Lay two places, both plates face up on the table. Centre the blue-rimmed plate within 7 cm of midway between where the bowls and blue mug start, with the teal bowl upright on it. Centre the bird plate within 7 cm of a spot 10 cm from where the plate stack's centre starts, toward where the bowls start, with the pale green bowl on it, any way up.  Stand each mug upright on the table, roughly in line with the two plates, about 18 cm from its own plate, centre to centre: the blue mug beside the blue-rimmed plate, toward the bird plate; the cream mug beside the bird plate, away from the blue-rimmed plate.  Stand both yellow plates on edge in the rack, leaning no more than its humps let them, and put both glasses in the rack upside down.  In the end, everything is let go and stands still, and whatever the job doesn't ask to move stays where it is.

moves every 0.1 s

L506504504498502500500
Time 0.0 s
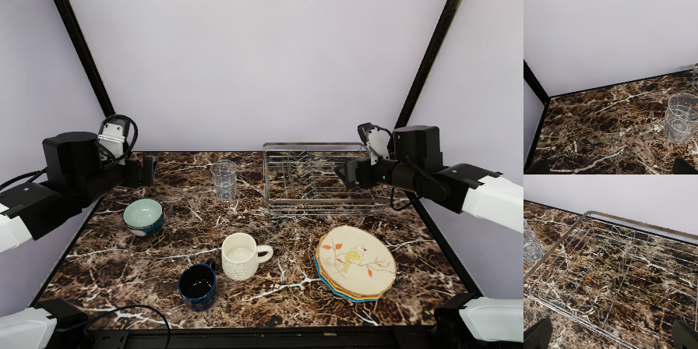C541 R559605378464550579591501541093 L422594375509528595598514486093

L512509507496503500500
L528521518491508501500
L542528527487511500500
L558532534484515499500
L569529538484518496500
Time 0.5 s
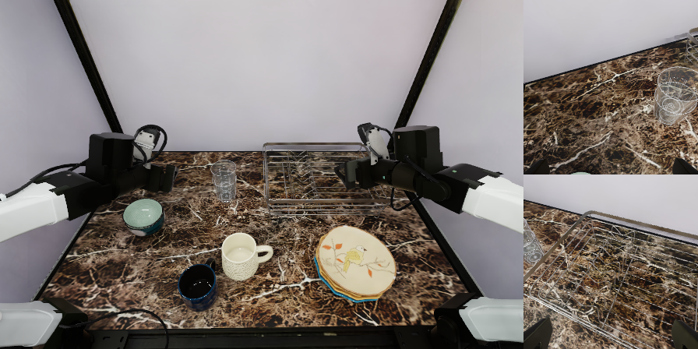C541 R559605378464550579591501541093 L433610384516547587595515474093

L571527538485518495500
L570529536485518495500
L562524531487516495500
L554519526489514495500
L540508518493510495500
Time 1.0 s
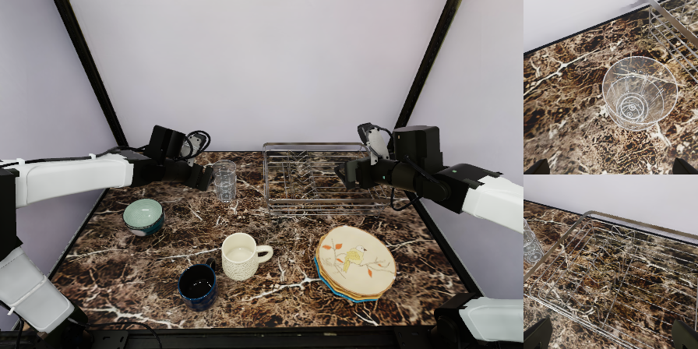C541 R559605378464550579591501541093 L454627397531564570589506454093

L530501512496508495500
L520494506499505496500
L515489504501503496500
L512487503502502497500
L511487504502502497500
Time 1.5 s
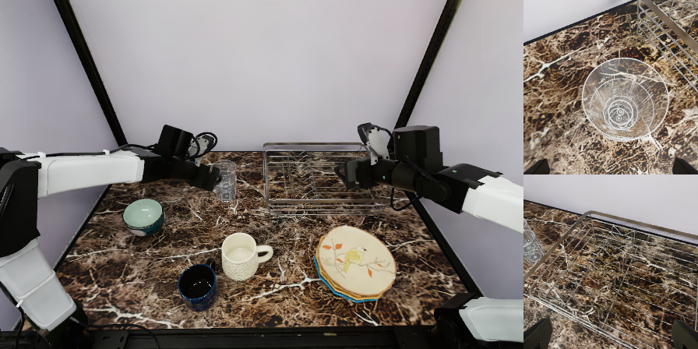C541 R559605378464550579591501541093 L458630398535566566587503451093

L510487504502502497500
L510487504502501497500
L508488504502501498500
L505494502
hold
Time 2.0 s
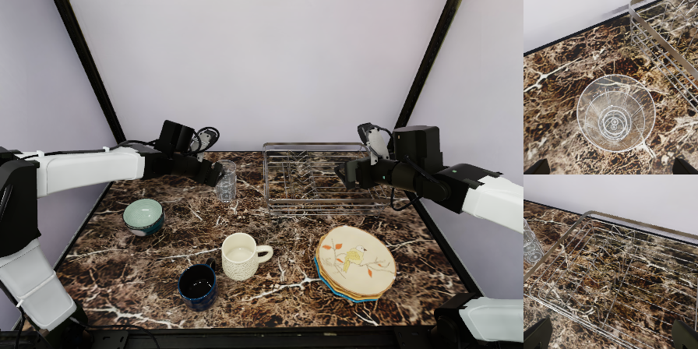C541 R559605378464550579591501541093 L460626399538564567586502449093

L499503500
L499502499
hold
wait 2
L504503504
L509506508
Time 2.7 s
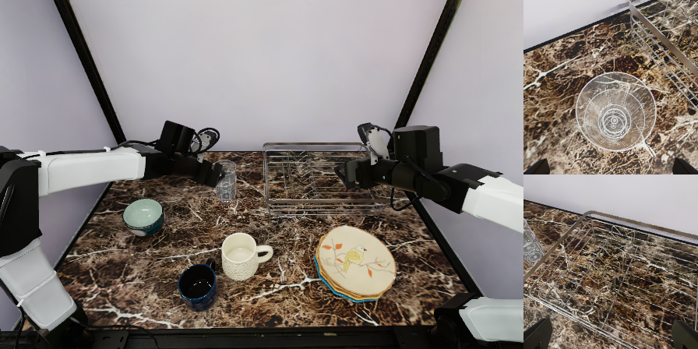C541 R559605378464550579591501541093 L461627399538565566586502449093

L512509512500501500500
L512510514
L511509516
L511508518503500499500
L514508522504500498500
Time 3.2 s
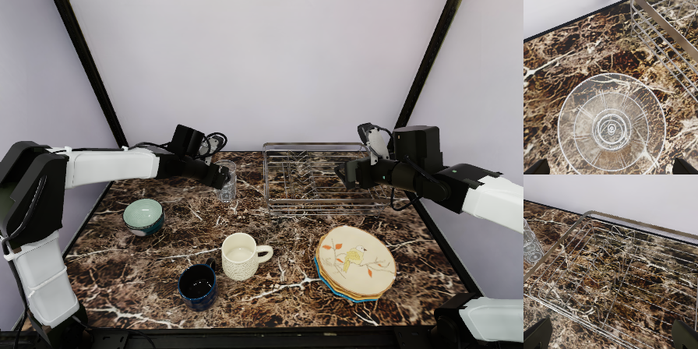C541 R559605378464550579591501541093 L464633403537567564586501449093

L515510525504500498500
L514509524505500498500
L512506521505500498500
L509499514505500498500
L506493510505500498500
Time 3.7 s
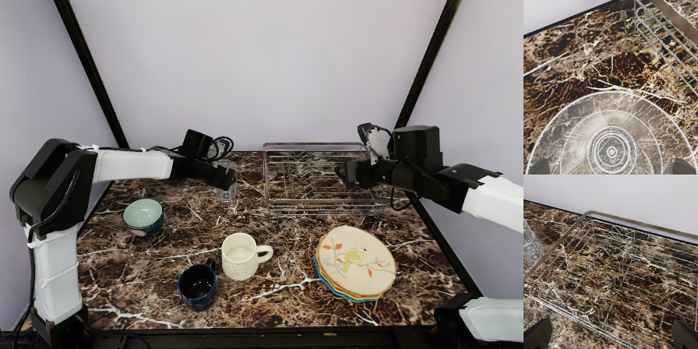C541 R559605378464550579591501541093 L467640409537568564586501449093

L505490508505500498500
L504490507504500498500
L504491506504500498500
L503492506504500498500
L503494504503500499460
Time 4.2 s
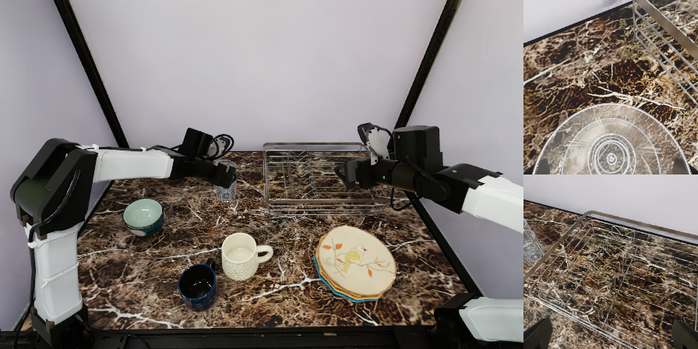C541 R559605378464550579591501541093 L468639410538566565586501449093

L502496503502500499460
L501498501501500500460
L501498501501500500460
L500498502501500500460
L501498501
L501498501
L501493501502500499490
L500487501503500499490
L499474500505500497490
L499462499507500496490
L498451499509500495490
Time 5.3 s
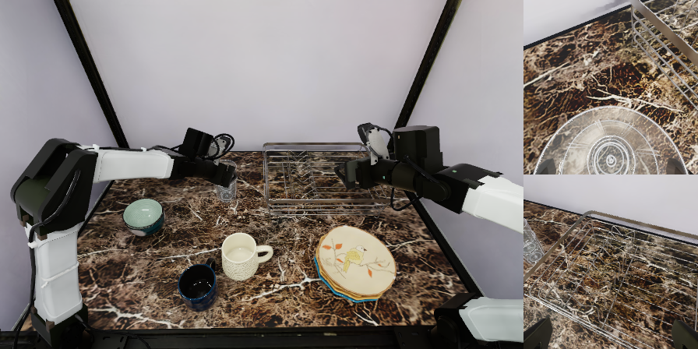C541 R559605378464550579591501541093 L469638410539565566586501449083

L498440498511500493490
L498440498511500493490
L498447498510500494490
L498462498507500496490
L498473498505500497490
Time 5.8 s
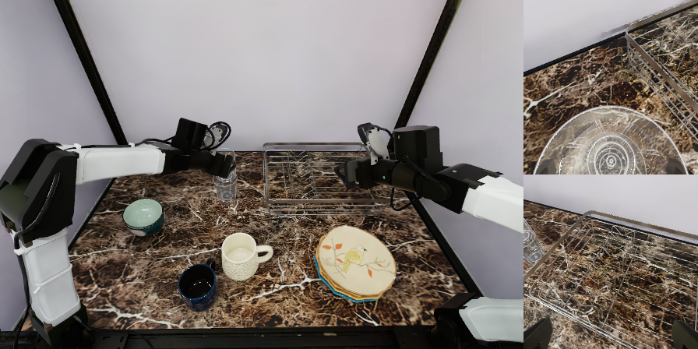C541 R559605378464550579591501541093 L469627410541558571586501449083

L498477498504500498490
L498477498504500498490
L498477498504500498490
L498477498504500498490
L498478498504500498490
L498483498503500498490
L499492499
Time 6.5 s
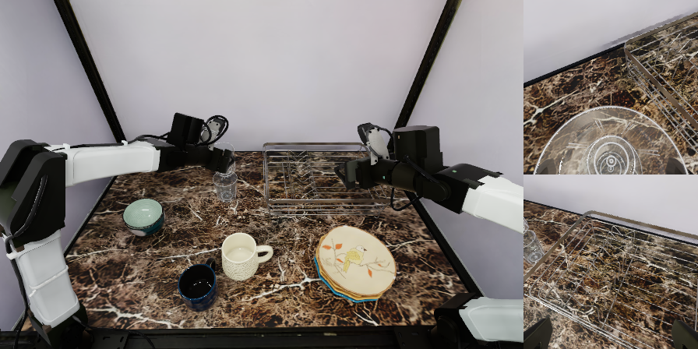C541 R559605378464550579591501541093 L469620410543553573586501449083

hold
L500506500
L500507500
L500507500
L500507500
L500507500
L499507500
L499506501
L499507500
L499506500
L499506501
L499506501
L499506500
L499505500
L499504500
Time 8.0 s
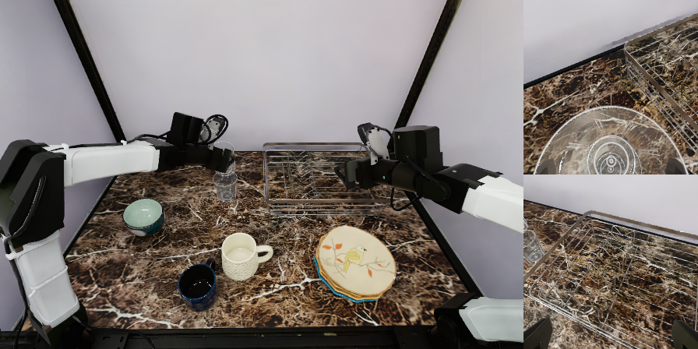C541 R559605378464550579591501541093 L469620410543553573586501449083

L499503500
L499502500
L499502500
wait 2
R496500499499500503500 L500494498500500498490
R492501498498500506500 L501488495499499496490
R480502496496500516500 L505472486498498486490
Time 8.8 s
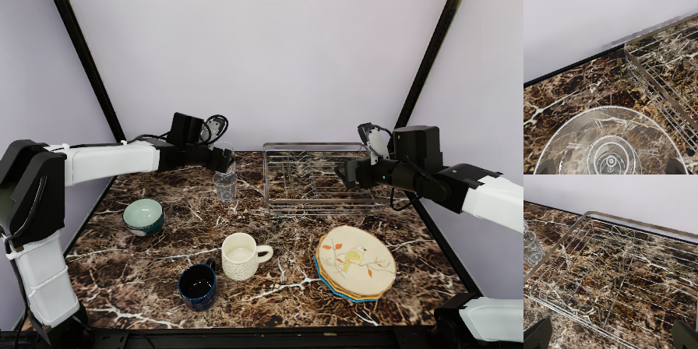C541 R559605378464550579592503540093 L469621410543554573586500449083

R469503494494500524500 L509456477496496476490
R456504492491499534500 L517451468494495464490
R448503491489498540500 L524449461494494456490
R446500491488499545500 L530462461493494451490
R445496490488499547500 L533475464491494449490
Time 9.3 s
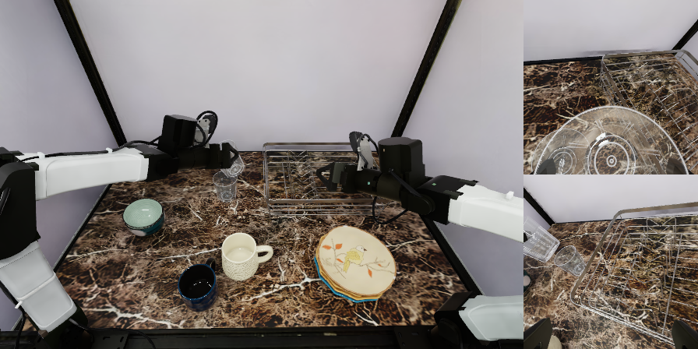C541 R543609375446543573583540538093 L475614399554543572584464459083

R445491490488499549500 L530478467490494448490
R447486490488500550500 L526472468491493446490
R449482490488500551500 L523457468493493445490
R451480489488500551500 L521445468495493443490
R455477490489500550500 L518443470496493443490
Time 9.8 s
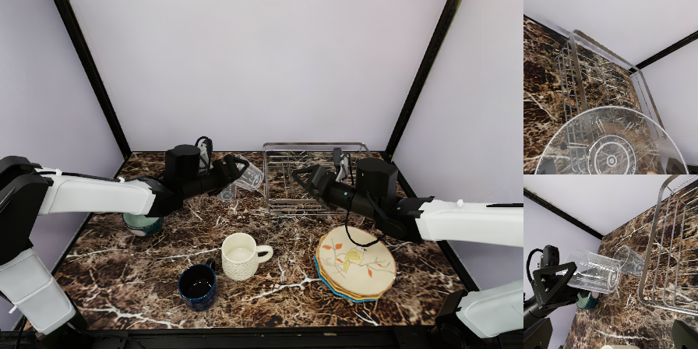C541 R523611369428522566550582527093 L486617386566525571556420476083

R460476490489500548500 L514449471495492445490
R470475493491501543500 L509457476495492451490
R477474494493501538500 L505464480496493457490
R487476496495502530500 L500471488497494466490
R492479496497502523500 L497480493498494475490
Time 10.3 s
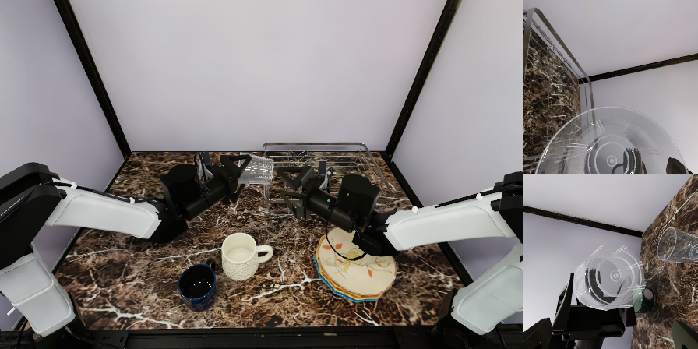C541 R511608367423500564513598516093 L492607378566499575515402485083

R498484497499502516500 L496487496499496484490
R500489498500502510500 L496489497500497489490
R501495499500501506500 L497492496500498493490
R501498499500501503500 L498496496500499495490
L498498496500499497490
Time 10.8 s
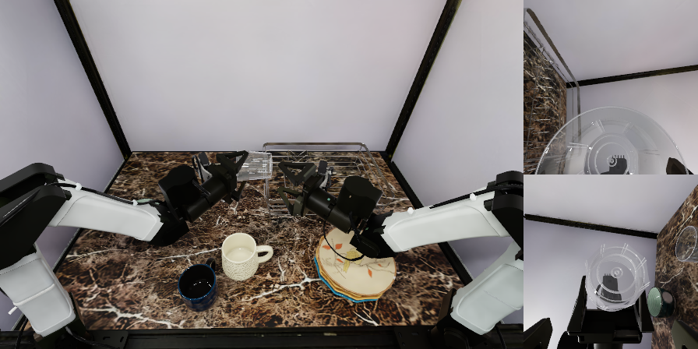C541 R510604367424493565504599516093 L491604378564493577505401486083

R500501498 L499498496
R500502498 L499499496
R499502499 L499498498
L499498499
L499498500
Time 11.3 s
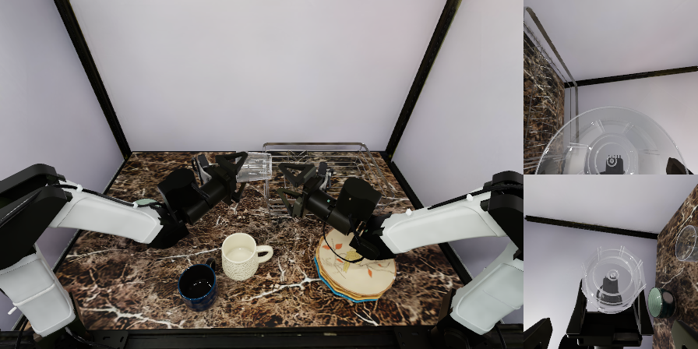C541 R510605366425492565503599515093 L491604377563492577504401486083

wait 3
R496499506500498501500
R492498512500497502500
R485497519500496502500
R479490525501496503500
R476483526502497504500
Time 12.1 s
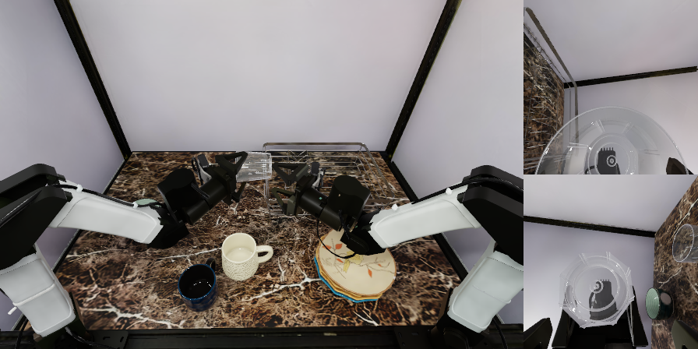C541 R506607371424493564503599514093 L491604377563492577504401486083

R475483524502497503500
R479487519501498502500
R483491516
R490495511
R494497508
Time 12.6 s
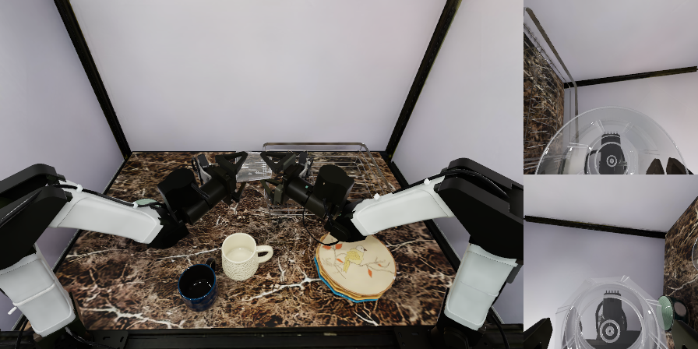C541 R499604377423490563499599515093 L491604377563492577504401486083

R497498506
R498497505
R498497505
R498496505
R498497504500499499460
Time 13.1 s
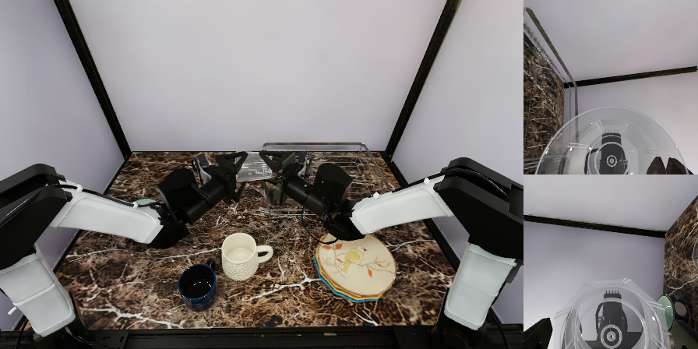C541 R498603377423490563499599515086 L491604377563492577504401486083

R500499503500499499460
R500501502500499499460
R500500501500500500460
R501500501500500500460
R501500500500500500460
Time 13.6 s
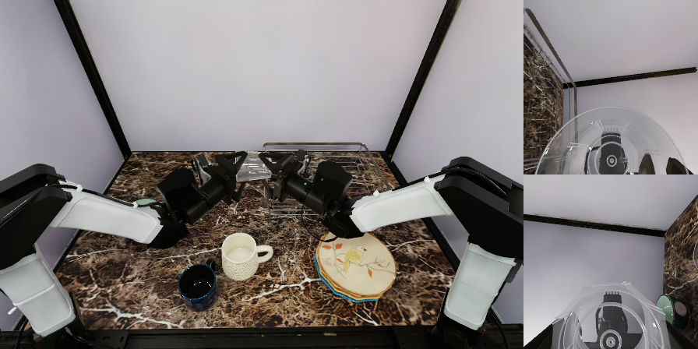C541 R498603378422491562500599515072 L491604377563491577503401486083

hold
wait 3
L500500500500500500514
L500500500500500500508
L500500500500500500508
hold
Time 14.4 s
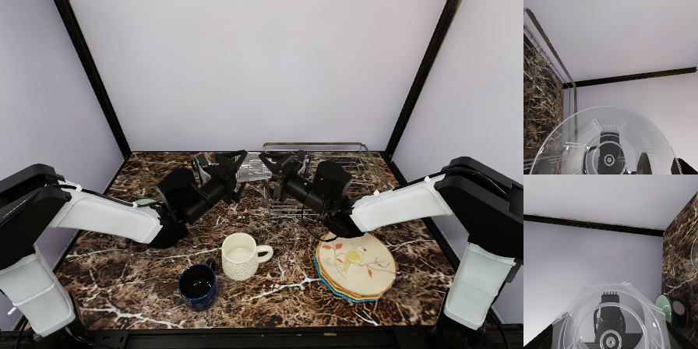C541 R498604378422492562500599514072 L491604377563491577503401486091

R500498500
R500498499
R500498499 L499501499
R500498499 L498501498
R507498499 L490503488
R515498500 L482504479
R530500505501501497490 L475506473501500503500
R542499510500503494490 L474505472503501505500
R555495526499507482490 L478510490506502516500
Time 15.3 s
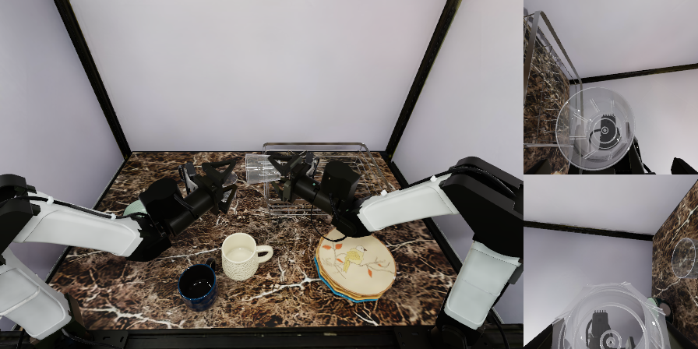C541 R507607382424497565506599511072 L483605369564493577506401486091

R560492537498510472490 L484520506507504528500
R565492541496511463490 L488532522507506539500
R566495542493512458490 L488543529506506547500
R567504537489511454490 L491540529507509549500
R569514532485510452490 L492536527508511550500
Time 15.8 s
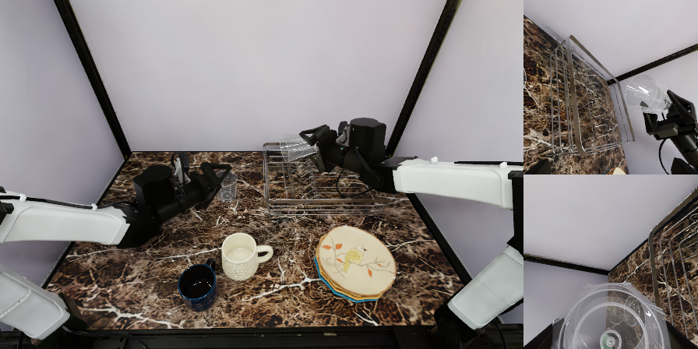C541 R531601400440523577540592504072 L476613376565512575541412478091

R570526531482509450490 L489539527507512550500
R571535533480510449490 L486544528506512551500
R569553537478510449490 L484551528505513552500
R568565536476510449490 L481555529504514553500
R568569534476510450490 L481553528504513551500
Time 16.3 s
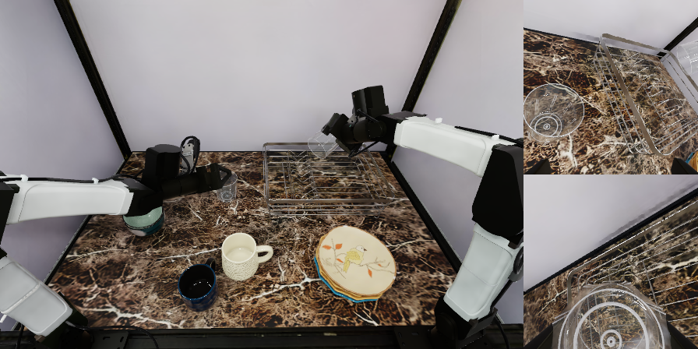C541 R558611420478563574583552480072 L468623388557541571580454462091

R568564533479510452490 L481549528504513549500
R563553528483509457490 L485543525503511543500
R558545523486508461490 L487539524503509538500
R545535513490506471490 L489532520502506529500
R533527507494505478490 L490526517501504522500
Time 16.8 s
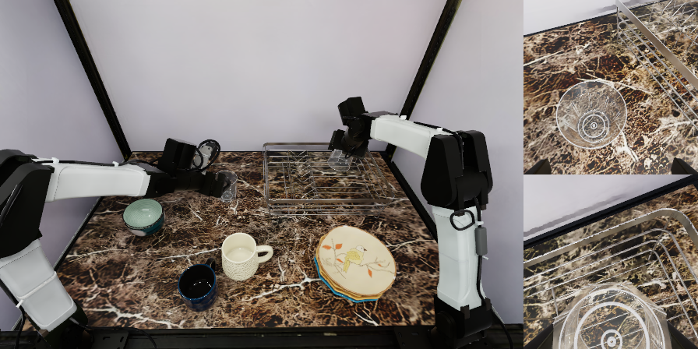C541 R577632432515578561594509466072 L465634396545560566585493449091

R522521500496503486490 L492519513500502514500
R514518498499502490490 L494512511499500509500
R510521498499502493490 L495509510499499505500
R508527497499502495490 L495508509499498504500
R507523499500502496490 L495509509499498503500
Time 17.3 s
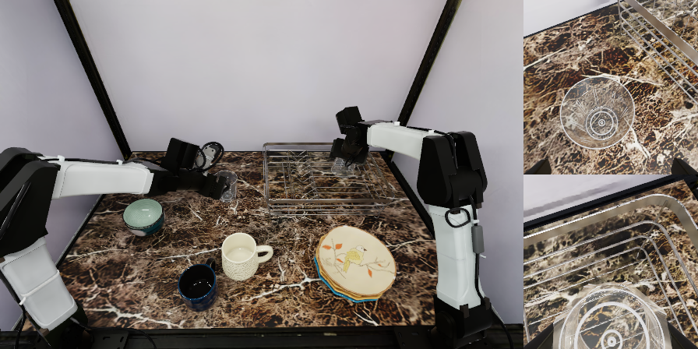C541 R580639431520578559594501466072 L464636397542562566584500446091

R506521500500502496490 L496509509499498503500
R506515500500502496490 L496508507499498502500
R507510500500502496490 L498505504
R507506498500502496490
R507505497500502496490 L500498501
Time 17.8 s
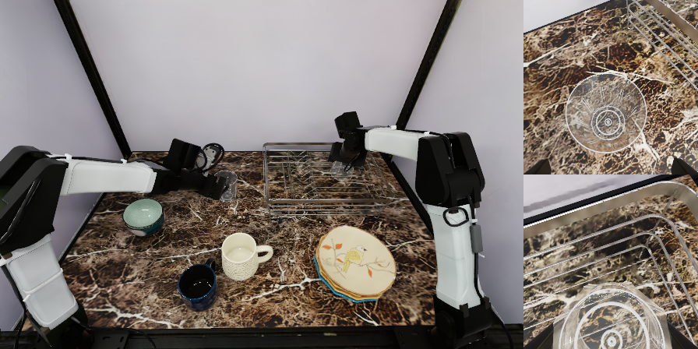C541 R579643432520577560594502466072 L463638398539564566585502448091

R507505497499502496490
R507505496499502496490
R506503497499502497490
R504503497499501498490
R503502498
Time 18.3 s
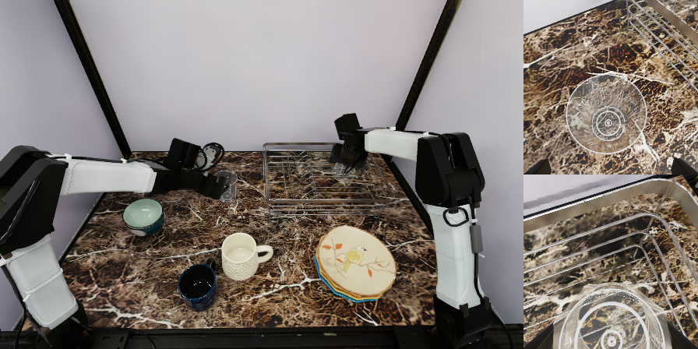C541 R581644432523577559594499465072 L463638398539564566585502448091

R501501498
hold
R501501498
R501501498
R501501498
R500501498
R500501498
R500501498
R501501498
R501501498
R500501498
R500501498
R500501498
R500501498
R500501498
hold
R500501498499500500522 L501503505
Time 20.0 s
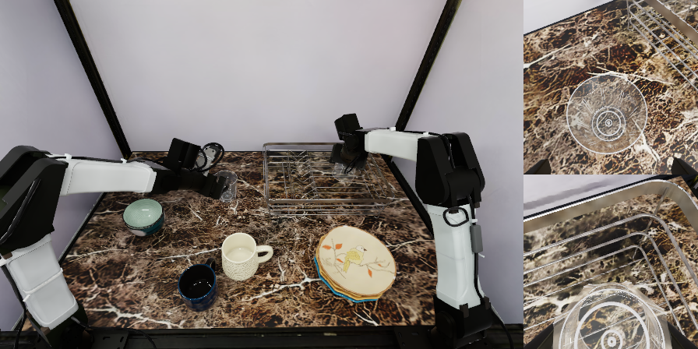C541 R581644432524577560593499465072 L463638399539564566585502448091

R500501498499500500522 L502506510500499500500
R500501498499500500521 L505510515
R498496503 L507514517
R496485505503500501500 L510515518
R495477504503500501500 L511515520
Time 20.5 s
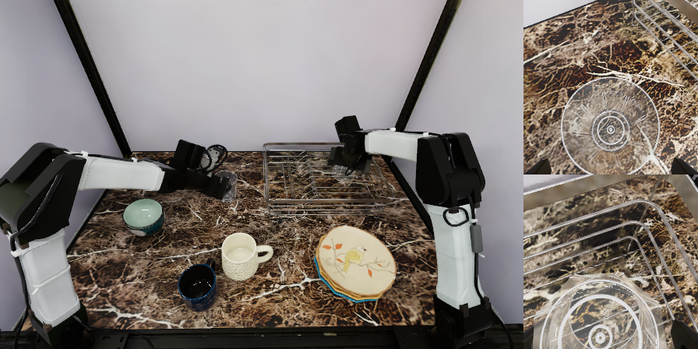C541 R582646430525579556593496464092 L464643402538566565586502448091

R494463502504500501500 L512514522
R493447501505500501500 L513514523
R490435494507500504500 L511512520
R486425487508499507500 L510509517
R471422471512497517500 L507504512
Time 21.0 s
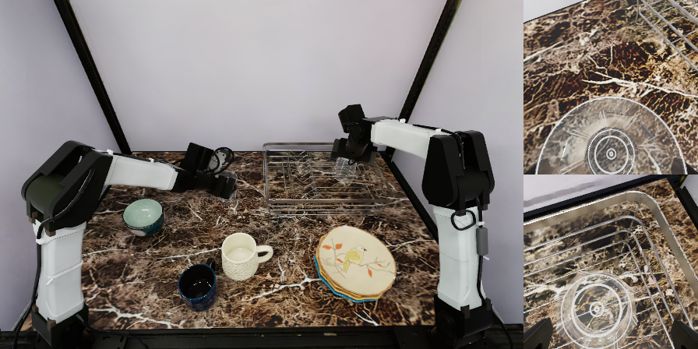C541 R582633426524579556593497464092 L468650409538566565586502448091

R455424458514494527500 L505499508
R435444449516491537500 L503498505
R421461449517489543500 L502498504
R411477456518488548500 L502498504
R406484462518488551500 L502498504
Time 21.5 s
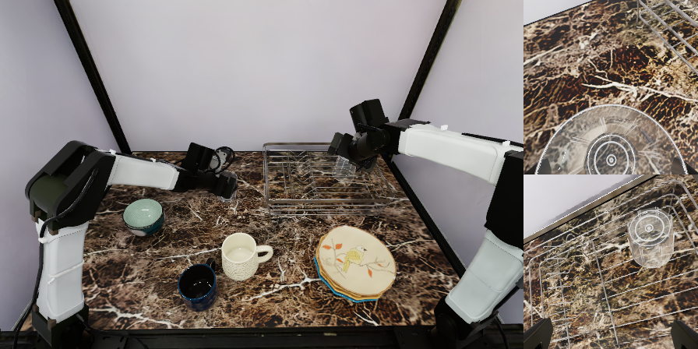C541 R562620404488573567590537476092 L468649410538565566586502448091

R408478462518488553500 L502499503501500499460
R410465460519489555500 L501500502500500499460
R414451456521489557500 L500501501500500500460
R417441453521488558500 L500501501500500500460
R422441453520488557500 L500501500500500500460
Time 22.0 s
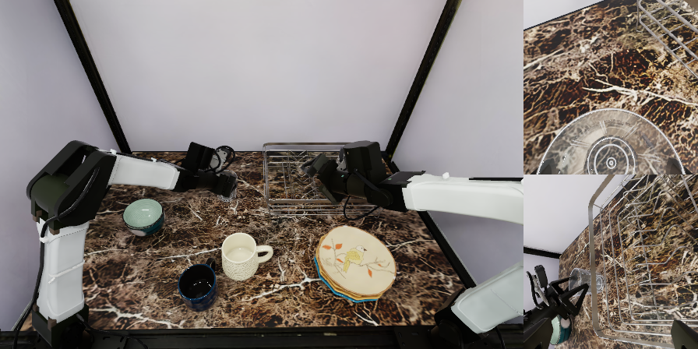C541 R533620383446546571560580493092 L469649411539564566586502449083

R427443453519488557500
R439446459517489551500
R449449464515491547500
R466454477512495537500 L500492500501500499490
R478459484510497530500 L500483501503500498490
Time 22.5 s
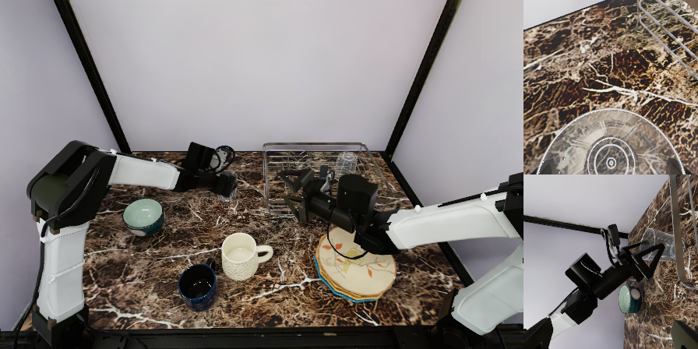C541 R512613368425508566519598509092 L469649411539564567586502449083

R489464491508499521500 L501477501504500498490
R494471496506499515500 L501471501505500497490
R496481497504499510500 L501472501505500497490
R495488497503499507500 L501472501505500497490
R495491497502499506500 L501472501505500497490
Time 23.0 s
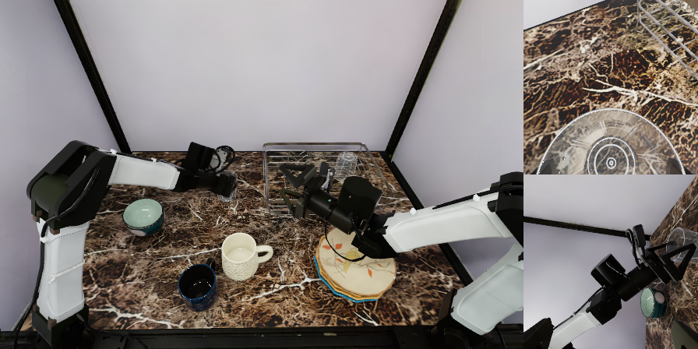C541 R511606367425496566507599514092 L469649411539564567586502449083

R495492497502499505500 L501472501505500497490
R495494497502498504500 L501472501505500497490
R497495497501499503500 L501474501505500497490
R498496498 L500480501503500498490
R499497499 L500491500
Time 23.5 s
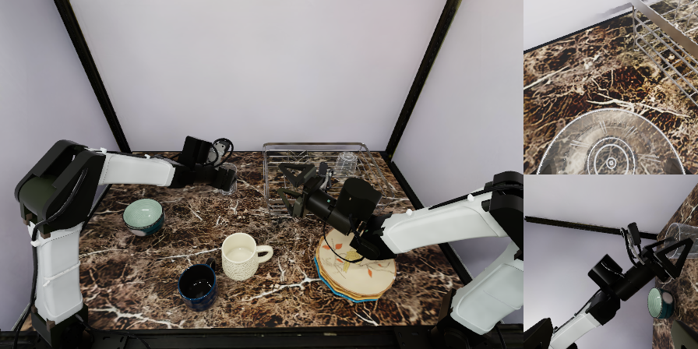C541 R510604366425492565503599515092 L469641412540559570586502449083

hold
L500506500
L500506500
L500506500
L500505500
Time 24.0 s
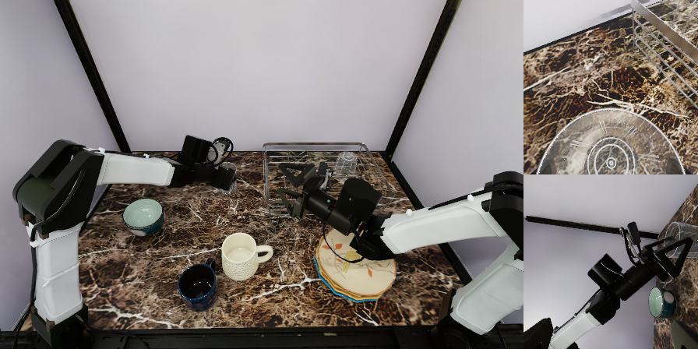C541 R510604366425492565503599515092 L469641411540559570586502449083

L500505500
L500505500
L500505500
L500505500
L500505500
L500505500
L500505500
L500505500
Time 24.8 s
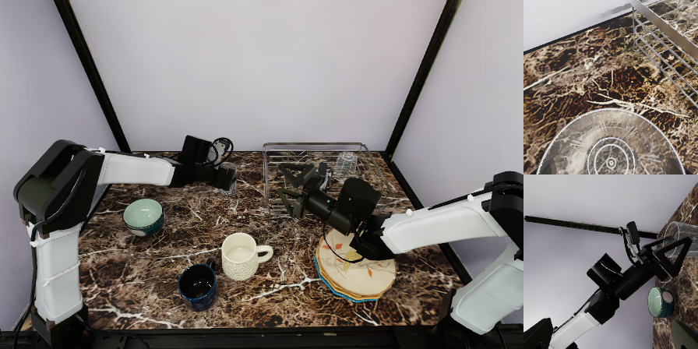C541 R510605366425493565503599515092 L469641411540560569586502449083

L500503500
hold
R499498500
R499498499
R500498500 L501492498500500498490
R500498500 L502485496500499495490
R500498500 L507466487499497485490
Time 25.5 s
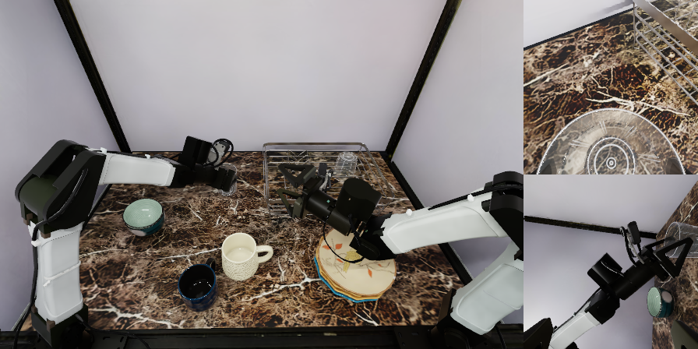C541 R510605366425493565503599515092 L469642411540560569586500449083

R500498500 L511447478498495476490
R500498500 L518436468496494465490
R500498500 L521434461495493457490
R500498500 L528449458493493453490
L533466458491493451490
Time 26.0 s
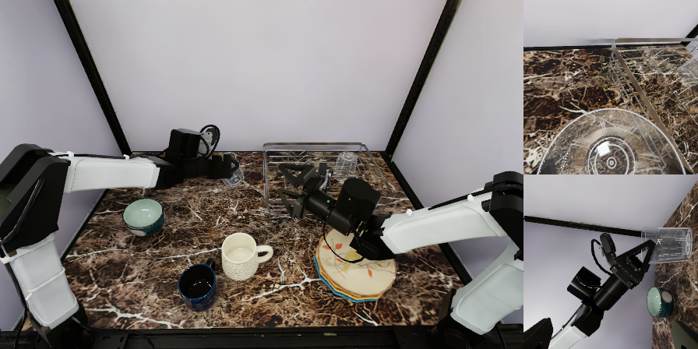C541 R510605366425493565503599515092 L474626403554546571584463460083

L532470458490493449490
L528464460490493448490
L523449461492493446490
L520435462495492444490
L517435463496492445490
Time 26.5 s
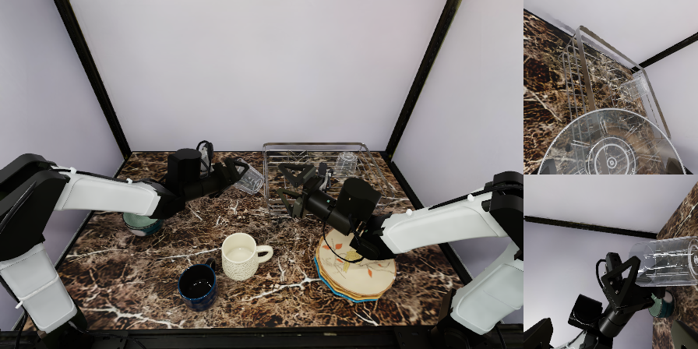C541 R510605366425493565503599515092 L486620388566525571555420477083

L514441464495491446490
L509452470495492453490
L504460475496492458490
L498466482498493468490
L494475487499494475490
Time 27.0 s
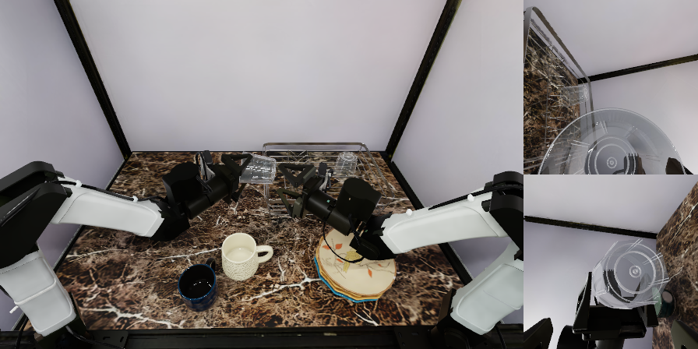C541 R510605366425493565503599515092 L493607379567498575513402485083

L493486491499495485490
L493494493499496491490
L494500493499498495490
L496502492500499497490
L496502492
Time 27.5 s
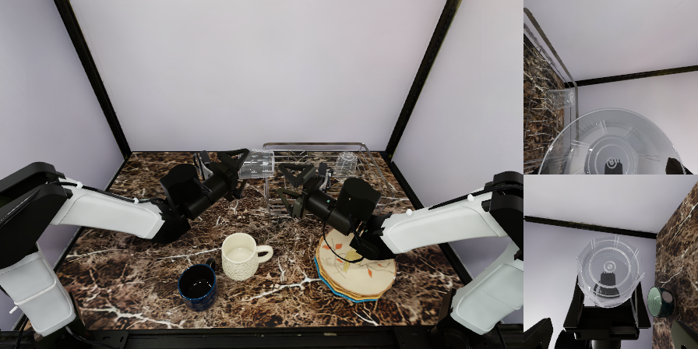C541 R510605366425493565503599515092 L492604379564492577505401486083

L496503492
L497502493
L498498495
L499495498
L499494499
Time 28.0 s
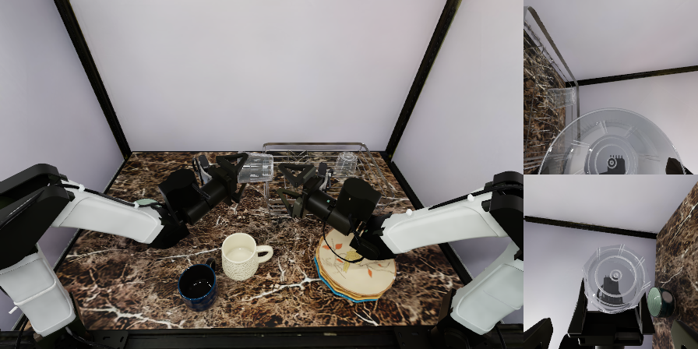C541 R510605366425493565503599515092 L491605377563492577504401487083

L499496499
L499497499
L500497499
L500497499
L500497499
L500498500
hold
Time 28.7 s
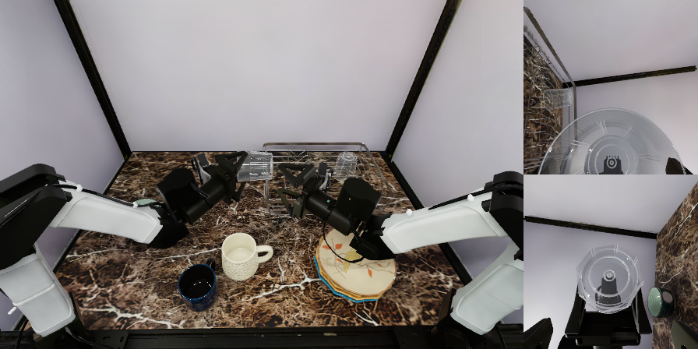C541 R510605366425493565503599515092 L491604377563491577503401486083

hold
hold
L501502500
hold
L500502500
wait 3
R496498506
R493496512
R486496518
R480504522499498498500
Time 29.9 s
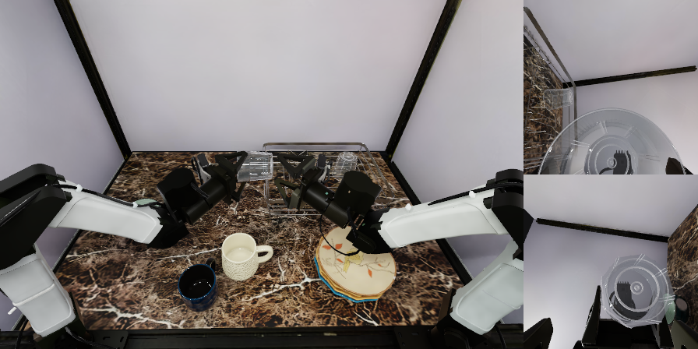C541 R508598369426486566499598519092 L491604377563491577503401486083

R476516524497498495500
R474521523496498494500
R474520515496496494500 L503501498
R474518508496495495500 L505500497500503500490
R478518501496494495500 L509500493500505500490
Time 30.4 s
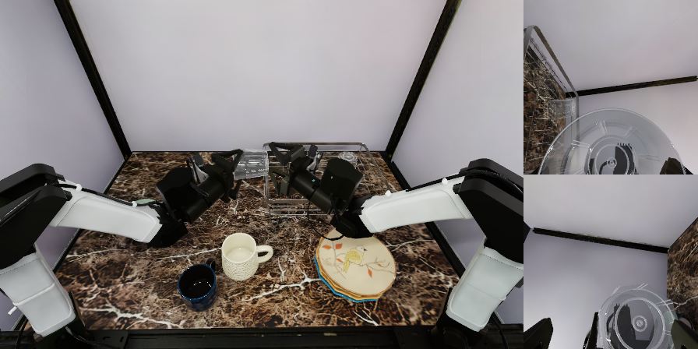C541 R504598379429487570500598518092 L488604380557492581504401487083

R481518497496493495500 L511500491500507500490
R482518494497492496500 L512500490500507500490
R483518492497492496500 L513499490500508500490
R483518492497492496500 L513500490500508500490
R483517492497492496500 L513499490501508500490
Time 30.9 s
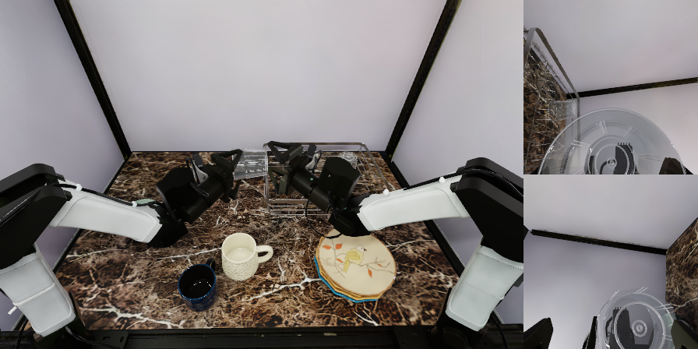C541 R504598380430488570501598518092 L487605380557492582505401487083

R483517492497492496460 L513499490501508500490
R484516491497492496460 L513498490501508500490
R484512490498492497460 L513499490501508500490
R485504488500492499460 L513501490500508501490
R485505488500492499460 L513500490500507500490
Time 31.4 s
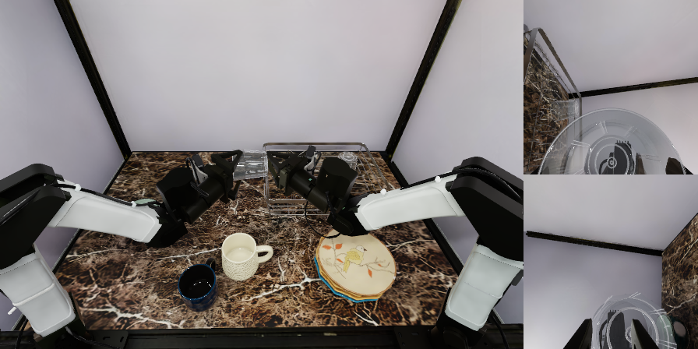C541 R504599382431489571502599517022 L487606380557494582506401488083

R484509487499491498469 L513496490501508499490
R483514486497490496487 L513493490502508498490
R483518486496490495500 L513492490503508497490
R483519486496490495500 L513491490503508498490
R483519486496490494500 L513491490503508498490
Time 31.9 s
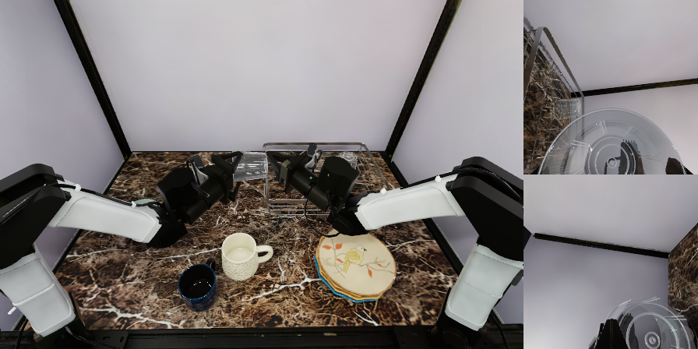C541 R504597382431486571500598518000 L487606380557495582506401489083

R483519486497490494500 L512491490503507498490
R483519486497490494500 L513491490503507498490
R483519486497490494500 L512491490503507498490
R483519486497490494500 L512491490503507498490
R483519486497490494500 L512492490503507498490
R483519486497490494500 L512491490503507498490
R483519486497490494500 L512491490503507498490
R483519487497490494500 L512491490503507498490
R483519486497490494500 L512492490503507498490
R488519491497492494500 L512492490503507498490
R492519495496493495500 L513491490503507498490
R499519503496495495500 L512492490503507498490
R506519510496498495500 L512492490503507498490
R511519516496500494500 L512491490503507498490
R516519520496503495500 L510492492503506498490
R513518517496503495530 L504494498503502499490
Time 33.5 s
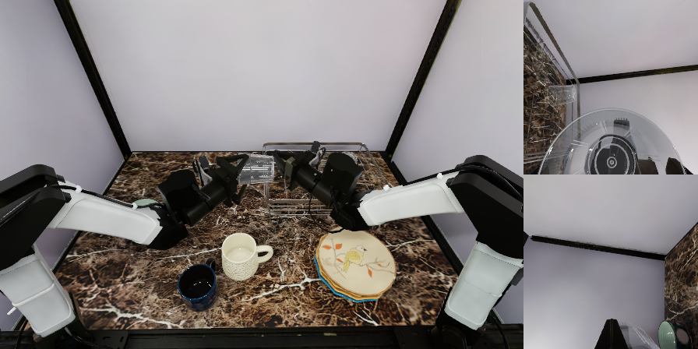C541 R508599386431488572501598517003 L492605375565493575504401488083

R510515513497503496530 L496495505502498499490
R509514512497503496540 L490497512501494499490
R511512513498504497536 L489499514500492500490
R512511513498504498540 L489500513500492500490
R515509515499505498540 L492501511500494500490
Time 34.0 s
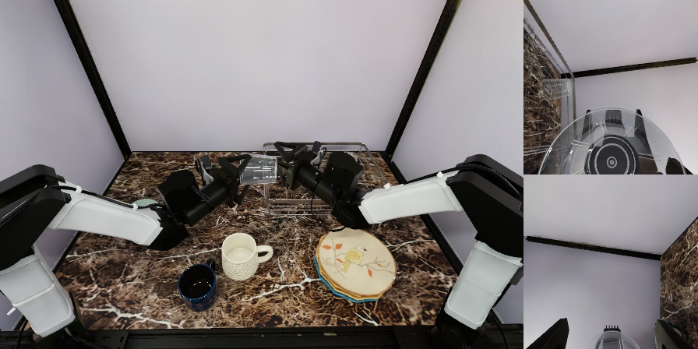C541 R509600387431490571503599516074 L493604374567491574502401486083

R513509513499505498525 L493501509500494500490
R510508511499505498512 L495501508499496500490
R508508509499504498500 L497502505
R508508508499504498500 L500502503
R508508508499504498500 L501503501
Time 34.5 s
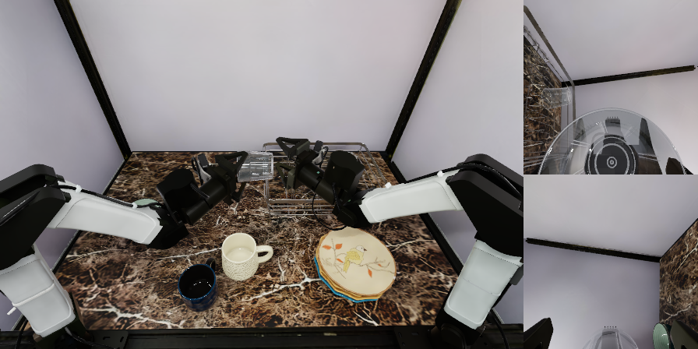C541 R510600388431490572503599516092 L491603377563490577502401485083

R508508508499504498500 L502503500
R507508508499504498500 L502504500
R505507506499503499500 L502504499
R503505503 L502504499
R503502501 L501504499
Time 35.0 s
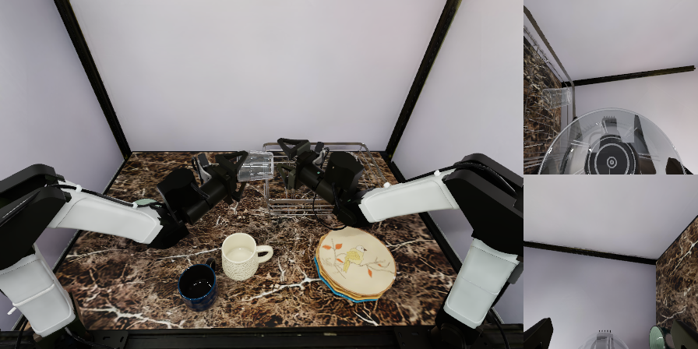C541 R511602390433492573504599515092 L491603377563491577503401486083

R502500500 L501503499
L501502499
L501502499
hold
hold
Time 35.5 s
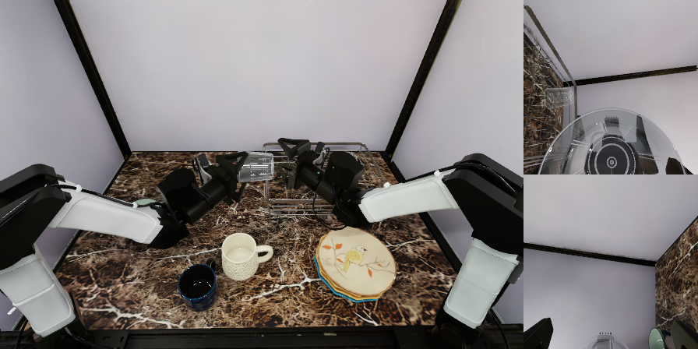C541 R512602390433492574504599515092 L491604377563492577503401487083

hold
R496500495500499500500
R492500491500497500500
R486500485500495500500
R481500480500494500500
R476500475500492500500
R475500474500492500500
R478500475500493500500
R479500476500493500500
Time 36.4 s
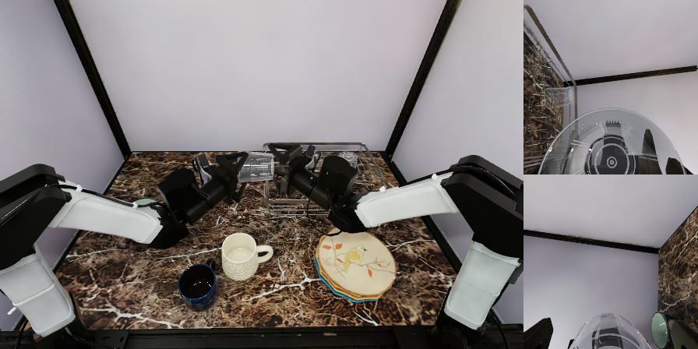C541 R504602383428492569503599515092 L491604377563492577503401487083

R482500479500494500500
R485500482500495500500
R490500488500496500500
R494500492
R496500494
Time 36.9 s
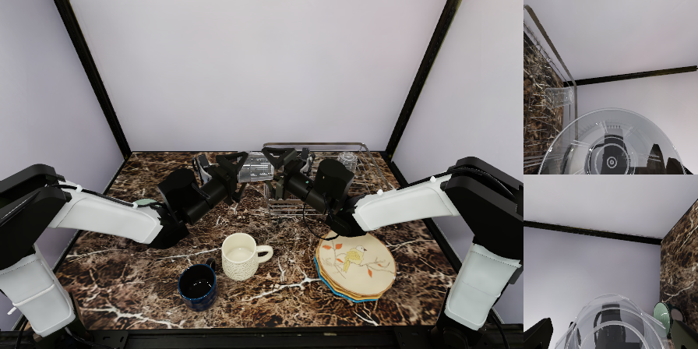C541 R500602379425492566503599515092 L491604377563492577503401487083

R496500494
R496500494
R496500494
R496500495500498500460
R497500495500498500460
R498500497500499500460
R499499498500499500460
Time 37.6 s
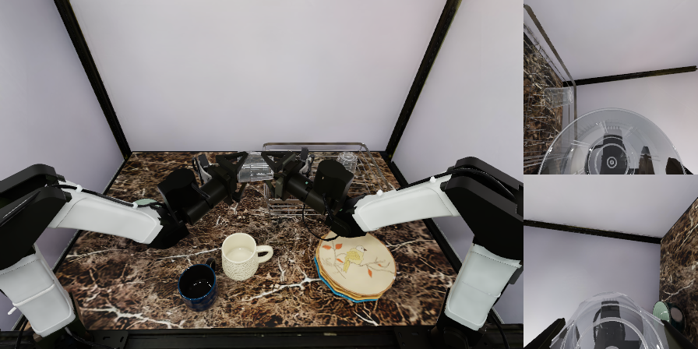C541 R500603379425492566503599515071 L492604377563491577503401487083

R499499498500499500460
R499499498500499500460
R499499498
R499499498
R499499498
R499500498
R499499498
R499500498
R499500498
R499500498
R499500498
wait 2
L500500500500500500514
L500500500500500500509
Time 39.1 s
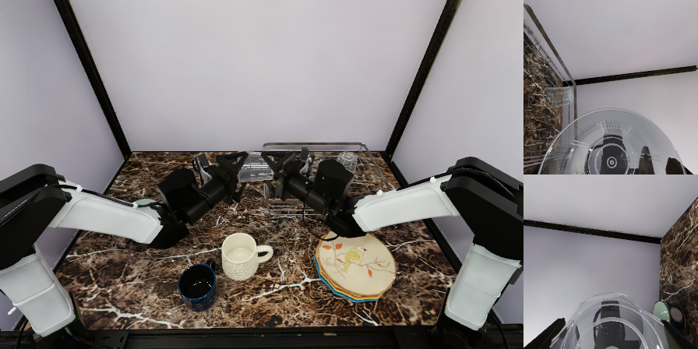C541 R500603378424493565503599515071 L492604377563491577503401487087

L500500500500500500508
R502496502
R505495507501503501490
R506495507501503501490
R506495507501503501490 L499501499
R505495507501503501490 L498501498
R510495505501503501490 L489502488
R516495505 L481504479
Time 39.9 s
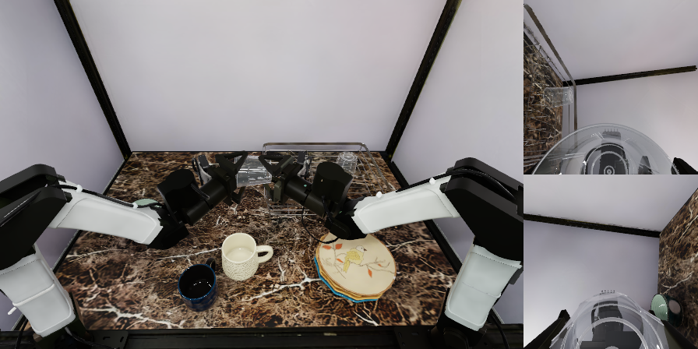C541 R499604377423494563504599514071 L491605376564492577503401487091

R529497506501503498490 L476505468502501503500
R539498506501502496490 L474498464505501504500
R549497515503505485490 L492497464512506513489
R553501522504506474490 L509500465518509522489
R558504526502508464490 L525507468522512531486
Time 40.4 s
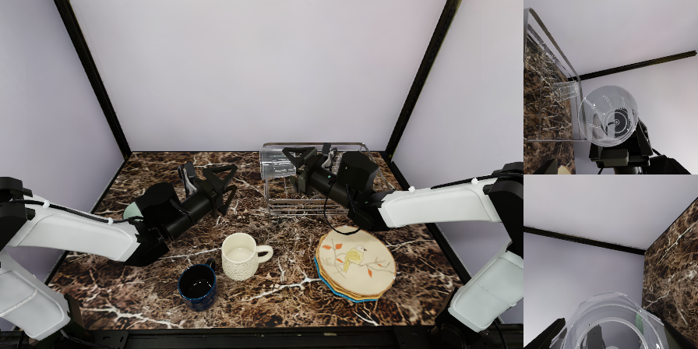C541 R518602383429502570518597516071 L486605365567492574513403477080

R562510526500508457490 L534516467524514538493
R565512524496508453490 L539520466526514542489
R568513521494507452490 L542517467527514542493
R569524516490506451490 L544516468529514542489
R569535512486505450490 L544522468528514543493
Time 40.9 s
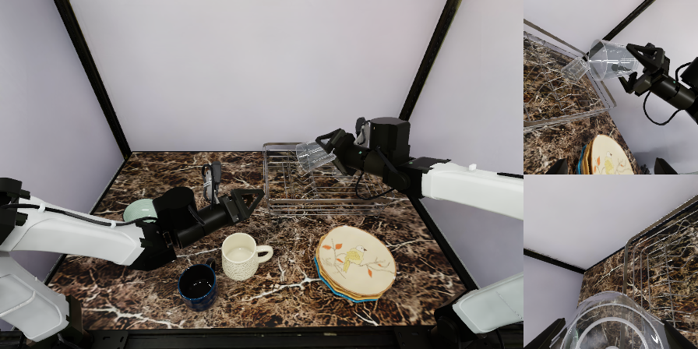C541 R543600393447531579561579510071 L497609355579502562541424450066

R566549511483504450490 L542530469528513544488
R565555512482504450490 L541536469528512546492
R563563517482503451490 L537536469528511545488
R562570519481502451490 L534534471529510545493
R556565518484501456490 L530533472530510544489
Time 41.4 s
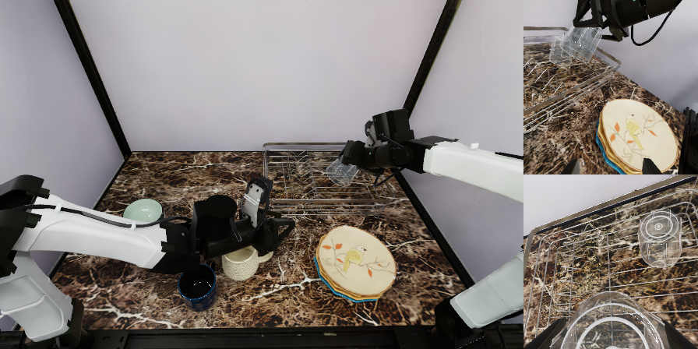C541 R569619399482569570595530494071 L516617341584523549554474420047

R550555517487501461490 L528532474530510544493
R535541514492500471490 L525533475530511544488
R523531512496500480490 L524532476530512544492
R513525510499501488490 L522531478530513544488
R509524509501501493490 L521531479531514544493
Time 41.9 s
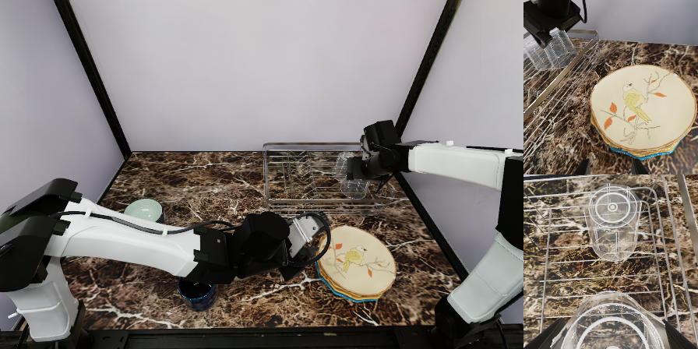C541 R579632402501577564600503495071 L529624331578542547540525412030

R507529507500502495490 L519531479531514544495
R506535505499502496490 L517532479531514544500
R505533505499503497490 L515532479531514544500
R505529505500503498490 L512531479531514544500
R505520505500503498490 L508530480531513543500
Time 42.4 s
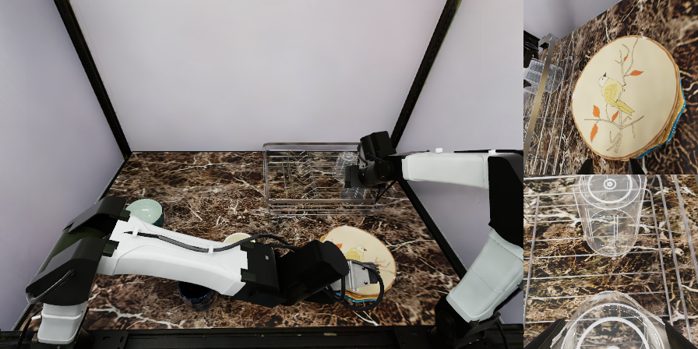C541 R580640402502578563600501495071 L542632322566556550504564423028

R504514505501503498490 L504529480530512542500
R504511505500503498490 L499526483527510538500
R505511504500503498490 L495522486525508534500
R505512502499502498490 L490518492520505527500
R505512502498502498490 L488513497516503521500
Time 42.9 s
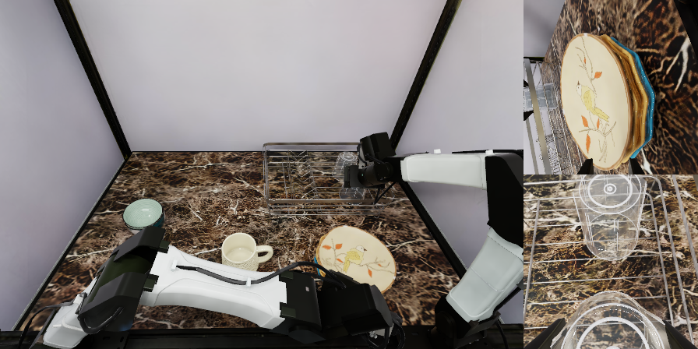C541 R580641403503576565600501495071 L547640315553562558470577444028

R505512501498502498490 L487507500511501515500
R504508500 L489502502508500510500
R502503500 L492499501506499507500
L493499500505499505500
L494499500504499505500
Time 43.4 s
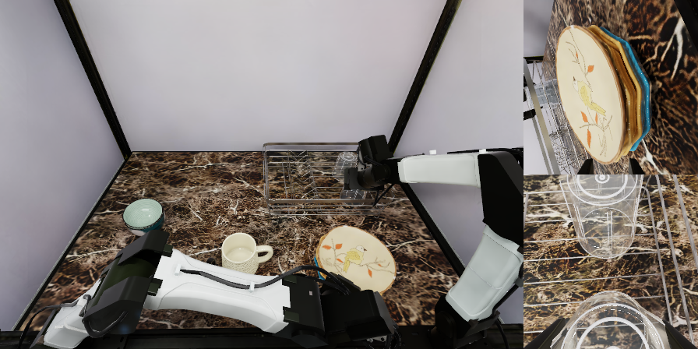C541 R581643403505577564600499493071 L545640315549562561464578449028

L494500499504499505500
L495500499503500504500
L496501499502500503500
L496502500
L498502501
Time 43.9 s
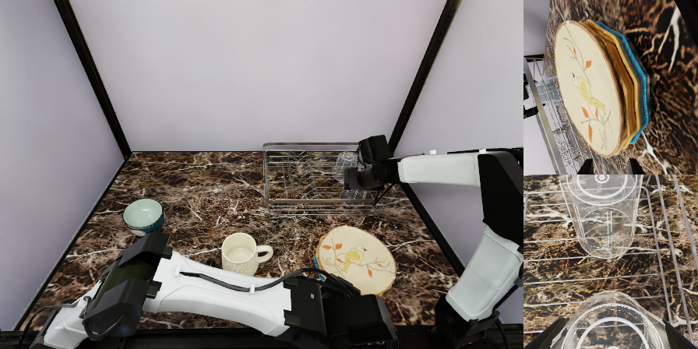C541 R581643403505577564600499493071 L544640315547562563461578451028

hold
hold
hold
R500501500500500500523 L504504502
R500500500500500500523 L508508503
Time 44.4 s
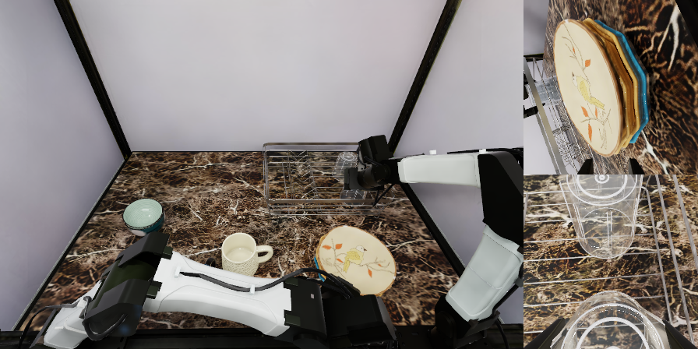C541 R581643403505577564600499493081 L544641315546562563461578451028

R500500500500500500522 L514512505
L518514507
R500494499 L517511508
R500488498 L514508508
R499475495 L510502506
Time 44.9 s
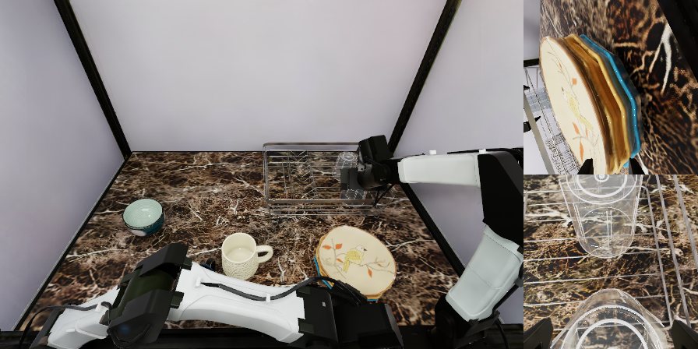C541 R581644402505578563600498493092 L549647314546563563460578452028

R499462493 L507497505
R498446490 L504496505
R498434489503500501500 L502496506
R497432479503501501500 L502498506
R496436468 L502498506
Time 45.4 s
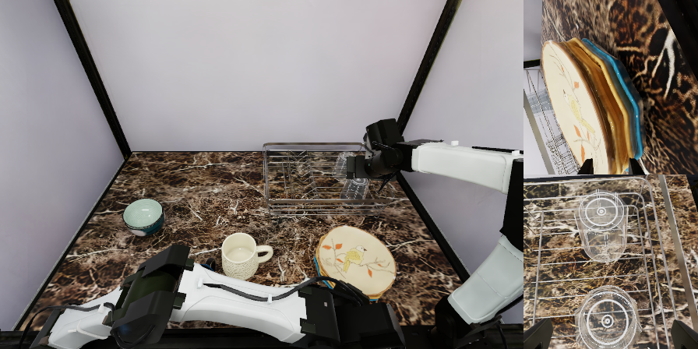C541 R581628399506576564600499493092 L550647315547562563460578452028

R495446464 L502498505
R495452464 L502498503
R497464473
R498474479 L501501497
R499483485 L501501497
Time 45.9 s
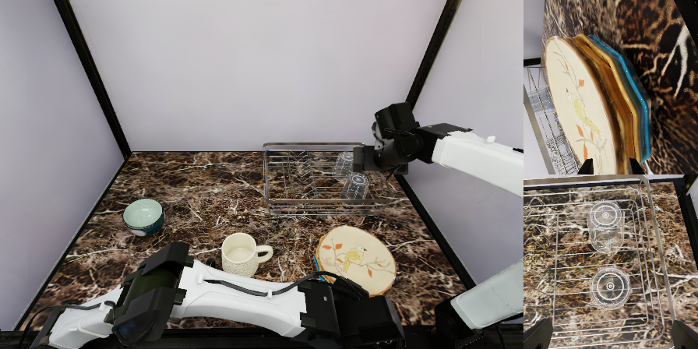C541 R580615390506577564600498493092 L550646316547562563461578451028

R498487490 L500501498
R498486494
R497484496
R496483497
R496483497503499501500
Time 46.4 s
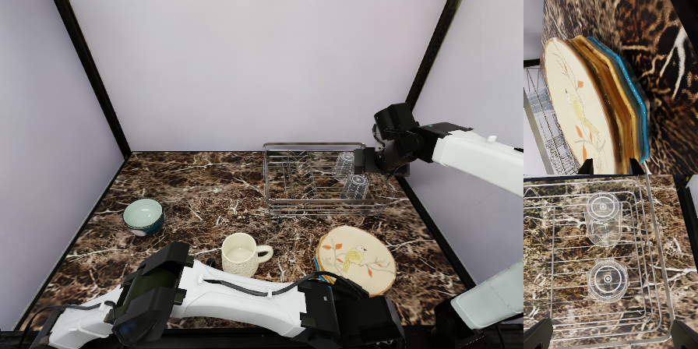C541 R580615389507578562600498493092 L550646316547563562461578451028

R497484498503499501500
R499489498
R500496499
hold
R500504500
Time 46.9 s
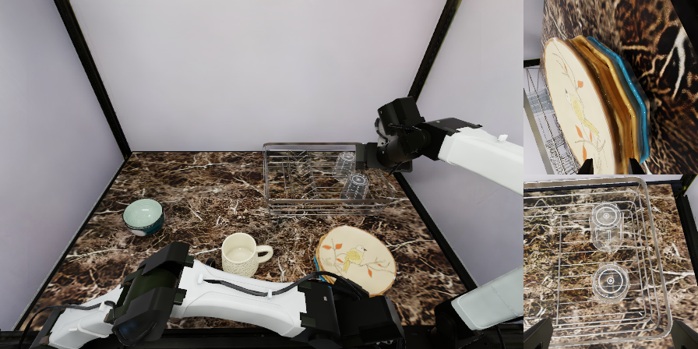C541 R580611388506577564600499493092 L550646316547563562461578451028

R500503500
R499503501
R499503501
R499503501
R500503501
R500503501
R500503501
R500503501
R500503501
R500503501
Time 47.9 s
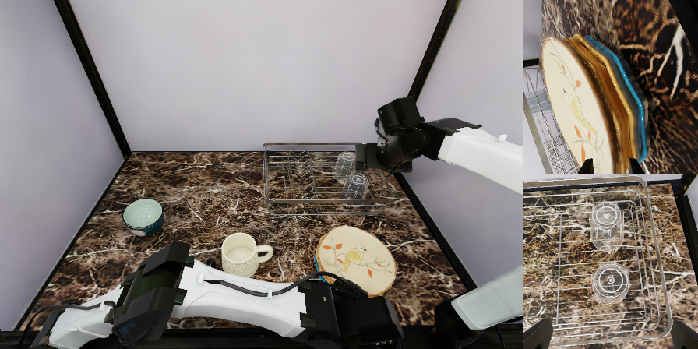C541 R580611388506577564600499493092 L550647316547563562461578451028

R500502501
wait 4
L500499503
L499499507500498500500
L498498511
L498498514500497500500
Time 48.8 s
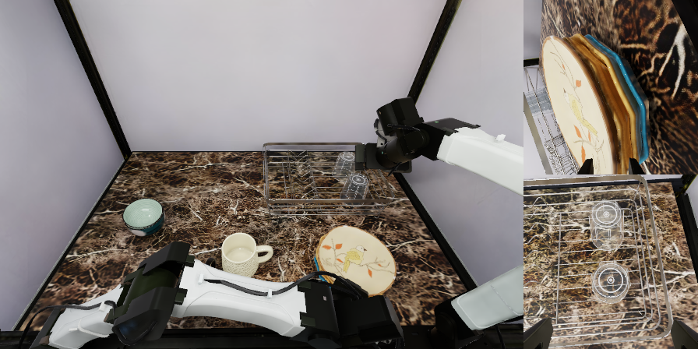C541 R580612388506577563600498493092 L550647317546563563461578451028

L497498516500496500500
L497498516500496500500
L500500514
L502502512
L504505512
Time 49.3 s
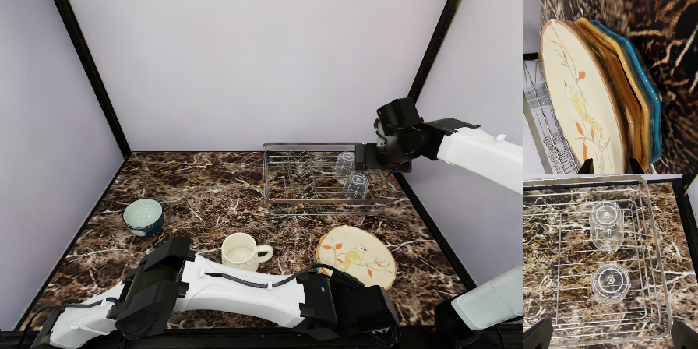C541 R580612388506577564600498493092 L549647321545563564462578450028

L506507514
L506508515
L507510515
L505510513
L504510511
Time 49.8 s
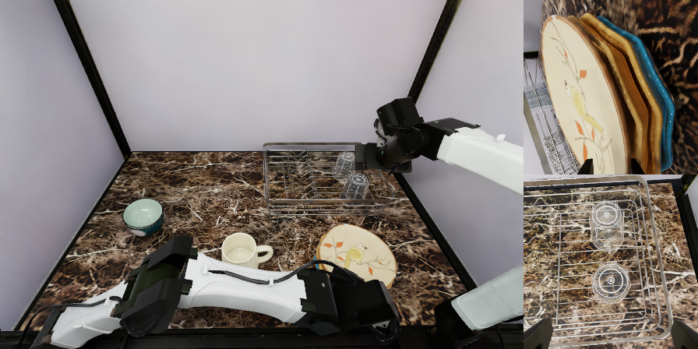C541 R580612388506577564600498493092 L550647324545562564463578450028

L503508507
L504507503
L503508501500500500486
L502508500500500500486
L500507500500500500484
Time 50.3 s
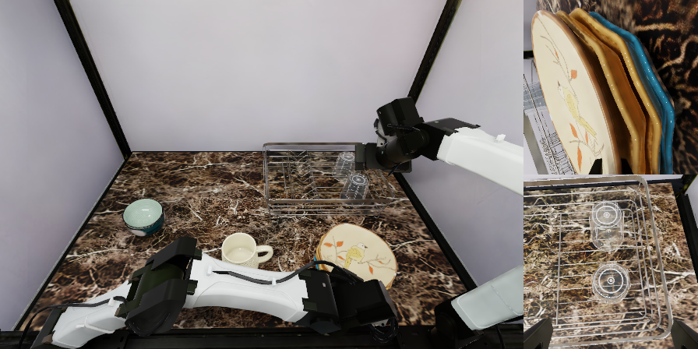C541 R580612388506577564600498493092 L551650324544563564463578450013

L500504499500500500493
L500503499500500500490
L499503500500500500494
L499503500500500500494
L498504499500500500495
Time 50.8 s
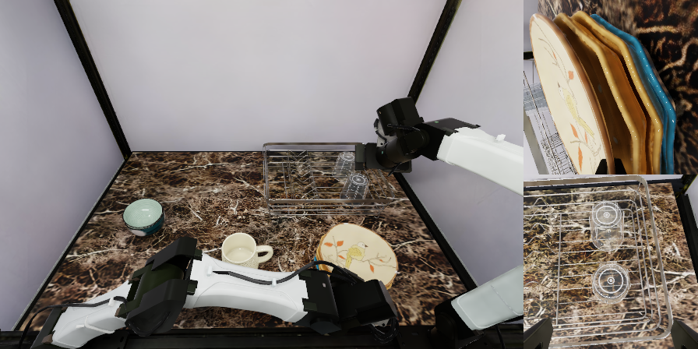C541 R580612388506577564600498493092 L551649324544562564463578450007

L498504499
L498504499
L498504499
L498498499500500500495
L498493499501500499495
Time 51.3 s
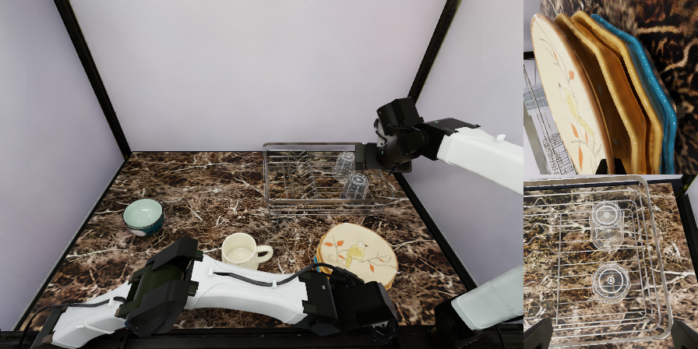C541 R580612388506577564600498493092 L551650324545561566464580451006

L498482500504500497495
L498472500507500495495
L498463500509500493495
L499454500511499492495
L499450503511498491495
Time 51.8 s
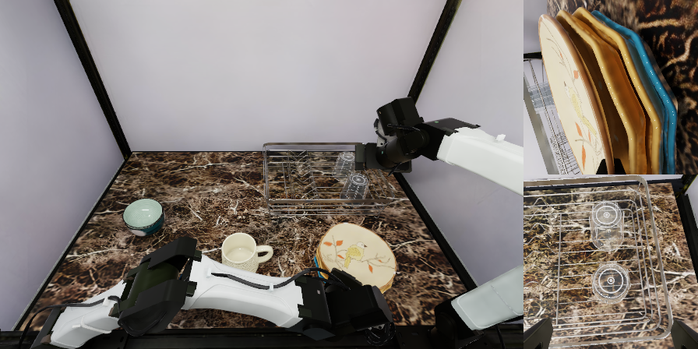C541 R580612388506577564600498493092 L550649325547556569464583457005

L501448503510498490496
L501453503507498491500
L501457503506498492500
L502458503505497492500
L502458503505497492497
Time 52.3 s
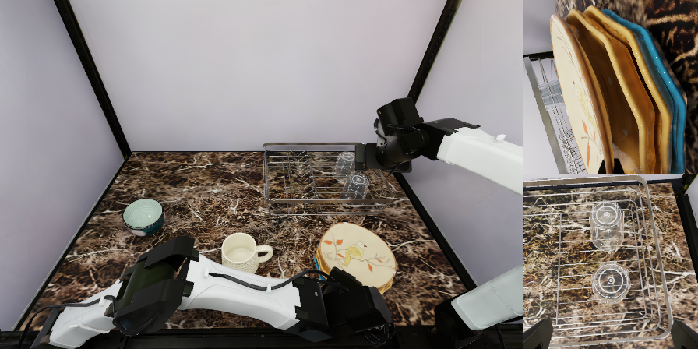C541 R580612388506577564600498493092 L550647325548553570464584460004

L502457503505497491497
L502458502504497491497
L502458502504497491497
L502459502504497491497
L503463503504497492497
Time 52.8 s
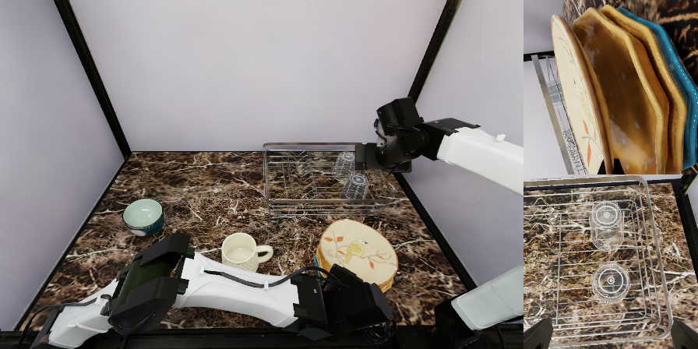C541 R580612388506577564600498493092 L550642325548551571466586461004

L503472502503497493497
L503486500502498495497
L505498499
L505502498
L505503498
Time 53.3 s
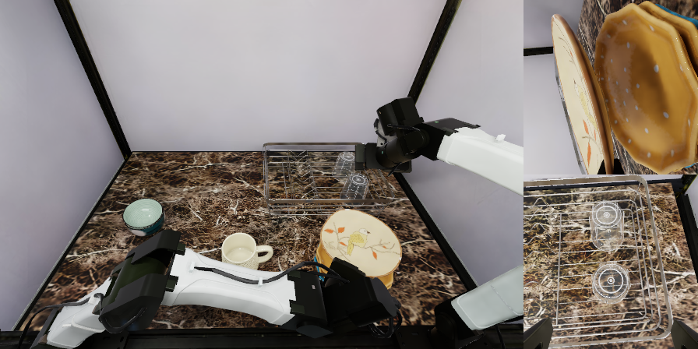C541 R580612388506577564600498493092 L550636325549547574471588463004

L504504499
L504504500
L503505500
L503505500
L502507500
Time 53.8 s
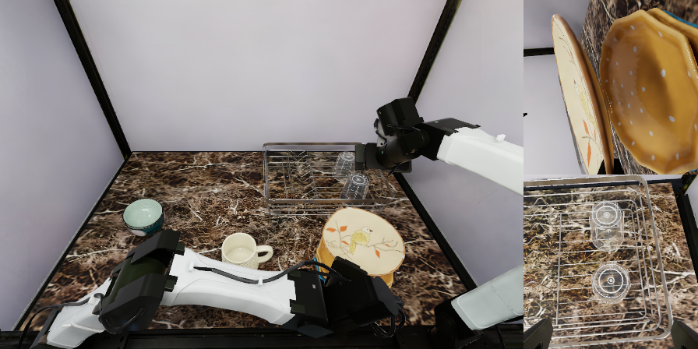C541 R580612388506577564600498493092 L551634325550545574473589463004

L500509500
L500510500
L500511500
L500510500
L500509500
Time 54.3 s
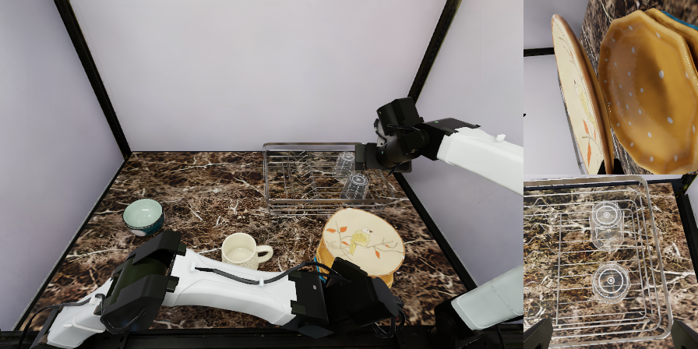C541 R580612388506577564600498493092 L551635325550546574473589463004

L500506500
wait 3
L497492499
L495485498
L483467496500502500497
L472448493501503499497
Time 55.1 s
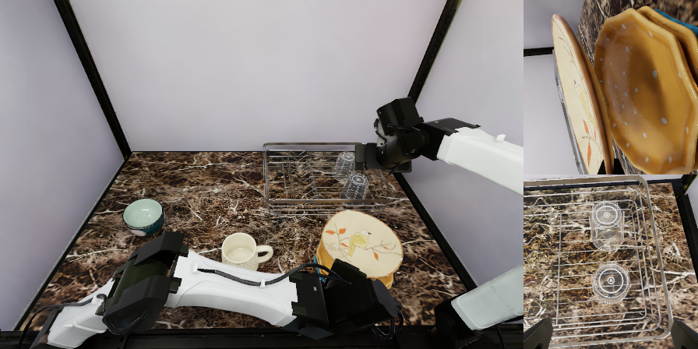C541 R580612388506577564600499493092 L550636325549547574471588463004

R502503495497499502496 L454433490501505499497
R503507490495498504500 L442419487501506498497
R508516475488494510482 L433420484500507498497
R513524461482490514485 L429432483500509500497
R516531443476486520471 L426449483500510503497
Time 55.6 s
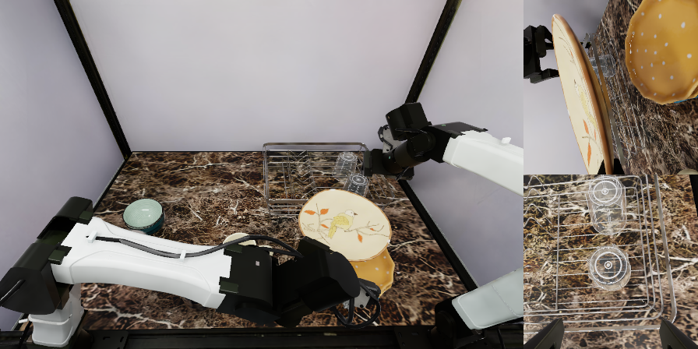C541 R583618383496584555600507496071 L529610321555544571475590464004

R513533432472482524480 L425463484500510506497
R507537423470479528467 L426470485501510507497
R501539419468476530479 L426472485501511506497
R497539418470476532479 L432477486501511506497
R494535419471476532491 L439483488501510506497
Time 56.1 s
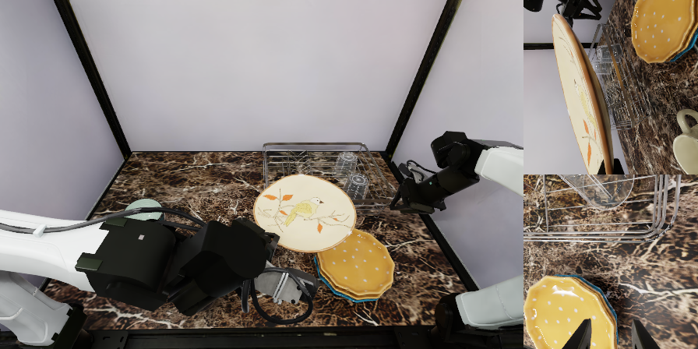C541 R593633359464591522593536503030 L503593317562543565473590466004

R491530429475479530494 L456493491501508507497
R489523438478481527500 L469505492501507508497
R486513454486485521500 L482515493501506510497
R487505467491489516500 L490520493501505510497
R487499478495493512500 L493519494501505508497
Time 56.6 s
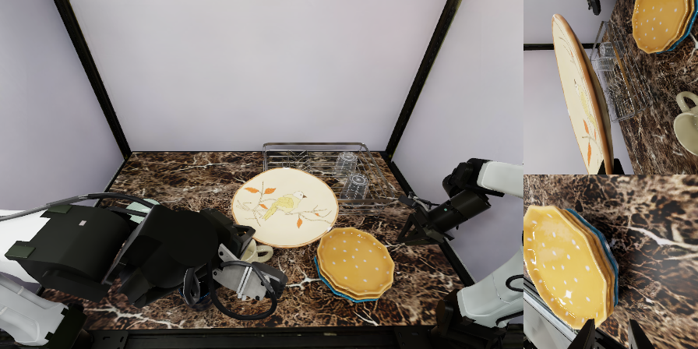C541 R593643343444583496583556508027 L495588316564543563471590468004

R489495485496496509500 L494516494501504507497
R490494488496498508500 L495515495501504506497
R490494488495499507500 L495512495500504505497
R491494488494500507500 L496510496500503504497
R491494488494500507500 L496505498500502502497
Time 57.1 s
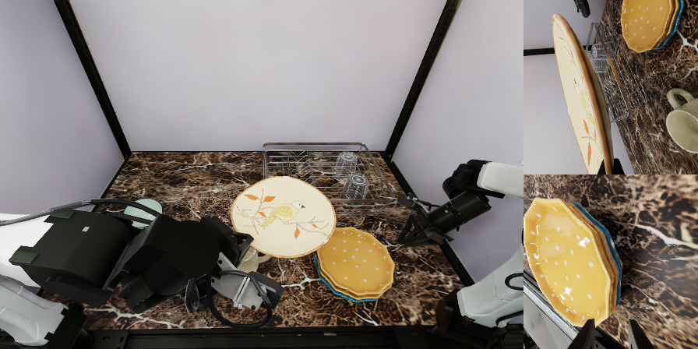C541 R592643342442581495581558511027 L494592315563547562465588469004

R492495489494501506500 L498500499
R494496491495501504500 L499498500
R496497494497500502500
R498498497
hold
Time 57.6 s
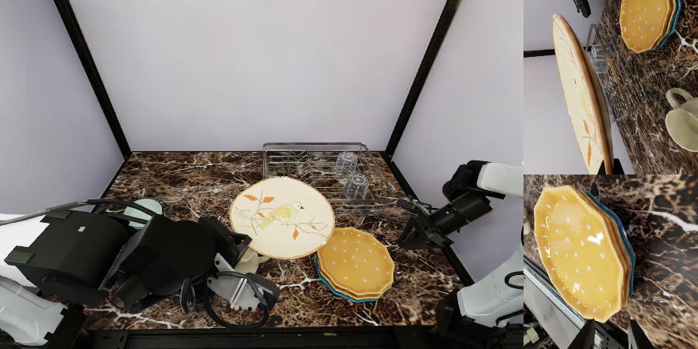C541 R590642340438578492578562507027 L493592315564547561465588469004

hold
hold
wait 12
R497505501500501500500
R494510500
R489516499500502500500
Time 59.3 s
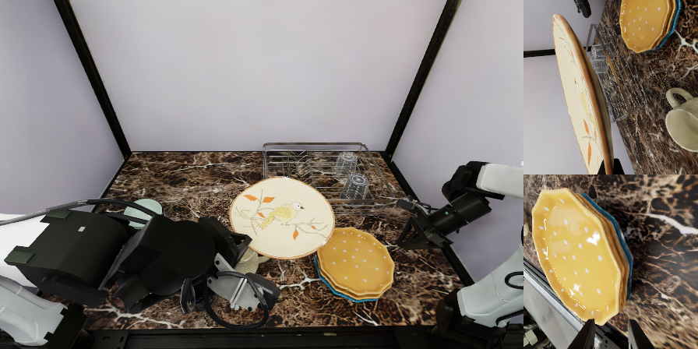C541 R590643340439579492578562507027 L493592315564547561465588469004

R484520497
R483518499
R484514502
R486511505502503501500
R486510504502503501500
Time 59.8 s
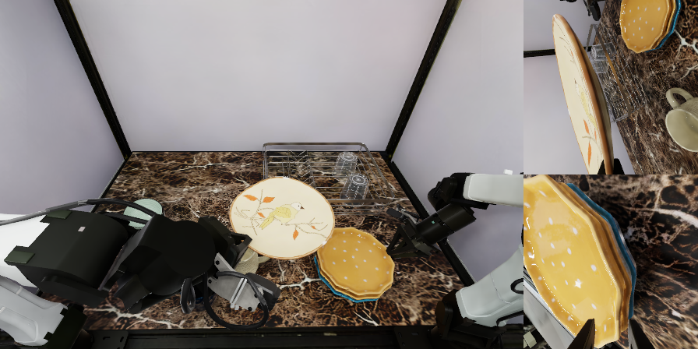C541 R585650338439579491579561506027 L493592315564547561465588469004

R487508503502502501500
R487507502
R490503503
R493501502
R495499502
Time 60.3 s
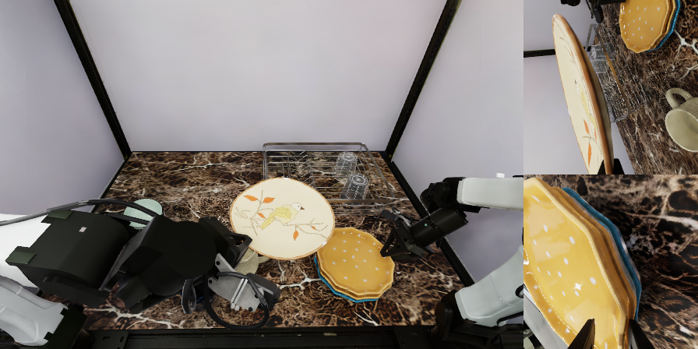C541 R583653339440580493579560506027 L494592315564547561465588469004

R495499500
R495500499
R495500499
R497502499500500502486
R498504499500500502486
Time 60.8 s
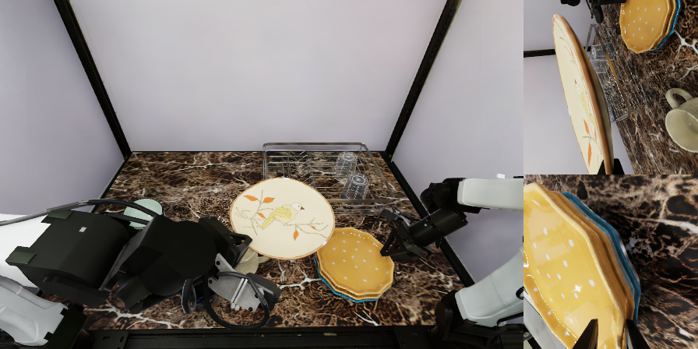C541 R583653340440580494580560506023 L494592315564547561465588469004

R500505498499500502485
R501506498499500502493
R501505499499500502490
R501503499
R501503499
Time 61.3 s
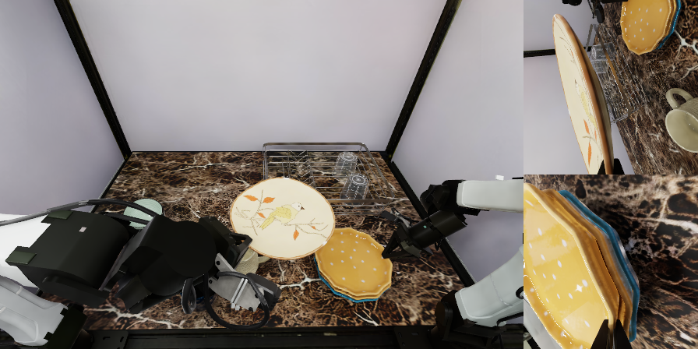C541 R582654339440580494579561506004 L494592315564547561465588469004

R501503499
R501503499
R501503499
R501502499
R501496499
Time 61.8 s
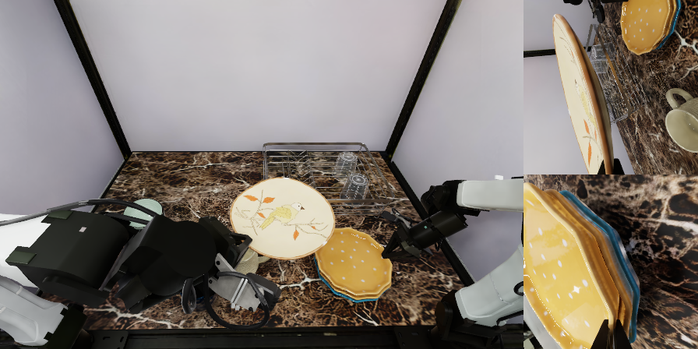C541 R582654339438578494578562506004 L494592315564547561465588469004

R501489499499500501497
R501477499499500503497
R500464499498500505497
R499453500499500507497
R496446500499500509497
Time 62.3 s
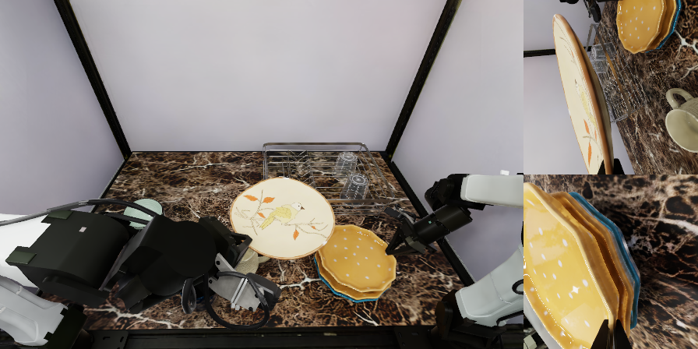C541 R584649340438578493578562507004 L494592315564547561465588469004

R494451497499501509497
R492456494498501509497
R490466493498501509497
R490472495499502509497
R490475497500502508497
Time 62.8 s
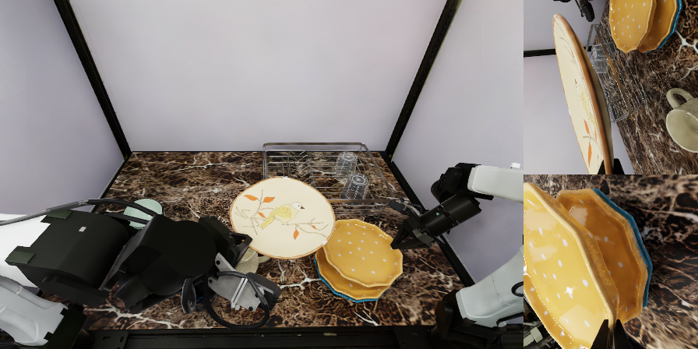C541 R585643339437577490577563506004 L494592315564547561465588469004

R491477499501502508497
R491477500501502508497
R491477501502503508497
R491478501501503507497
R491483500501503507497
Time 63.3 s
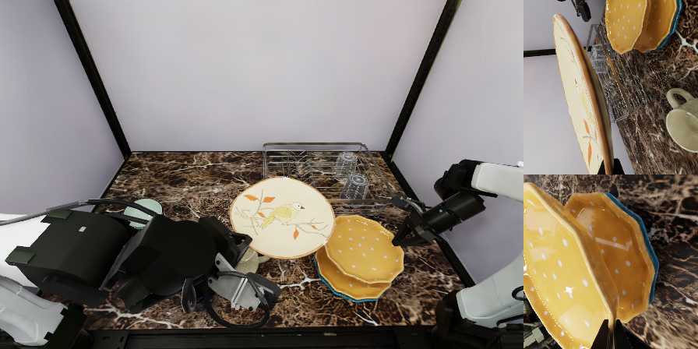C541 R584639340435576493576565507004 L494592315564547561465588469004

R492490498499502506497
R494496498498501504497
R497500499
R500501500
R500502501
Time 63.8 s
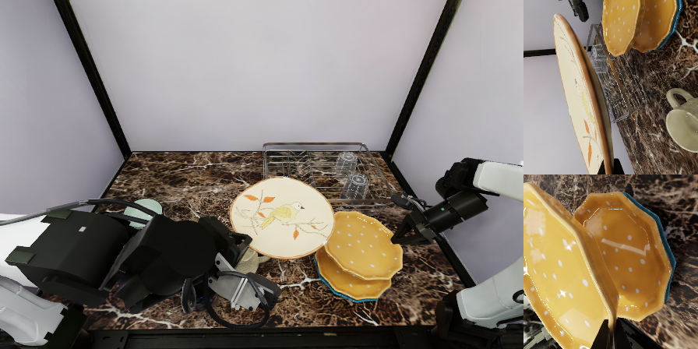C541 R582636339432573493573569506004 L494592315564547561465588469004

R501502501
R501502501
R500496504501500499497
R499489506503500498497
R497471515511498495497
R494454521517497493497
R489440527526494490497
R486435530531493488497
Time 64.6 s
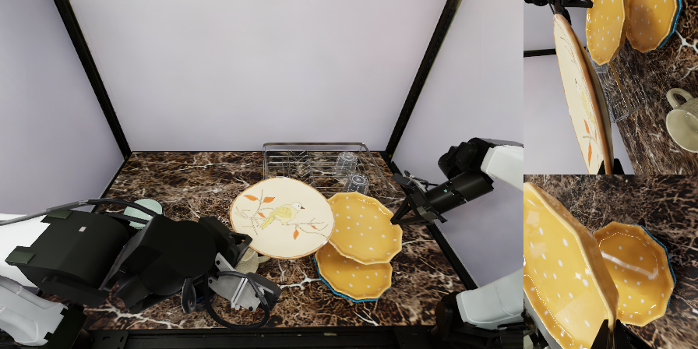C541 R580622347436576505575562522004 L494592315564547561465589469004

R486441535534493486497
R488448542535493484497
R492455553537494481497
R495457565542495479497
R495453574546497479497
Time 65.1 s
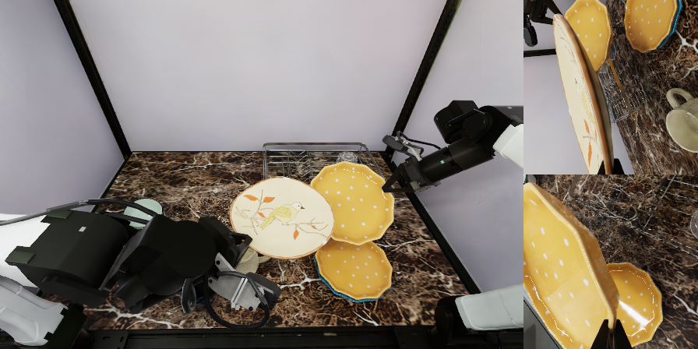C541 R572604356444579522576539552004 L494592315564547561465589469004

R494450581548498479497
R493442584551498480497
R492434585554499480497
R491425583557499481497
R490417581560499482497
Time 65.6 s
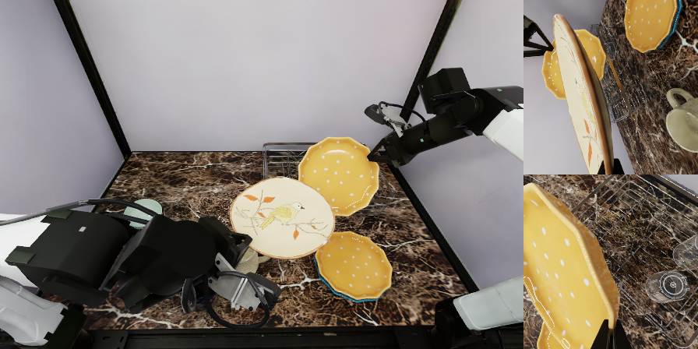C541 R565592373453576545571502570004 L494592315564547561465589469004

R488414582562499483497
R487412583563500484497
R485419587564501484497
R483422590564501484497
R485432587561503486497
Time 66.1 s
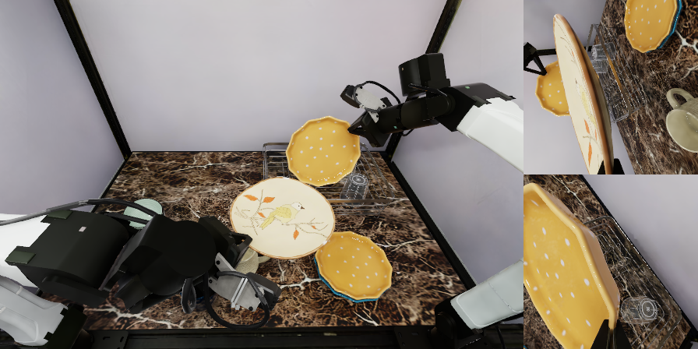C541 R556584393455561566554460574004 L494592315564547561465589469004

R487440581557505487497
R494444565550508492497
R500445552544509496497
R505440539538511500497
R508434532535512503497
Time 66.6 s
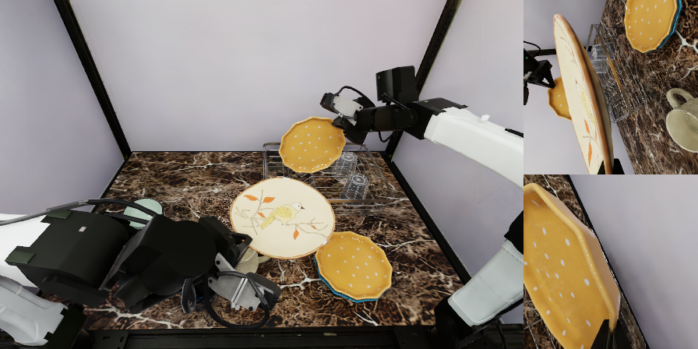C541 R551588406457551574541438567004 L494592315564547561465589469004

R509432528532512505497
R509434525530512506497
R510437524529512506497
R510437524528513506497
R509438523528512506497
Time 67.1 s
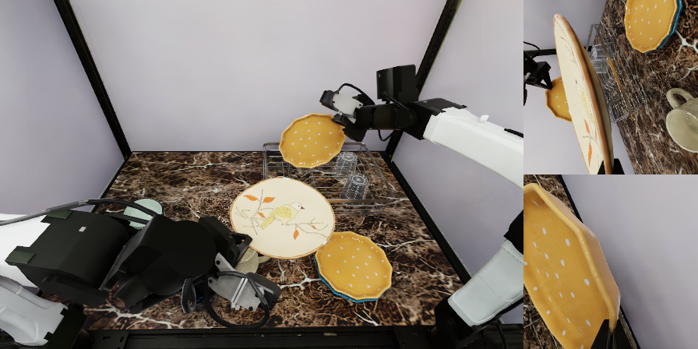C541 R551586407457548577541435564004 L494592315564547561465589469004

R509441521526511506497
R509444519524510506497
R508448517522508506497
R506452514520507506497
R504456511519504506497
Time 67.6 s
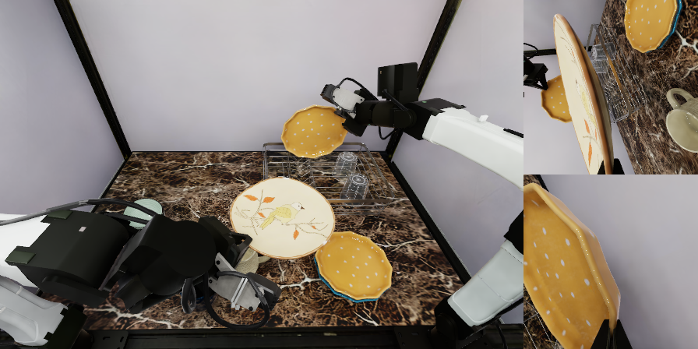C541 R553582411463542583545430555004 L494592315564547561465589469004

R501460509517503506497
R500464506514501506497
R499470504512500505497
R498477503509500504497
R498484503507499503497
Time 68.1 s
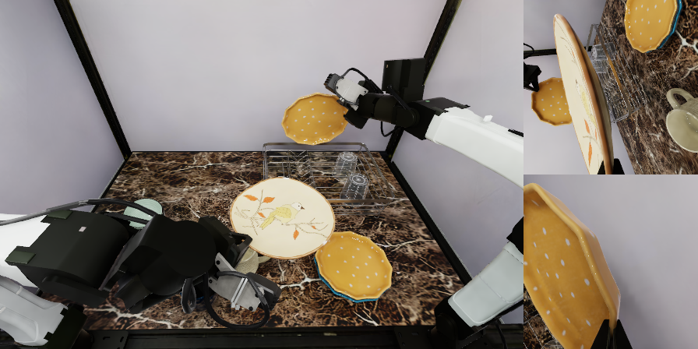C541 R554573413465530589549425545004 L494592315564547561465589469004

R498490503504499502497
R498496502
hold
R499502500
R499502500
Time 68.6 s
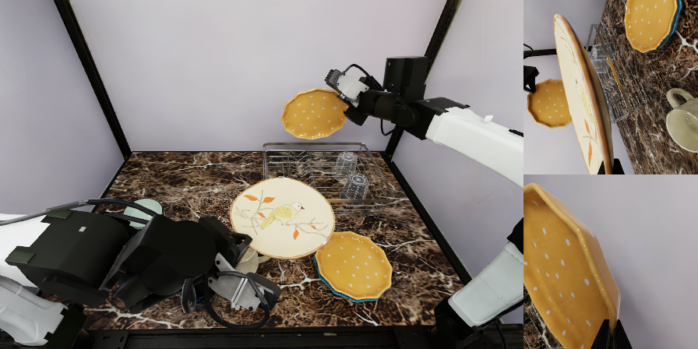C541 R553571413464527589550425543004 L494592315564547561465589469004

R499502500
R500502501
R500502501
R501502501
R501502501
R499509504498500500497
R498515507496500500497
R496526512493499499497
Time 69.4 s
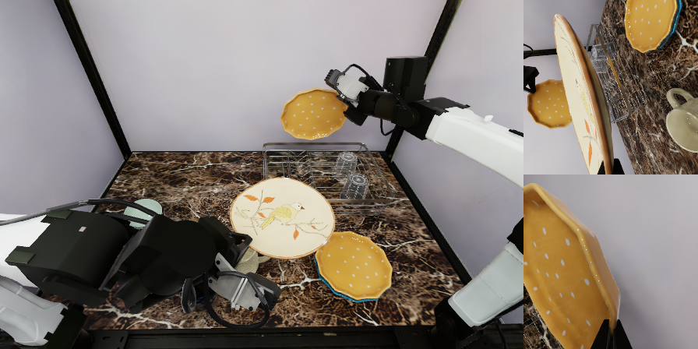C541 R553571413463527589550425543004 L494592315564547561465589469004

R495538517490498498497
R493549521488498497497
R493554522487499497497
R495551520488500497497
R497545517489501497497
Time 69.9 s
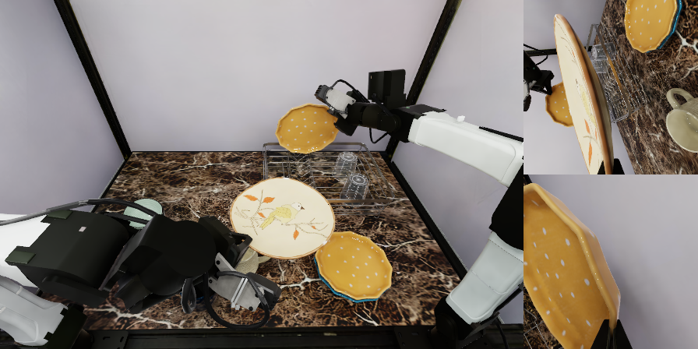C541 R550585418462537585547429553004 L494592315564547561465589469004

R498538514491501497497
R499535512492500497497
R500533511492500497497
R500531510493500497497
R500532510492500497497
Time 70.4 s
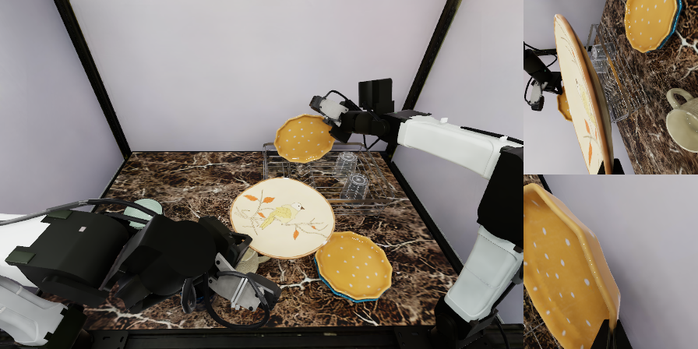C541 R549595421463543582546432557004 L494592315564547561465589469004

R499533509492500497497
R500534506492500498497
R500535503493500498497
R501536500493500499497
R501541497492500499497
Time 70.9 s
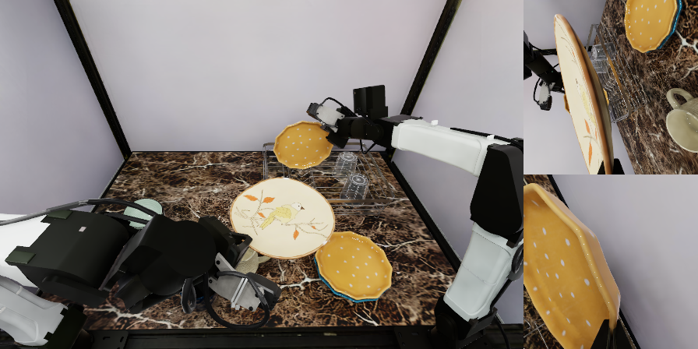C541 R548601422463547580545434560004 L494592315564547561465589469004

R501545497491500499497
R501545499491500499497
R502549500491500497497
R503555500489501496497
R504560499487501496497
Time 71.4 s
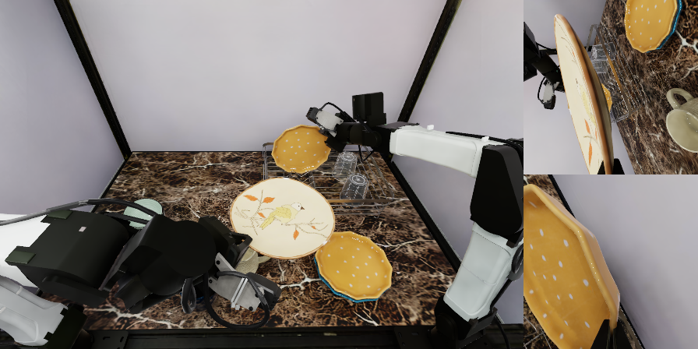C541 R547604422461545580547435560004 L494592315564546561465589469004

R505564498486501495497
R505561498486501494497
R505544498490501495497
R505526499493501497497
R505518499495501497497
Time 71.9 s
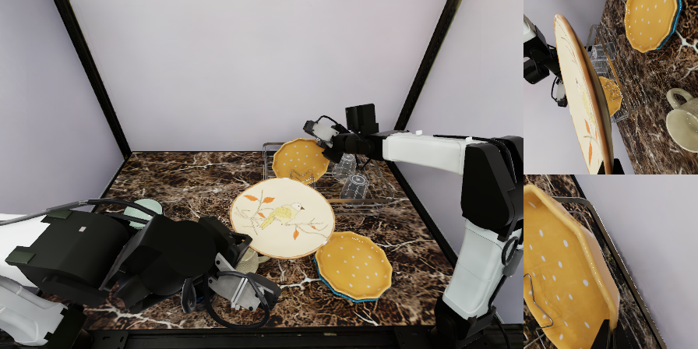C541 R547616422462553576545439565004 L494592315564546561465589469004

R505518499495501497497
R505518499495501497497
R505518498495501498497
R505517498495501498497
R504516498496501498497
R502513497496500498497
R500508497
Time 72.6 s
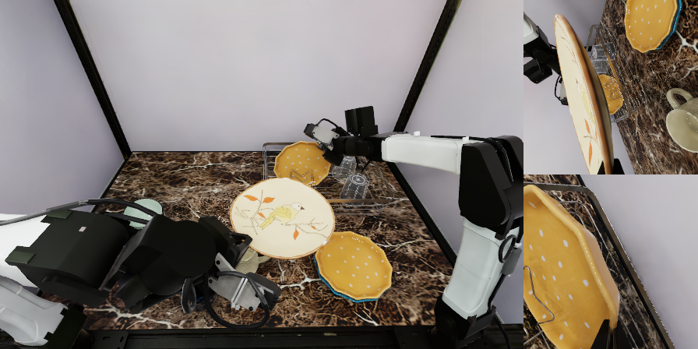C541 R549619422464555575545440566004 L494592315564546561465589469004

R499504497
R500504498
R499504498
R500504498
R500503498
R500504498
R500503498
R500504498
R500503498
R500503498
R500503498
R500503498
R500503498
R500503498
R500503498499500499527
R500503498499500499527
R500503499499500499522
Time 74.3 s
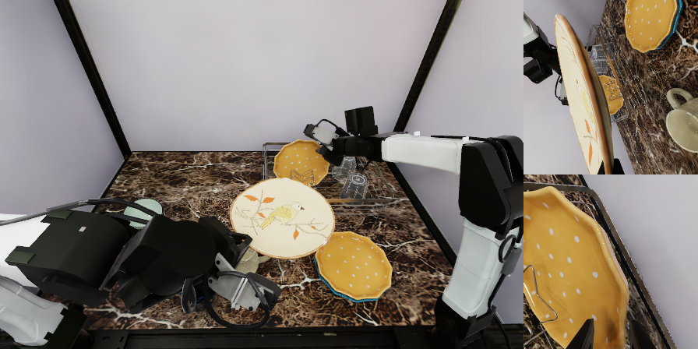C541 R549620421463556574545441567029 L494592315564546561465589469004

hold
hold
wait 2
R503494497
R506489492
R509480485
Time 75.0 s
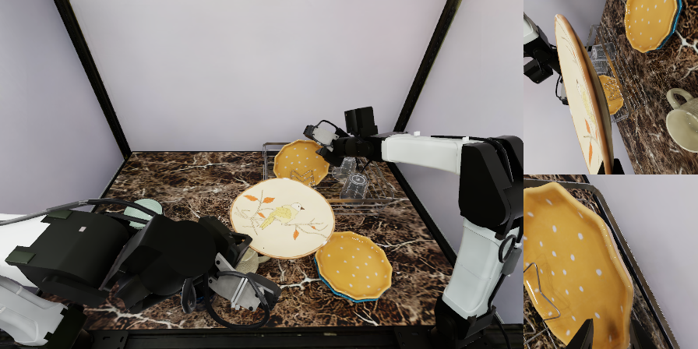C541 R549620421463558573544442568030 L494592315564546561465589469004

R512470479
R519469465497503503500
R525476453491505505500
R534500436479510508500
R539520424468513512500
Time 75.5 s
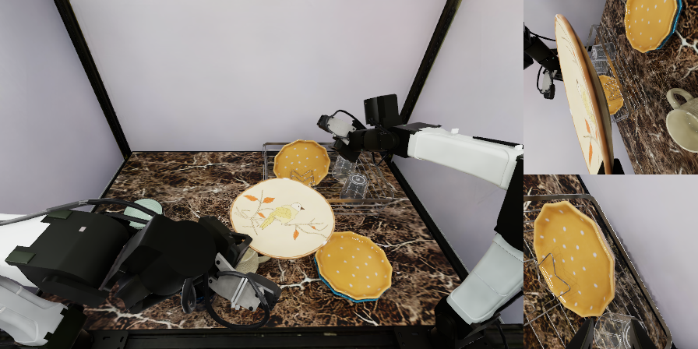C541 R556607408464559573550446568030 L494592315564546561465589469004

R542539420459516515500
R543548419454518517500
R542551423452520519500
R539551424451520520500
R537547423451520521500
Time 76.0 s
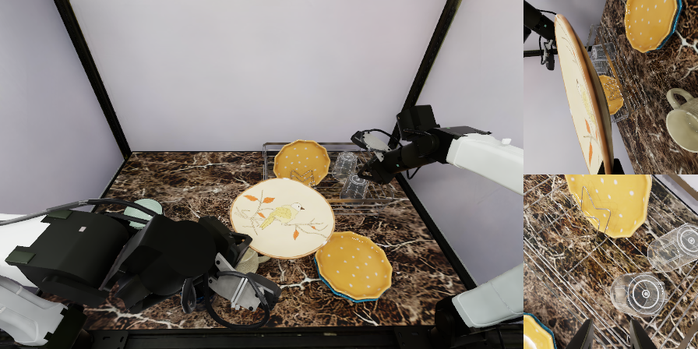C541 R574619384465580549573490568030 L494592315564546561465589469004

R535542421451519522500
R530540416452519523500
R525539413452519523500
R515541413453518523500
R508540416454517523500
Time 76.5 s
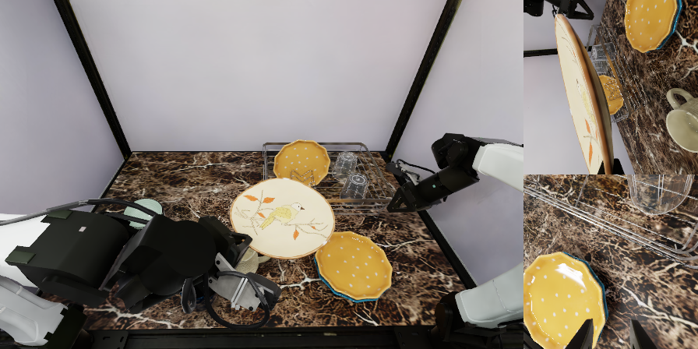C541 R590632359455588517585536539030 L494592315564546561465589469004

R500538428460515521500
R496537439464512520500
R492530455473508516500
R491523466480505513500
R490512476487502510500
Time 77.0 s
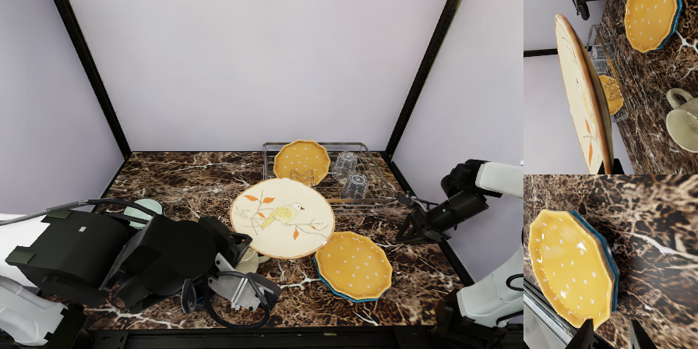C541 R592644344444583498582556512030 L494592315564546561465589469004

R489506482491501508500
R490503484492501507500
R490503484492501507500
R490503484492501506500
R490503484492501506500
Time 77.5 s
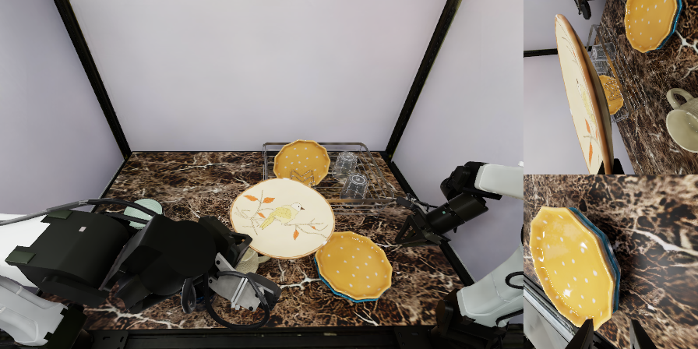C541 R592645343442581496581558511030 L494592315564546561465589469004

R492502486493500505500
R494500490495500504500
R497499495497500502500
R498499497
hold
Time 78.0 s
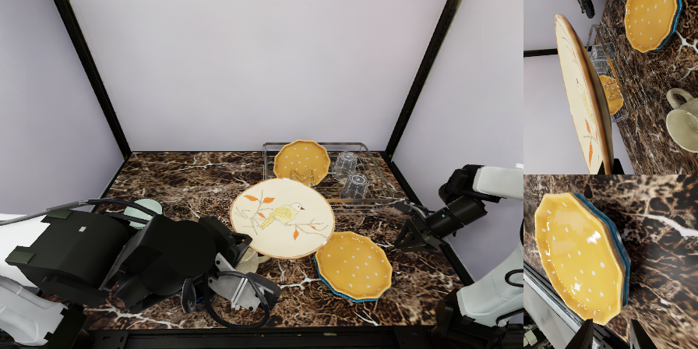C541 R590645340438578492578562507030 L494592315564546561465589469004

hold
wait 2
R497506499
R493511498500501500500
R489516497
R487518501502502499500
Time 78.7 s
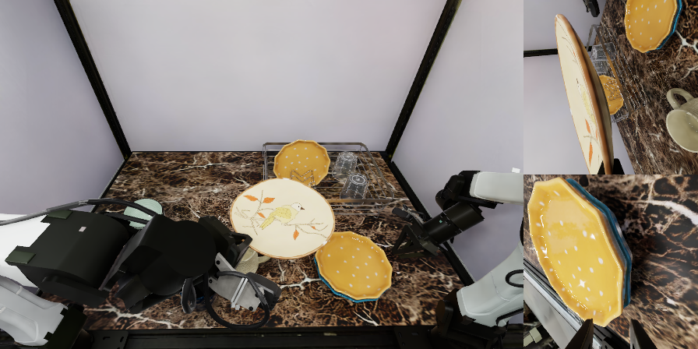C541 R588649337437577489577563504030 L494592315564546561465589469004

R487516505504501499500
R488514509505502498500
R490511511506502498500
R490510511506502498500
R491508511506502498500
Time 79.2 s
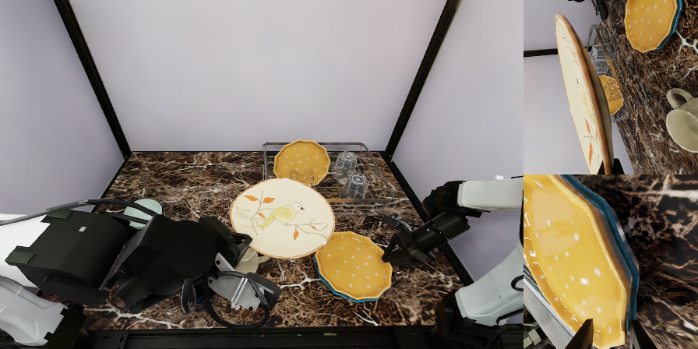C541 R583655336437577489577563504030 L494592315564546561465589469004

R492506511506502499500
R495503511505502499500
R497501510505501499500
R497501509505500499500
R498501509505500499500
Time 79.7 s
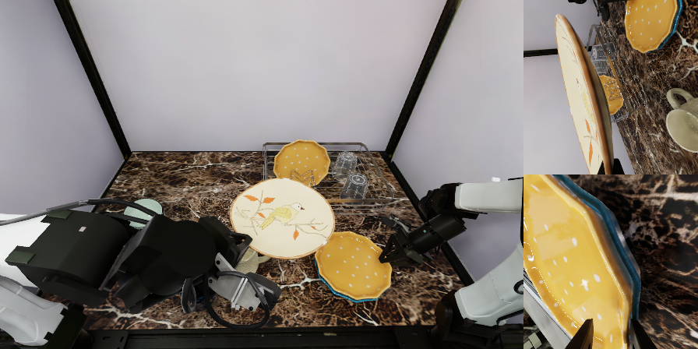C541 R582655336438578490578563503030 L494592315564546561465589469004

R498501509505500499494
R499502509505500499494
R500503508504500499485
R502505506504500500488
R503506505503500500486
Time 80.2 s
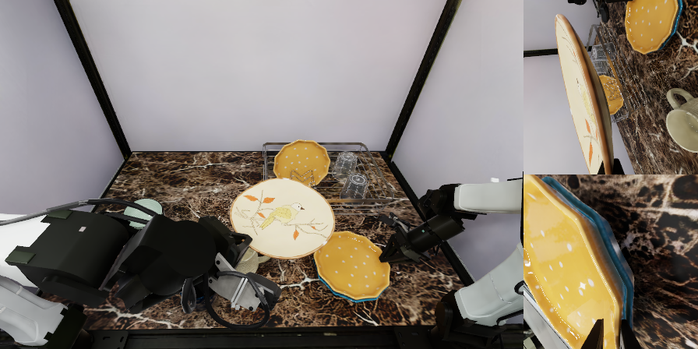C541 R582657338438578493578562505012 L494592315564546561465589469004

R503506504502500500493
R503504503501500500491
R502503503
R502503503
R502503503
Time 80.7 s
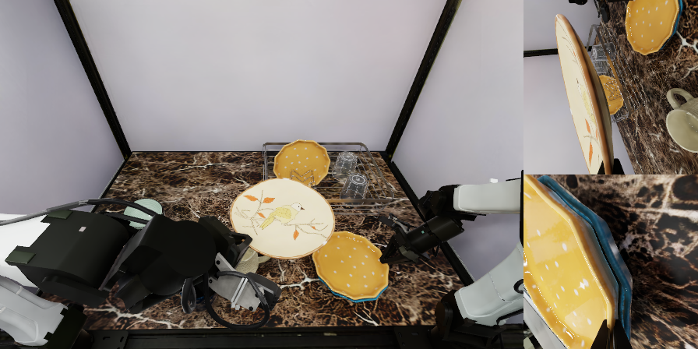C541 R582657338438578493578562506004 L494592315564546561465589469004

R502502503
R502503503
R502502503
R502496503
R502490502500500501497
R502477503501500502497
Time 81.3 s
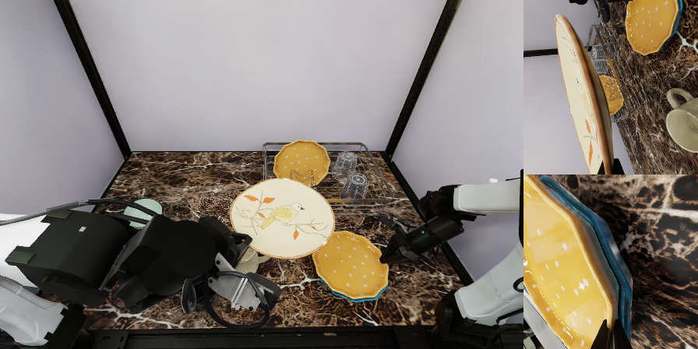C541 R582657338438578492578563506004 L494592315564546561465589469004

R502465503501500504497
R501454503500500506497
R499447503501500508497
R495450500501500509497
R492456496500500509497
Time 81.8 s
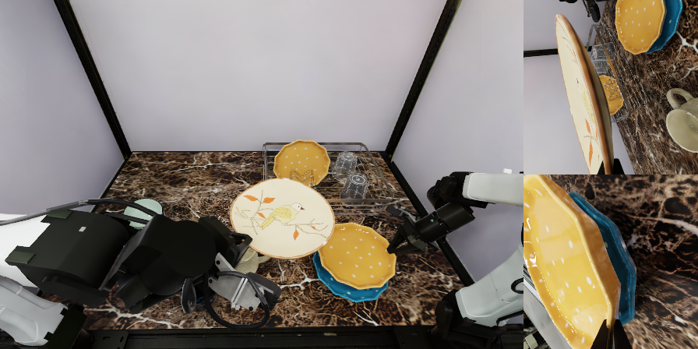C541 R585648340438578493578562506004 L494592315564546561465589469004

R489465494499500509497
R489471495500501509497
R490475498501501508497
R491476500502501508497
R491476501502502508497
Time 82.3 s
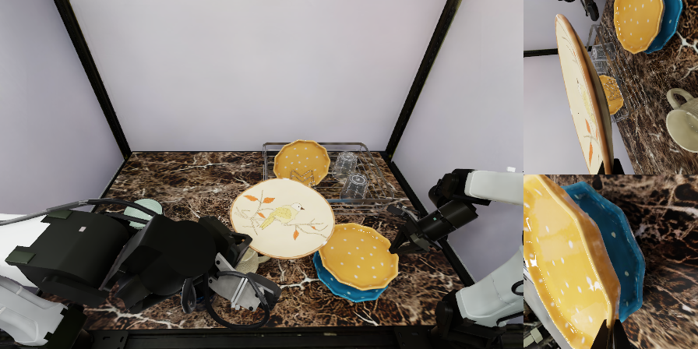C541 R584646338437577490577564506004 L494592315564546561465589469004

R491476501502502508497
R491478501502502508497
R490483500501502508497
R491489499500501507497
R493494499499501505497
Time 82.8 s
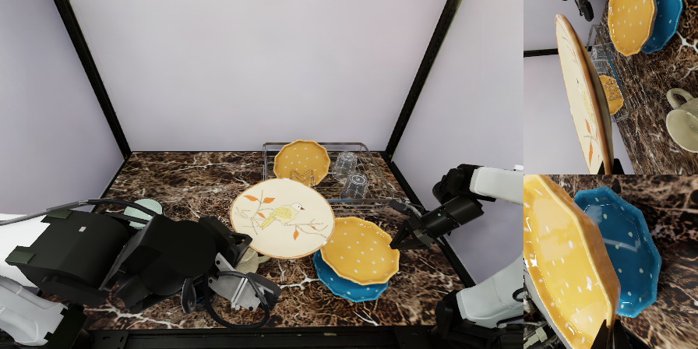C541 R583641338433574492574567506004 L494592315564546561465589469004

R496497501500501503497
R498499502
R499500502
R500501502
R501502501
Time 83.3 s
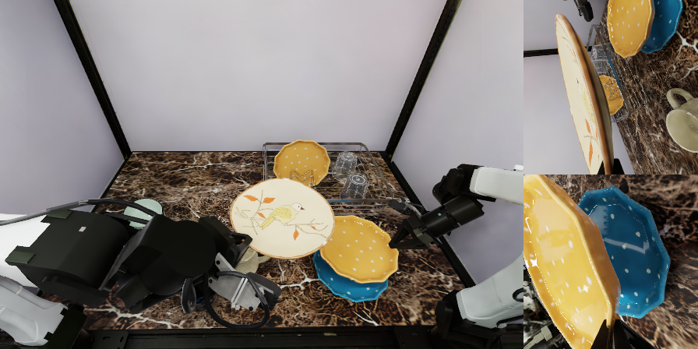C541 R582640338432572492572569505004 L494592315564546561465589469004

R501502502
R501495504502500499497
R500488506504499498497
R497470513511498496497
R494454517518496494497
R489441521525493491497
R486436522528492489497
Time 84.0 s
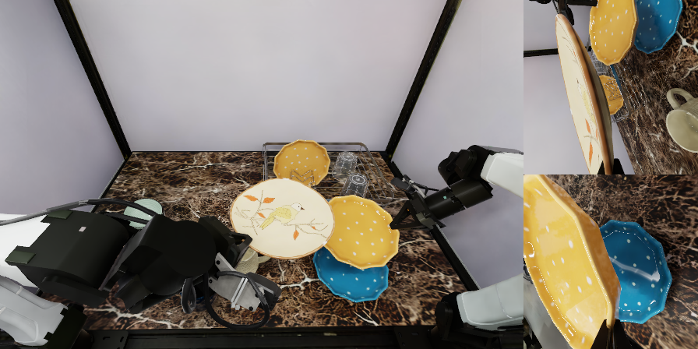C541 R581628344435576504575563521004 L494592315564546561465589469004

R486442527530491486497
R489450532531491484497
R493458541532493481497
R497461551536494479497
R497457562541495479497
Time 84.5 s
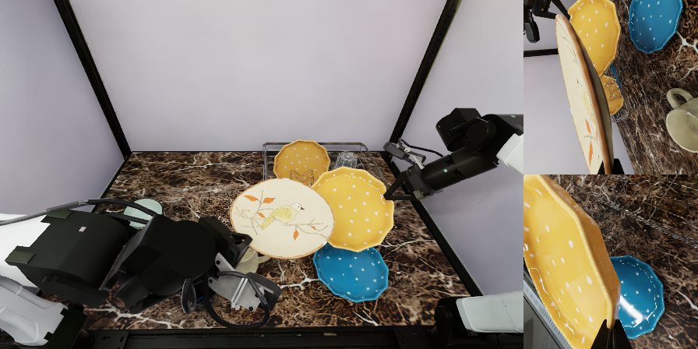C541 R572606352443580521574539554004 L494592315564546561465589469004

R497452569545496479497
R496445571548496479497
R494440573550496479497
R493436572552497480497
R492431571554497481497
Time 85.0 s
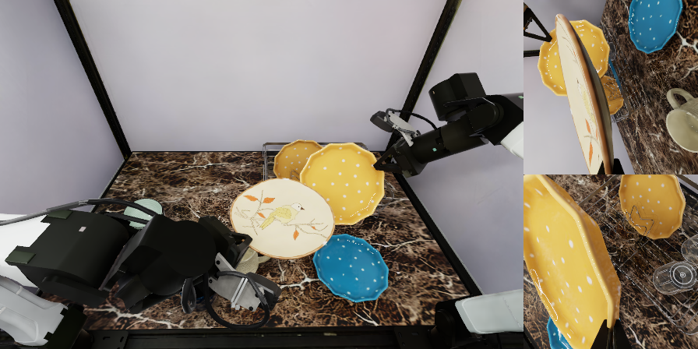C541 R566592364452576543567501574004 L494592315564546561465589469004

R491428571556498482497
R489424573558499483497
R486428577559499483497
R484430580560500484497
R484439580557503485497
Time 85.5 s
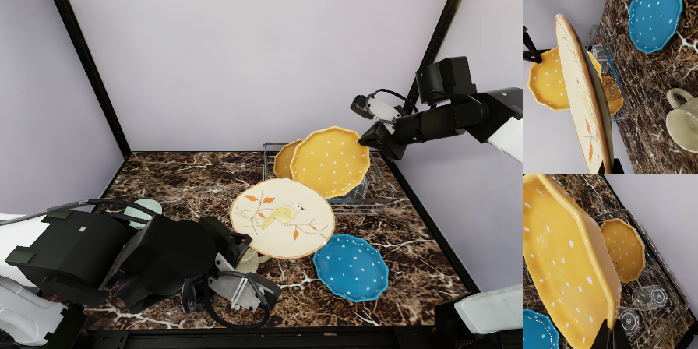C541 R558583377454563562548459578004 L494592315564546561465589469004

R485446577554505487497
R491455567546508492497
R497459557540510495497
R504454546534512500497
R507447539531513503497
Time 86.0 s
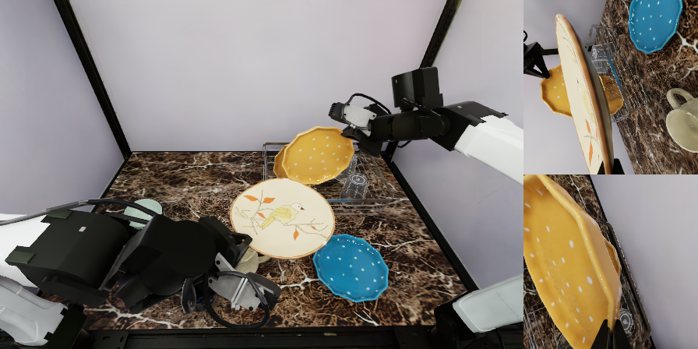C541 R552586388456555571534437570004 L494592315564546561465589469004

R507444534529513505497
R507445532528513506497
R508447531527513506497
R508448531526513506497
R508449530525513506497
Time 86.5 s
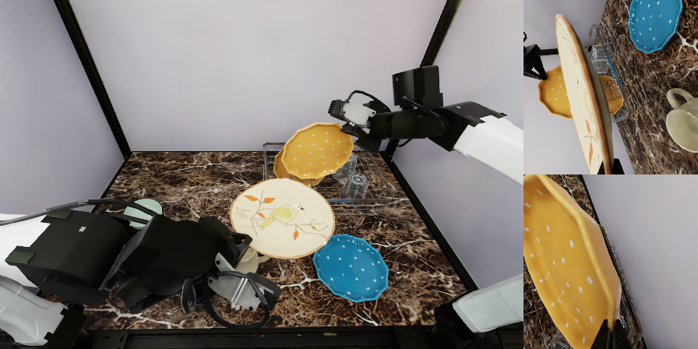C541 R552583390457552574535434566004 L494592315564546561465589469004

R508452528524512506497
R507455525522511506497
R506459522520509506497
R505462519517507506497
R502465515515505506497
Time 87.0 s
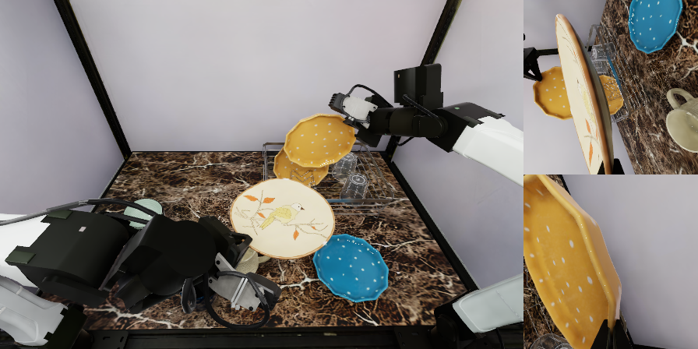C541 R554579394463545581539428558004 L494592315564546561465589469004

R500468512514503506497
R499472510512502505497
R498475508511501505497
R498480506508500504497
R497485504506499503497
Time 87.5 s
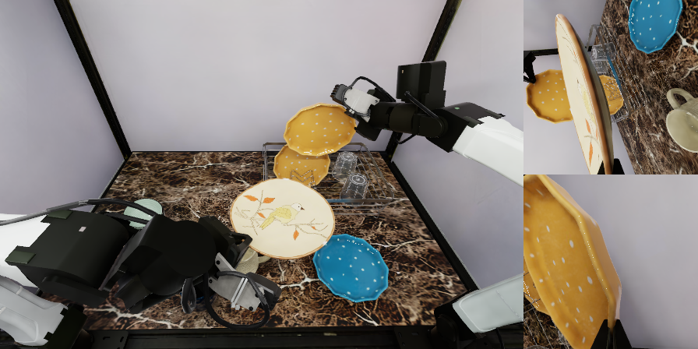C541 R555574397464537586543425550004 L494592315564546561465589469004

R498490502504499502497
R499493501
R499496500
hold
hold
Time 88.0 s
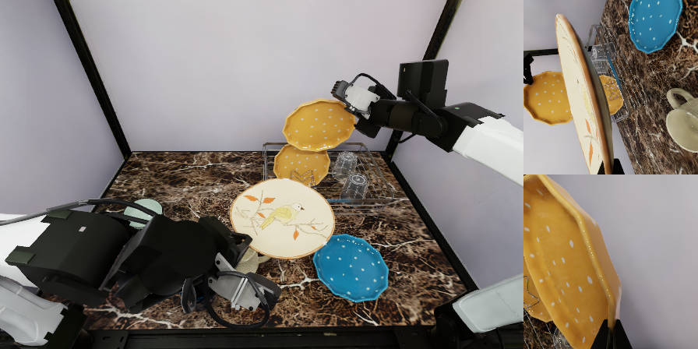C541 R554572397463534587544424548004 L494592315564546561465589469004

hold
hold
hold
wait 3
R499505503499501499497
R498512507497501498497
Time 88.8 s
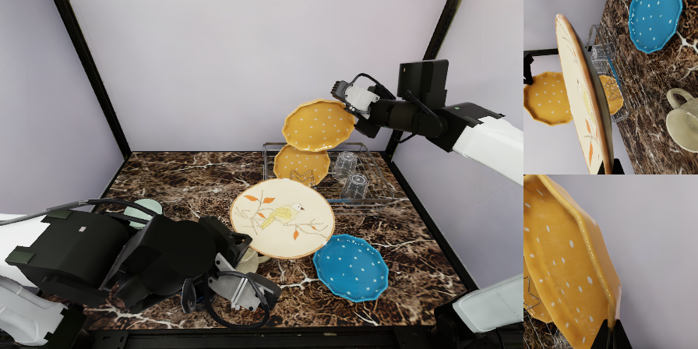C541 R554572397462534586544424549004 L494592315564546561465589469004

R496523512494501496497
R494533517491501495497
R493539519490501495497
R494539518490501495497
R495534514491501495497
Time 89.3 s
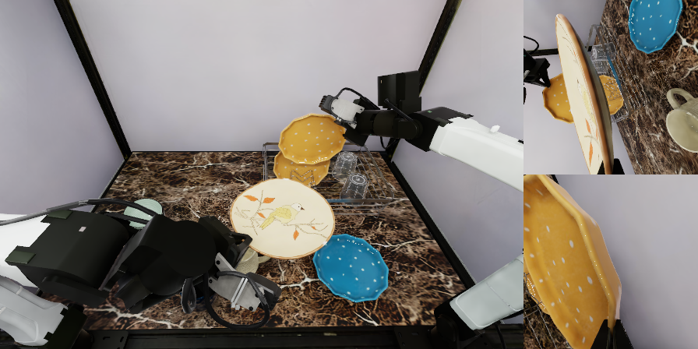C541 R551586403464545582540428557004 L494592315564546561465589469004

R496531513492501495497
R497526510493501496497
R498523508494501496497
R499520506495501497497
R499518505495501497497
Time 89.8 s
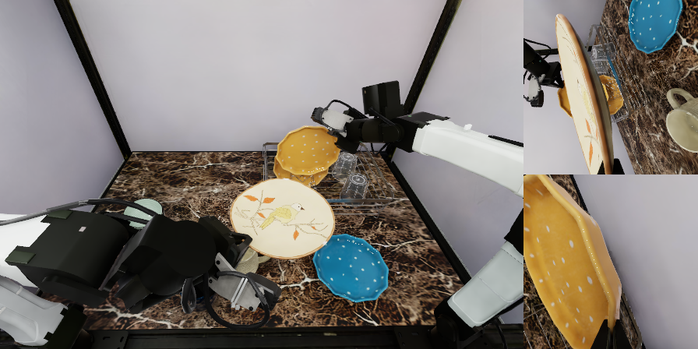C541 R550596407466553578538432563004 L494592315564546561465589469004

R499520506495501497497
R499522506494501496497
R499524503494501497497
R500524500495501497497
R501524496495501498497
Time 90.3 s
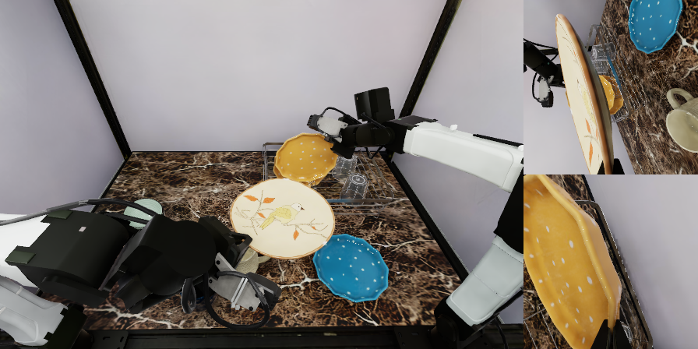C541 R549602408467557575537434566004 L494592315564546561465589469004

R501529494495501498497
R501537493493501498497
R502545492491501498497
R503552490488500497497
R503557489487500496497
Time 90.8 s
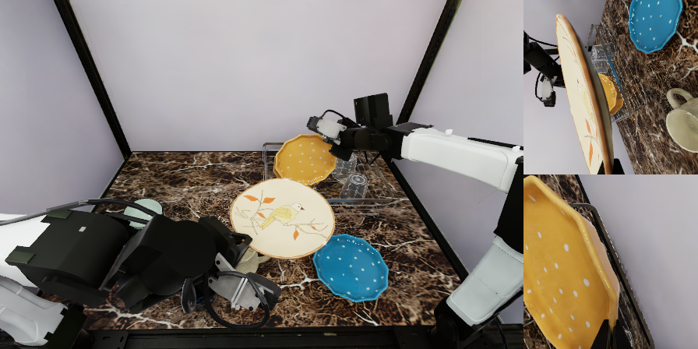C541 R549606409466554577539434564004 L494592315564546561465589469004

R503559489486499495497
R503551491487500496497
R502535491490500497497
R502524491492500498497
R502521490493499498497
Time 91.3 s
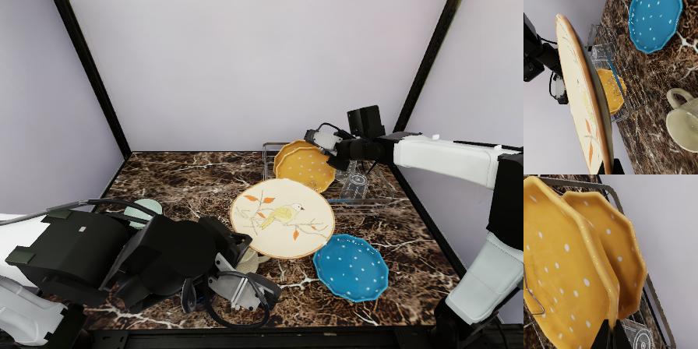C541 R549615409468560573537437568004 L494592315564546561465589469004

R503520491493500498497
R503520490493500498497
R502520490493500498497
R503520491493500498497
R503517491493499498497
R503515492494499498497
R502513492494499498497
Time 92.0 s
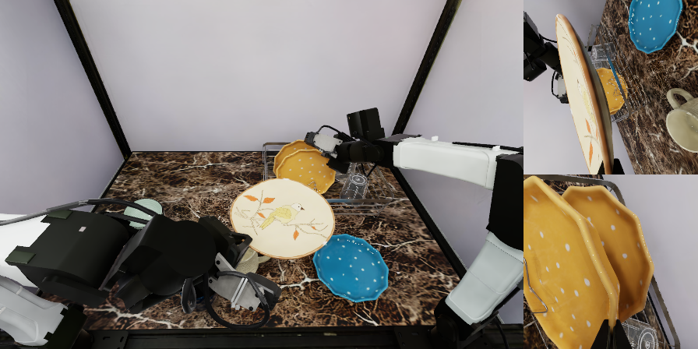C541 R549617408468561573537438569004 L494592315564546561465589469004

R501512493495499498497
R501510494495499498497
R501509494496499499497
R500508495496499499497
R500507496497499499497
R500507496497499499497
R500507496497499499497
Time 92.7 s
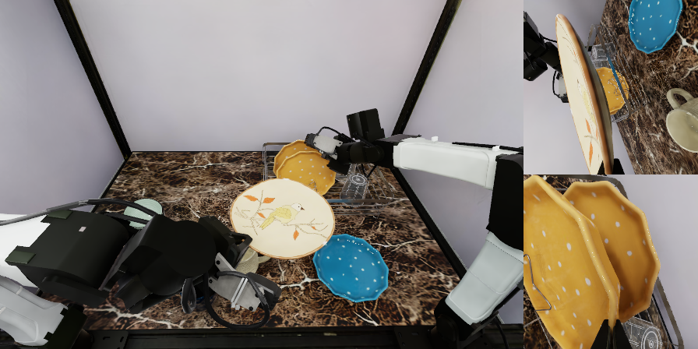C541 R549618408468562571537439570004 L494592315564546561465589469004

R501507496497500499497
R501506497
R501506497
R501505497
R502505498
R502505498
R502505498
R502505498
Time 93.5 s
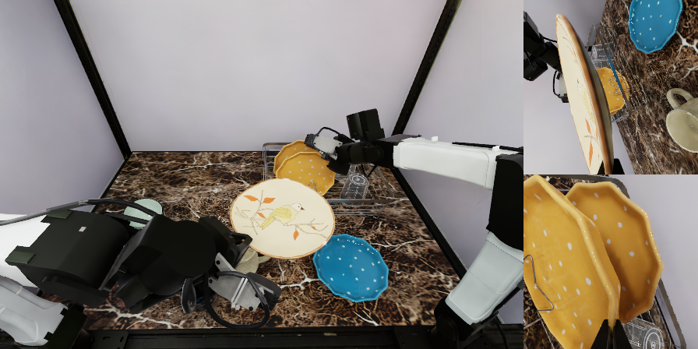C541 R549619407467563571537440571004 L494592315564546561465589469004

R502504498498500499527
R502504498498500499527
R502502500500500499522
R500495506504501500500
R500494506504501500500
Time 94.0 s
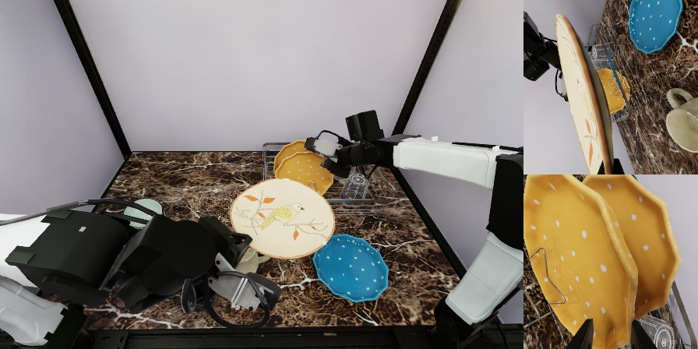C541 R549621405467567567536443574030 L494592315564546561465589469004

R500494506504501500500
R500494506504501500500
R502489502504501500500
R504483498504501500500
R507474491504500500500
R509465485504500500500
R511465468503500498500
R512472455501500497500
R512492435499499492500
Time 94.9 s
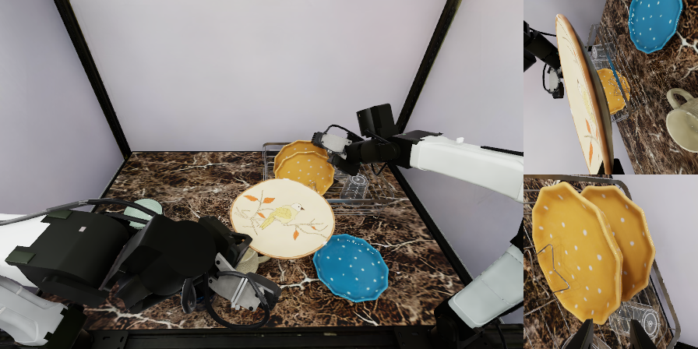C541 R552613399468564569537441572030 L494592315564546561465589469004

R511509421497498489500
R512524415496498486500
R515530416497499485500
R516531420497500484500
R516533422497501483500
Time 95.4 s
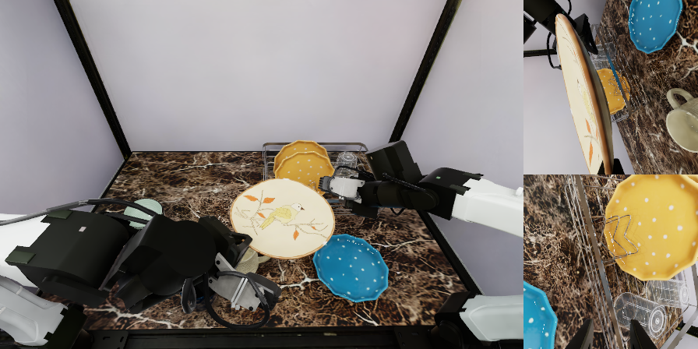C541 R554621363473572564521439576030 L494592315564546561465589469004

R516530422496501482500
R517529421496502482500
R522529420496502481500
R527530421497502481500
R536536429499503480500
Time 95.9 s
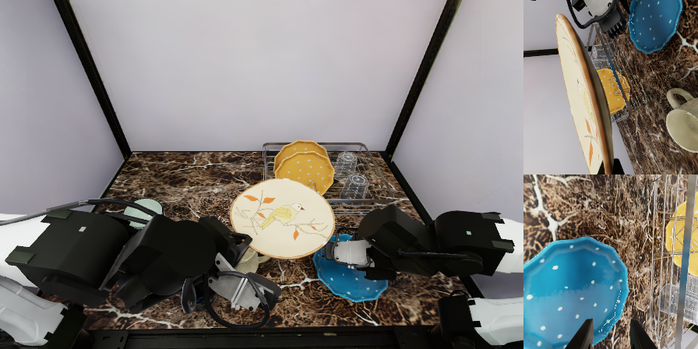C541 R552631328478579557499442581030 L494592315564546561465589469004

R542540437502504480500
R543541457505506482500
R540538472507507485500
R532527491508509490500
R522517499507509495500
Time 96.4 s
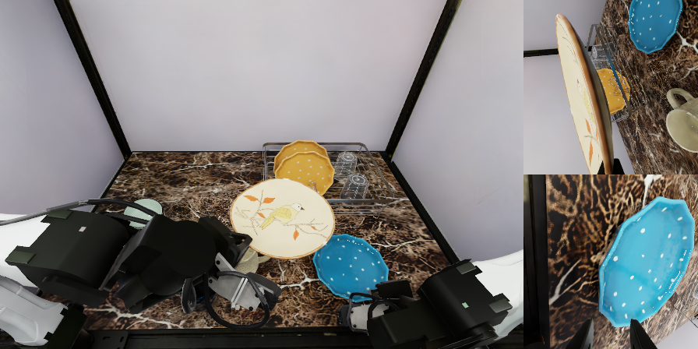C541 R563648310493583556485444581030 L494592315564546561465589469004

R513505505506507499500
R508499507506504499500
R506497507506502499500
R506496507506501498500
R506497507506500498500
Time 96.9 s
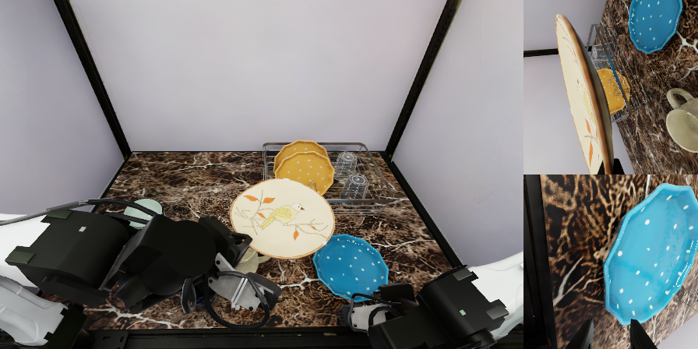C541 R564649310495582557490443582030 L494592315564546561465589469004

R506497507505500497500
R505497506505499497500
R504497504503499497500
R503498503502500498500
R502499501
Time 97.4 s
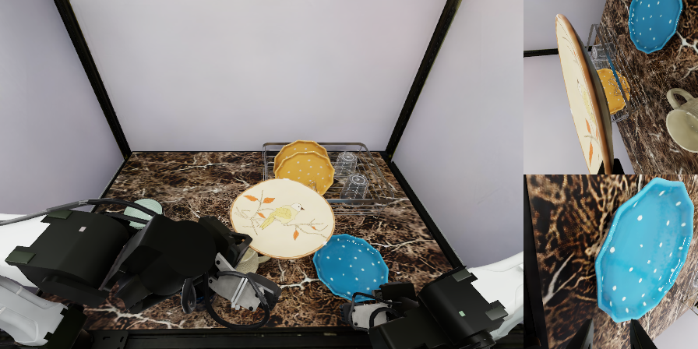C541 R565648311496580560489440579030 L494592315564546561465589469004

hold
hold
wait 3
R496505500
R492510502
R489515504
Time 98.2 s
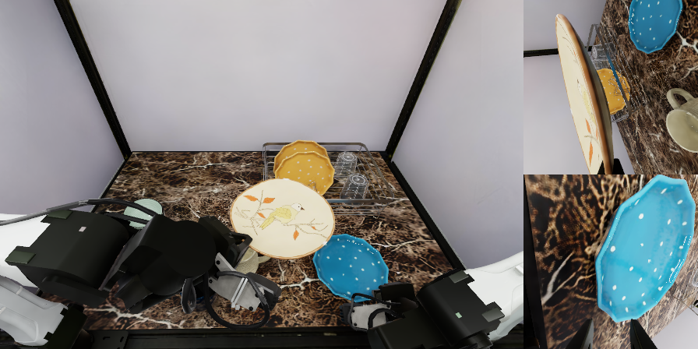C541 R565649311497579561488439579030 L494592315564546561465589469004

R488519507
R489518509
R490517511
R490514511500497502500
R491512511500497502500
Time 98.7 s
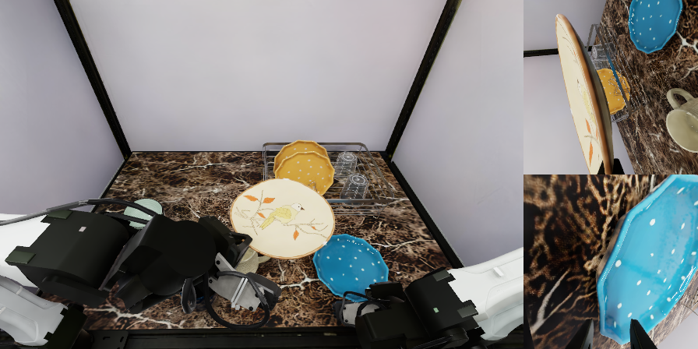C541 R564656315499580560489440579030 L494592315564546561465589469004

R491510510500497502500
R491509509500497502500
R492506506500497502500
R493504504
R494502502
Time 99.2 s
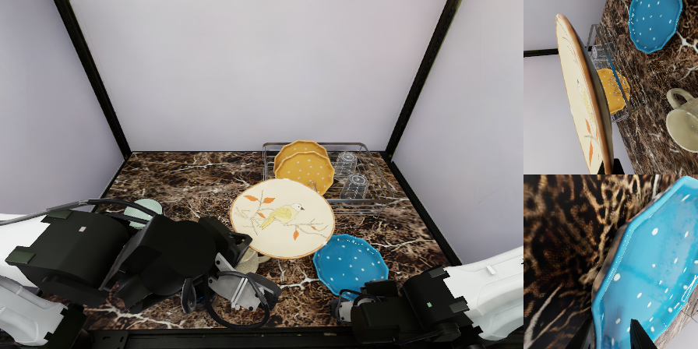C541 R563658317497580560488440579030 L494592315564546561465589469004

R496501502
R497502501500500501494
R498502501500500501494
R498504499500500501485
R499506498500500501488
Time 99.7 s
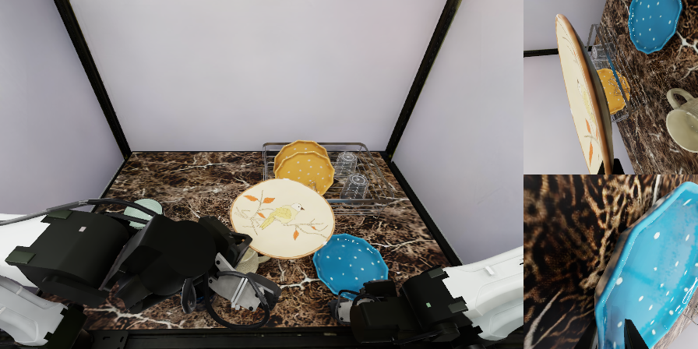C541 R562659317497580560488440579018 L494592315564546561465589469004

R499506497500500500486
R499505497500500501493
R498503497500500502491
R498502497
R498501497
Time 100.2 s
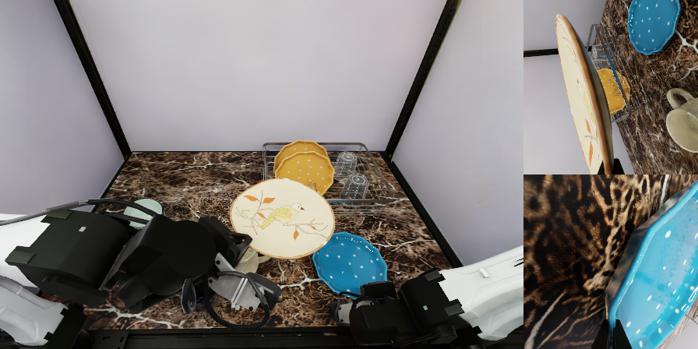C541 R563660317498579561487439578004 L494592315564546561465589469004

R498501497
R498501497
R498501497
R498501497
R497495497
R497489497500501502497
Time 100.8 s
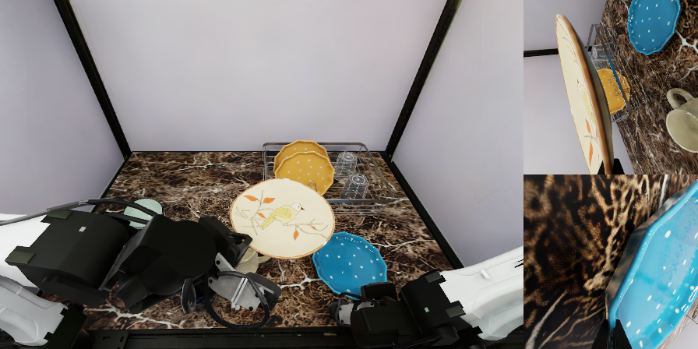C541 R563660317497579561487439578004 L494592315564546561465589469004

R498476498502501501497
R497464499504501501497
R496453502507501502497
R495446507510501502497
R498451510511501501497
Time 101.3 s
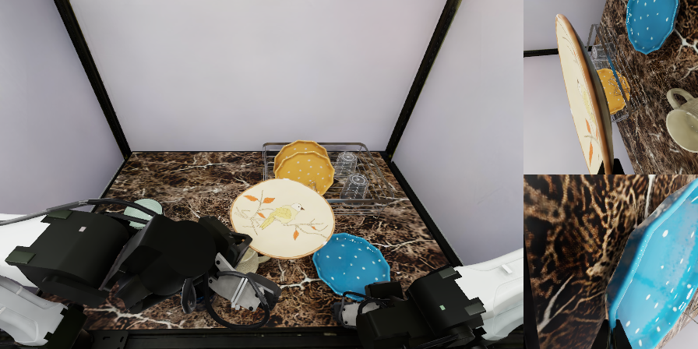C541 R562653314495581559488441580004 L494592315564546561465589469004

R501458512512502500497
R503468513512501499497
R502474514512501499497
R499476515512500501497
R496476514512500502497
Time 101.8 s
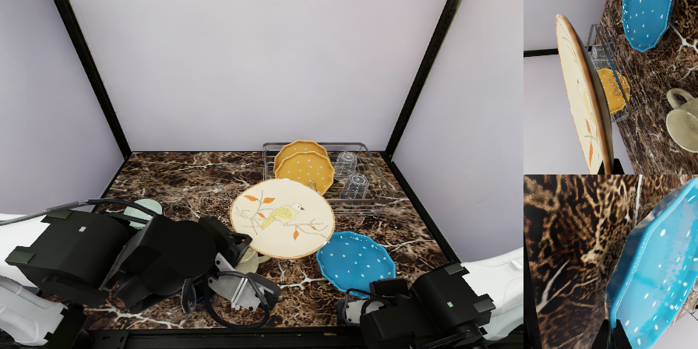C541 R563649313497581559488441580004 L494592315564546561465589469004

R494476514511500502497
R494476514511500502497
R494478514511499502497
R496482514511499502497
R500488512510500501497
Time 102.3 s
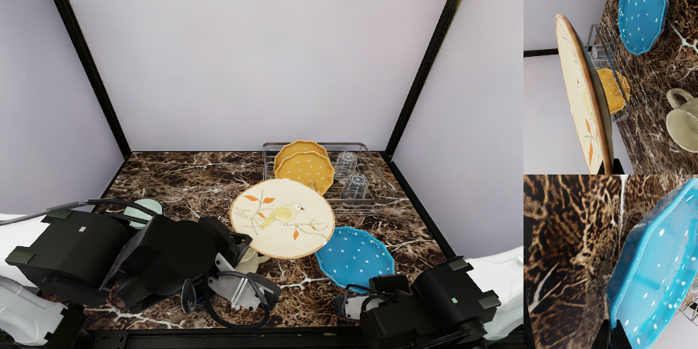C541 R562645314496578562489438578004 L494592315564546561465589469004

R501491510508500500497
R499494507506500500497
R498496505504500501497
R498498502
hold
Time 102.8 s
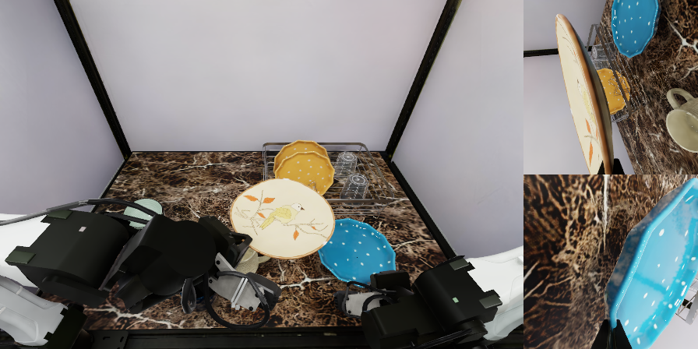C541 R562643317496574567489433573004 L494592315564546561465589469004

hold
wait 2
R504496501499502499497
R508491504499504499497
R522479511498510499497
R536470517497515498497
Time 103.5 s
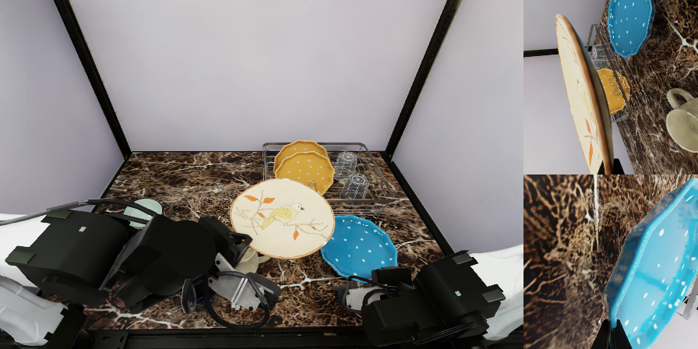C541 R564639319498574567494433574004 L494592315564546561465589469004

R552461522497520497497
R561459522497522494497
R567462522496524493497
R568466521495525492497
R568474521495527493497 L505505502
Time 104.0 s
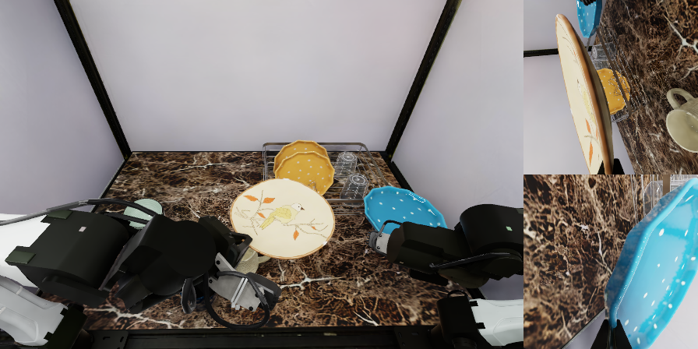C541 R587622330522574564524432570004 L494592315564546561465589469004

R564479521495526494497 L510509503
R550487520495521497497 L527520507500502500497
R536490520497515500497 L543531509500504501497
R513493520499505505497 L551546515500505501497
R497496521501499508497 L552557519499506501497
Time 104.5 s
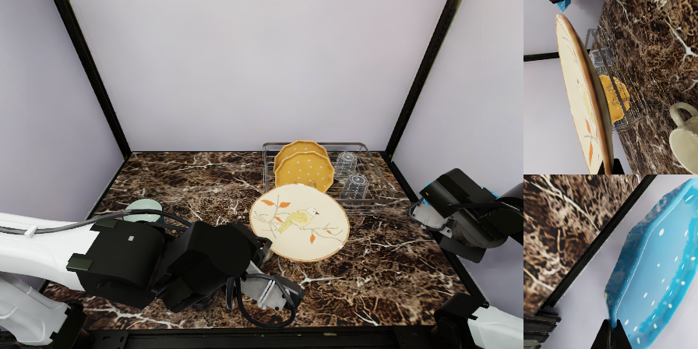C541 R612616333552572547541431560004 L504601318563547561463588470004

R487497520503495510497 L553556518499507499497
R482498518504494510497 L557549517499508497497
R481499516504494510497 L564540513500509494497
R482499515504495511497 L568533511501510492497
R482499514505496511497 L550532515501509490497
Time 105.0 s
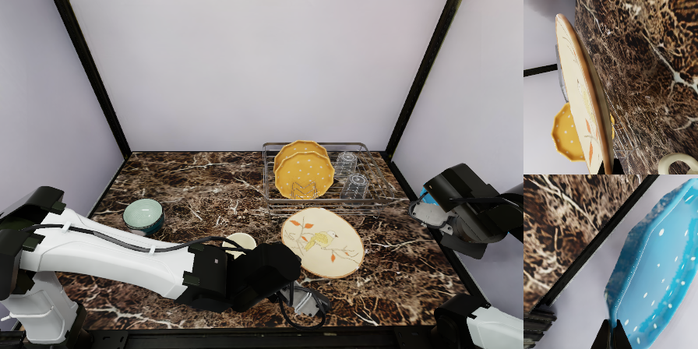C541 R612615334551572547539432562004 L522628325563552558455585472004

R482499514505496511497 L534527521501507487497
R483499514505497510497 L508521523501505486497
R486499511505498509497 L489524522501503488497
R490499509504498506497 L489534512501503492497
R494499505503499504497 L498538503500504493497
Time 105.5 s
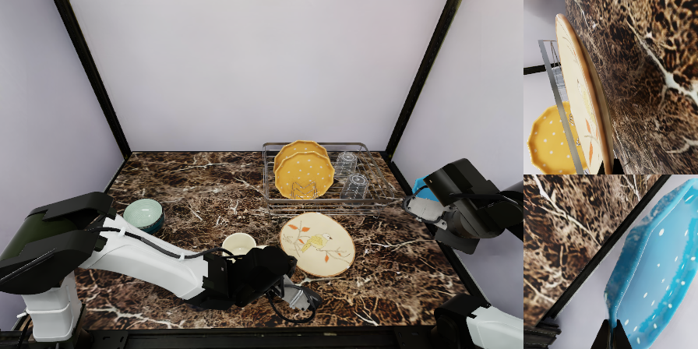C541 R608616338544575550543434561004 L520643334565548558459587473004

R497500503 L509533498500504493497
L511530496499505493497
L509524496497504495497
L508519496496504497497
L507515497496504498497
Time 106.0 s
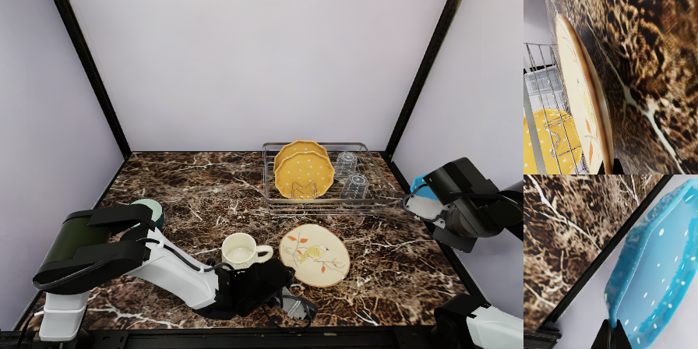C541 R608615338543575551543434561004 L521656334565550557458587473004

L507513498495503498497
L507507498496503497497
L507505497496503497497
L507504497496503497497
L507504497496503498497
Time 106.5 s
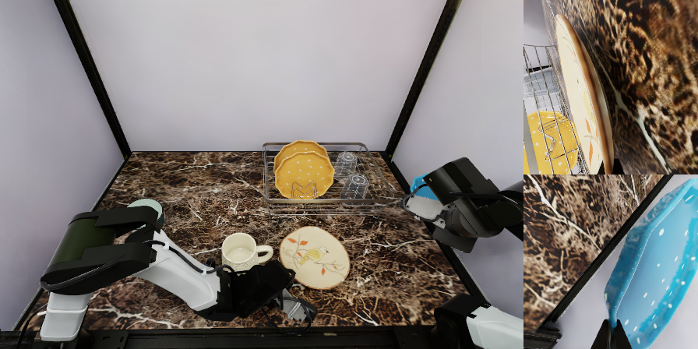C541 R608615338543575551543434561004 L521658333566550557459587472004

L506504497496503498497
L506504496497504498497
L506504496497504498497
L505503497498503499497
L503503498
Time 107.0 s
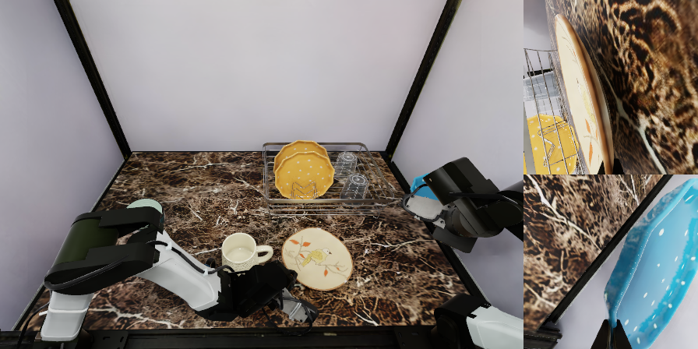C541 R608615338543575551544434561004 L522658333568549554461587471004

L501502498
L500502499
L499502500
L498502500
L498502500
L498502500
L498502500
L498502500
L498502500
L498502500
L498502500
L499502500
L499502499
L499502499
L499502499
L499502500
L499501500499500501514
L500499501499500501510
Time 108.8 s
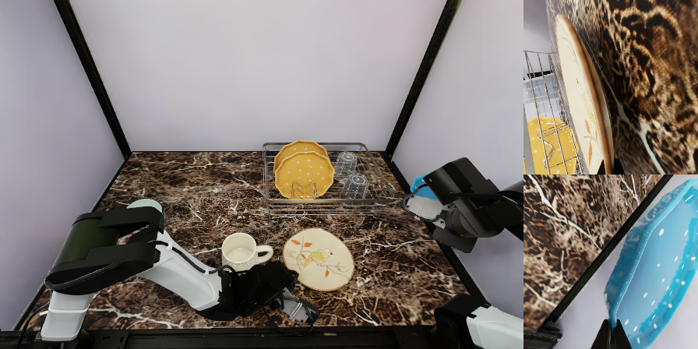C541 R608616338543575551544434561004 L523658332569549553460587471010

L501497501499500501521
L502494503500500500511
L500492502500499500517
L496494501500499501510
L489490496500499501506
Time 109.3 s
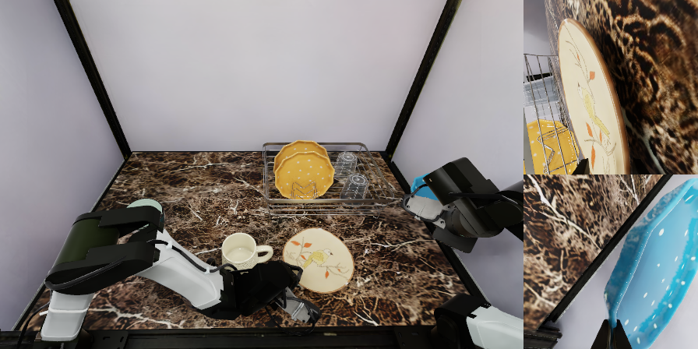C541 R608615338543575551544434561004 L524658332569550552459586470034

L482485490
L476478486
L468476484499498499500
L459465484495495498500
L451454487492493497500
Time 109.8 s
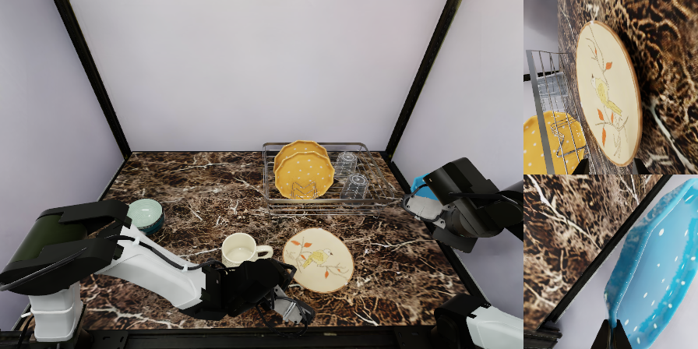C541 R608615338543575551543433561004 L517647328570549551463587468034

L437450497487489497500
L428452505483487497500
L419469516479485501500
L413485524475485504500
L411503532472484507500
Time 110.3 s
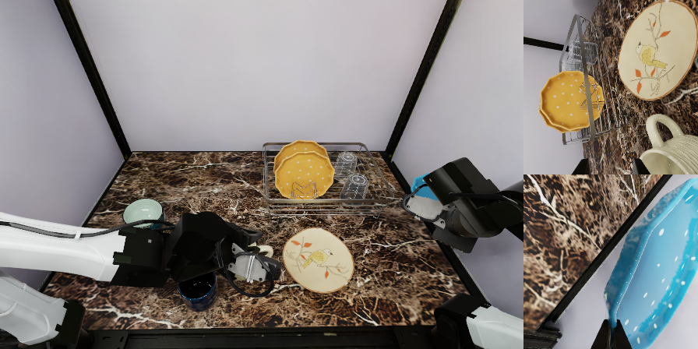C541 R608615338543575551544433561004 L495619335570547554483584448034

L412514532470485509500
L416524533468486509500
L421526532467487508500
L427522532467487504500
L432516530469488500500
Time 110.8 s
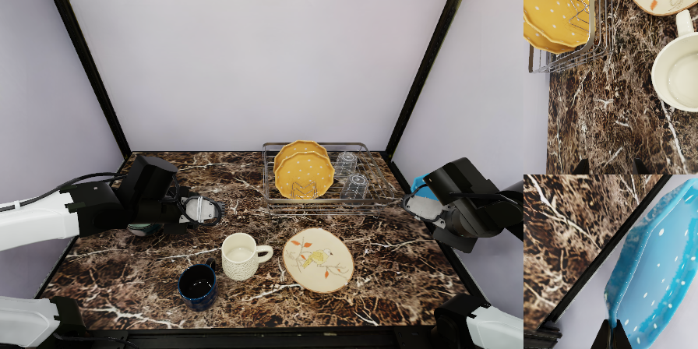C541 R608615338543575551543433561004 L462620357553567553500562422034

L433516526470489497500
L434521523469490496500
L435527520469490495500
L436529518469490493500
L437528515470490492500
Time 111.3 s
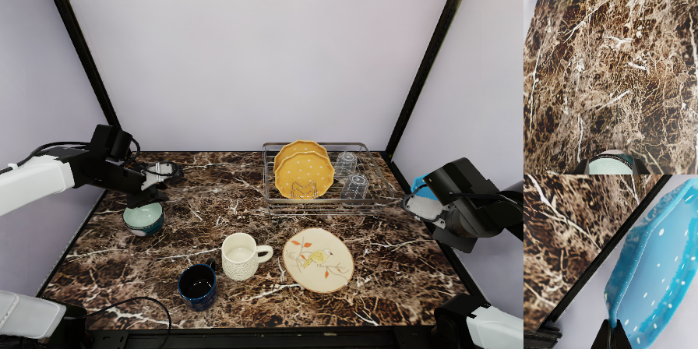C541 R608616338543575551543434561004 L431624374545578544527535410034

L437525515472490490500
L441524515474491490500
L444523513475491490500
L455520507478494490500
L464517502480495491500
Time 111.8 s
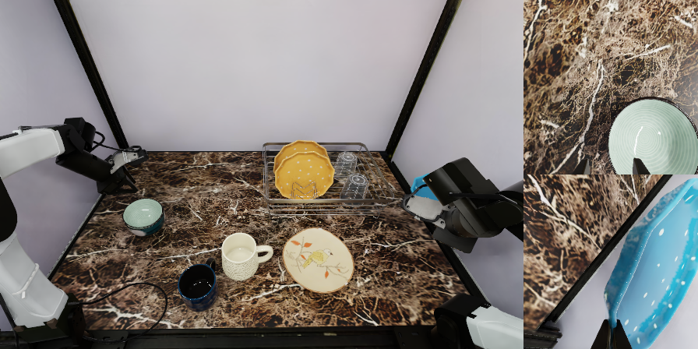C541 R608616338543575551543434561004 L403631387543584533548510413034

L479513494484498492500
L490510491487500492500
L501508487490502493500
L506507486492502494500
L508506486493502495500
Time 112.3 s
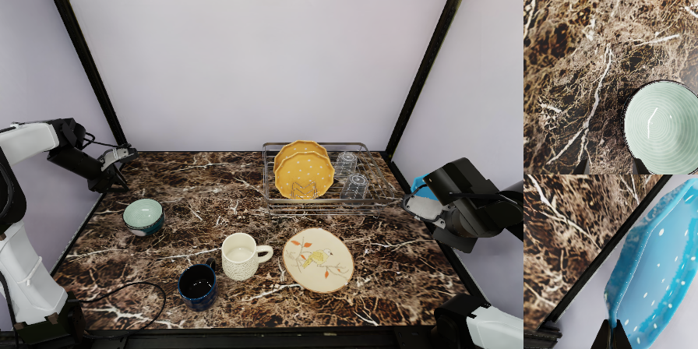C541 R608616338543575551543434561004 L397633388545585528551502414034

L507506487494502495500
L507506488494502495500
L507506488494502495500
L506505489495502496500
L504505492496501497500
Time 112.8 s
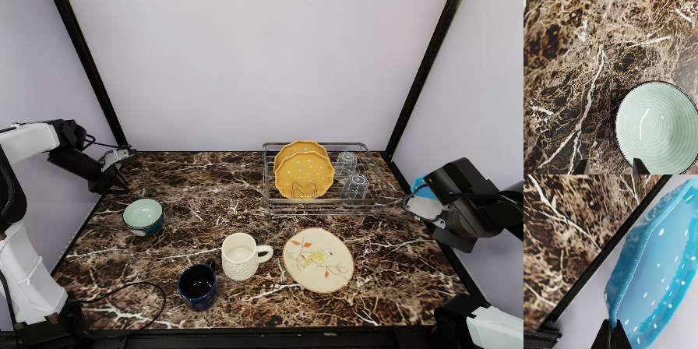C541 R608616338543575551543434561004 L398633387548584525549498413034

L502504495497501498500
L501504497
L500504498
hold
hold
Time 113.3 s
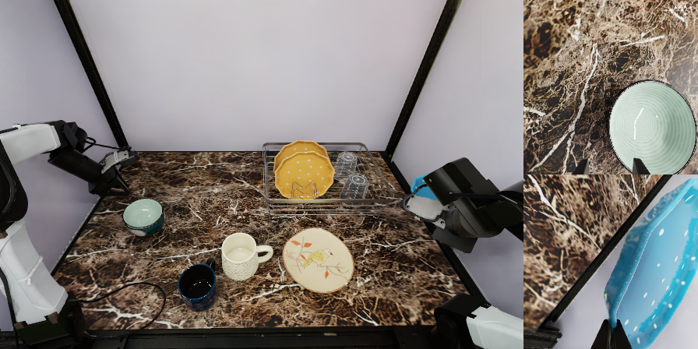C541 R608616338543575551543434561004 L398634386549584523549495413034

hold
L502505501500499502500
L505511502499499504500
L509520504499499505500
L511527507499499507500
L512529509499499507500
L511530511500499506500
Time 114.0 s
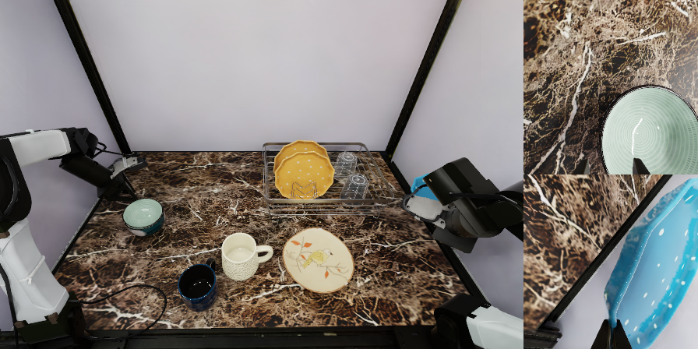C541 R608616338543575551543434561004 L402641386548585520548494412034

L506525510501498505500
L504521509501497505500
L501513508501498504500
L501508507501498504500
L499507505501498504500
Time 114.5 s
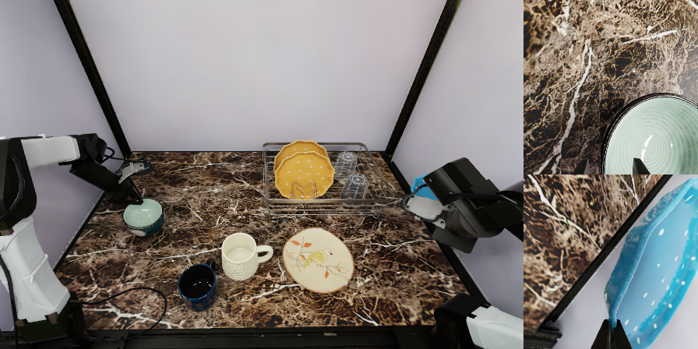C541 R608616338543575551543434561004 L404646387547586521549494413034

L499505504501499504500
L500505503501499504500
L500505502500499504500
L500504502500499503500
L500503501
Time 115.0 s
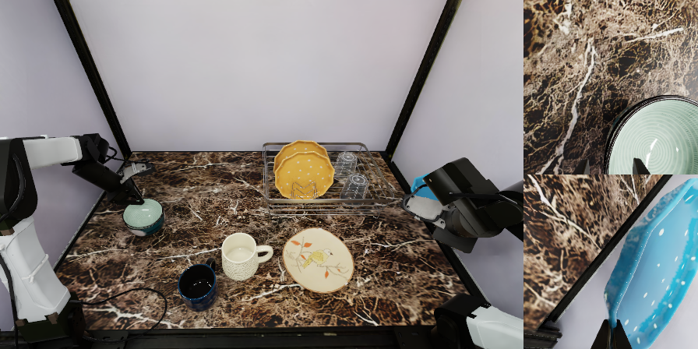C541 R608616338543575551543434561004 L404647388544587522550496413034

L499502501
hold
hold
hold
L500499500500500500466
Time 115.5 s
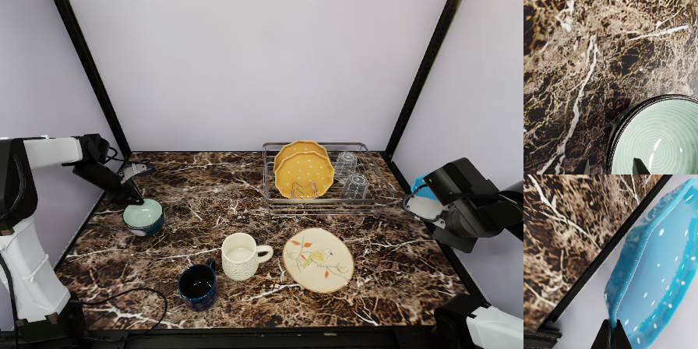C541 R608616338543575551543434561004 L404647388543587522550497414027

L501499500500500500466
L501499500500500500482
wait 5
L500493500
L500487500
L500474500
L500461501
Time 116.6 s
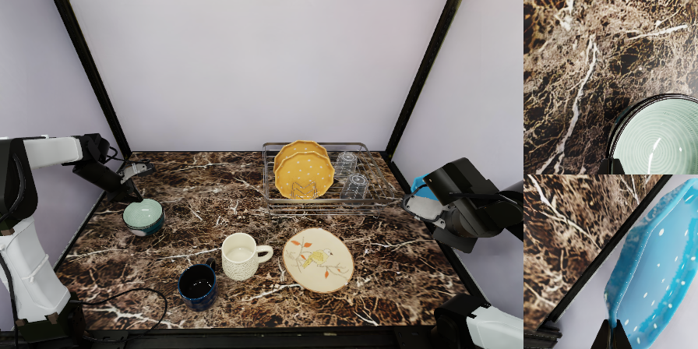C541 R608616338543575551543434561004 L404646388543588521550496414005

L500450502
L501446502
L501453499
L501460496
L501470494
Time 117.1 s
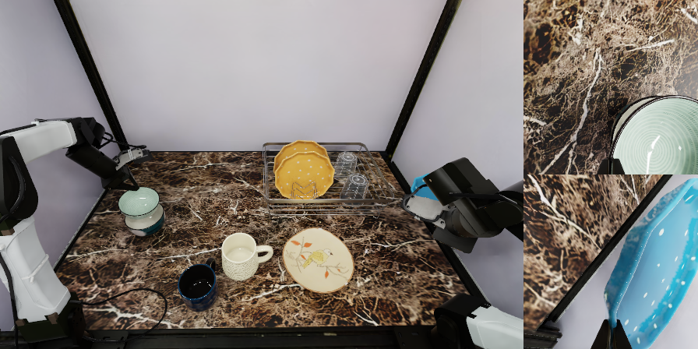C541 R608616338543575551543433561004 L403636389543588520550495414005

L501475496
L501477498503500499497
L500477500504500499497
L500477502505500499497
L500477503505500499497
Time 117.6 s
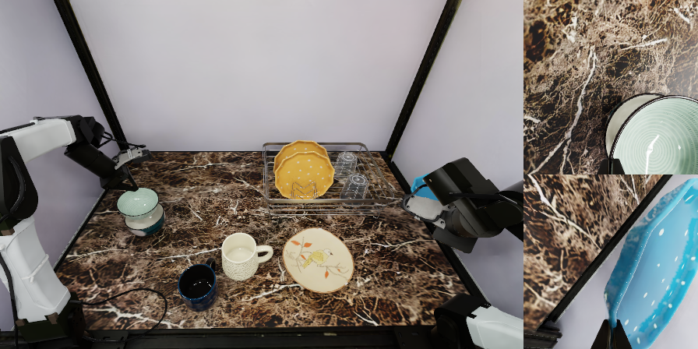C541 R608616338543575551543433561004 L404634388543588518550494414005

L500479503505500499497
L500484501504500499497
L500492499
hold
L501502500
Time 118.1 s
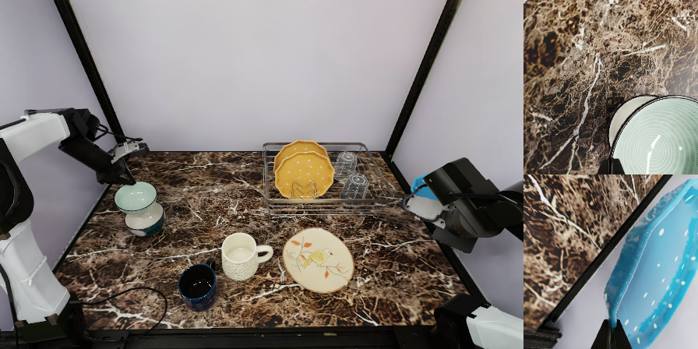C541 R608616338543575551543433561004 L404629388542588522550498414005

L501503501
L501503501
L501503501
L501503500
L501504500
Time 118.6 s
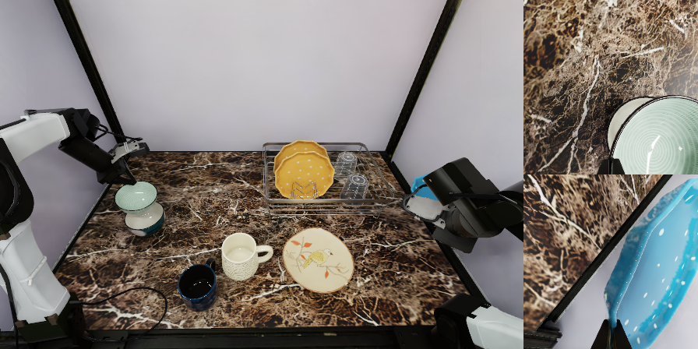C541 R608616338543575551543433561004 L404629388543587522550497413005

L500504500
L500504500
L500504500
L500504500
L500504500
L499504500
L500504500
L500503500
L500503500
L505499499
L510493498499500499497
L527483495499499496497
L544473492498499494497
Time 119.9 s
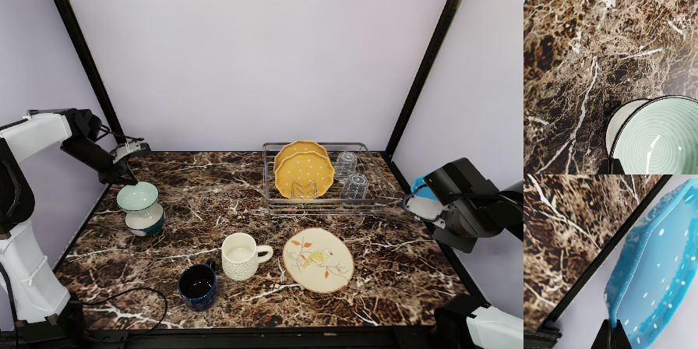C541 R608616338543575551543433561004 L407629388544587521550495413005

L564466490498498492497
L573459489499498491497
L577457490500496491497
L576458492501495491497
L576466494502494492497
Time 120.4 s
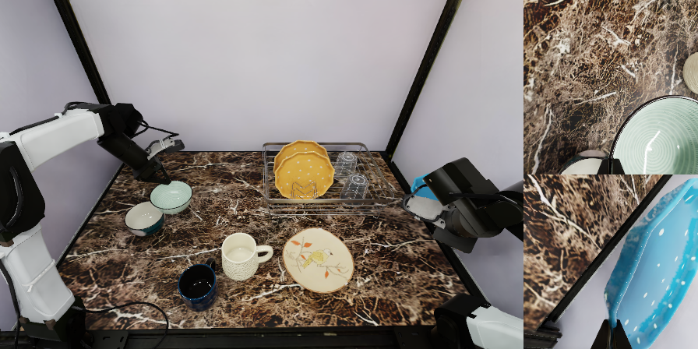C541 R608616338543575551543433561004 L435624383551585512546485412005

L576473498503494493497
L576479501505494494497
L576483504506493496497
L575489507506492497497
L575494509506492497497
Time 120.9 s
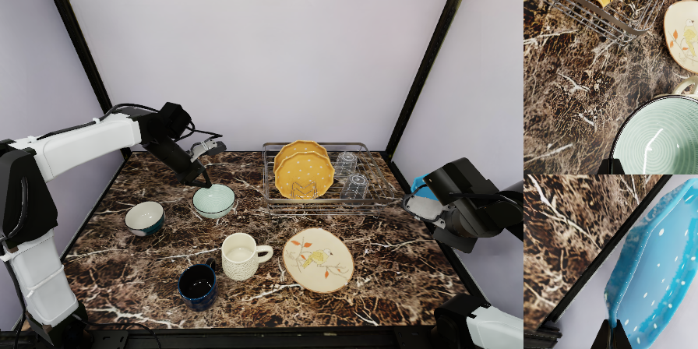C541 R608616338543575551543433561004 L466623377555583509543481412005

L574499508506491497497
L574498505507491497497
L574495501508491497497
L576491499508491495497
L575493495508491495497
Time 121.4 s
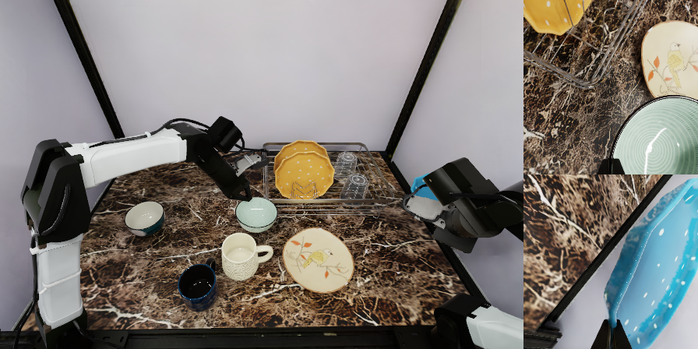C541 R608616338543575551543433561004 L493630370554584509544480413005

L574495493507491495497
L572500490507492495497
L571504487507492495497
L566509487508493495497
L563512488509493495497
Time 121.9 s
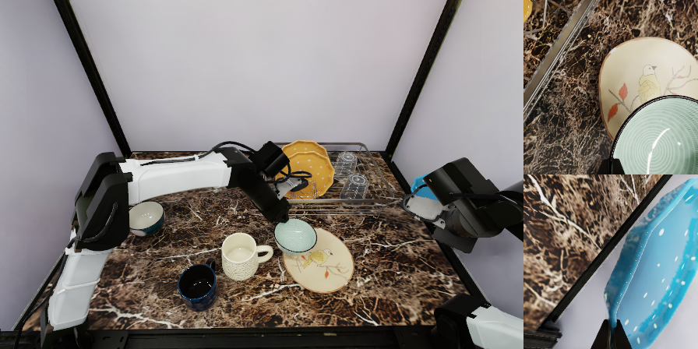C541 R608616338543575551543433561004 L517640358552585508545481413005

L554511494509493494497
L546508500510493494497
L532503508510493493497
L523498515510493492497
L518493518509494491497
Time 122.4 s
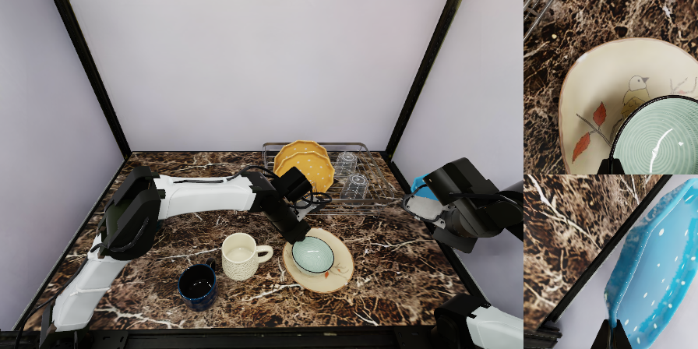C541 R608616338543575551543433561004 L528650353552585510546483413005

L514498516508495493497
L510500513507495495497
L507499512506495496497
L506496511506495496497
L505496510506495497497
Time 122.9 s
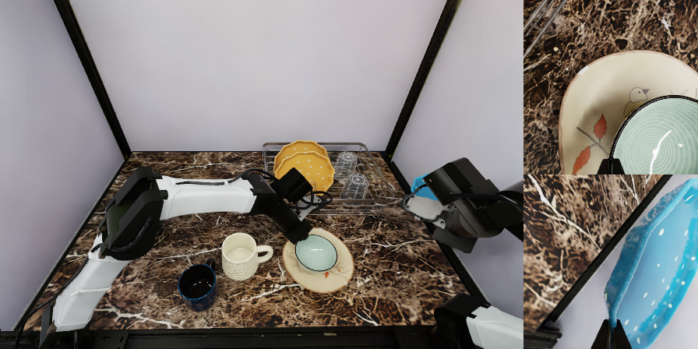C541 R608616338543575551543433561004 L530651354555583512546483413005

L504496510505495498497
L503496509505496498497
L503496508505496499497
L503496506504497499497
L501496504503498499497
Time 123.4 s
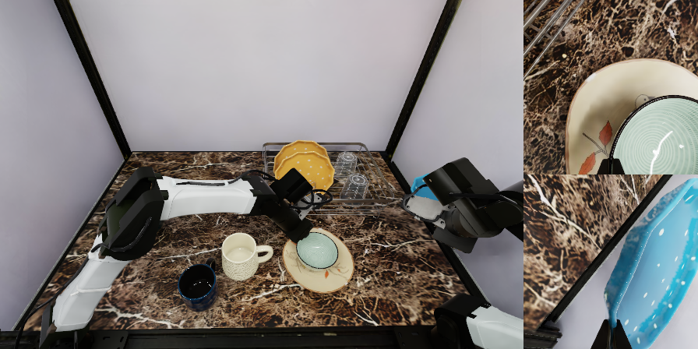C541 R608616338543575551543433561004 L531651356556581517548485414005

L501497502
L501497500
L500497499
L500498499
L500498499
L500498499
L500498499
L500498499
L500498499
L500498499
L500498499
L500498499
L500498499
hold
L500498499
L500498499
L500498499500500500533
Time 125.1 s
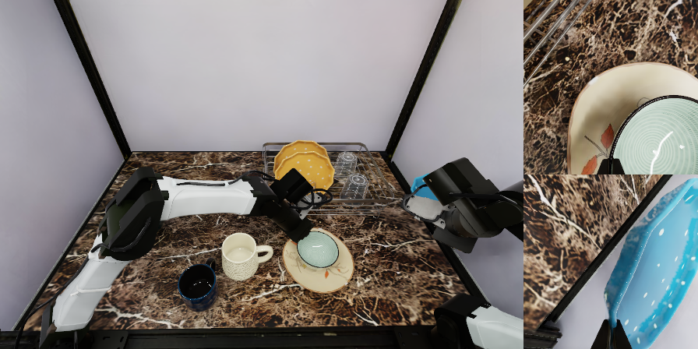C541 R608616338543575551543433561004 L531651357556581518549485414007

L499498499500500500533
L500498499500500500526
L499498501
L498498502
L498498502
L494492501
L490486500
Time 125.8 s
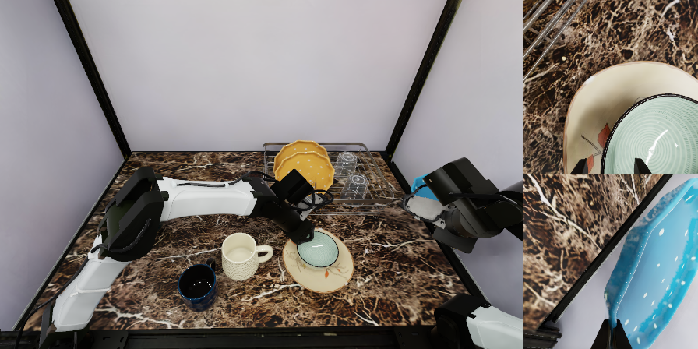C541 R608616338543575551543433561004 L531650355556581518549485414036

L481473497
L474463495
L459455490498498503500
L449451485496497506500
L432464479493496513500
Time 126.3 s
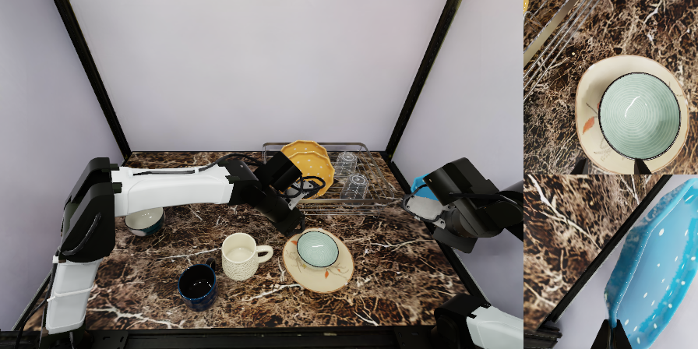C541 R608616338543575551543433561004 L521632350557580518548486414036

L419480476490494519500
L408506474487492525500
L403524472486491529500
L401528470485490530500
L401522469486489528500
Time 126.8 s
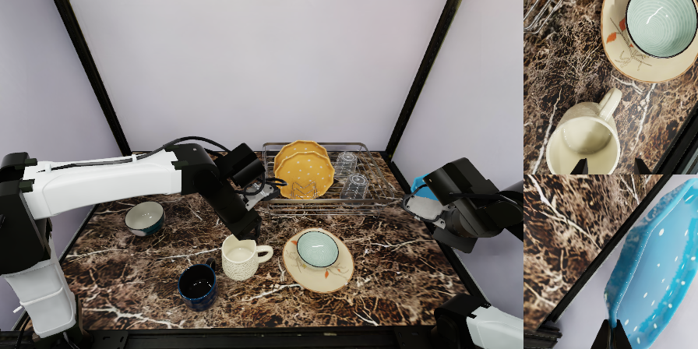C541 R608616338543575551543433561004 L489628340535593512557489418036

L405514470487489526500
L408511470488489525500
L420517475489491524500
L431525478489492523500
L448526484490493520500
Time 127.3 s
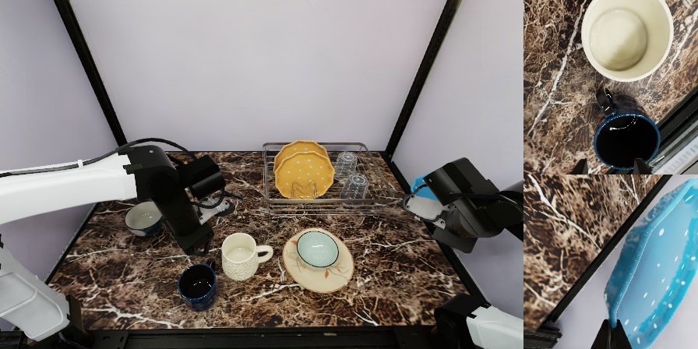C541 R608616338543575551543433561004 L461630331513599505565495424036

L462522488492494516500
L477514493494496511500
L484509496496496508500
L489506498497497506500
L489506498497497506500
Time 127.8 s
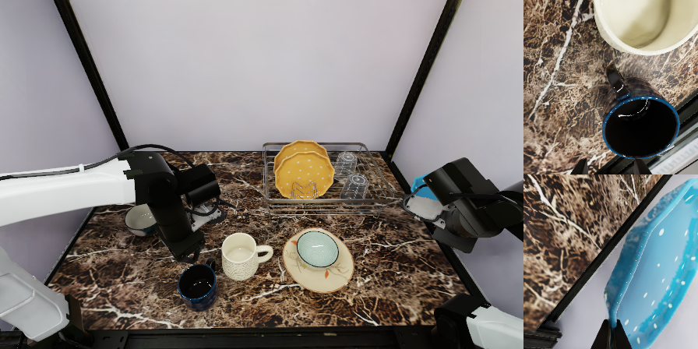C541 R608616338543575551543433561004 L456633329507600503567497425036

L490507498496497506500
L490507498496497506500
L491507498496497506500
L494507498497498505500
L496507498498499504500
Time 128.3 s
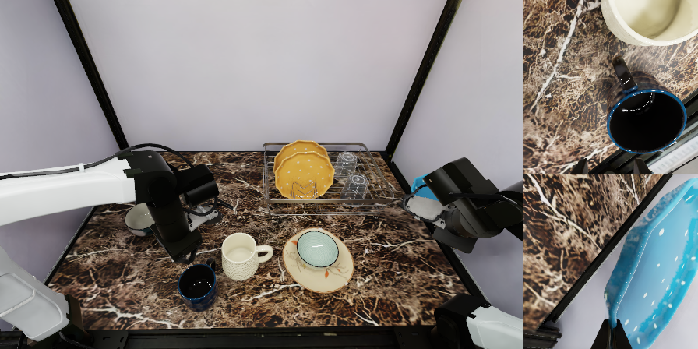C541 R608616338543575551543433561004 L453633328503600501568498427036

L499506499
L500503500
hold
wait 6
L501507500
L500515500
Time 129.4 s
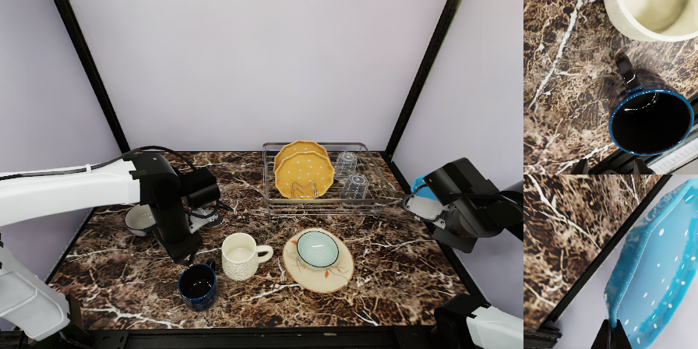C541 R608616338543575551543433561004 L452635328501600499569499428036

L499525500
L500532501
L504532503501500497500
L507531504502500496500
L509526505502500496500
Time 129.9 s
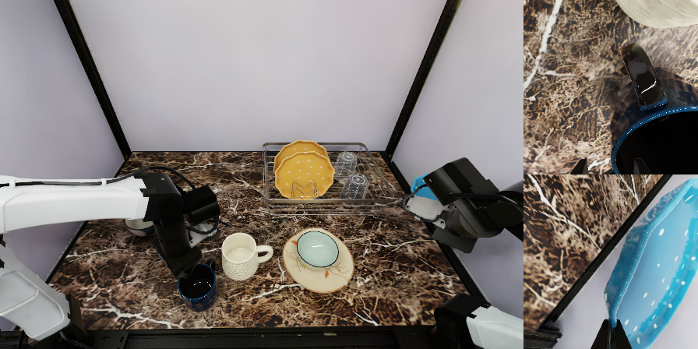C541 R608616338543575551543433561004 L450646326498600498569500428036

L509522505502500496500
L508513505502500496494
L507506504502500496494
L506500503501500497488
L504498503501500497492
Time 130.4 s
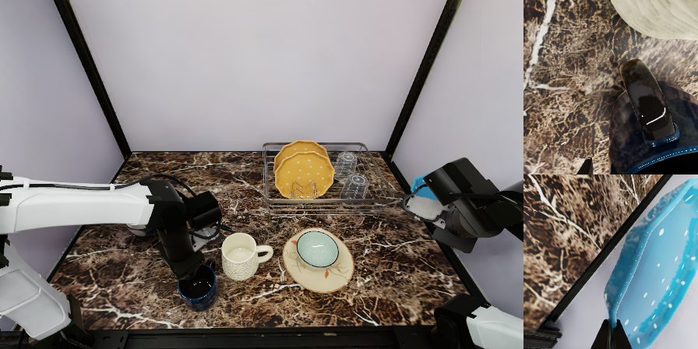C541 R608616338543575551543433561004 L451650327500600499569499428026

L503497502501500498488
L503496502501500498493
L503496502501500498479
L503496502501500498483
L504496502501500498493
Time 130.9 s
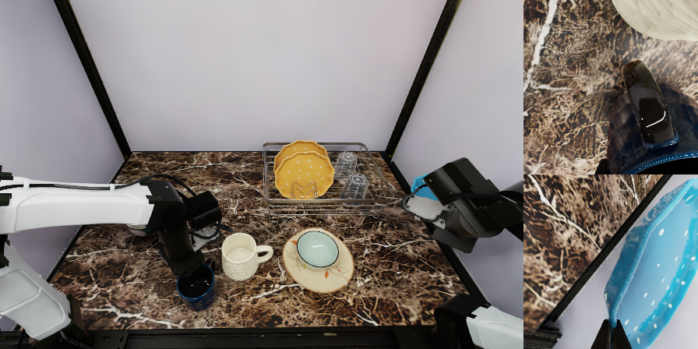C541 R608616338543575551543433561004 L451650327500600499569500427007

L505496502500500497494
L504496502500500497494
L504496502500500497494
L504496502
L504497501
L504492500
L504486500
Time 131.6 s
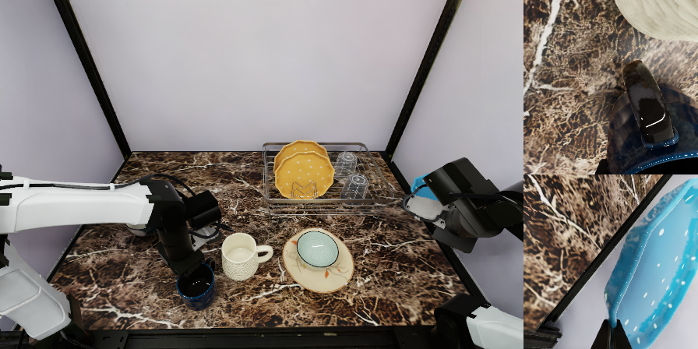C541 R608616338543575551543433561004 L451650328500600500569500428007

L504476500
L504467500
L502469499
L499473497
L497483495
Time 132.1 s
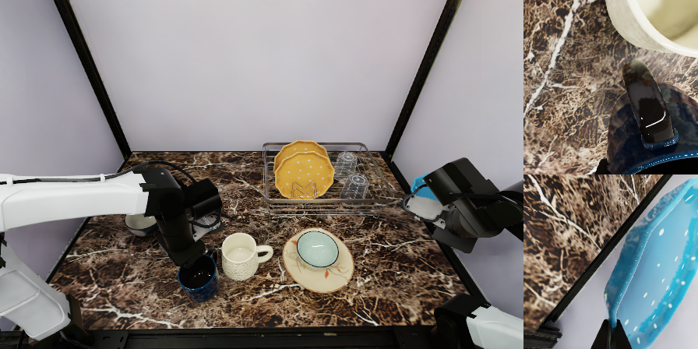C541 R608616338543575551543433561004 L453642329501600501569500428007

L497489495
L498492496
L500492498
L501492498
L502492499
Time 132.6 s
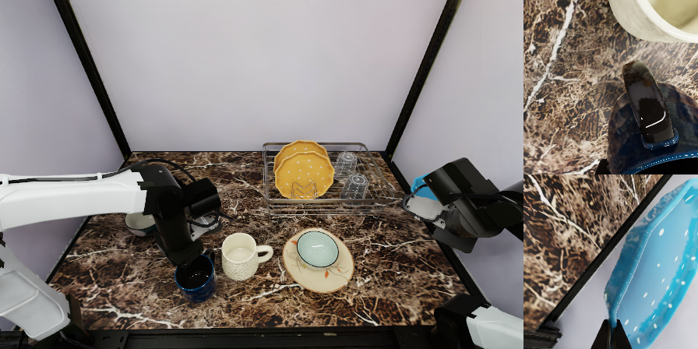C541 R608616338543575551543433561004 L452641328500600500569500428007

L502494499
L501497499
hold
hold
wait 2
R493500502499498500497 L495496500
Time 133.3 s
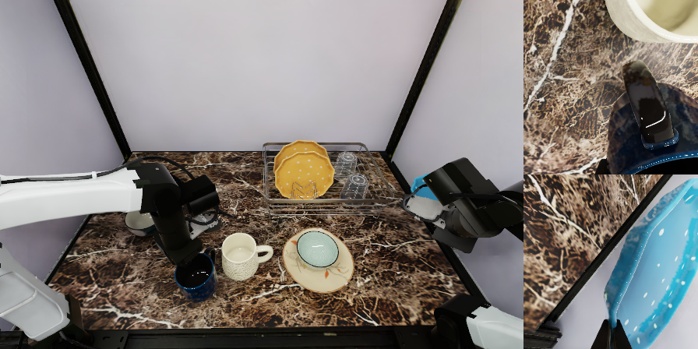C541 R608616338543575551543433561004 L452640328502600500569499428007

R487500503499495500497 L489491501
R468500507498489500497 L470480501500499500494
R453497509499484501497 L453470502500498499494
R439495510500481501497 L436470504500497500494
R433492509502480502497 L425475504499497502494
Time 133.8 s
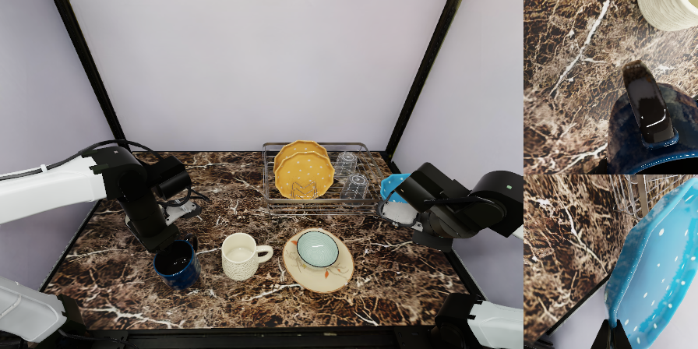C541 R591618341531577556527437573004 L439629331507600504573498432007

R432492505503482502497 L422493510497499504494
R433490503504483502497 L422508516494500506494
R433490502505485501497 L425519520492502507494
R432491501505485501497 L428522523493504505494
R432492499505486501497 L428519519493505504494
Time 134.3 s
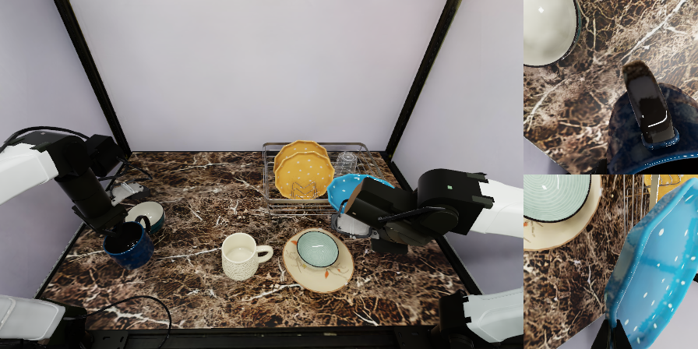C541 R562618340514578561504438578004 L409627341504600504581499441007

R431492498504486501497 L426516515494505503494
R430492497504486501497 L428516517496504502494
R430492497504486500497 L429516522497504501494
R429492496504485500497 L439517528498505501494
R429492496504484500497 L448518531499505501494
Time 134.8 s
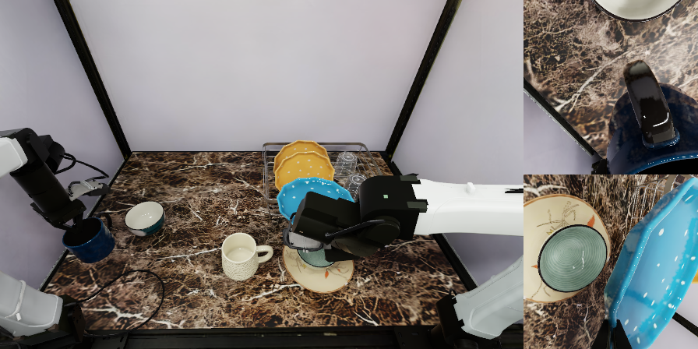C541 R534619337501577563488437577004 L381631347504600501584497446007

R429493495505483500497 L464516524500506501494
R428493494504483501497 L475513516499505501494
R427494492504482501497 L485509509499504501494
R426493492504482502497 L491507505498502500494
R425494490503481503497 L495507503
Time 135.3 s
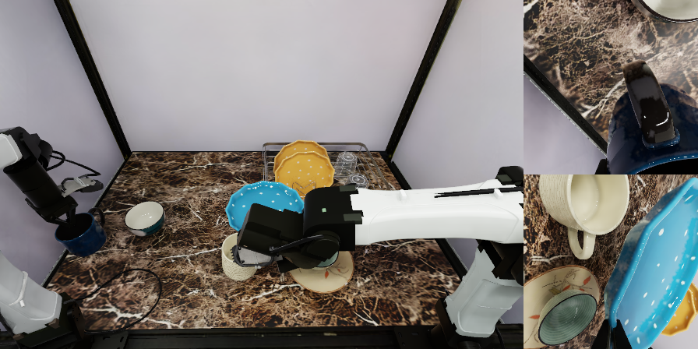C541 R506620334488575564471435570004 L373633353503600503582499442007

R424495488503480504497 L496507501
R423496485502478504497 L497507501
R421497483502477505497 L497507501
R419499481501475506497 L497507500
R418501479500473507497 L498504500
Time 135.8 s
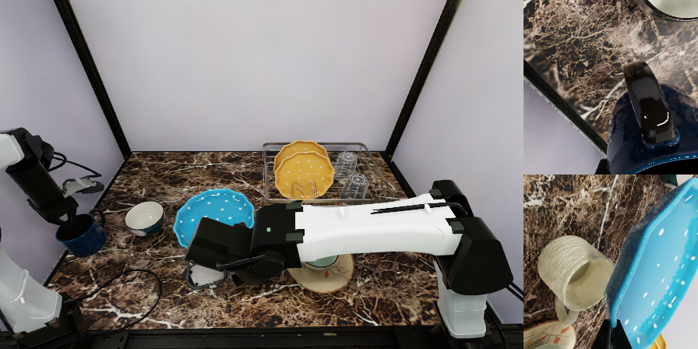C541 R480624330473573563454433558004 L373635353504600500582497442007

R422510482499470507497 L498501500
R425517485498467507497
R444527492496472506497
R460532499495477506497
R473531502495485508497
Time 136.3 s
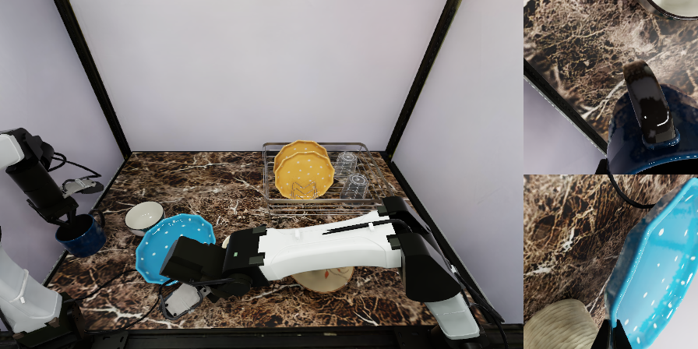C541 R462640326460576552436436543004 L373635353504600500582497442007

R481533504496490509497
R482530502496494509497
R480526498495495509497
R479519497493495509497
R478512496492496508497
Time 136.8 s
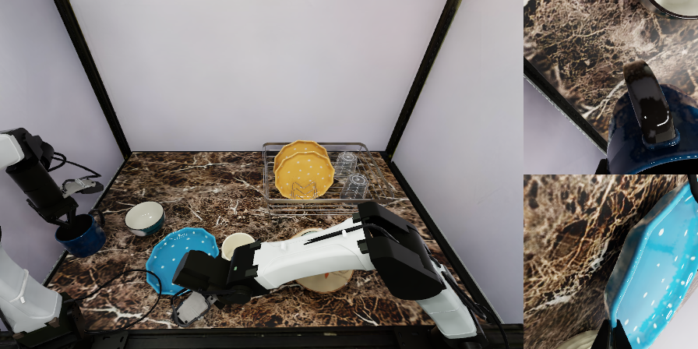C541 R463656328461577550433439542004 L373635353503600500582497442007

R480507497492496508497
R482506496492496506497
R484504496492496505497
R487503495492496504497
R489502495492496504497
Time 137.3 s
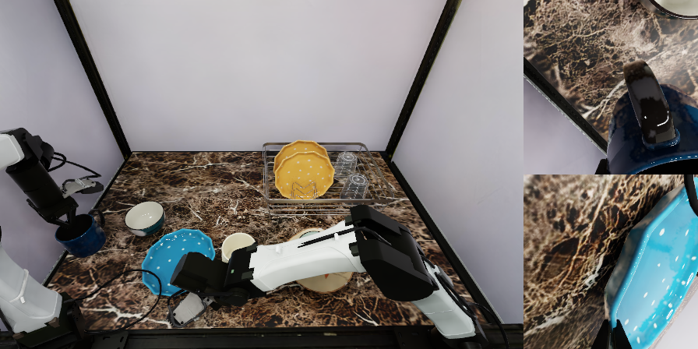C541 R460658328458576549435437543004 L373635353503600500582497442007

R491502494492496503497
R491502494492496503497
R491502494492496503497
R491502494493496503497
R493502493494496502497
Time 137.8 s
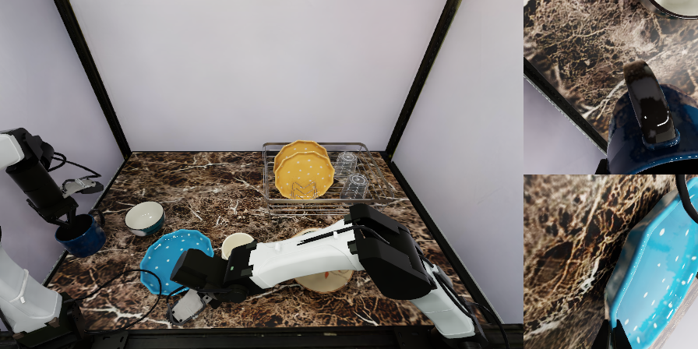C541 R459658328457577546436437545004 L373635353503600500582497442007

R495501493496496502497
R497501493497497501497
R498501495498498500497
R500501496
R501501497
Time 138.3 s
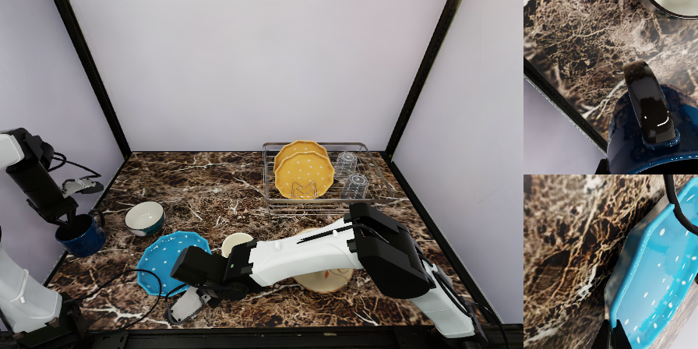C541 R458658328455578543436438545004 L373635353503600500582497442007

R501501498
R501501498
R501501498
R501501498
R501501498
R501501498
R501501498
R501501498
R501501498
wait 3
R501501499500499500529
R501501499500499500529
R501501499500500500524
R502501501
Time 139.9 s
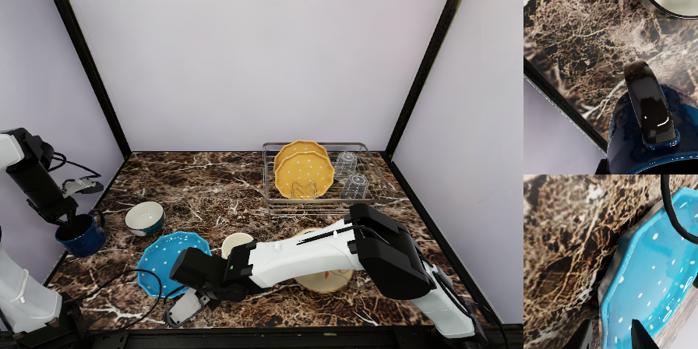C541 R457658327454578543436437545032 L373635353503600500582497442007

R503502503
R503502503
R503502503
R504495502
R505489502
R506477500
R507465499
R515449498497502500500
R522434497494503501500
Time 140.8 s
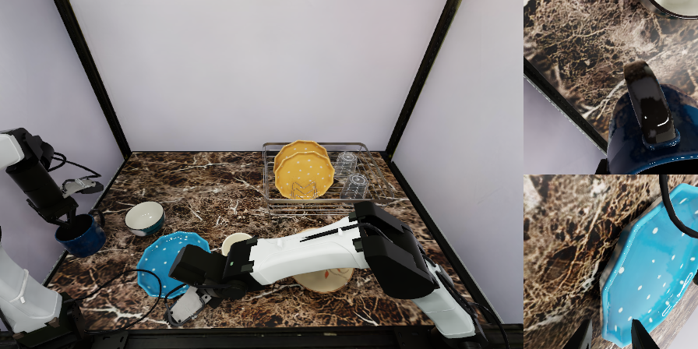C541 R459653326456580542434440545032 L373635353503600500582497442007

R540429499484506499500
R554431502475508496500
R563451511466511492500
R568471521459513489500
R569488517457514486505
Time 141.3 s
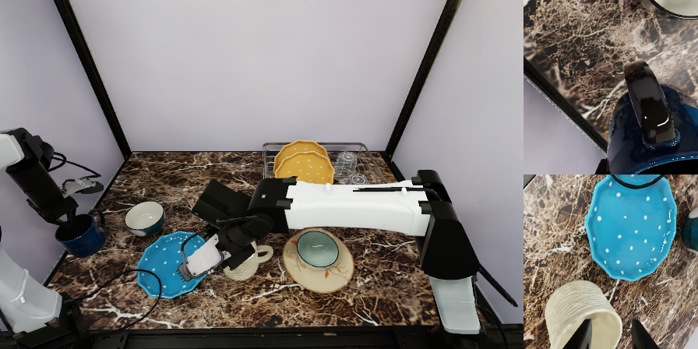C541 R474630333460589523441456567033 L373635353503600500582497442007

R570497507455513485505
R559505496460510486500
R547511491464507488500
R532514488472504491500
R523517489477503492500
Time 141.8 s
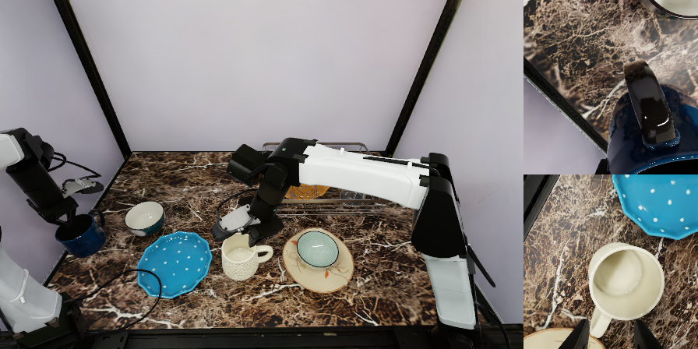C541 R492631338470595493448490585036 L373635353503600500582497442007

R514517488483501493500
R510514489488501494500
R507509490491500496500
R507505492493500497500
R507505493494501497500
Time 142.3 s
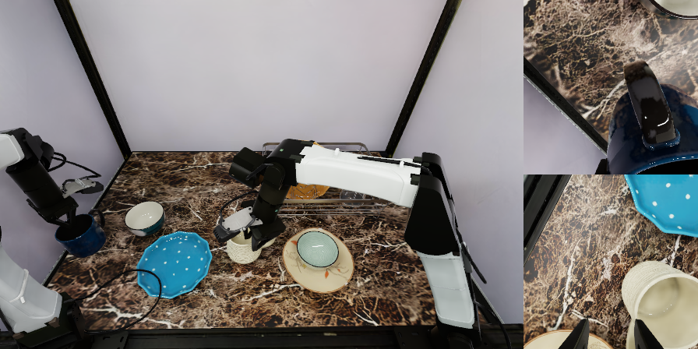C541 R493633337472595486449498586036 L373635353503600500582497442007

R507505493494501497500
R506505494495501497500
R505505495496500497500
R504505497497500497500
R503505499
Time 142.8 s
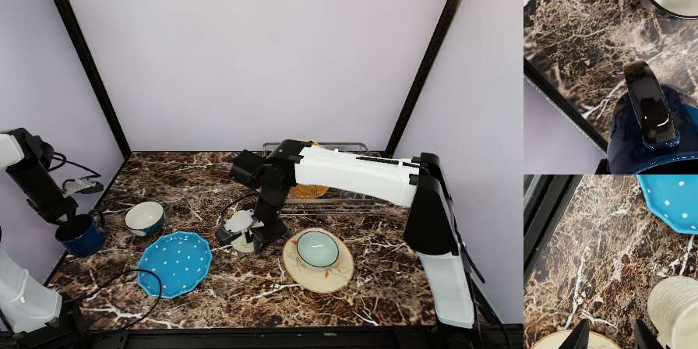C541 R494634335475595481448503586036 L373635353503600500582497442007

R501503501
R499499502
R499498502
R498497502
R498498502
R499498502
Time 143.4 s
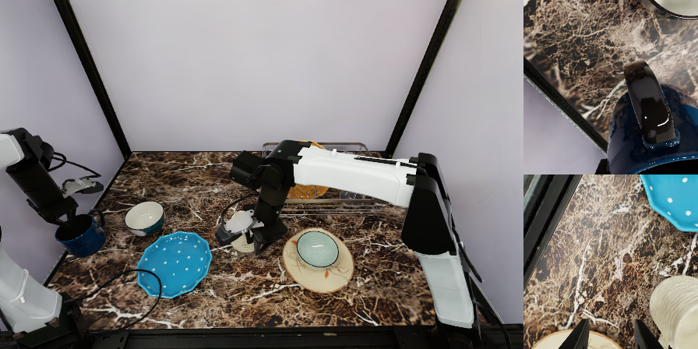C541 R494635335475595481449504586036 L373635353503600500582497442007

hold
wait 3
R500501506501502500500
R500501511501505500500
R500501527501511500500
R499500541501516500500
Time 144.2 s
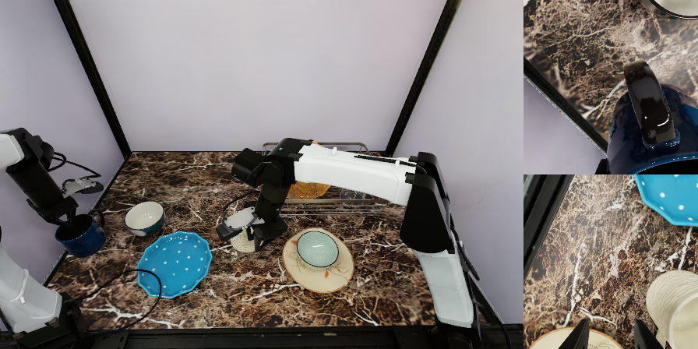C541 R495635339474595482453504588036 L373635353503600500582497442007

R499500547501519500500
R501501545501519500500
R503502530500515498500
R502501519500510498500
R501500510501506498500
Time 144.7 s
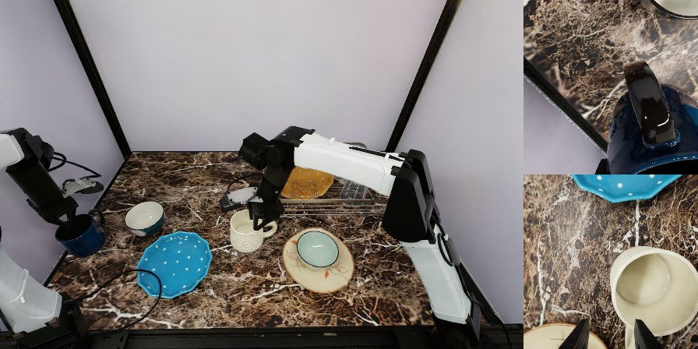C541 R495635354470594487471504596036 L373635353503600500582497442007

R501500503501503498500
R502501501501502498500
hold
R501500502
hold
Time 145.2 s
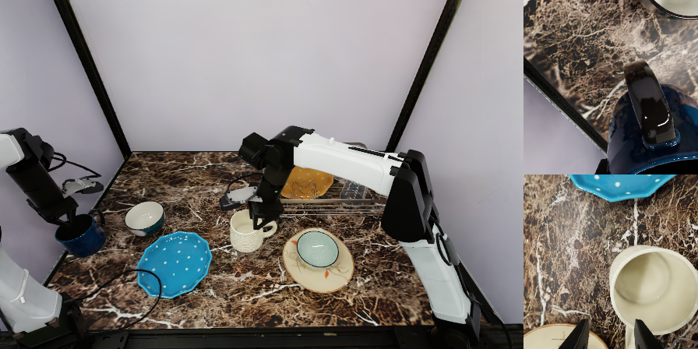C541 R495635354470595487472504596036 L373635353503600500582497442007

hold
hold
hold
hold
hold
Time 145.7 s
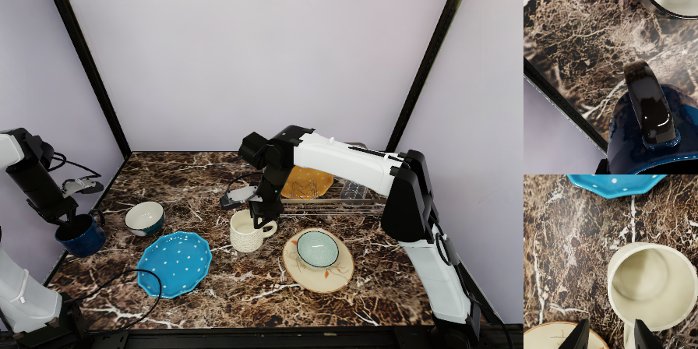C541 R495635355471595489473503596036 L373635353503600500582497442007

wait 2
R498505498
R496510497
R492519495
R489528494
R488533493
R487533493
R488527496
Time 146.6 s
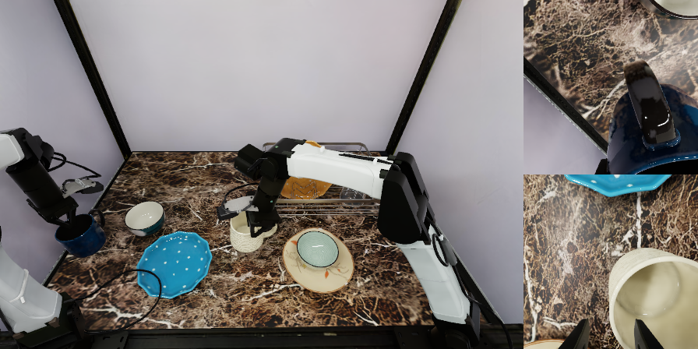C541 R493643353472595488474504596036 L373635353503600500582497442007

R490521498
R492513498
R495509498
R497507497
R498507496
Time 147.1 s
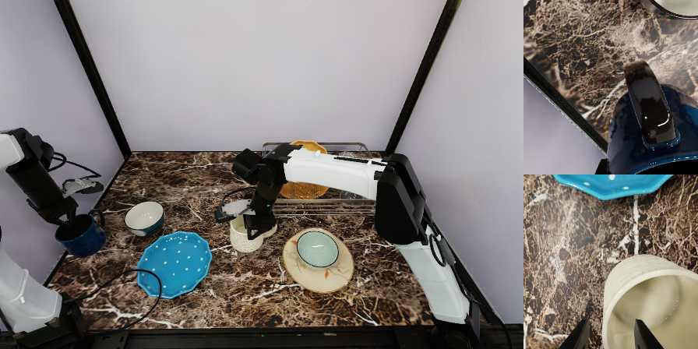C541 R491646354471595489474503596036 L373635353503600500582497442007

R498507496
R499507495
R499506495
R499504497
hold
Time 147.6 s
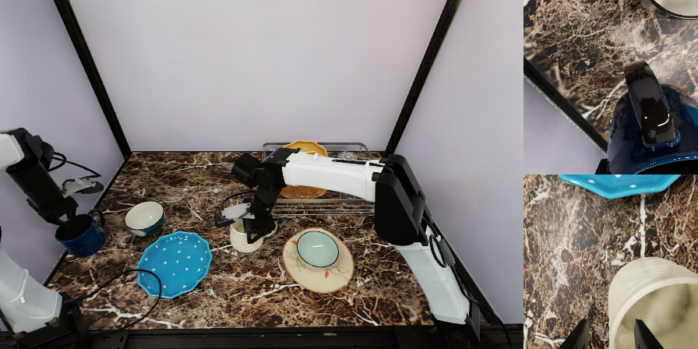C541 R491648352472595489473504596036 L373635353503600500582497442007

hold
hold
hold
R501499500500501500464
R501499500500501500464
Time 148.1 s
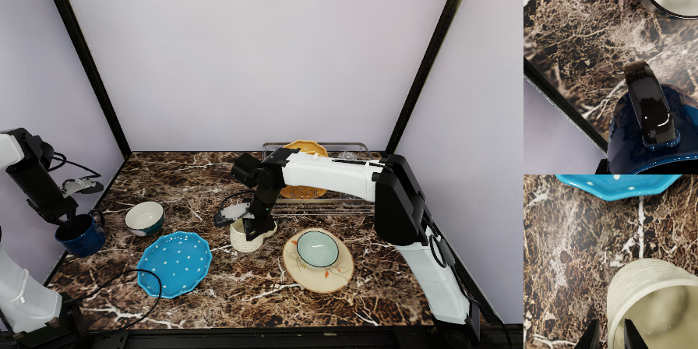C541 R490648352471595489473503596014 L373635353503600500582497442007

R501500500500501500480
R501499500501500500495
R502500500501500500494
R502500500501499500494
R501500500
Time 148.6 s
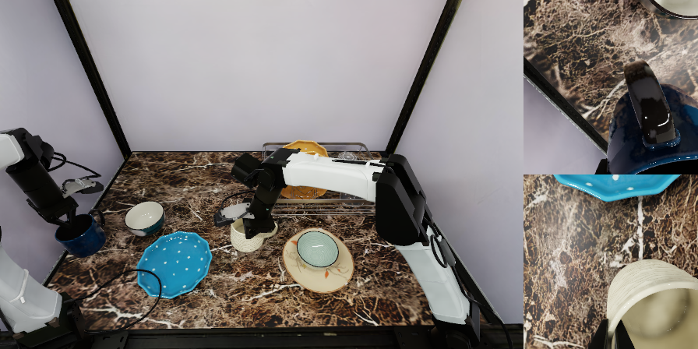C541 R490648352471595489474503597007 L373635353503600500582497442007

hold
R501495500
R501490500
R501481500
R501471500
R501468501
R495466503501500503494
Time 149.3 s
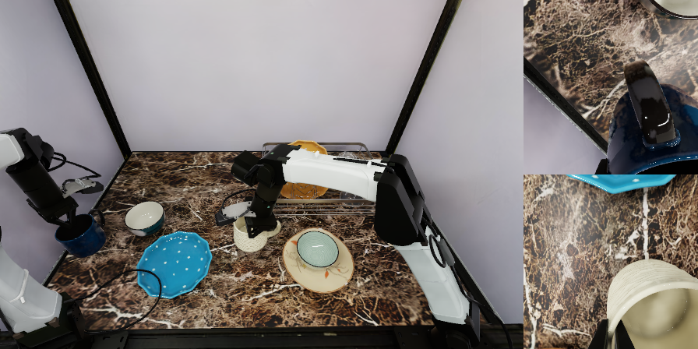C541 R492645352475596488474505597007 L373635353503600500582497442007

R494472503502499504494
R494479502502499504494
R494484502501499503494
R493484503502499504494
R492484503502499504494
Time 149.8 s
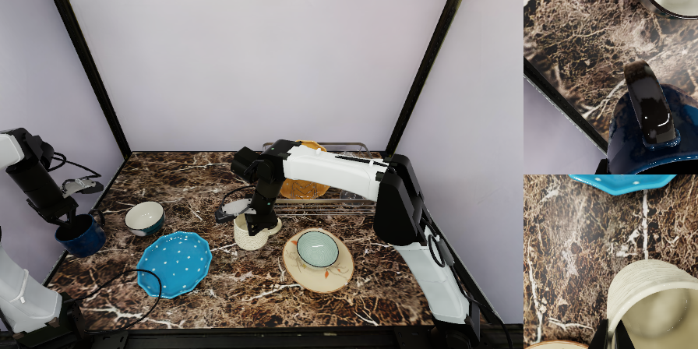C541 R493643351476596487474506596007 L373635353503600500582497442007

R492483504502499505494
R492484504502500505494
R494489502502500504494
R497494500
R498496500
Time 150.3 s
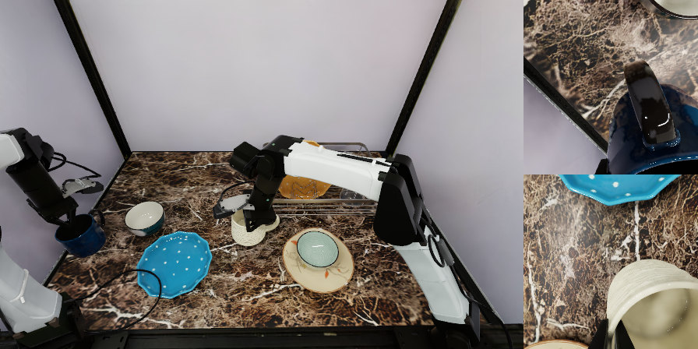C541 R491640353473596489474503597007 L373635353503600500582497442007

R498496500
R498496500
R498496500
R498496500
R498496500
R498497500
R499497500
R499497499
R500497499
R501498499
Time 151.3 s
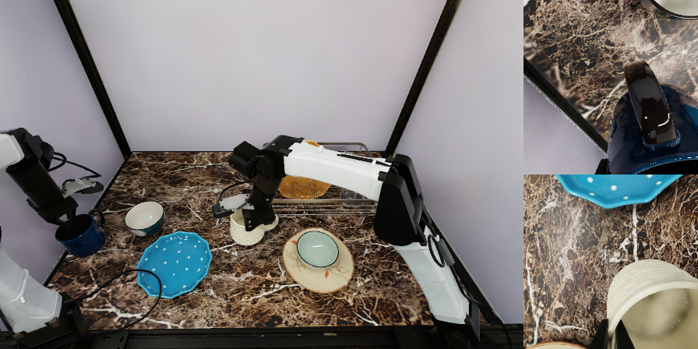C541 R490640353472595490474503597007 L373635353503600500582497442007

R501498499
R501498499
R501498499
R501498499
R501498499
R505492498 L506496499
R508487497500502500494 L512491498500501500494
R522474493500506500494 L532483496501502500494
R535464490500510500494 L549475496502503501494
R552460488500515499494 L567471496503503501494
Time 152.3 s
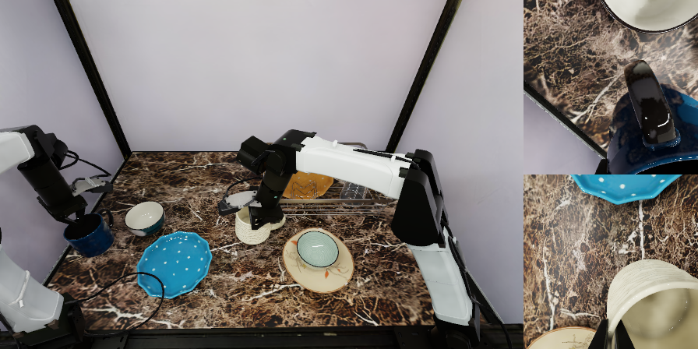C541 R495634350471595490476503597007 L379634353504600498580496440007

R562459491501518499494 L575472495502502501494
R571469495500520498494 L576480497501499500494
R576482501500522497494 L576488499500497500494
R578495505499523495494 L575494501500496500494
R578503506499522494494 L576497504500495500494
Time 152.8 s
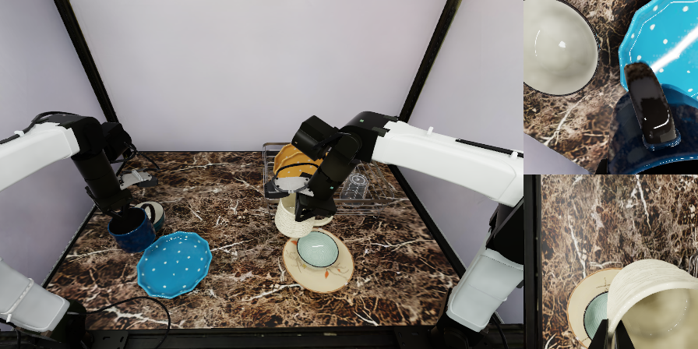C541 R523617343466594498499501600007 L413626352502600499572498430007

R576506508499522494494 L577500504500495500494
R577509508499521495494 L578500503501495499494
R578515506499521495494 L578499499502495499494
R578521502498520495494 L579498497502495498494
R573531497497519495494 L579503496502496498494
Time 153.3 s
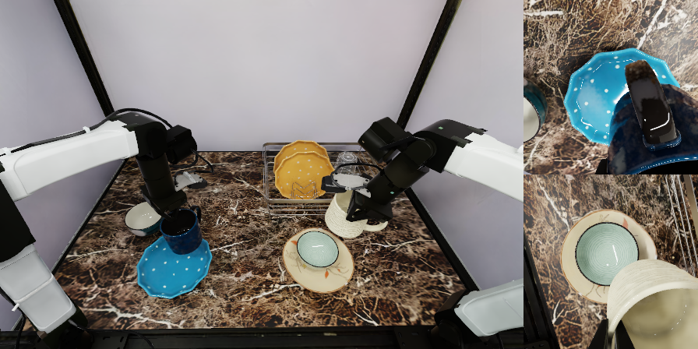C541 R554618343466594510528500596007 L444627351501600498569498428007

R568539494497518495494 L578509494502496498494
R558550491496515496494 L574520495502497498494
R548555492497513497494 L571528497502497498494
R533552496498509499494 L560532502503497497494
R522546499498506500494 L551533506504497497494
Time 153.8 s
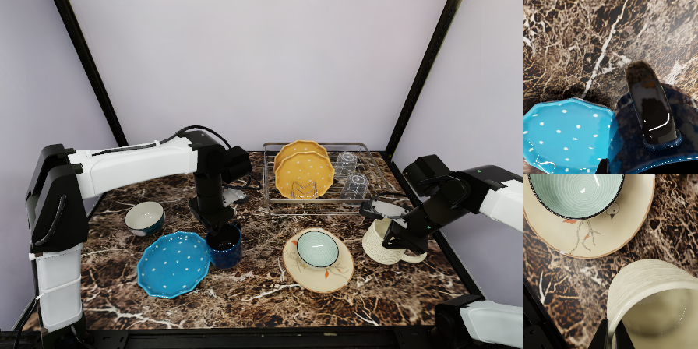C541 R575633336472595513547502588007 L467636347498600496567499426007

R510537505 L534528508505497496494
R503531509 L522523508505497495494
R500526510 L515517508505498494494
R500523510 L509518506504498496494
R501518508 L506514503503499497494
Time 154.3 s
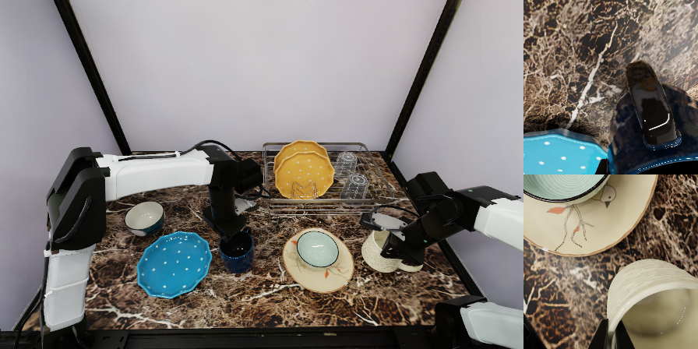C541 R577644336471594516549501587007 L474645348499600498569499427007

R501514506 L505510503503499498494
R502511505497501498494 L505507503503499498494
R502510504496501498494 L504506502502499498494
R502510502495501498494 L503505501
R503510502495501498494 L503506501
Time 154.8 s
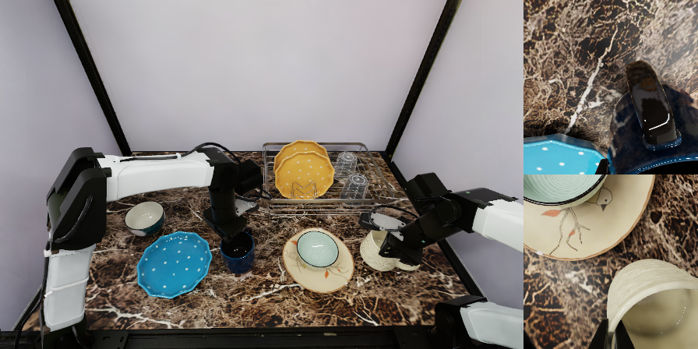C541 R577645337471594516549500587007 L475647349500600498569499428007

R503509501495501498494 L502504501
R502507501497501499494 L503502501
R502503501 L502500501
R502501501
hold
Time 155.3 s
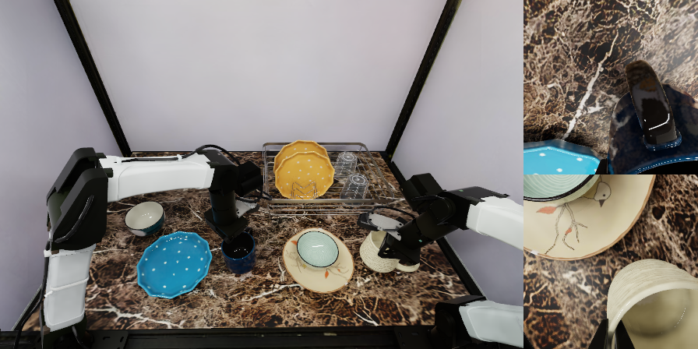C541 R577647337471595514550502587007 L475648349502600499570498428007

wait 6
R500504499 L499501499
R500506499 L499504499
R500506499499500499530 L500504499500500500530
R500503501500500499530 L501501501501500500530
R500502500500500499525 L503500502501500499526
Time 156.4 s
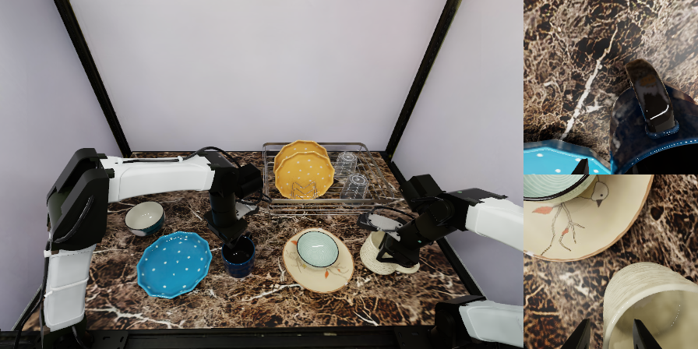C541 R577647338471595515550501587035 L475649348501600499569499428035

R501503497 L502500502
R501504496 L502500502
R502504495 L502499501
R502504495 L501500501
R501503495
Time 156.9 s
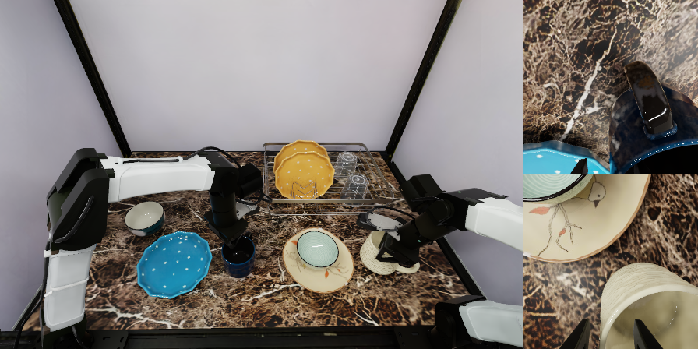C541 R577647339472595516550501587035 L475649349501600499569499428036

R501503495
R502496494 L500493501
R504488493 L500487500
R508472493 L500472501
R511457495 L500458501
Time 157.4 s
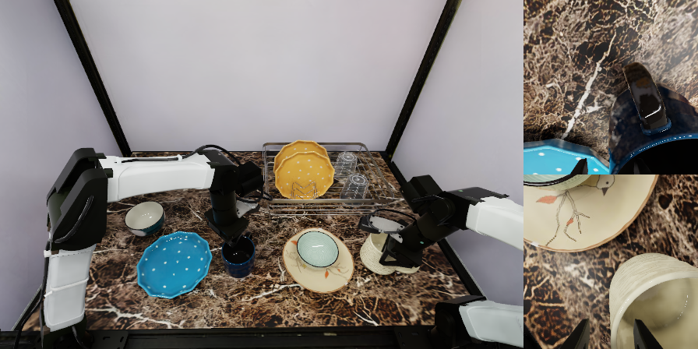C541 R579646336473596512550504586035 L476646349502600500569498428036

R512437503506502502500 L489447503
R512428504508503503500 L475444501500500500500
R519440515513510504500 L450453506
R526454525517516506500 L432459512500501502500
R529470528518518507500 L421483521500501503500
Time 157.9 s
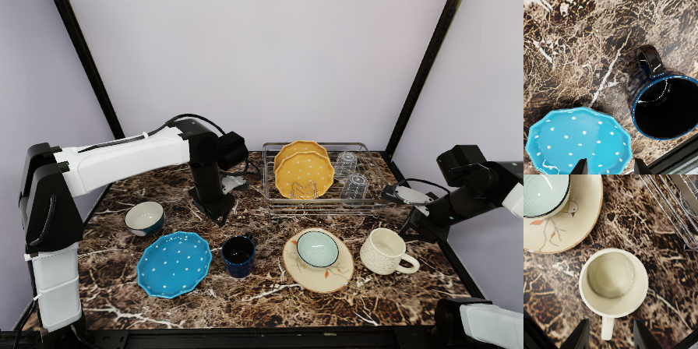C541 R588626342475592529563493578035 L466629353506600503571498429036

R526472532520517507500 L416508521499502506500
R516475530519511506500 L418522519498504507500
R509479526517507505500 L421523521500506506500
R503484519512503504500 L427516523503506504500
R499488513509501504500 L430511523505507502500
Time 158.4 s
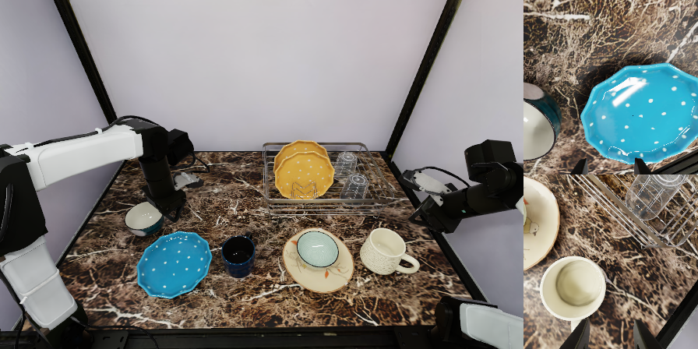C541 R595621349477587545573485567035 L437634359500600499573499432036

R498491509506500503500 L442511521505507502500
R497492507505500503500 L451514518504507503500
R498492506505500503500 L467513513502507503500
R498493506505500503500 L476510509502507502500
R498493505504501503500 L486505505501506502500
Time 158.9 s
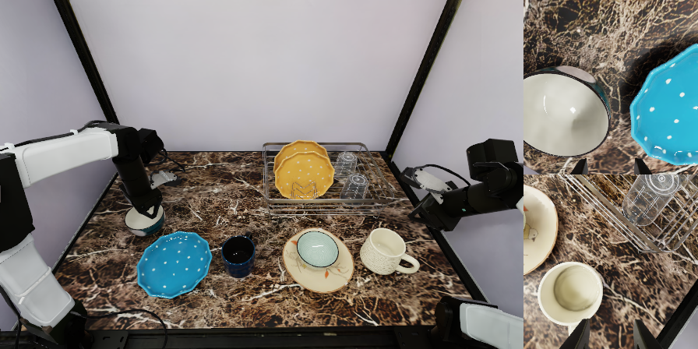C541 R595620351476585548573484566035 L420638366499600503571503430036

R498495503503500502500 L490504502501504502500
R499497501 L492502501
L493502500
L493501499
L493501499
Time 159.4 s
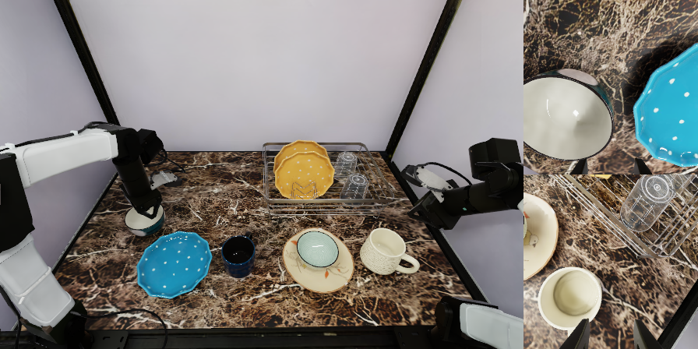C541 R594619351474583549573484566035 L419638366499600504569504428036

L494501499
L496501500
L498500500
hold
hold
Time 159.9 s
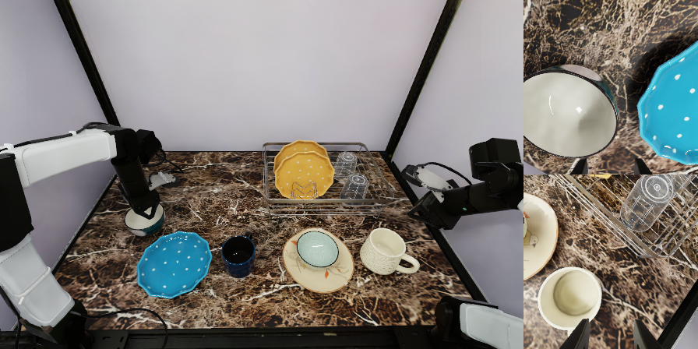C541 R594619351474583549573484566035 L418638366498600504569505427036

hold
L501507500
L503515500
L504525500
L505530502
L504532505
L503533507
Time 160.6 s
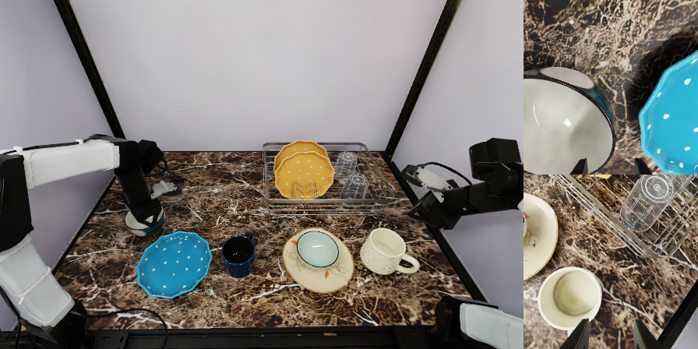C541 R594619351474583549573484566035 L417646365497600504569505427036

L503531507
L503530506
L503521505499500500493
L503513504499500500493
L503508503498500500488
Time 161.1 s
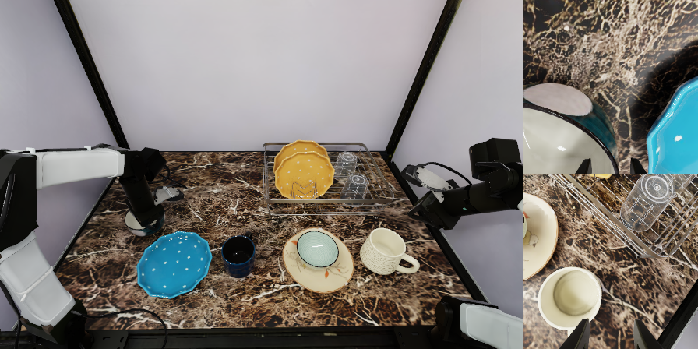C541 R594619351474583549573484566035 L418652366498600506569506428029

L503506501498500500493
L502505500497500500489
L503504500497500500493
L502504500497500500479
L503504500497500500483
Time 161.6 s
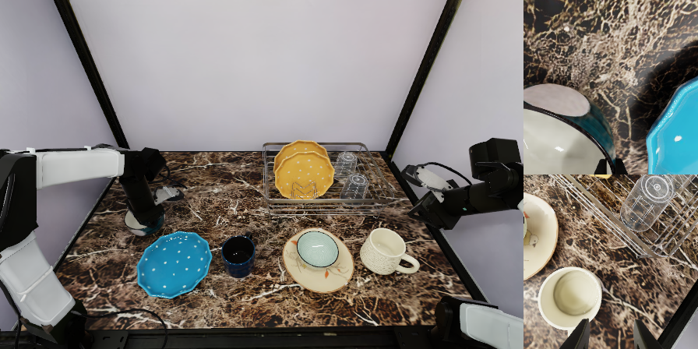C541 R594619351474583549573484566035 L418652366498600506569506428007

L503504501498500500493
L503504501
L503504501
L503504501
L502504501
L502504501
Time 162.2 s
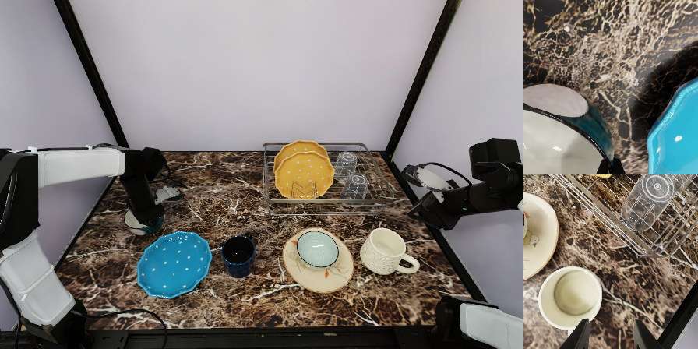C541 R594619351474583549573484566035 L418652366498600505569505427005

L501497500
L501491500
L500478500
L501466501
L501463502
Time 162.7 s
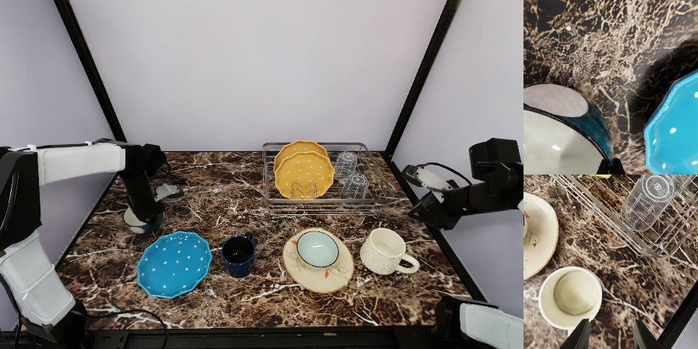C541 R594619351474583549573484566035 L418648367497600503569504427005

L501466501
L500476498
L499482497
L500485499
L501485502504499499496
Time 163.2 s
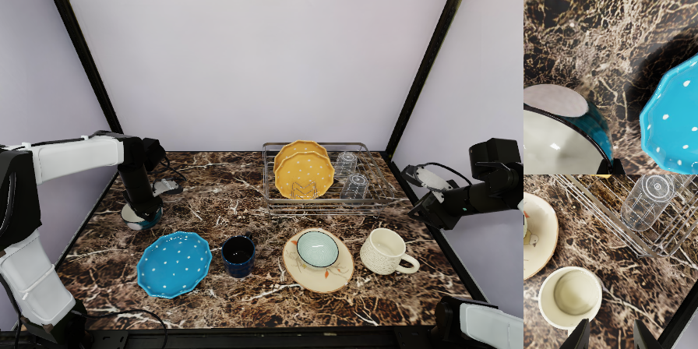C541 R594619351474583549573484566035 L418645366497600501569503427005

L502485503504499498496
L502485504504499498496
L501486504504499498496
L501489502504499499496
L501492501503500499496
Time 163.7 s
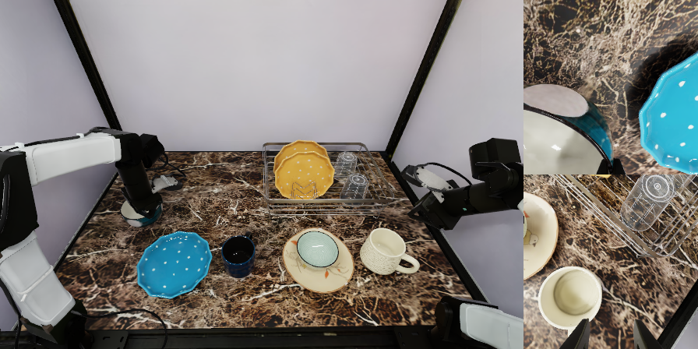C541 R594619351474583549573484566035 L418642367498600503569504428005

L500496500
hold
L500502500
L500502500
L500502500
L500502500
L500502500
L500502500
L500502500
L500502500
L500502499
L500502499
L500502499
L500502499
L500502499
L500502499
L502496496499501501496
L505490493499502501496
L516484477499509501496
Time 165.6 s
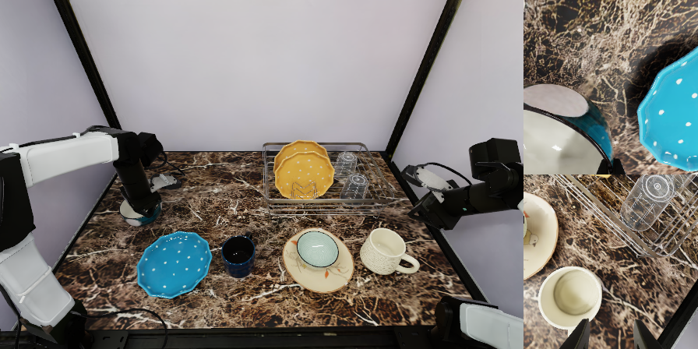C541 R594619351474583549573484566035 L418641366498600503568504427005

L528478462500516500496
L538472447502522500496
L538470436502525499496
L533474430500525501496
L529479430499524502496
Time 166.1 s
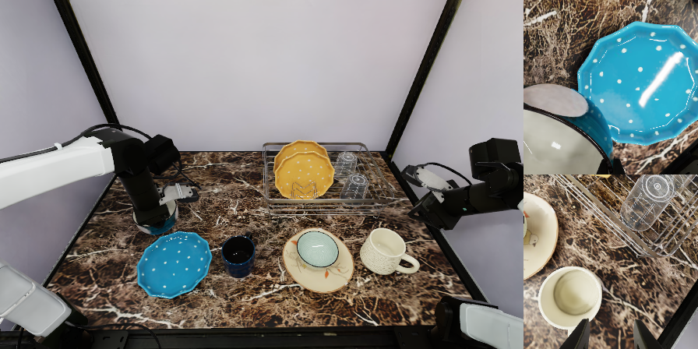C541 R594619351474583549573484566035 L435630347502600508542506410005

L525506440498520503496
L520532450497516504496
L511547467497509504496
L509547483499504502496
L510537497
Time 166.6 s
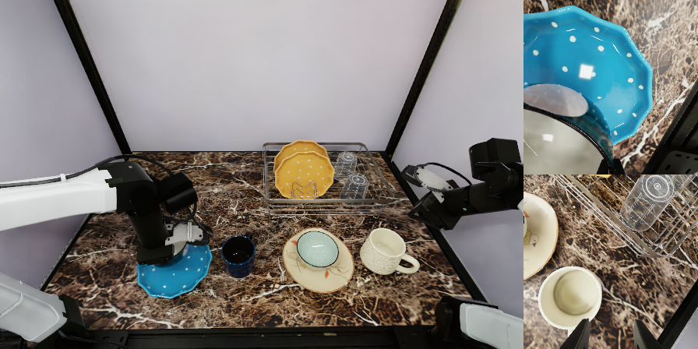C541 R594619351474583549573484566035 L440639330499600502523502403005

L510532503503499498496
L508528504503499498496
L506526503
L504518502
L503512502
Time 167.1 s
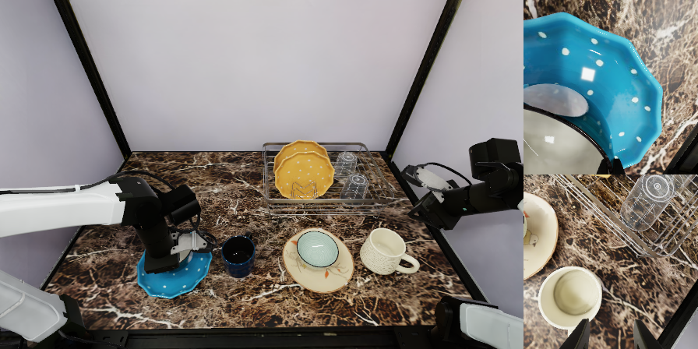C541 R594619351474583549573484566035 L442647330501600504523504403005

L503508501
L501508500
L500508499
L499508498
L499507498
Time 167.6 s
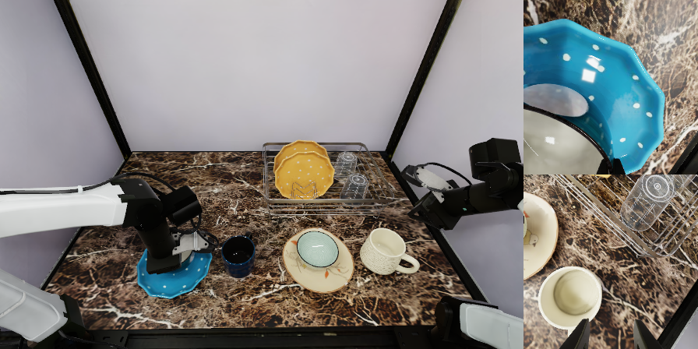C541 R594619351474583549573484566035 L443648331501600505524504403005

L499504499
L499502501
L499502501
hold
hold
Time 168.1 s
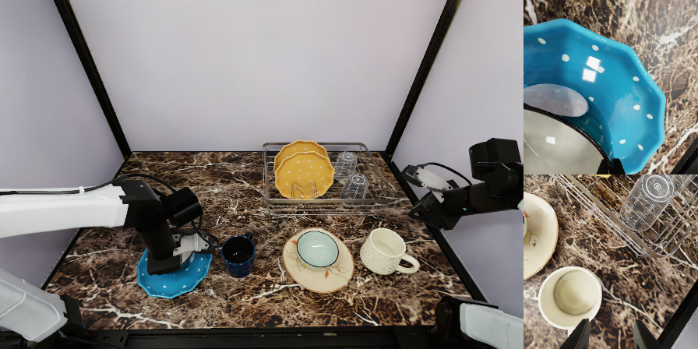C541 R594619351474583549573484566035 L443649331501600505524505403005

L499501499
L499501499
L499501499
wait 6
L499501499499500501532
L499501499499500501532
L499500499499500500526
L500497500
L500496500
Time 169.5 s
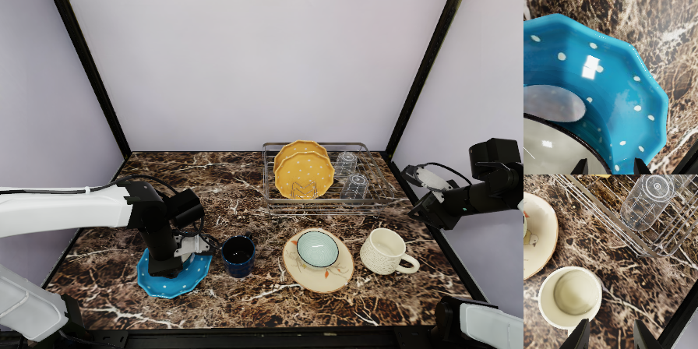C541 R594619351474583549573484566035 L442650331499600504524504403036

L500496500
L500489500
L501482499
L502467499
L503454500
L494438507504494496500
L482431511506489495500
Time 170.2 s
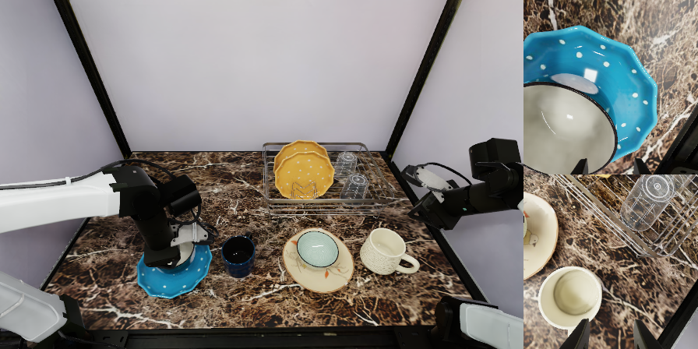C541 R594619351474583549573484566035 L443638332502600507525506403036

L459443521509478494500
L444457533511469494500
L436469536512465494500
L438473536513465494500
L449479531513471494500
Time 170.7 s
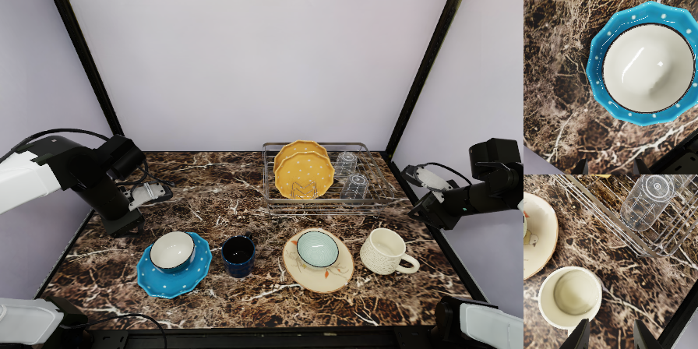C541 R594619351474583549573484566035 L421623343505597522563514423036

L459484529512475494500
L474489524510483496500
L484493520508489496500
L494495514506495497500
L499496511505498498500
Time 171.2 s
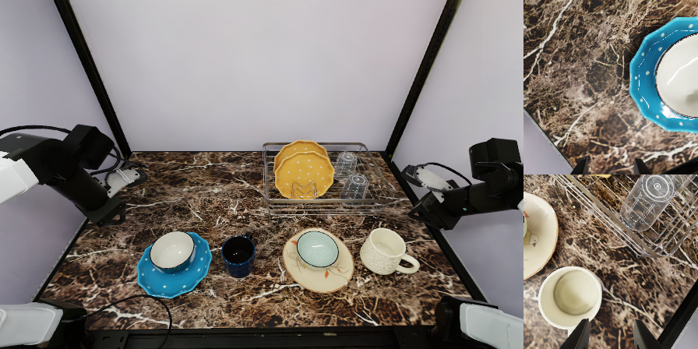C541 R594619351474583549573484566036 L411620348502595531577518439036

L501496508504499498500
L502497507504500498500
L502497506503500498500
L502497506503500498500
L501497505
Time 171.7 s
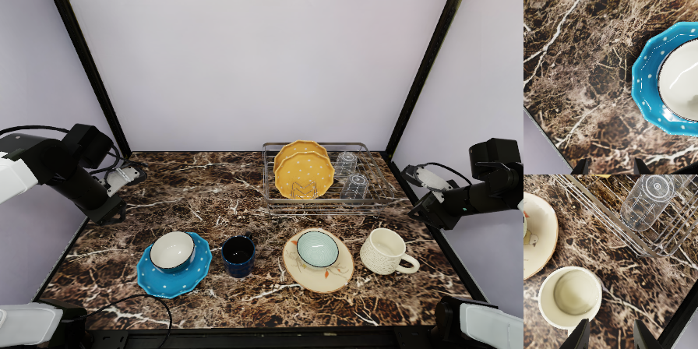C541 R594619351474583549573484566036 L410620349503595532578518440036

L501498504
L501498502
L501499501
hold
hold
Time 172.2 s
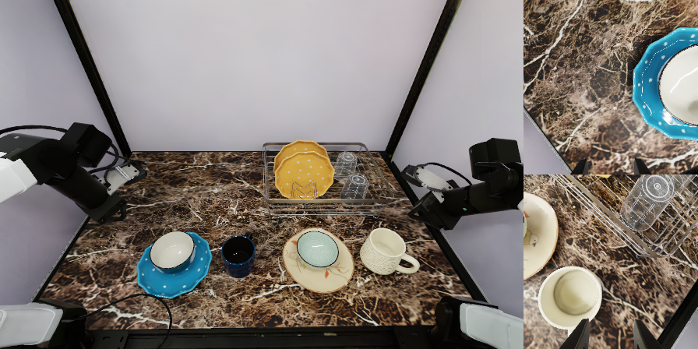C541 R594619351474583549573484566036 L411619350504594534578518440036

hold
hold
hold
hold
hold
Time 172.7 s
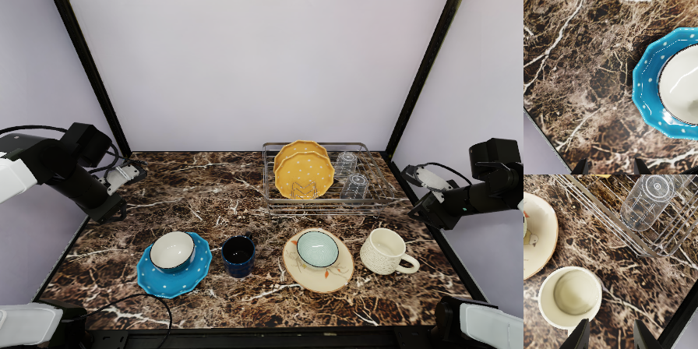C541 R594619351474583549573484566036 L411619350504594534578518440036

hold
hold
hold
hold
hold
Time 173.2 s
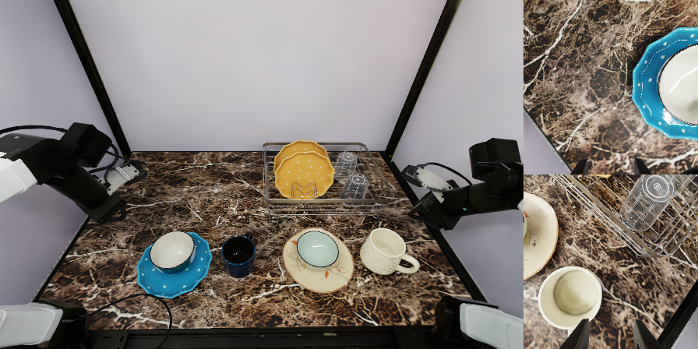C541 R594619351474583549573484566036 L411619350504594534578518440036

hold
hold
hold
hold
hold
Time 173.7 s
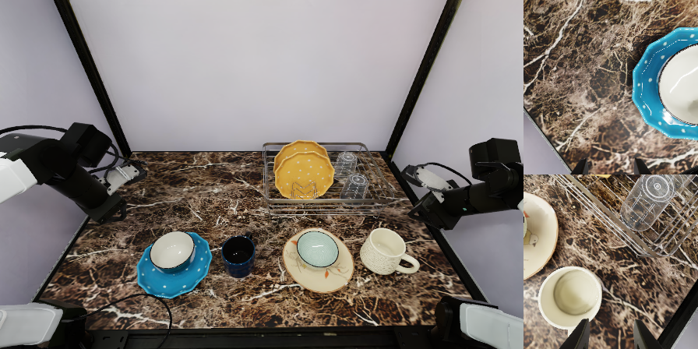C541 R594619351474583549573484566036 L411619350504594534578518440036

done
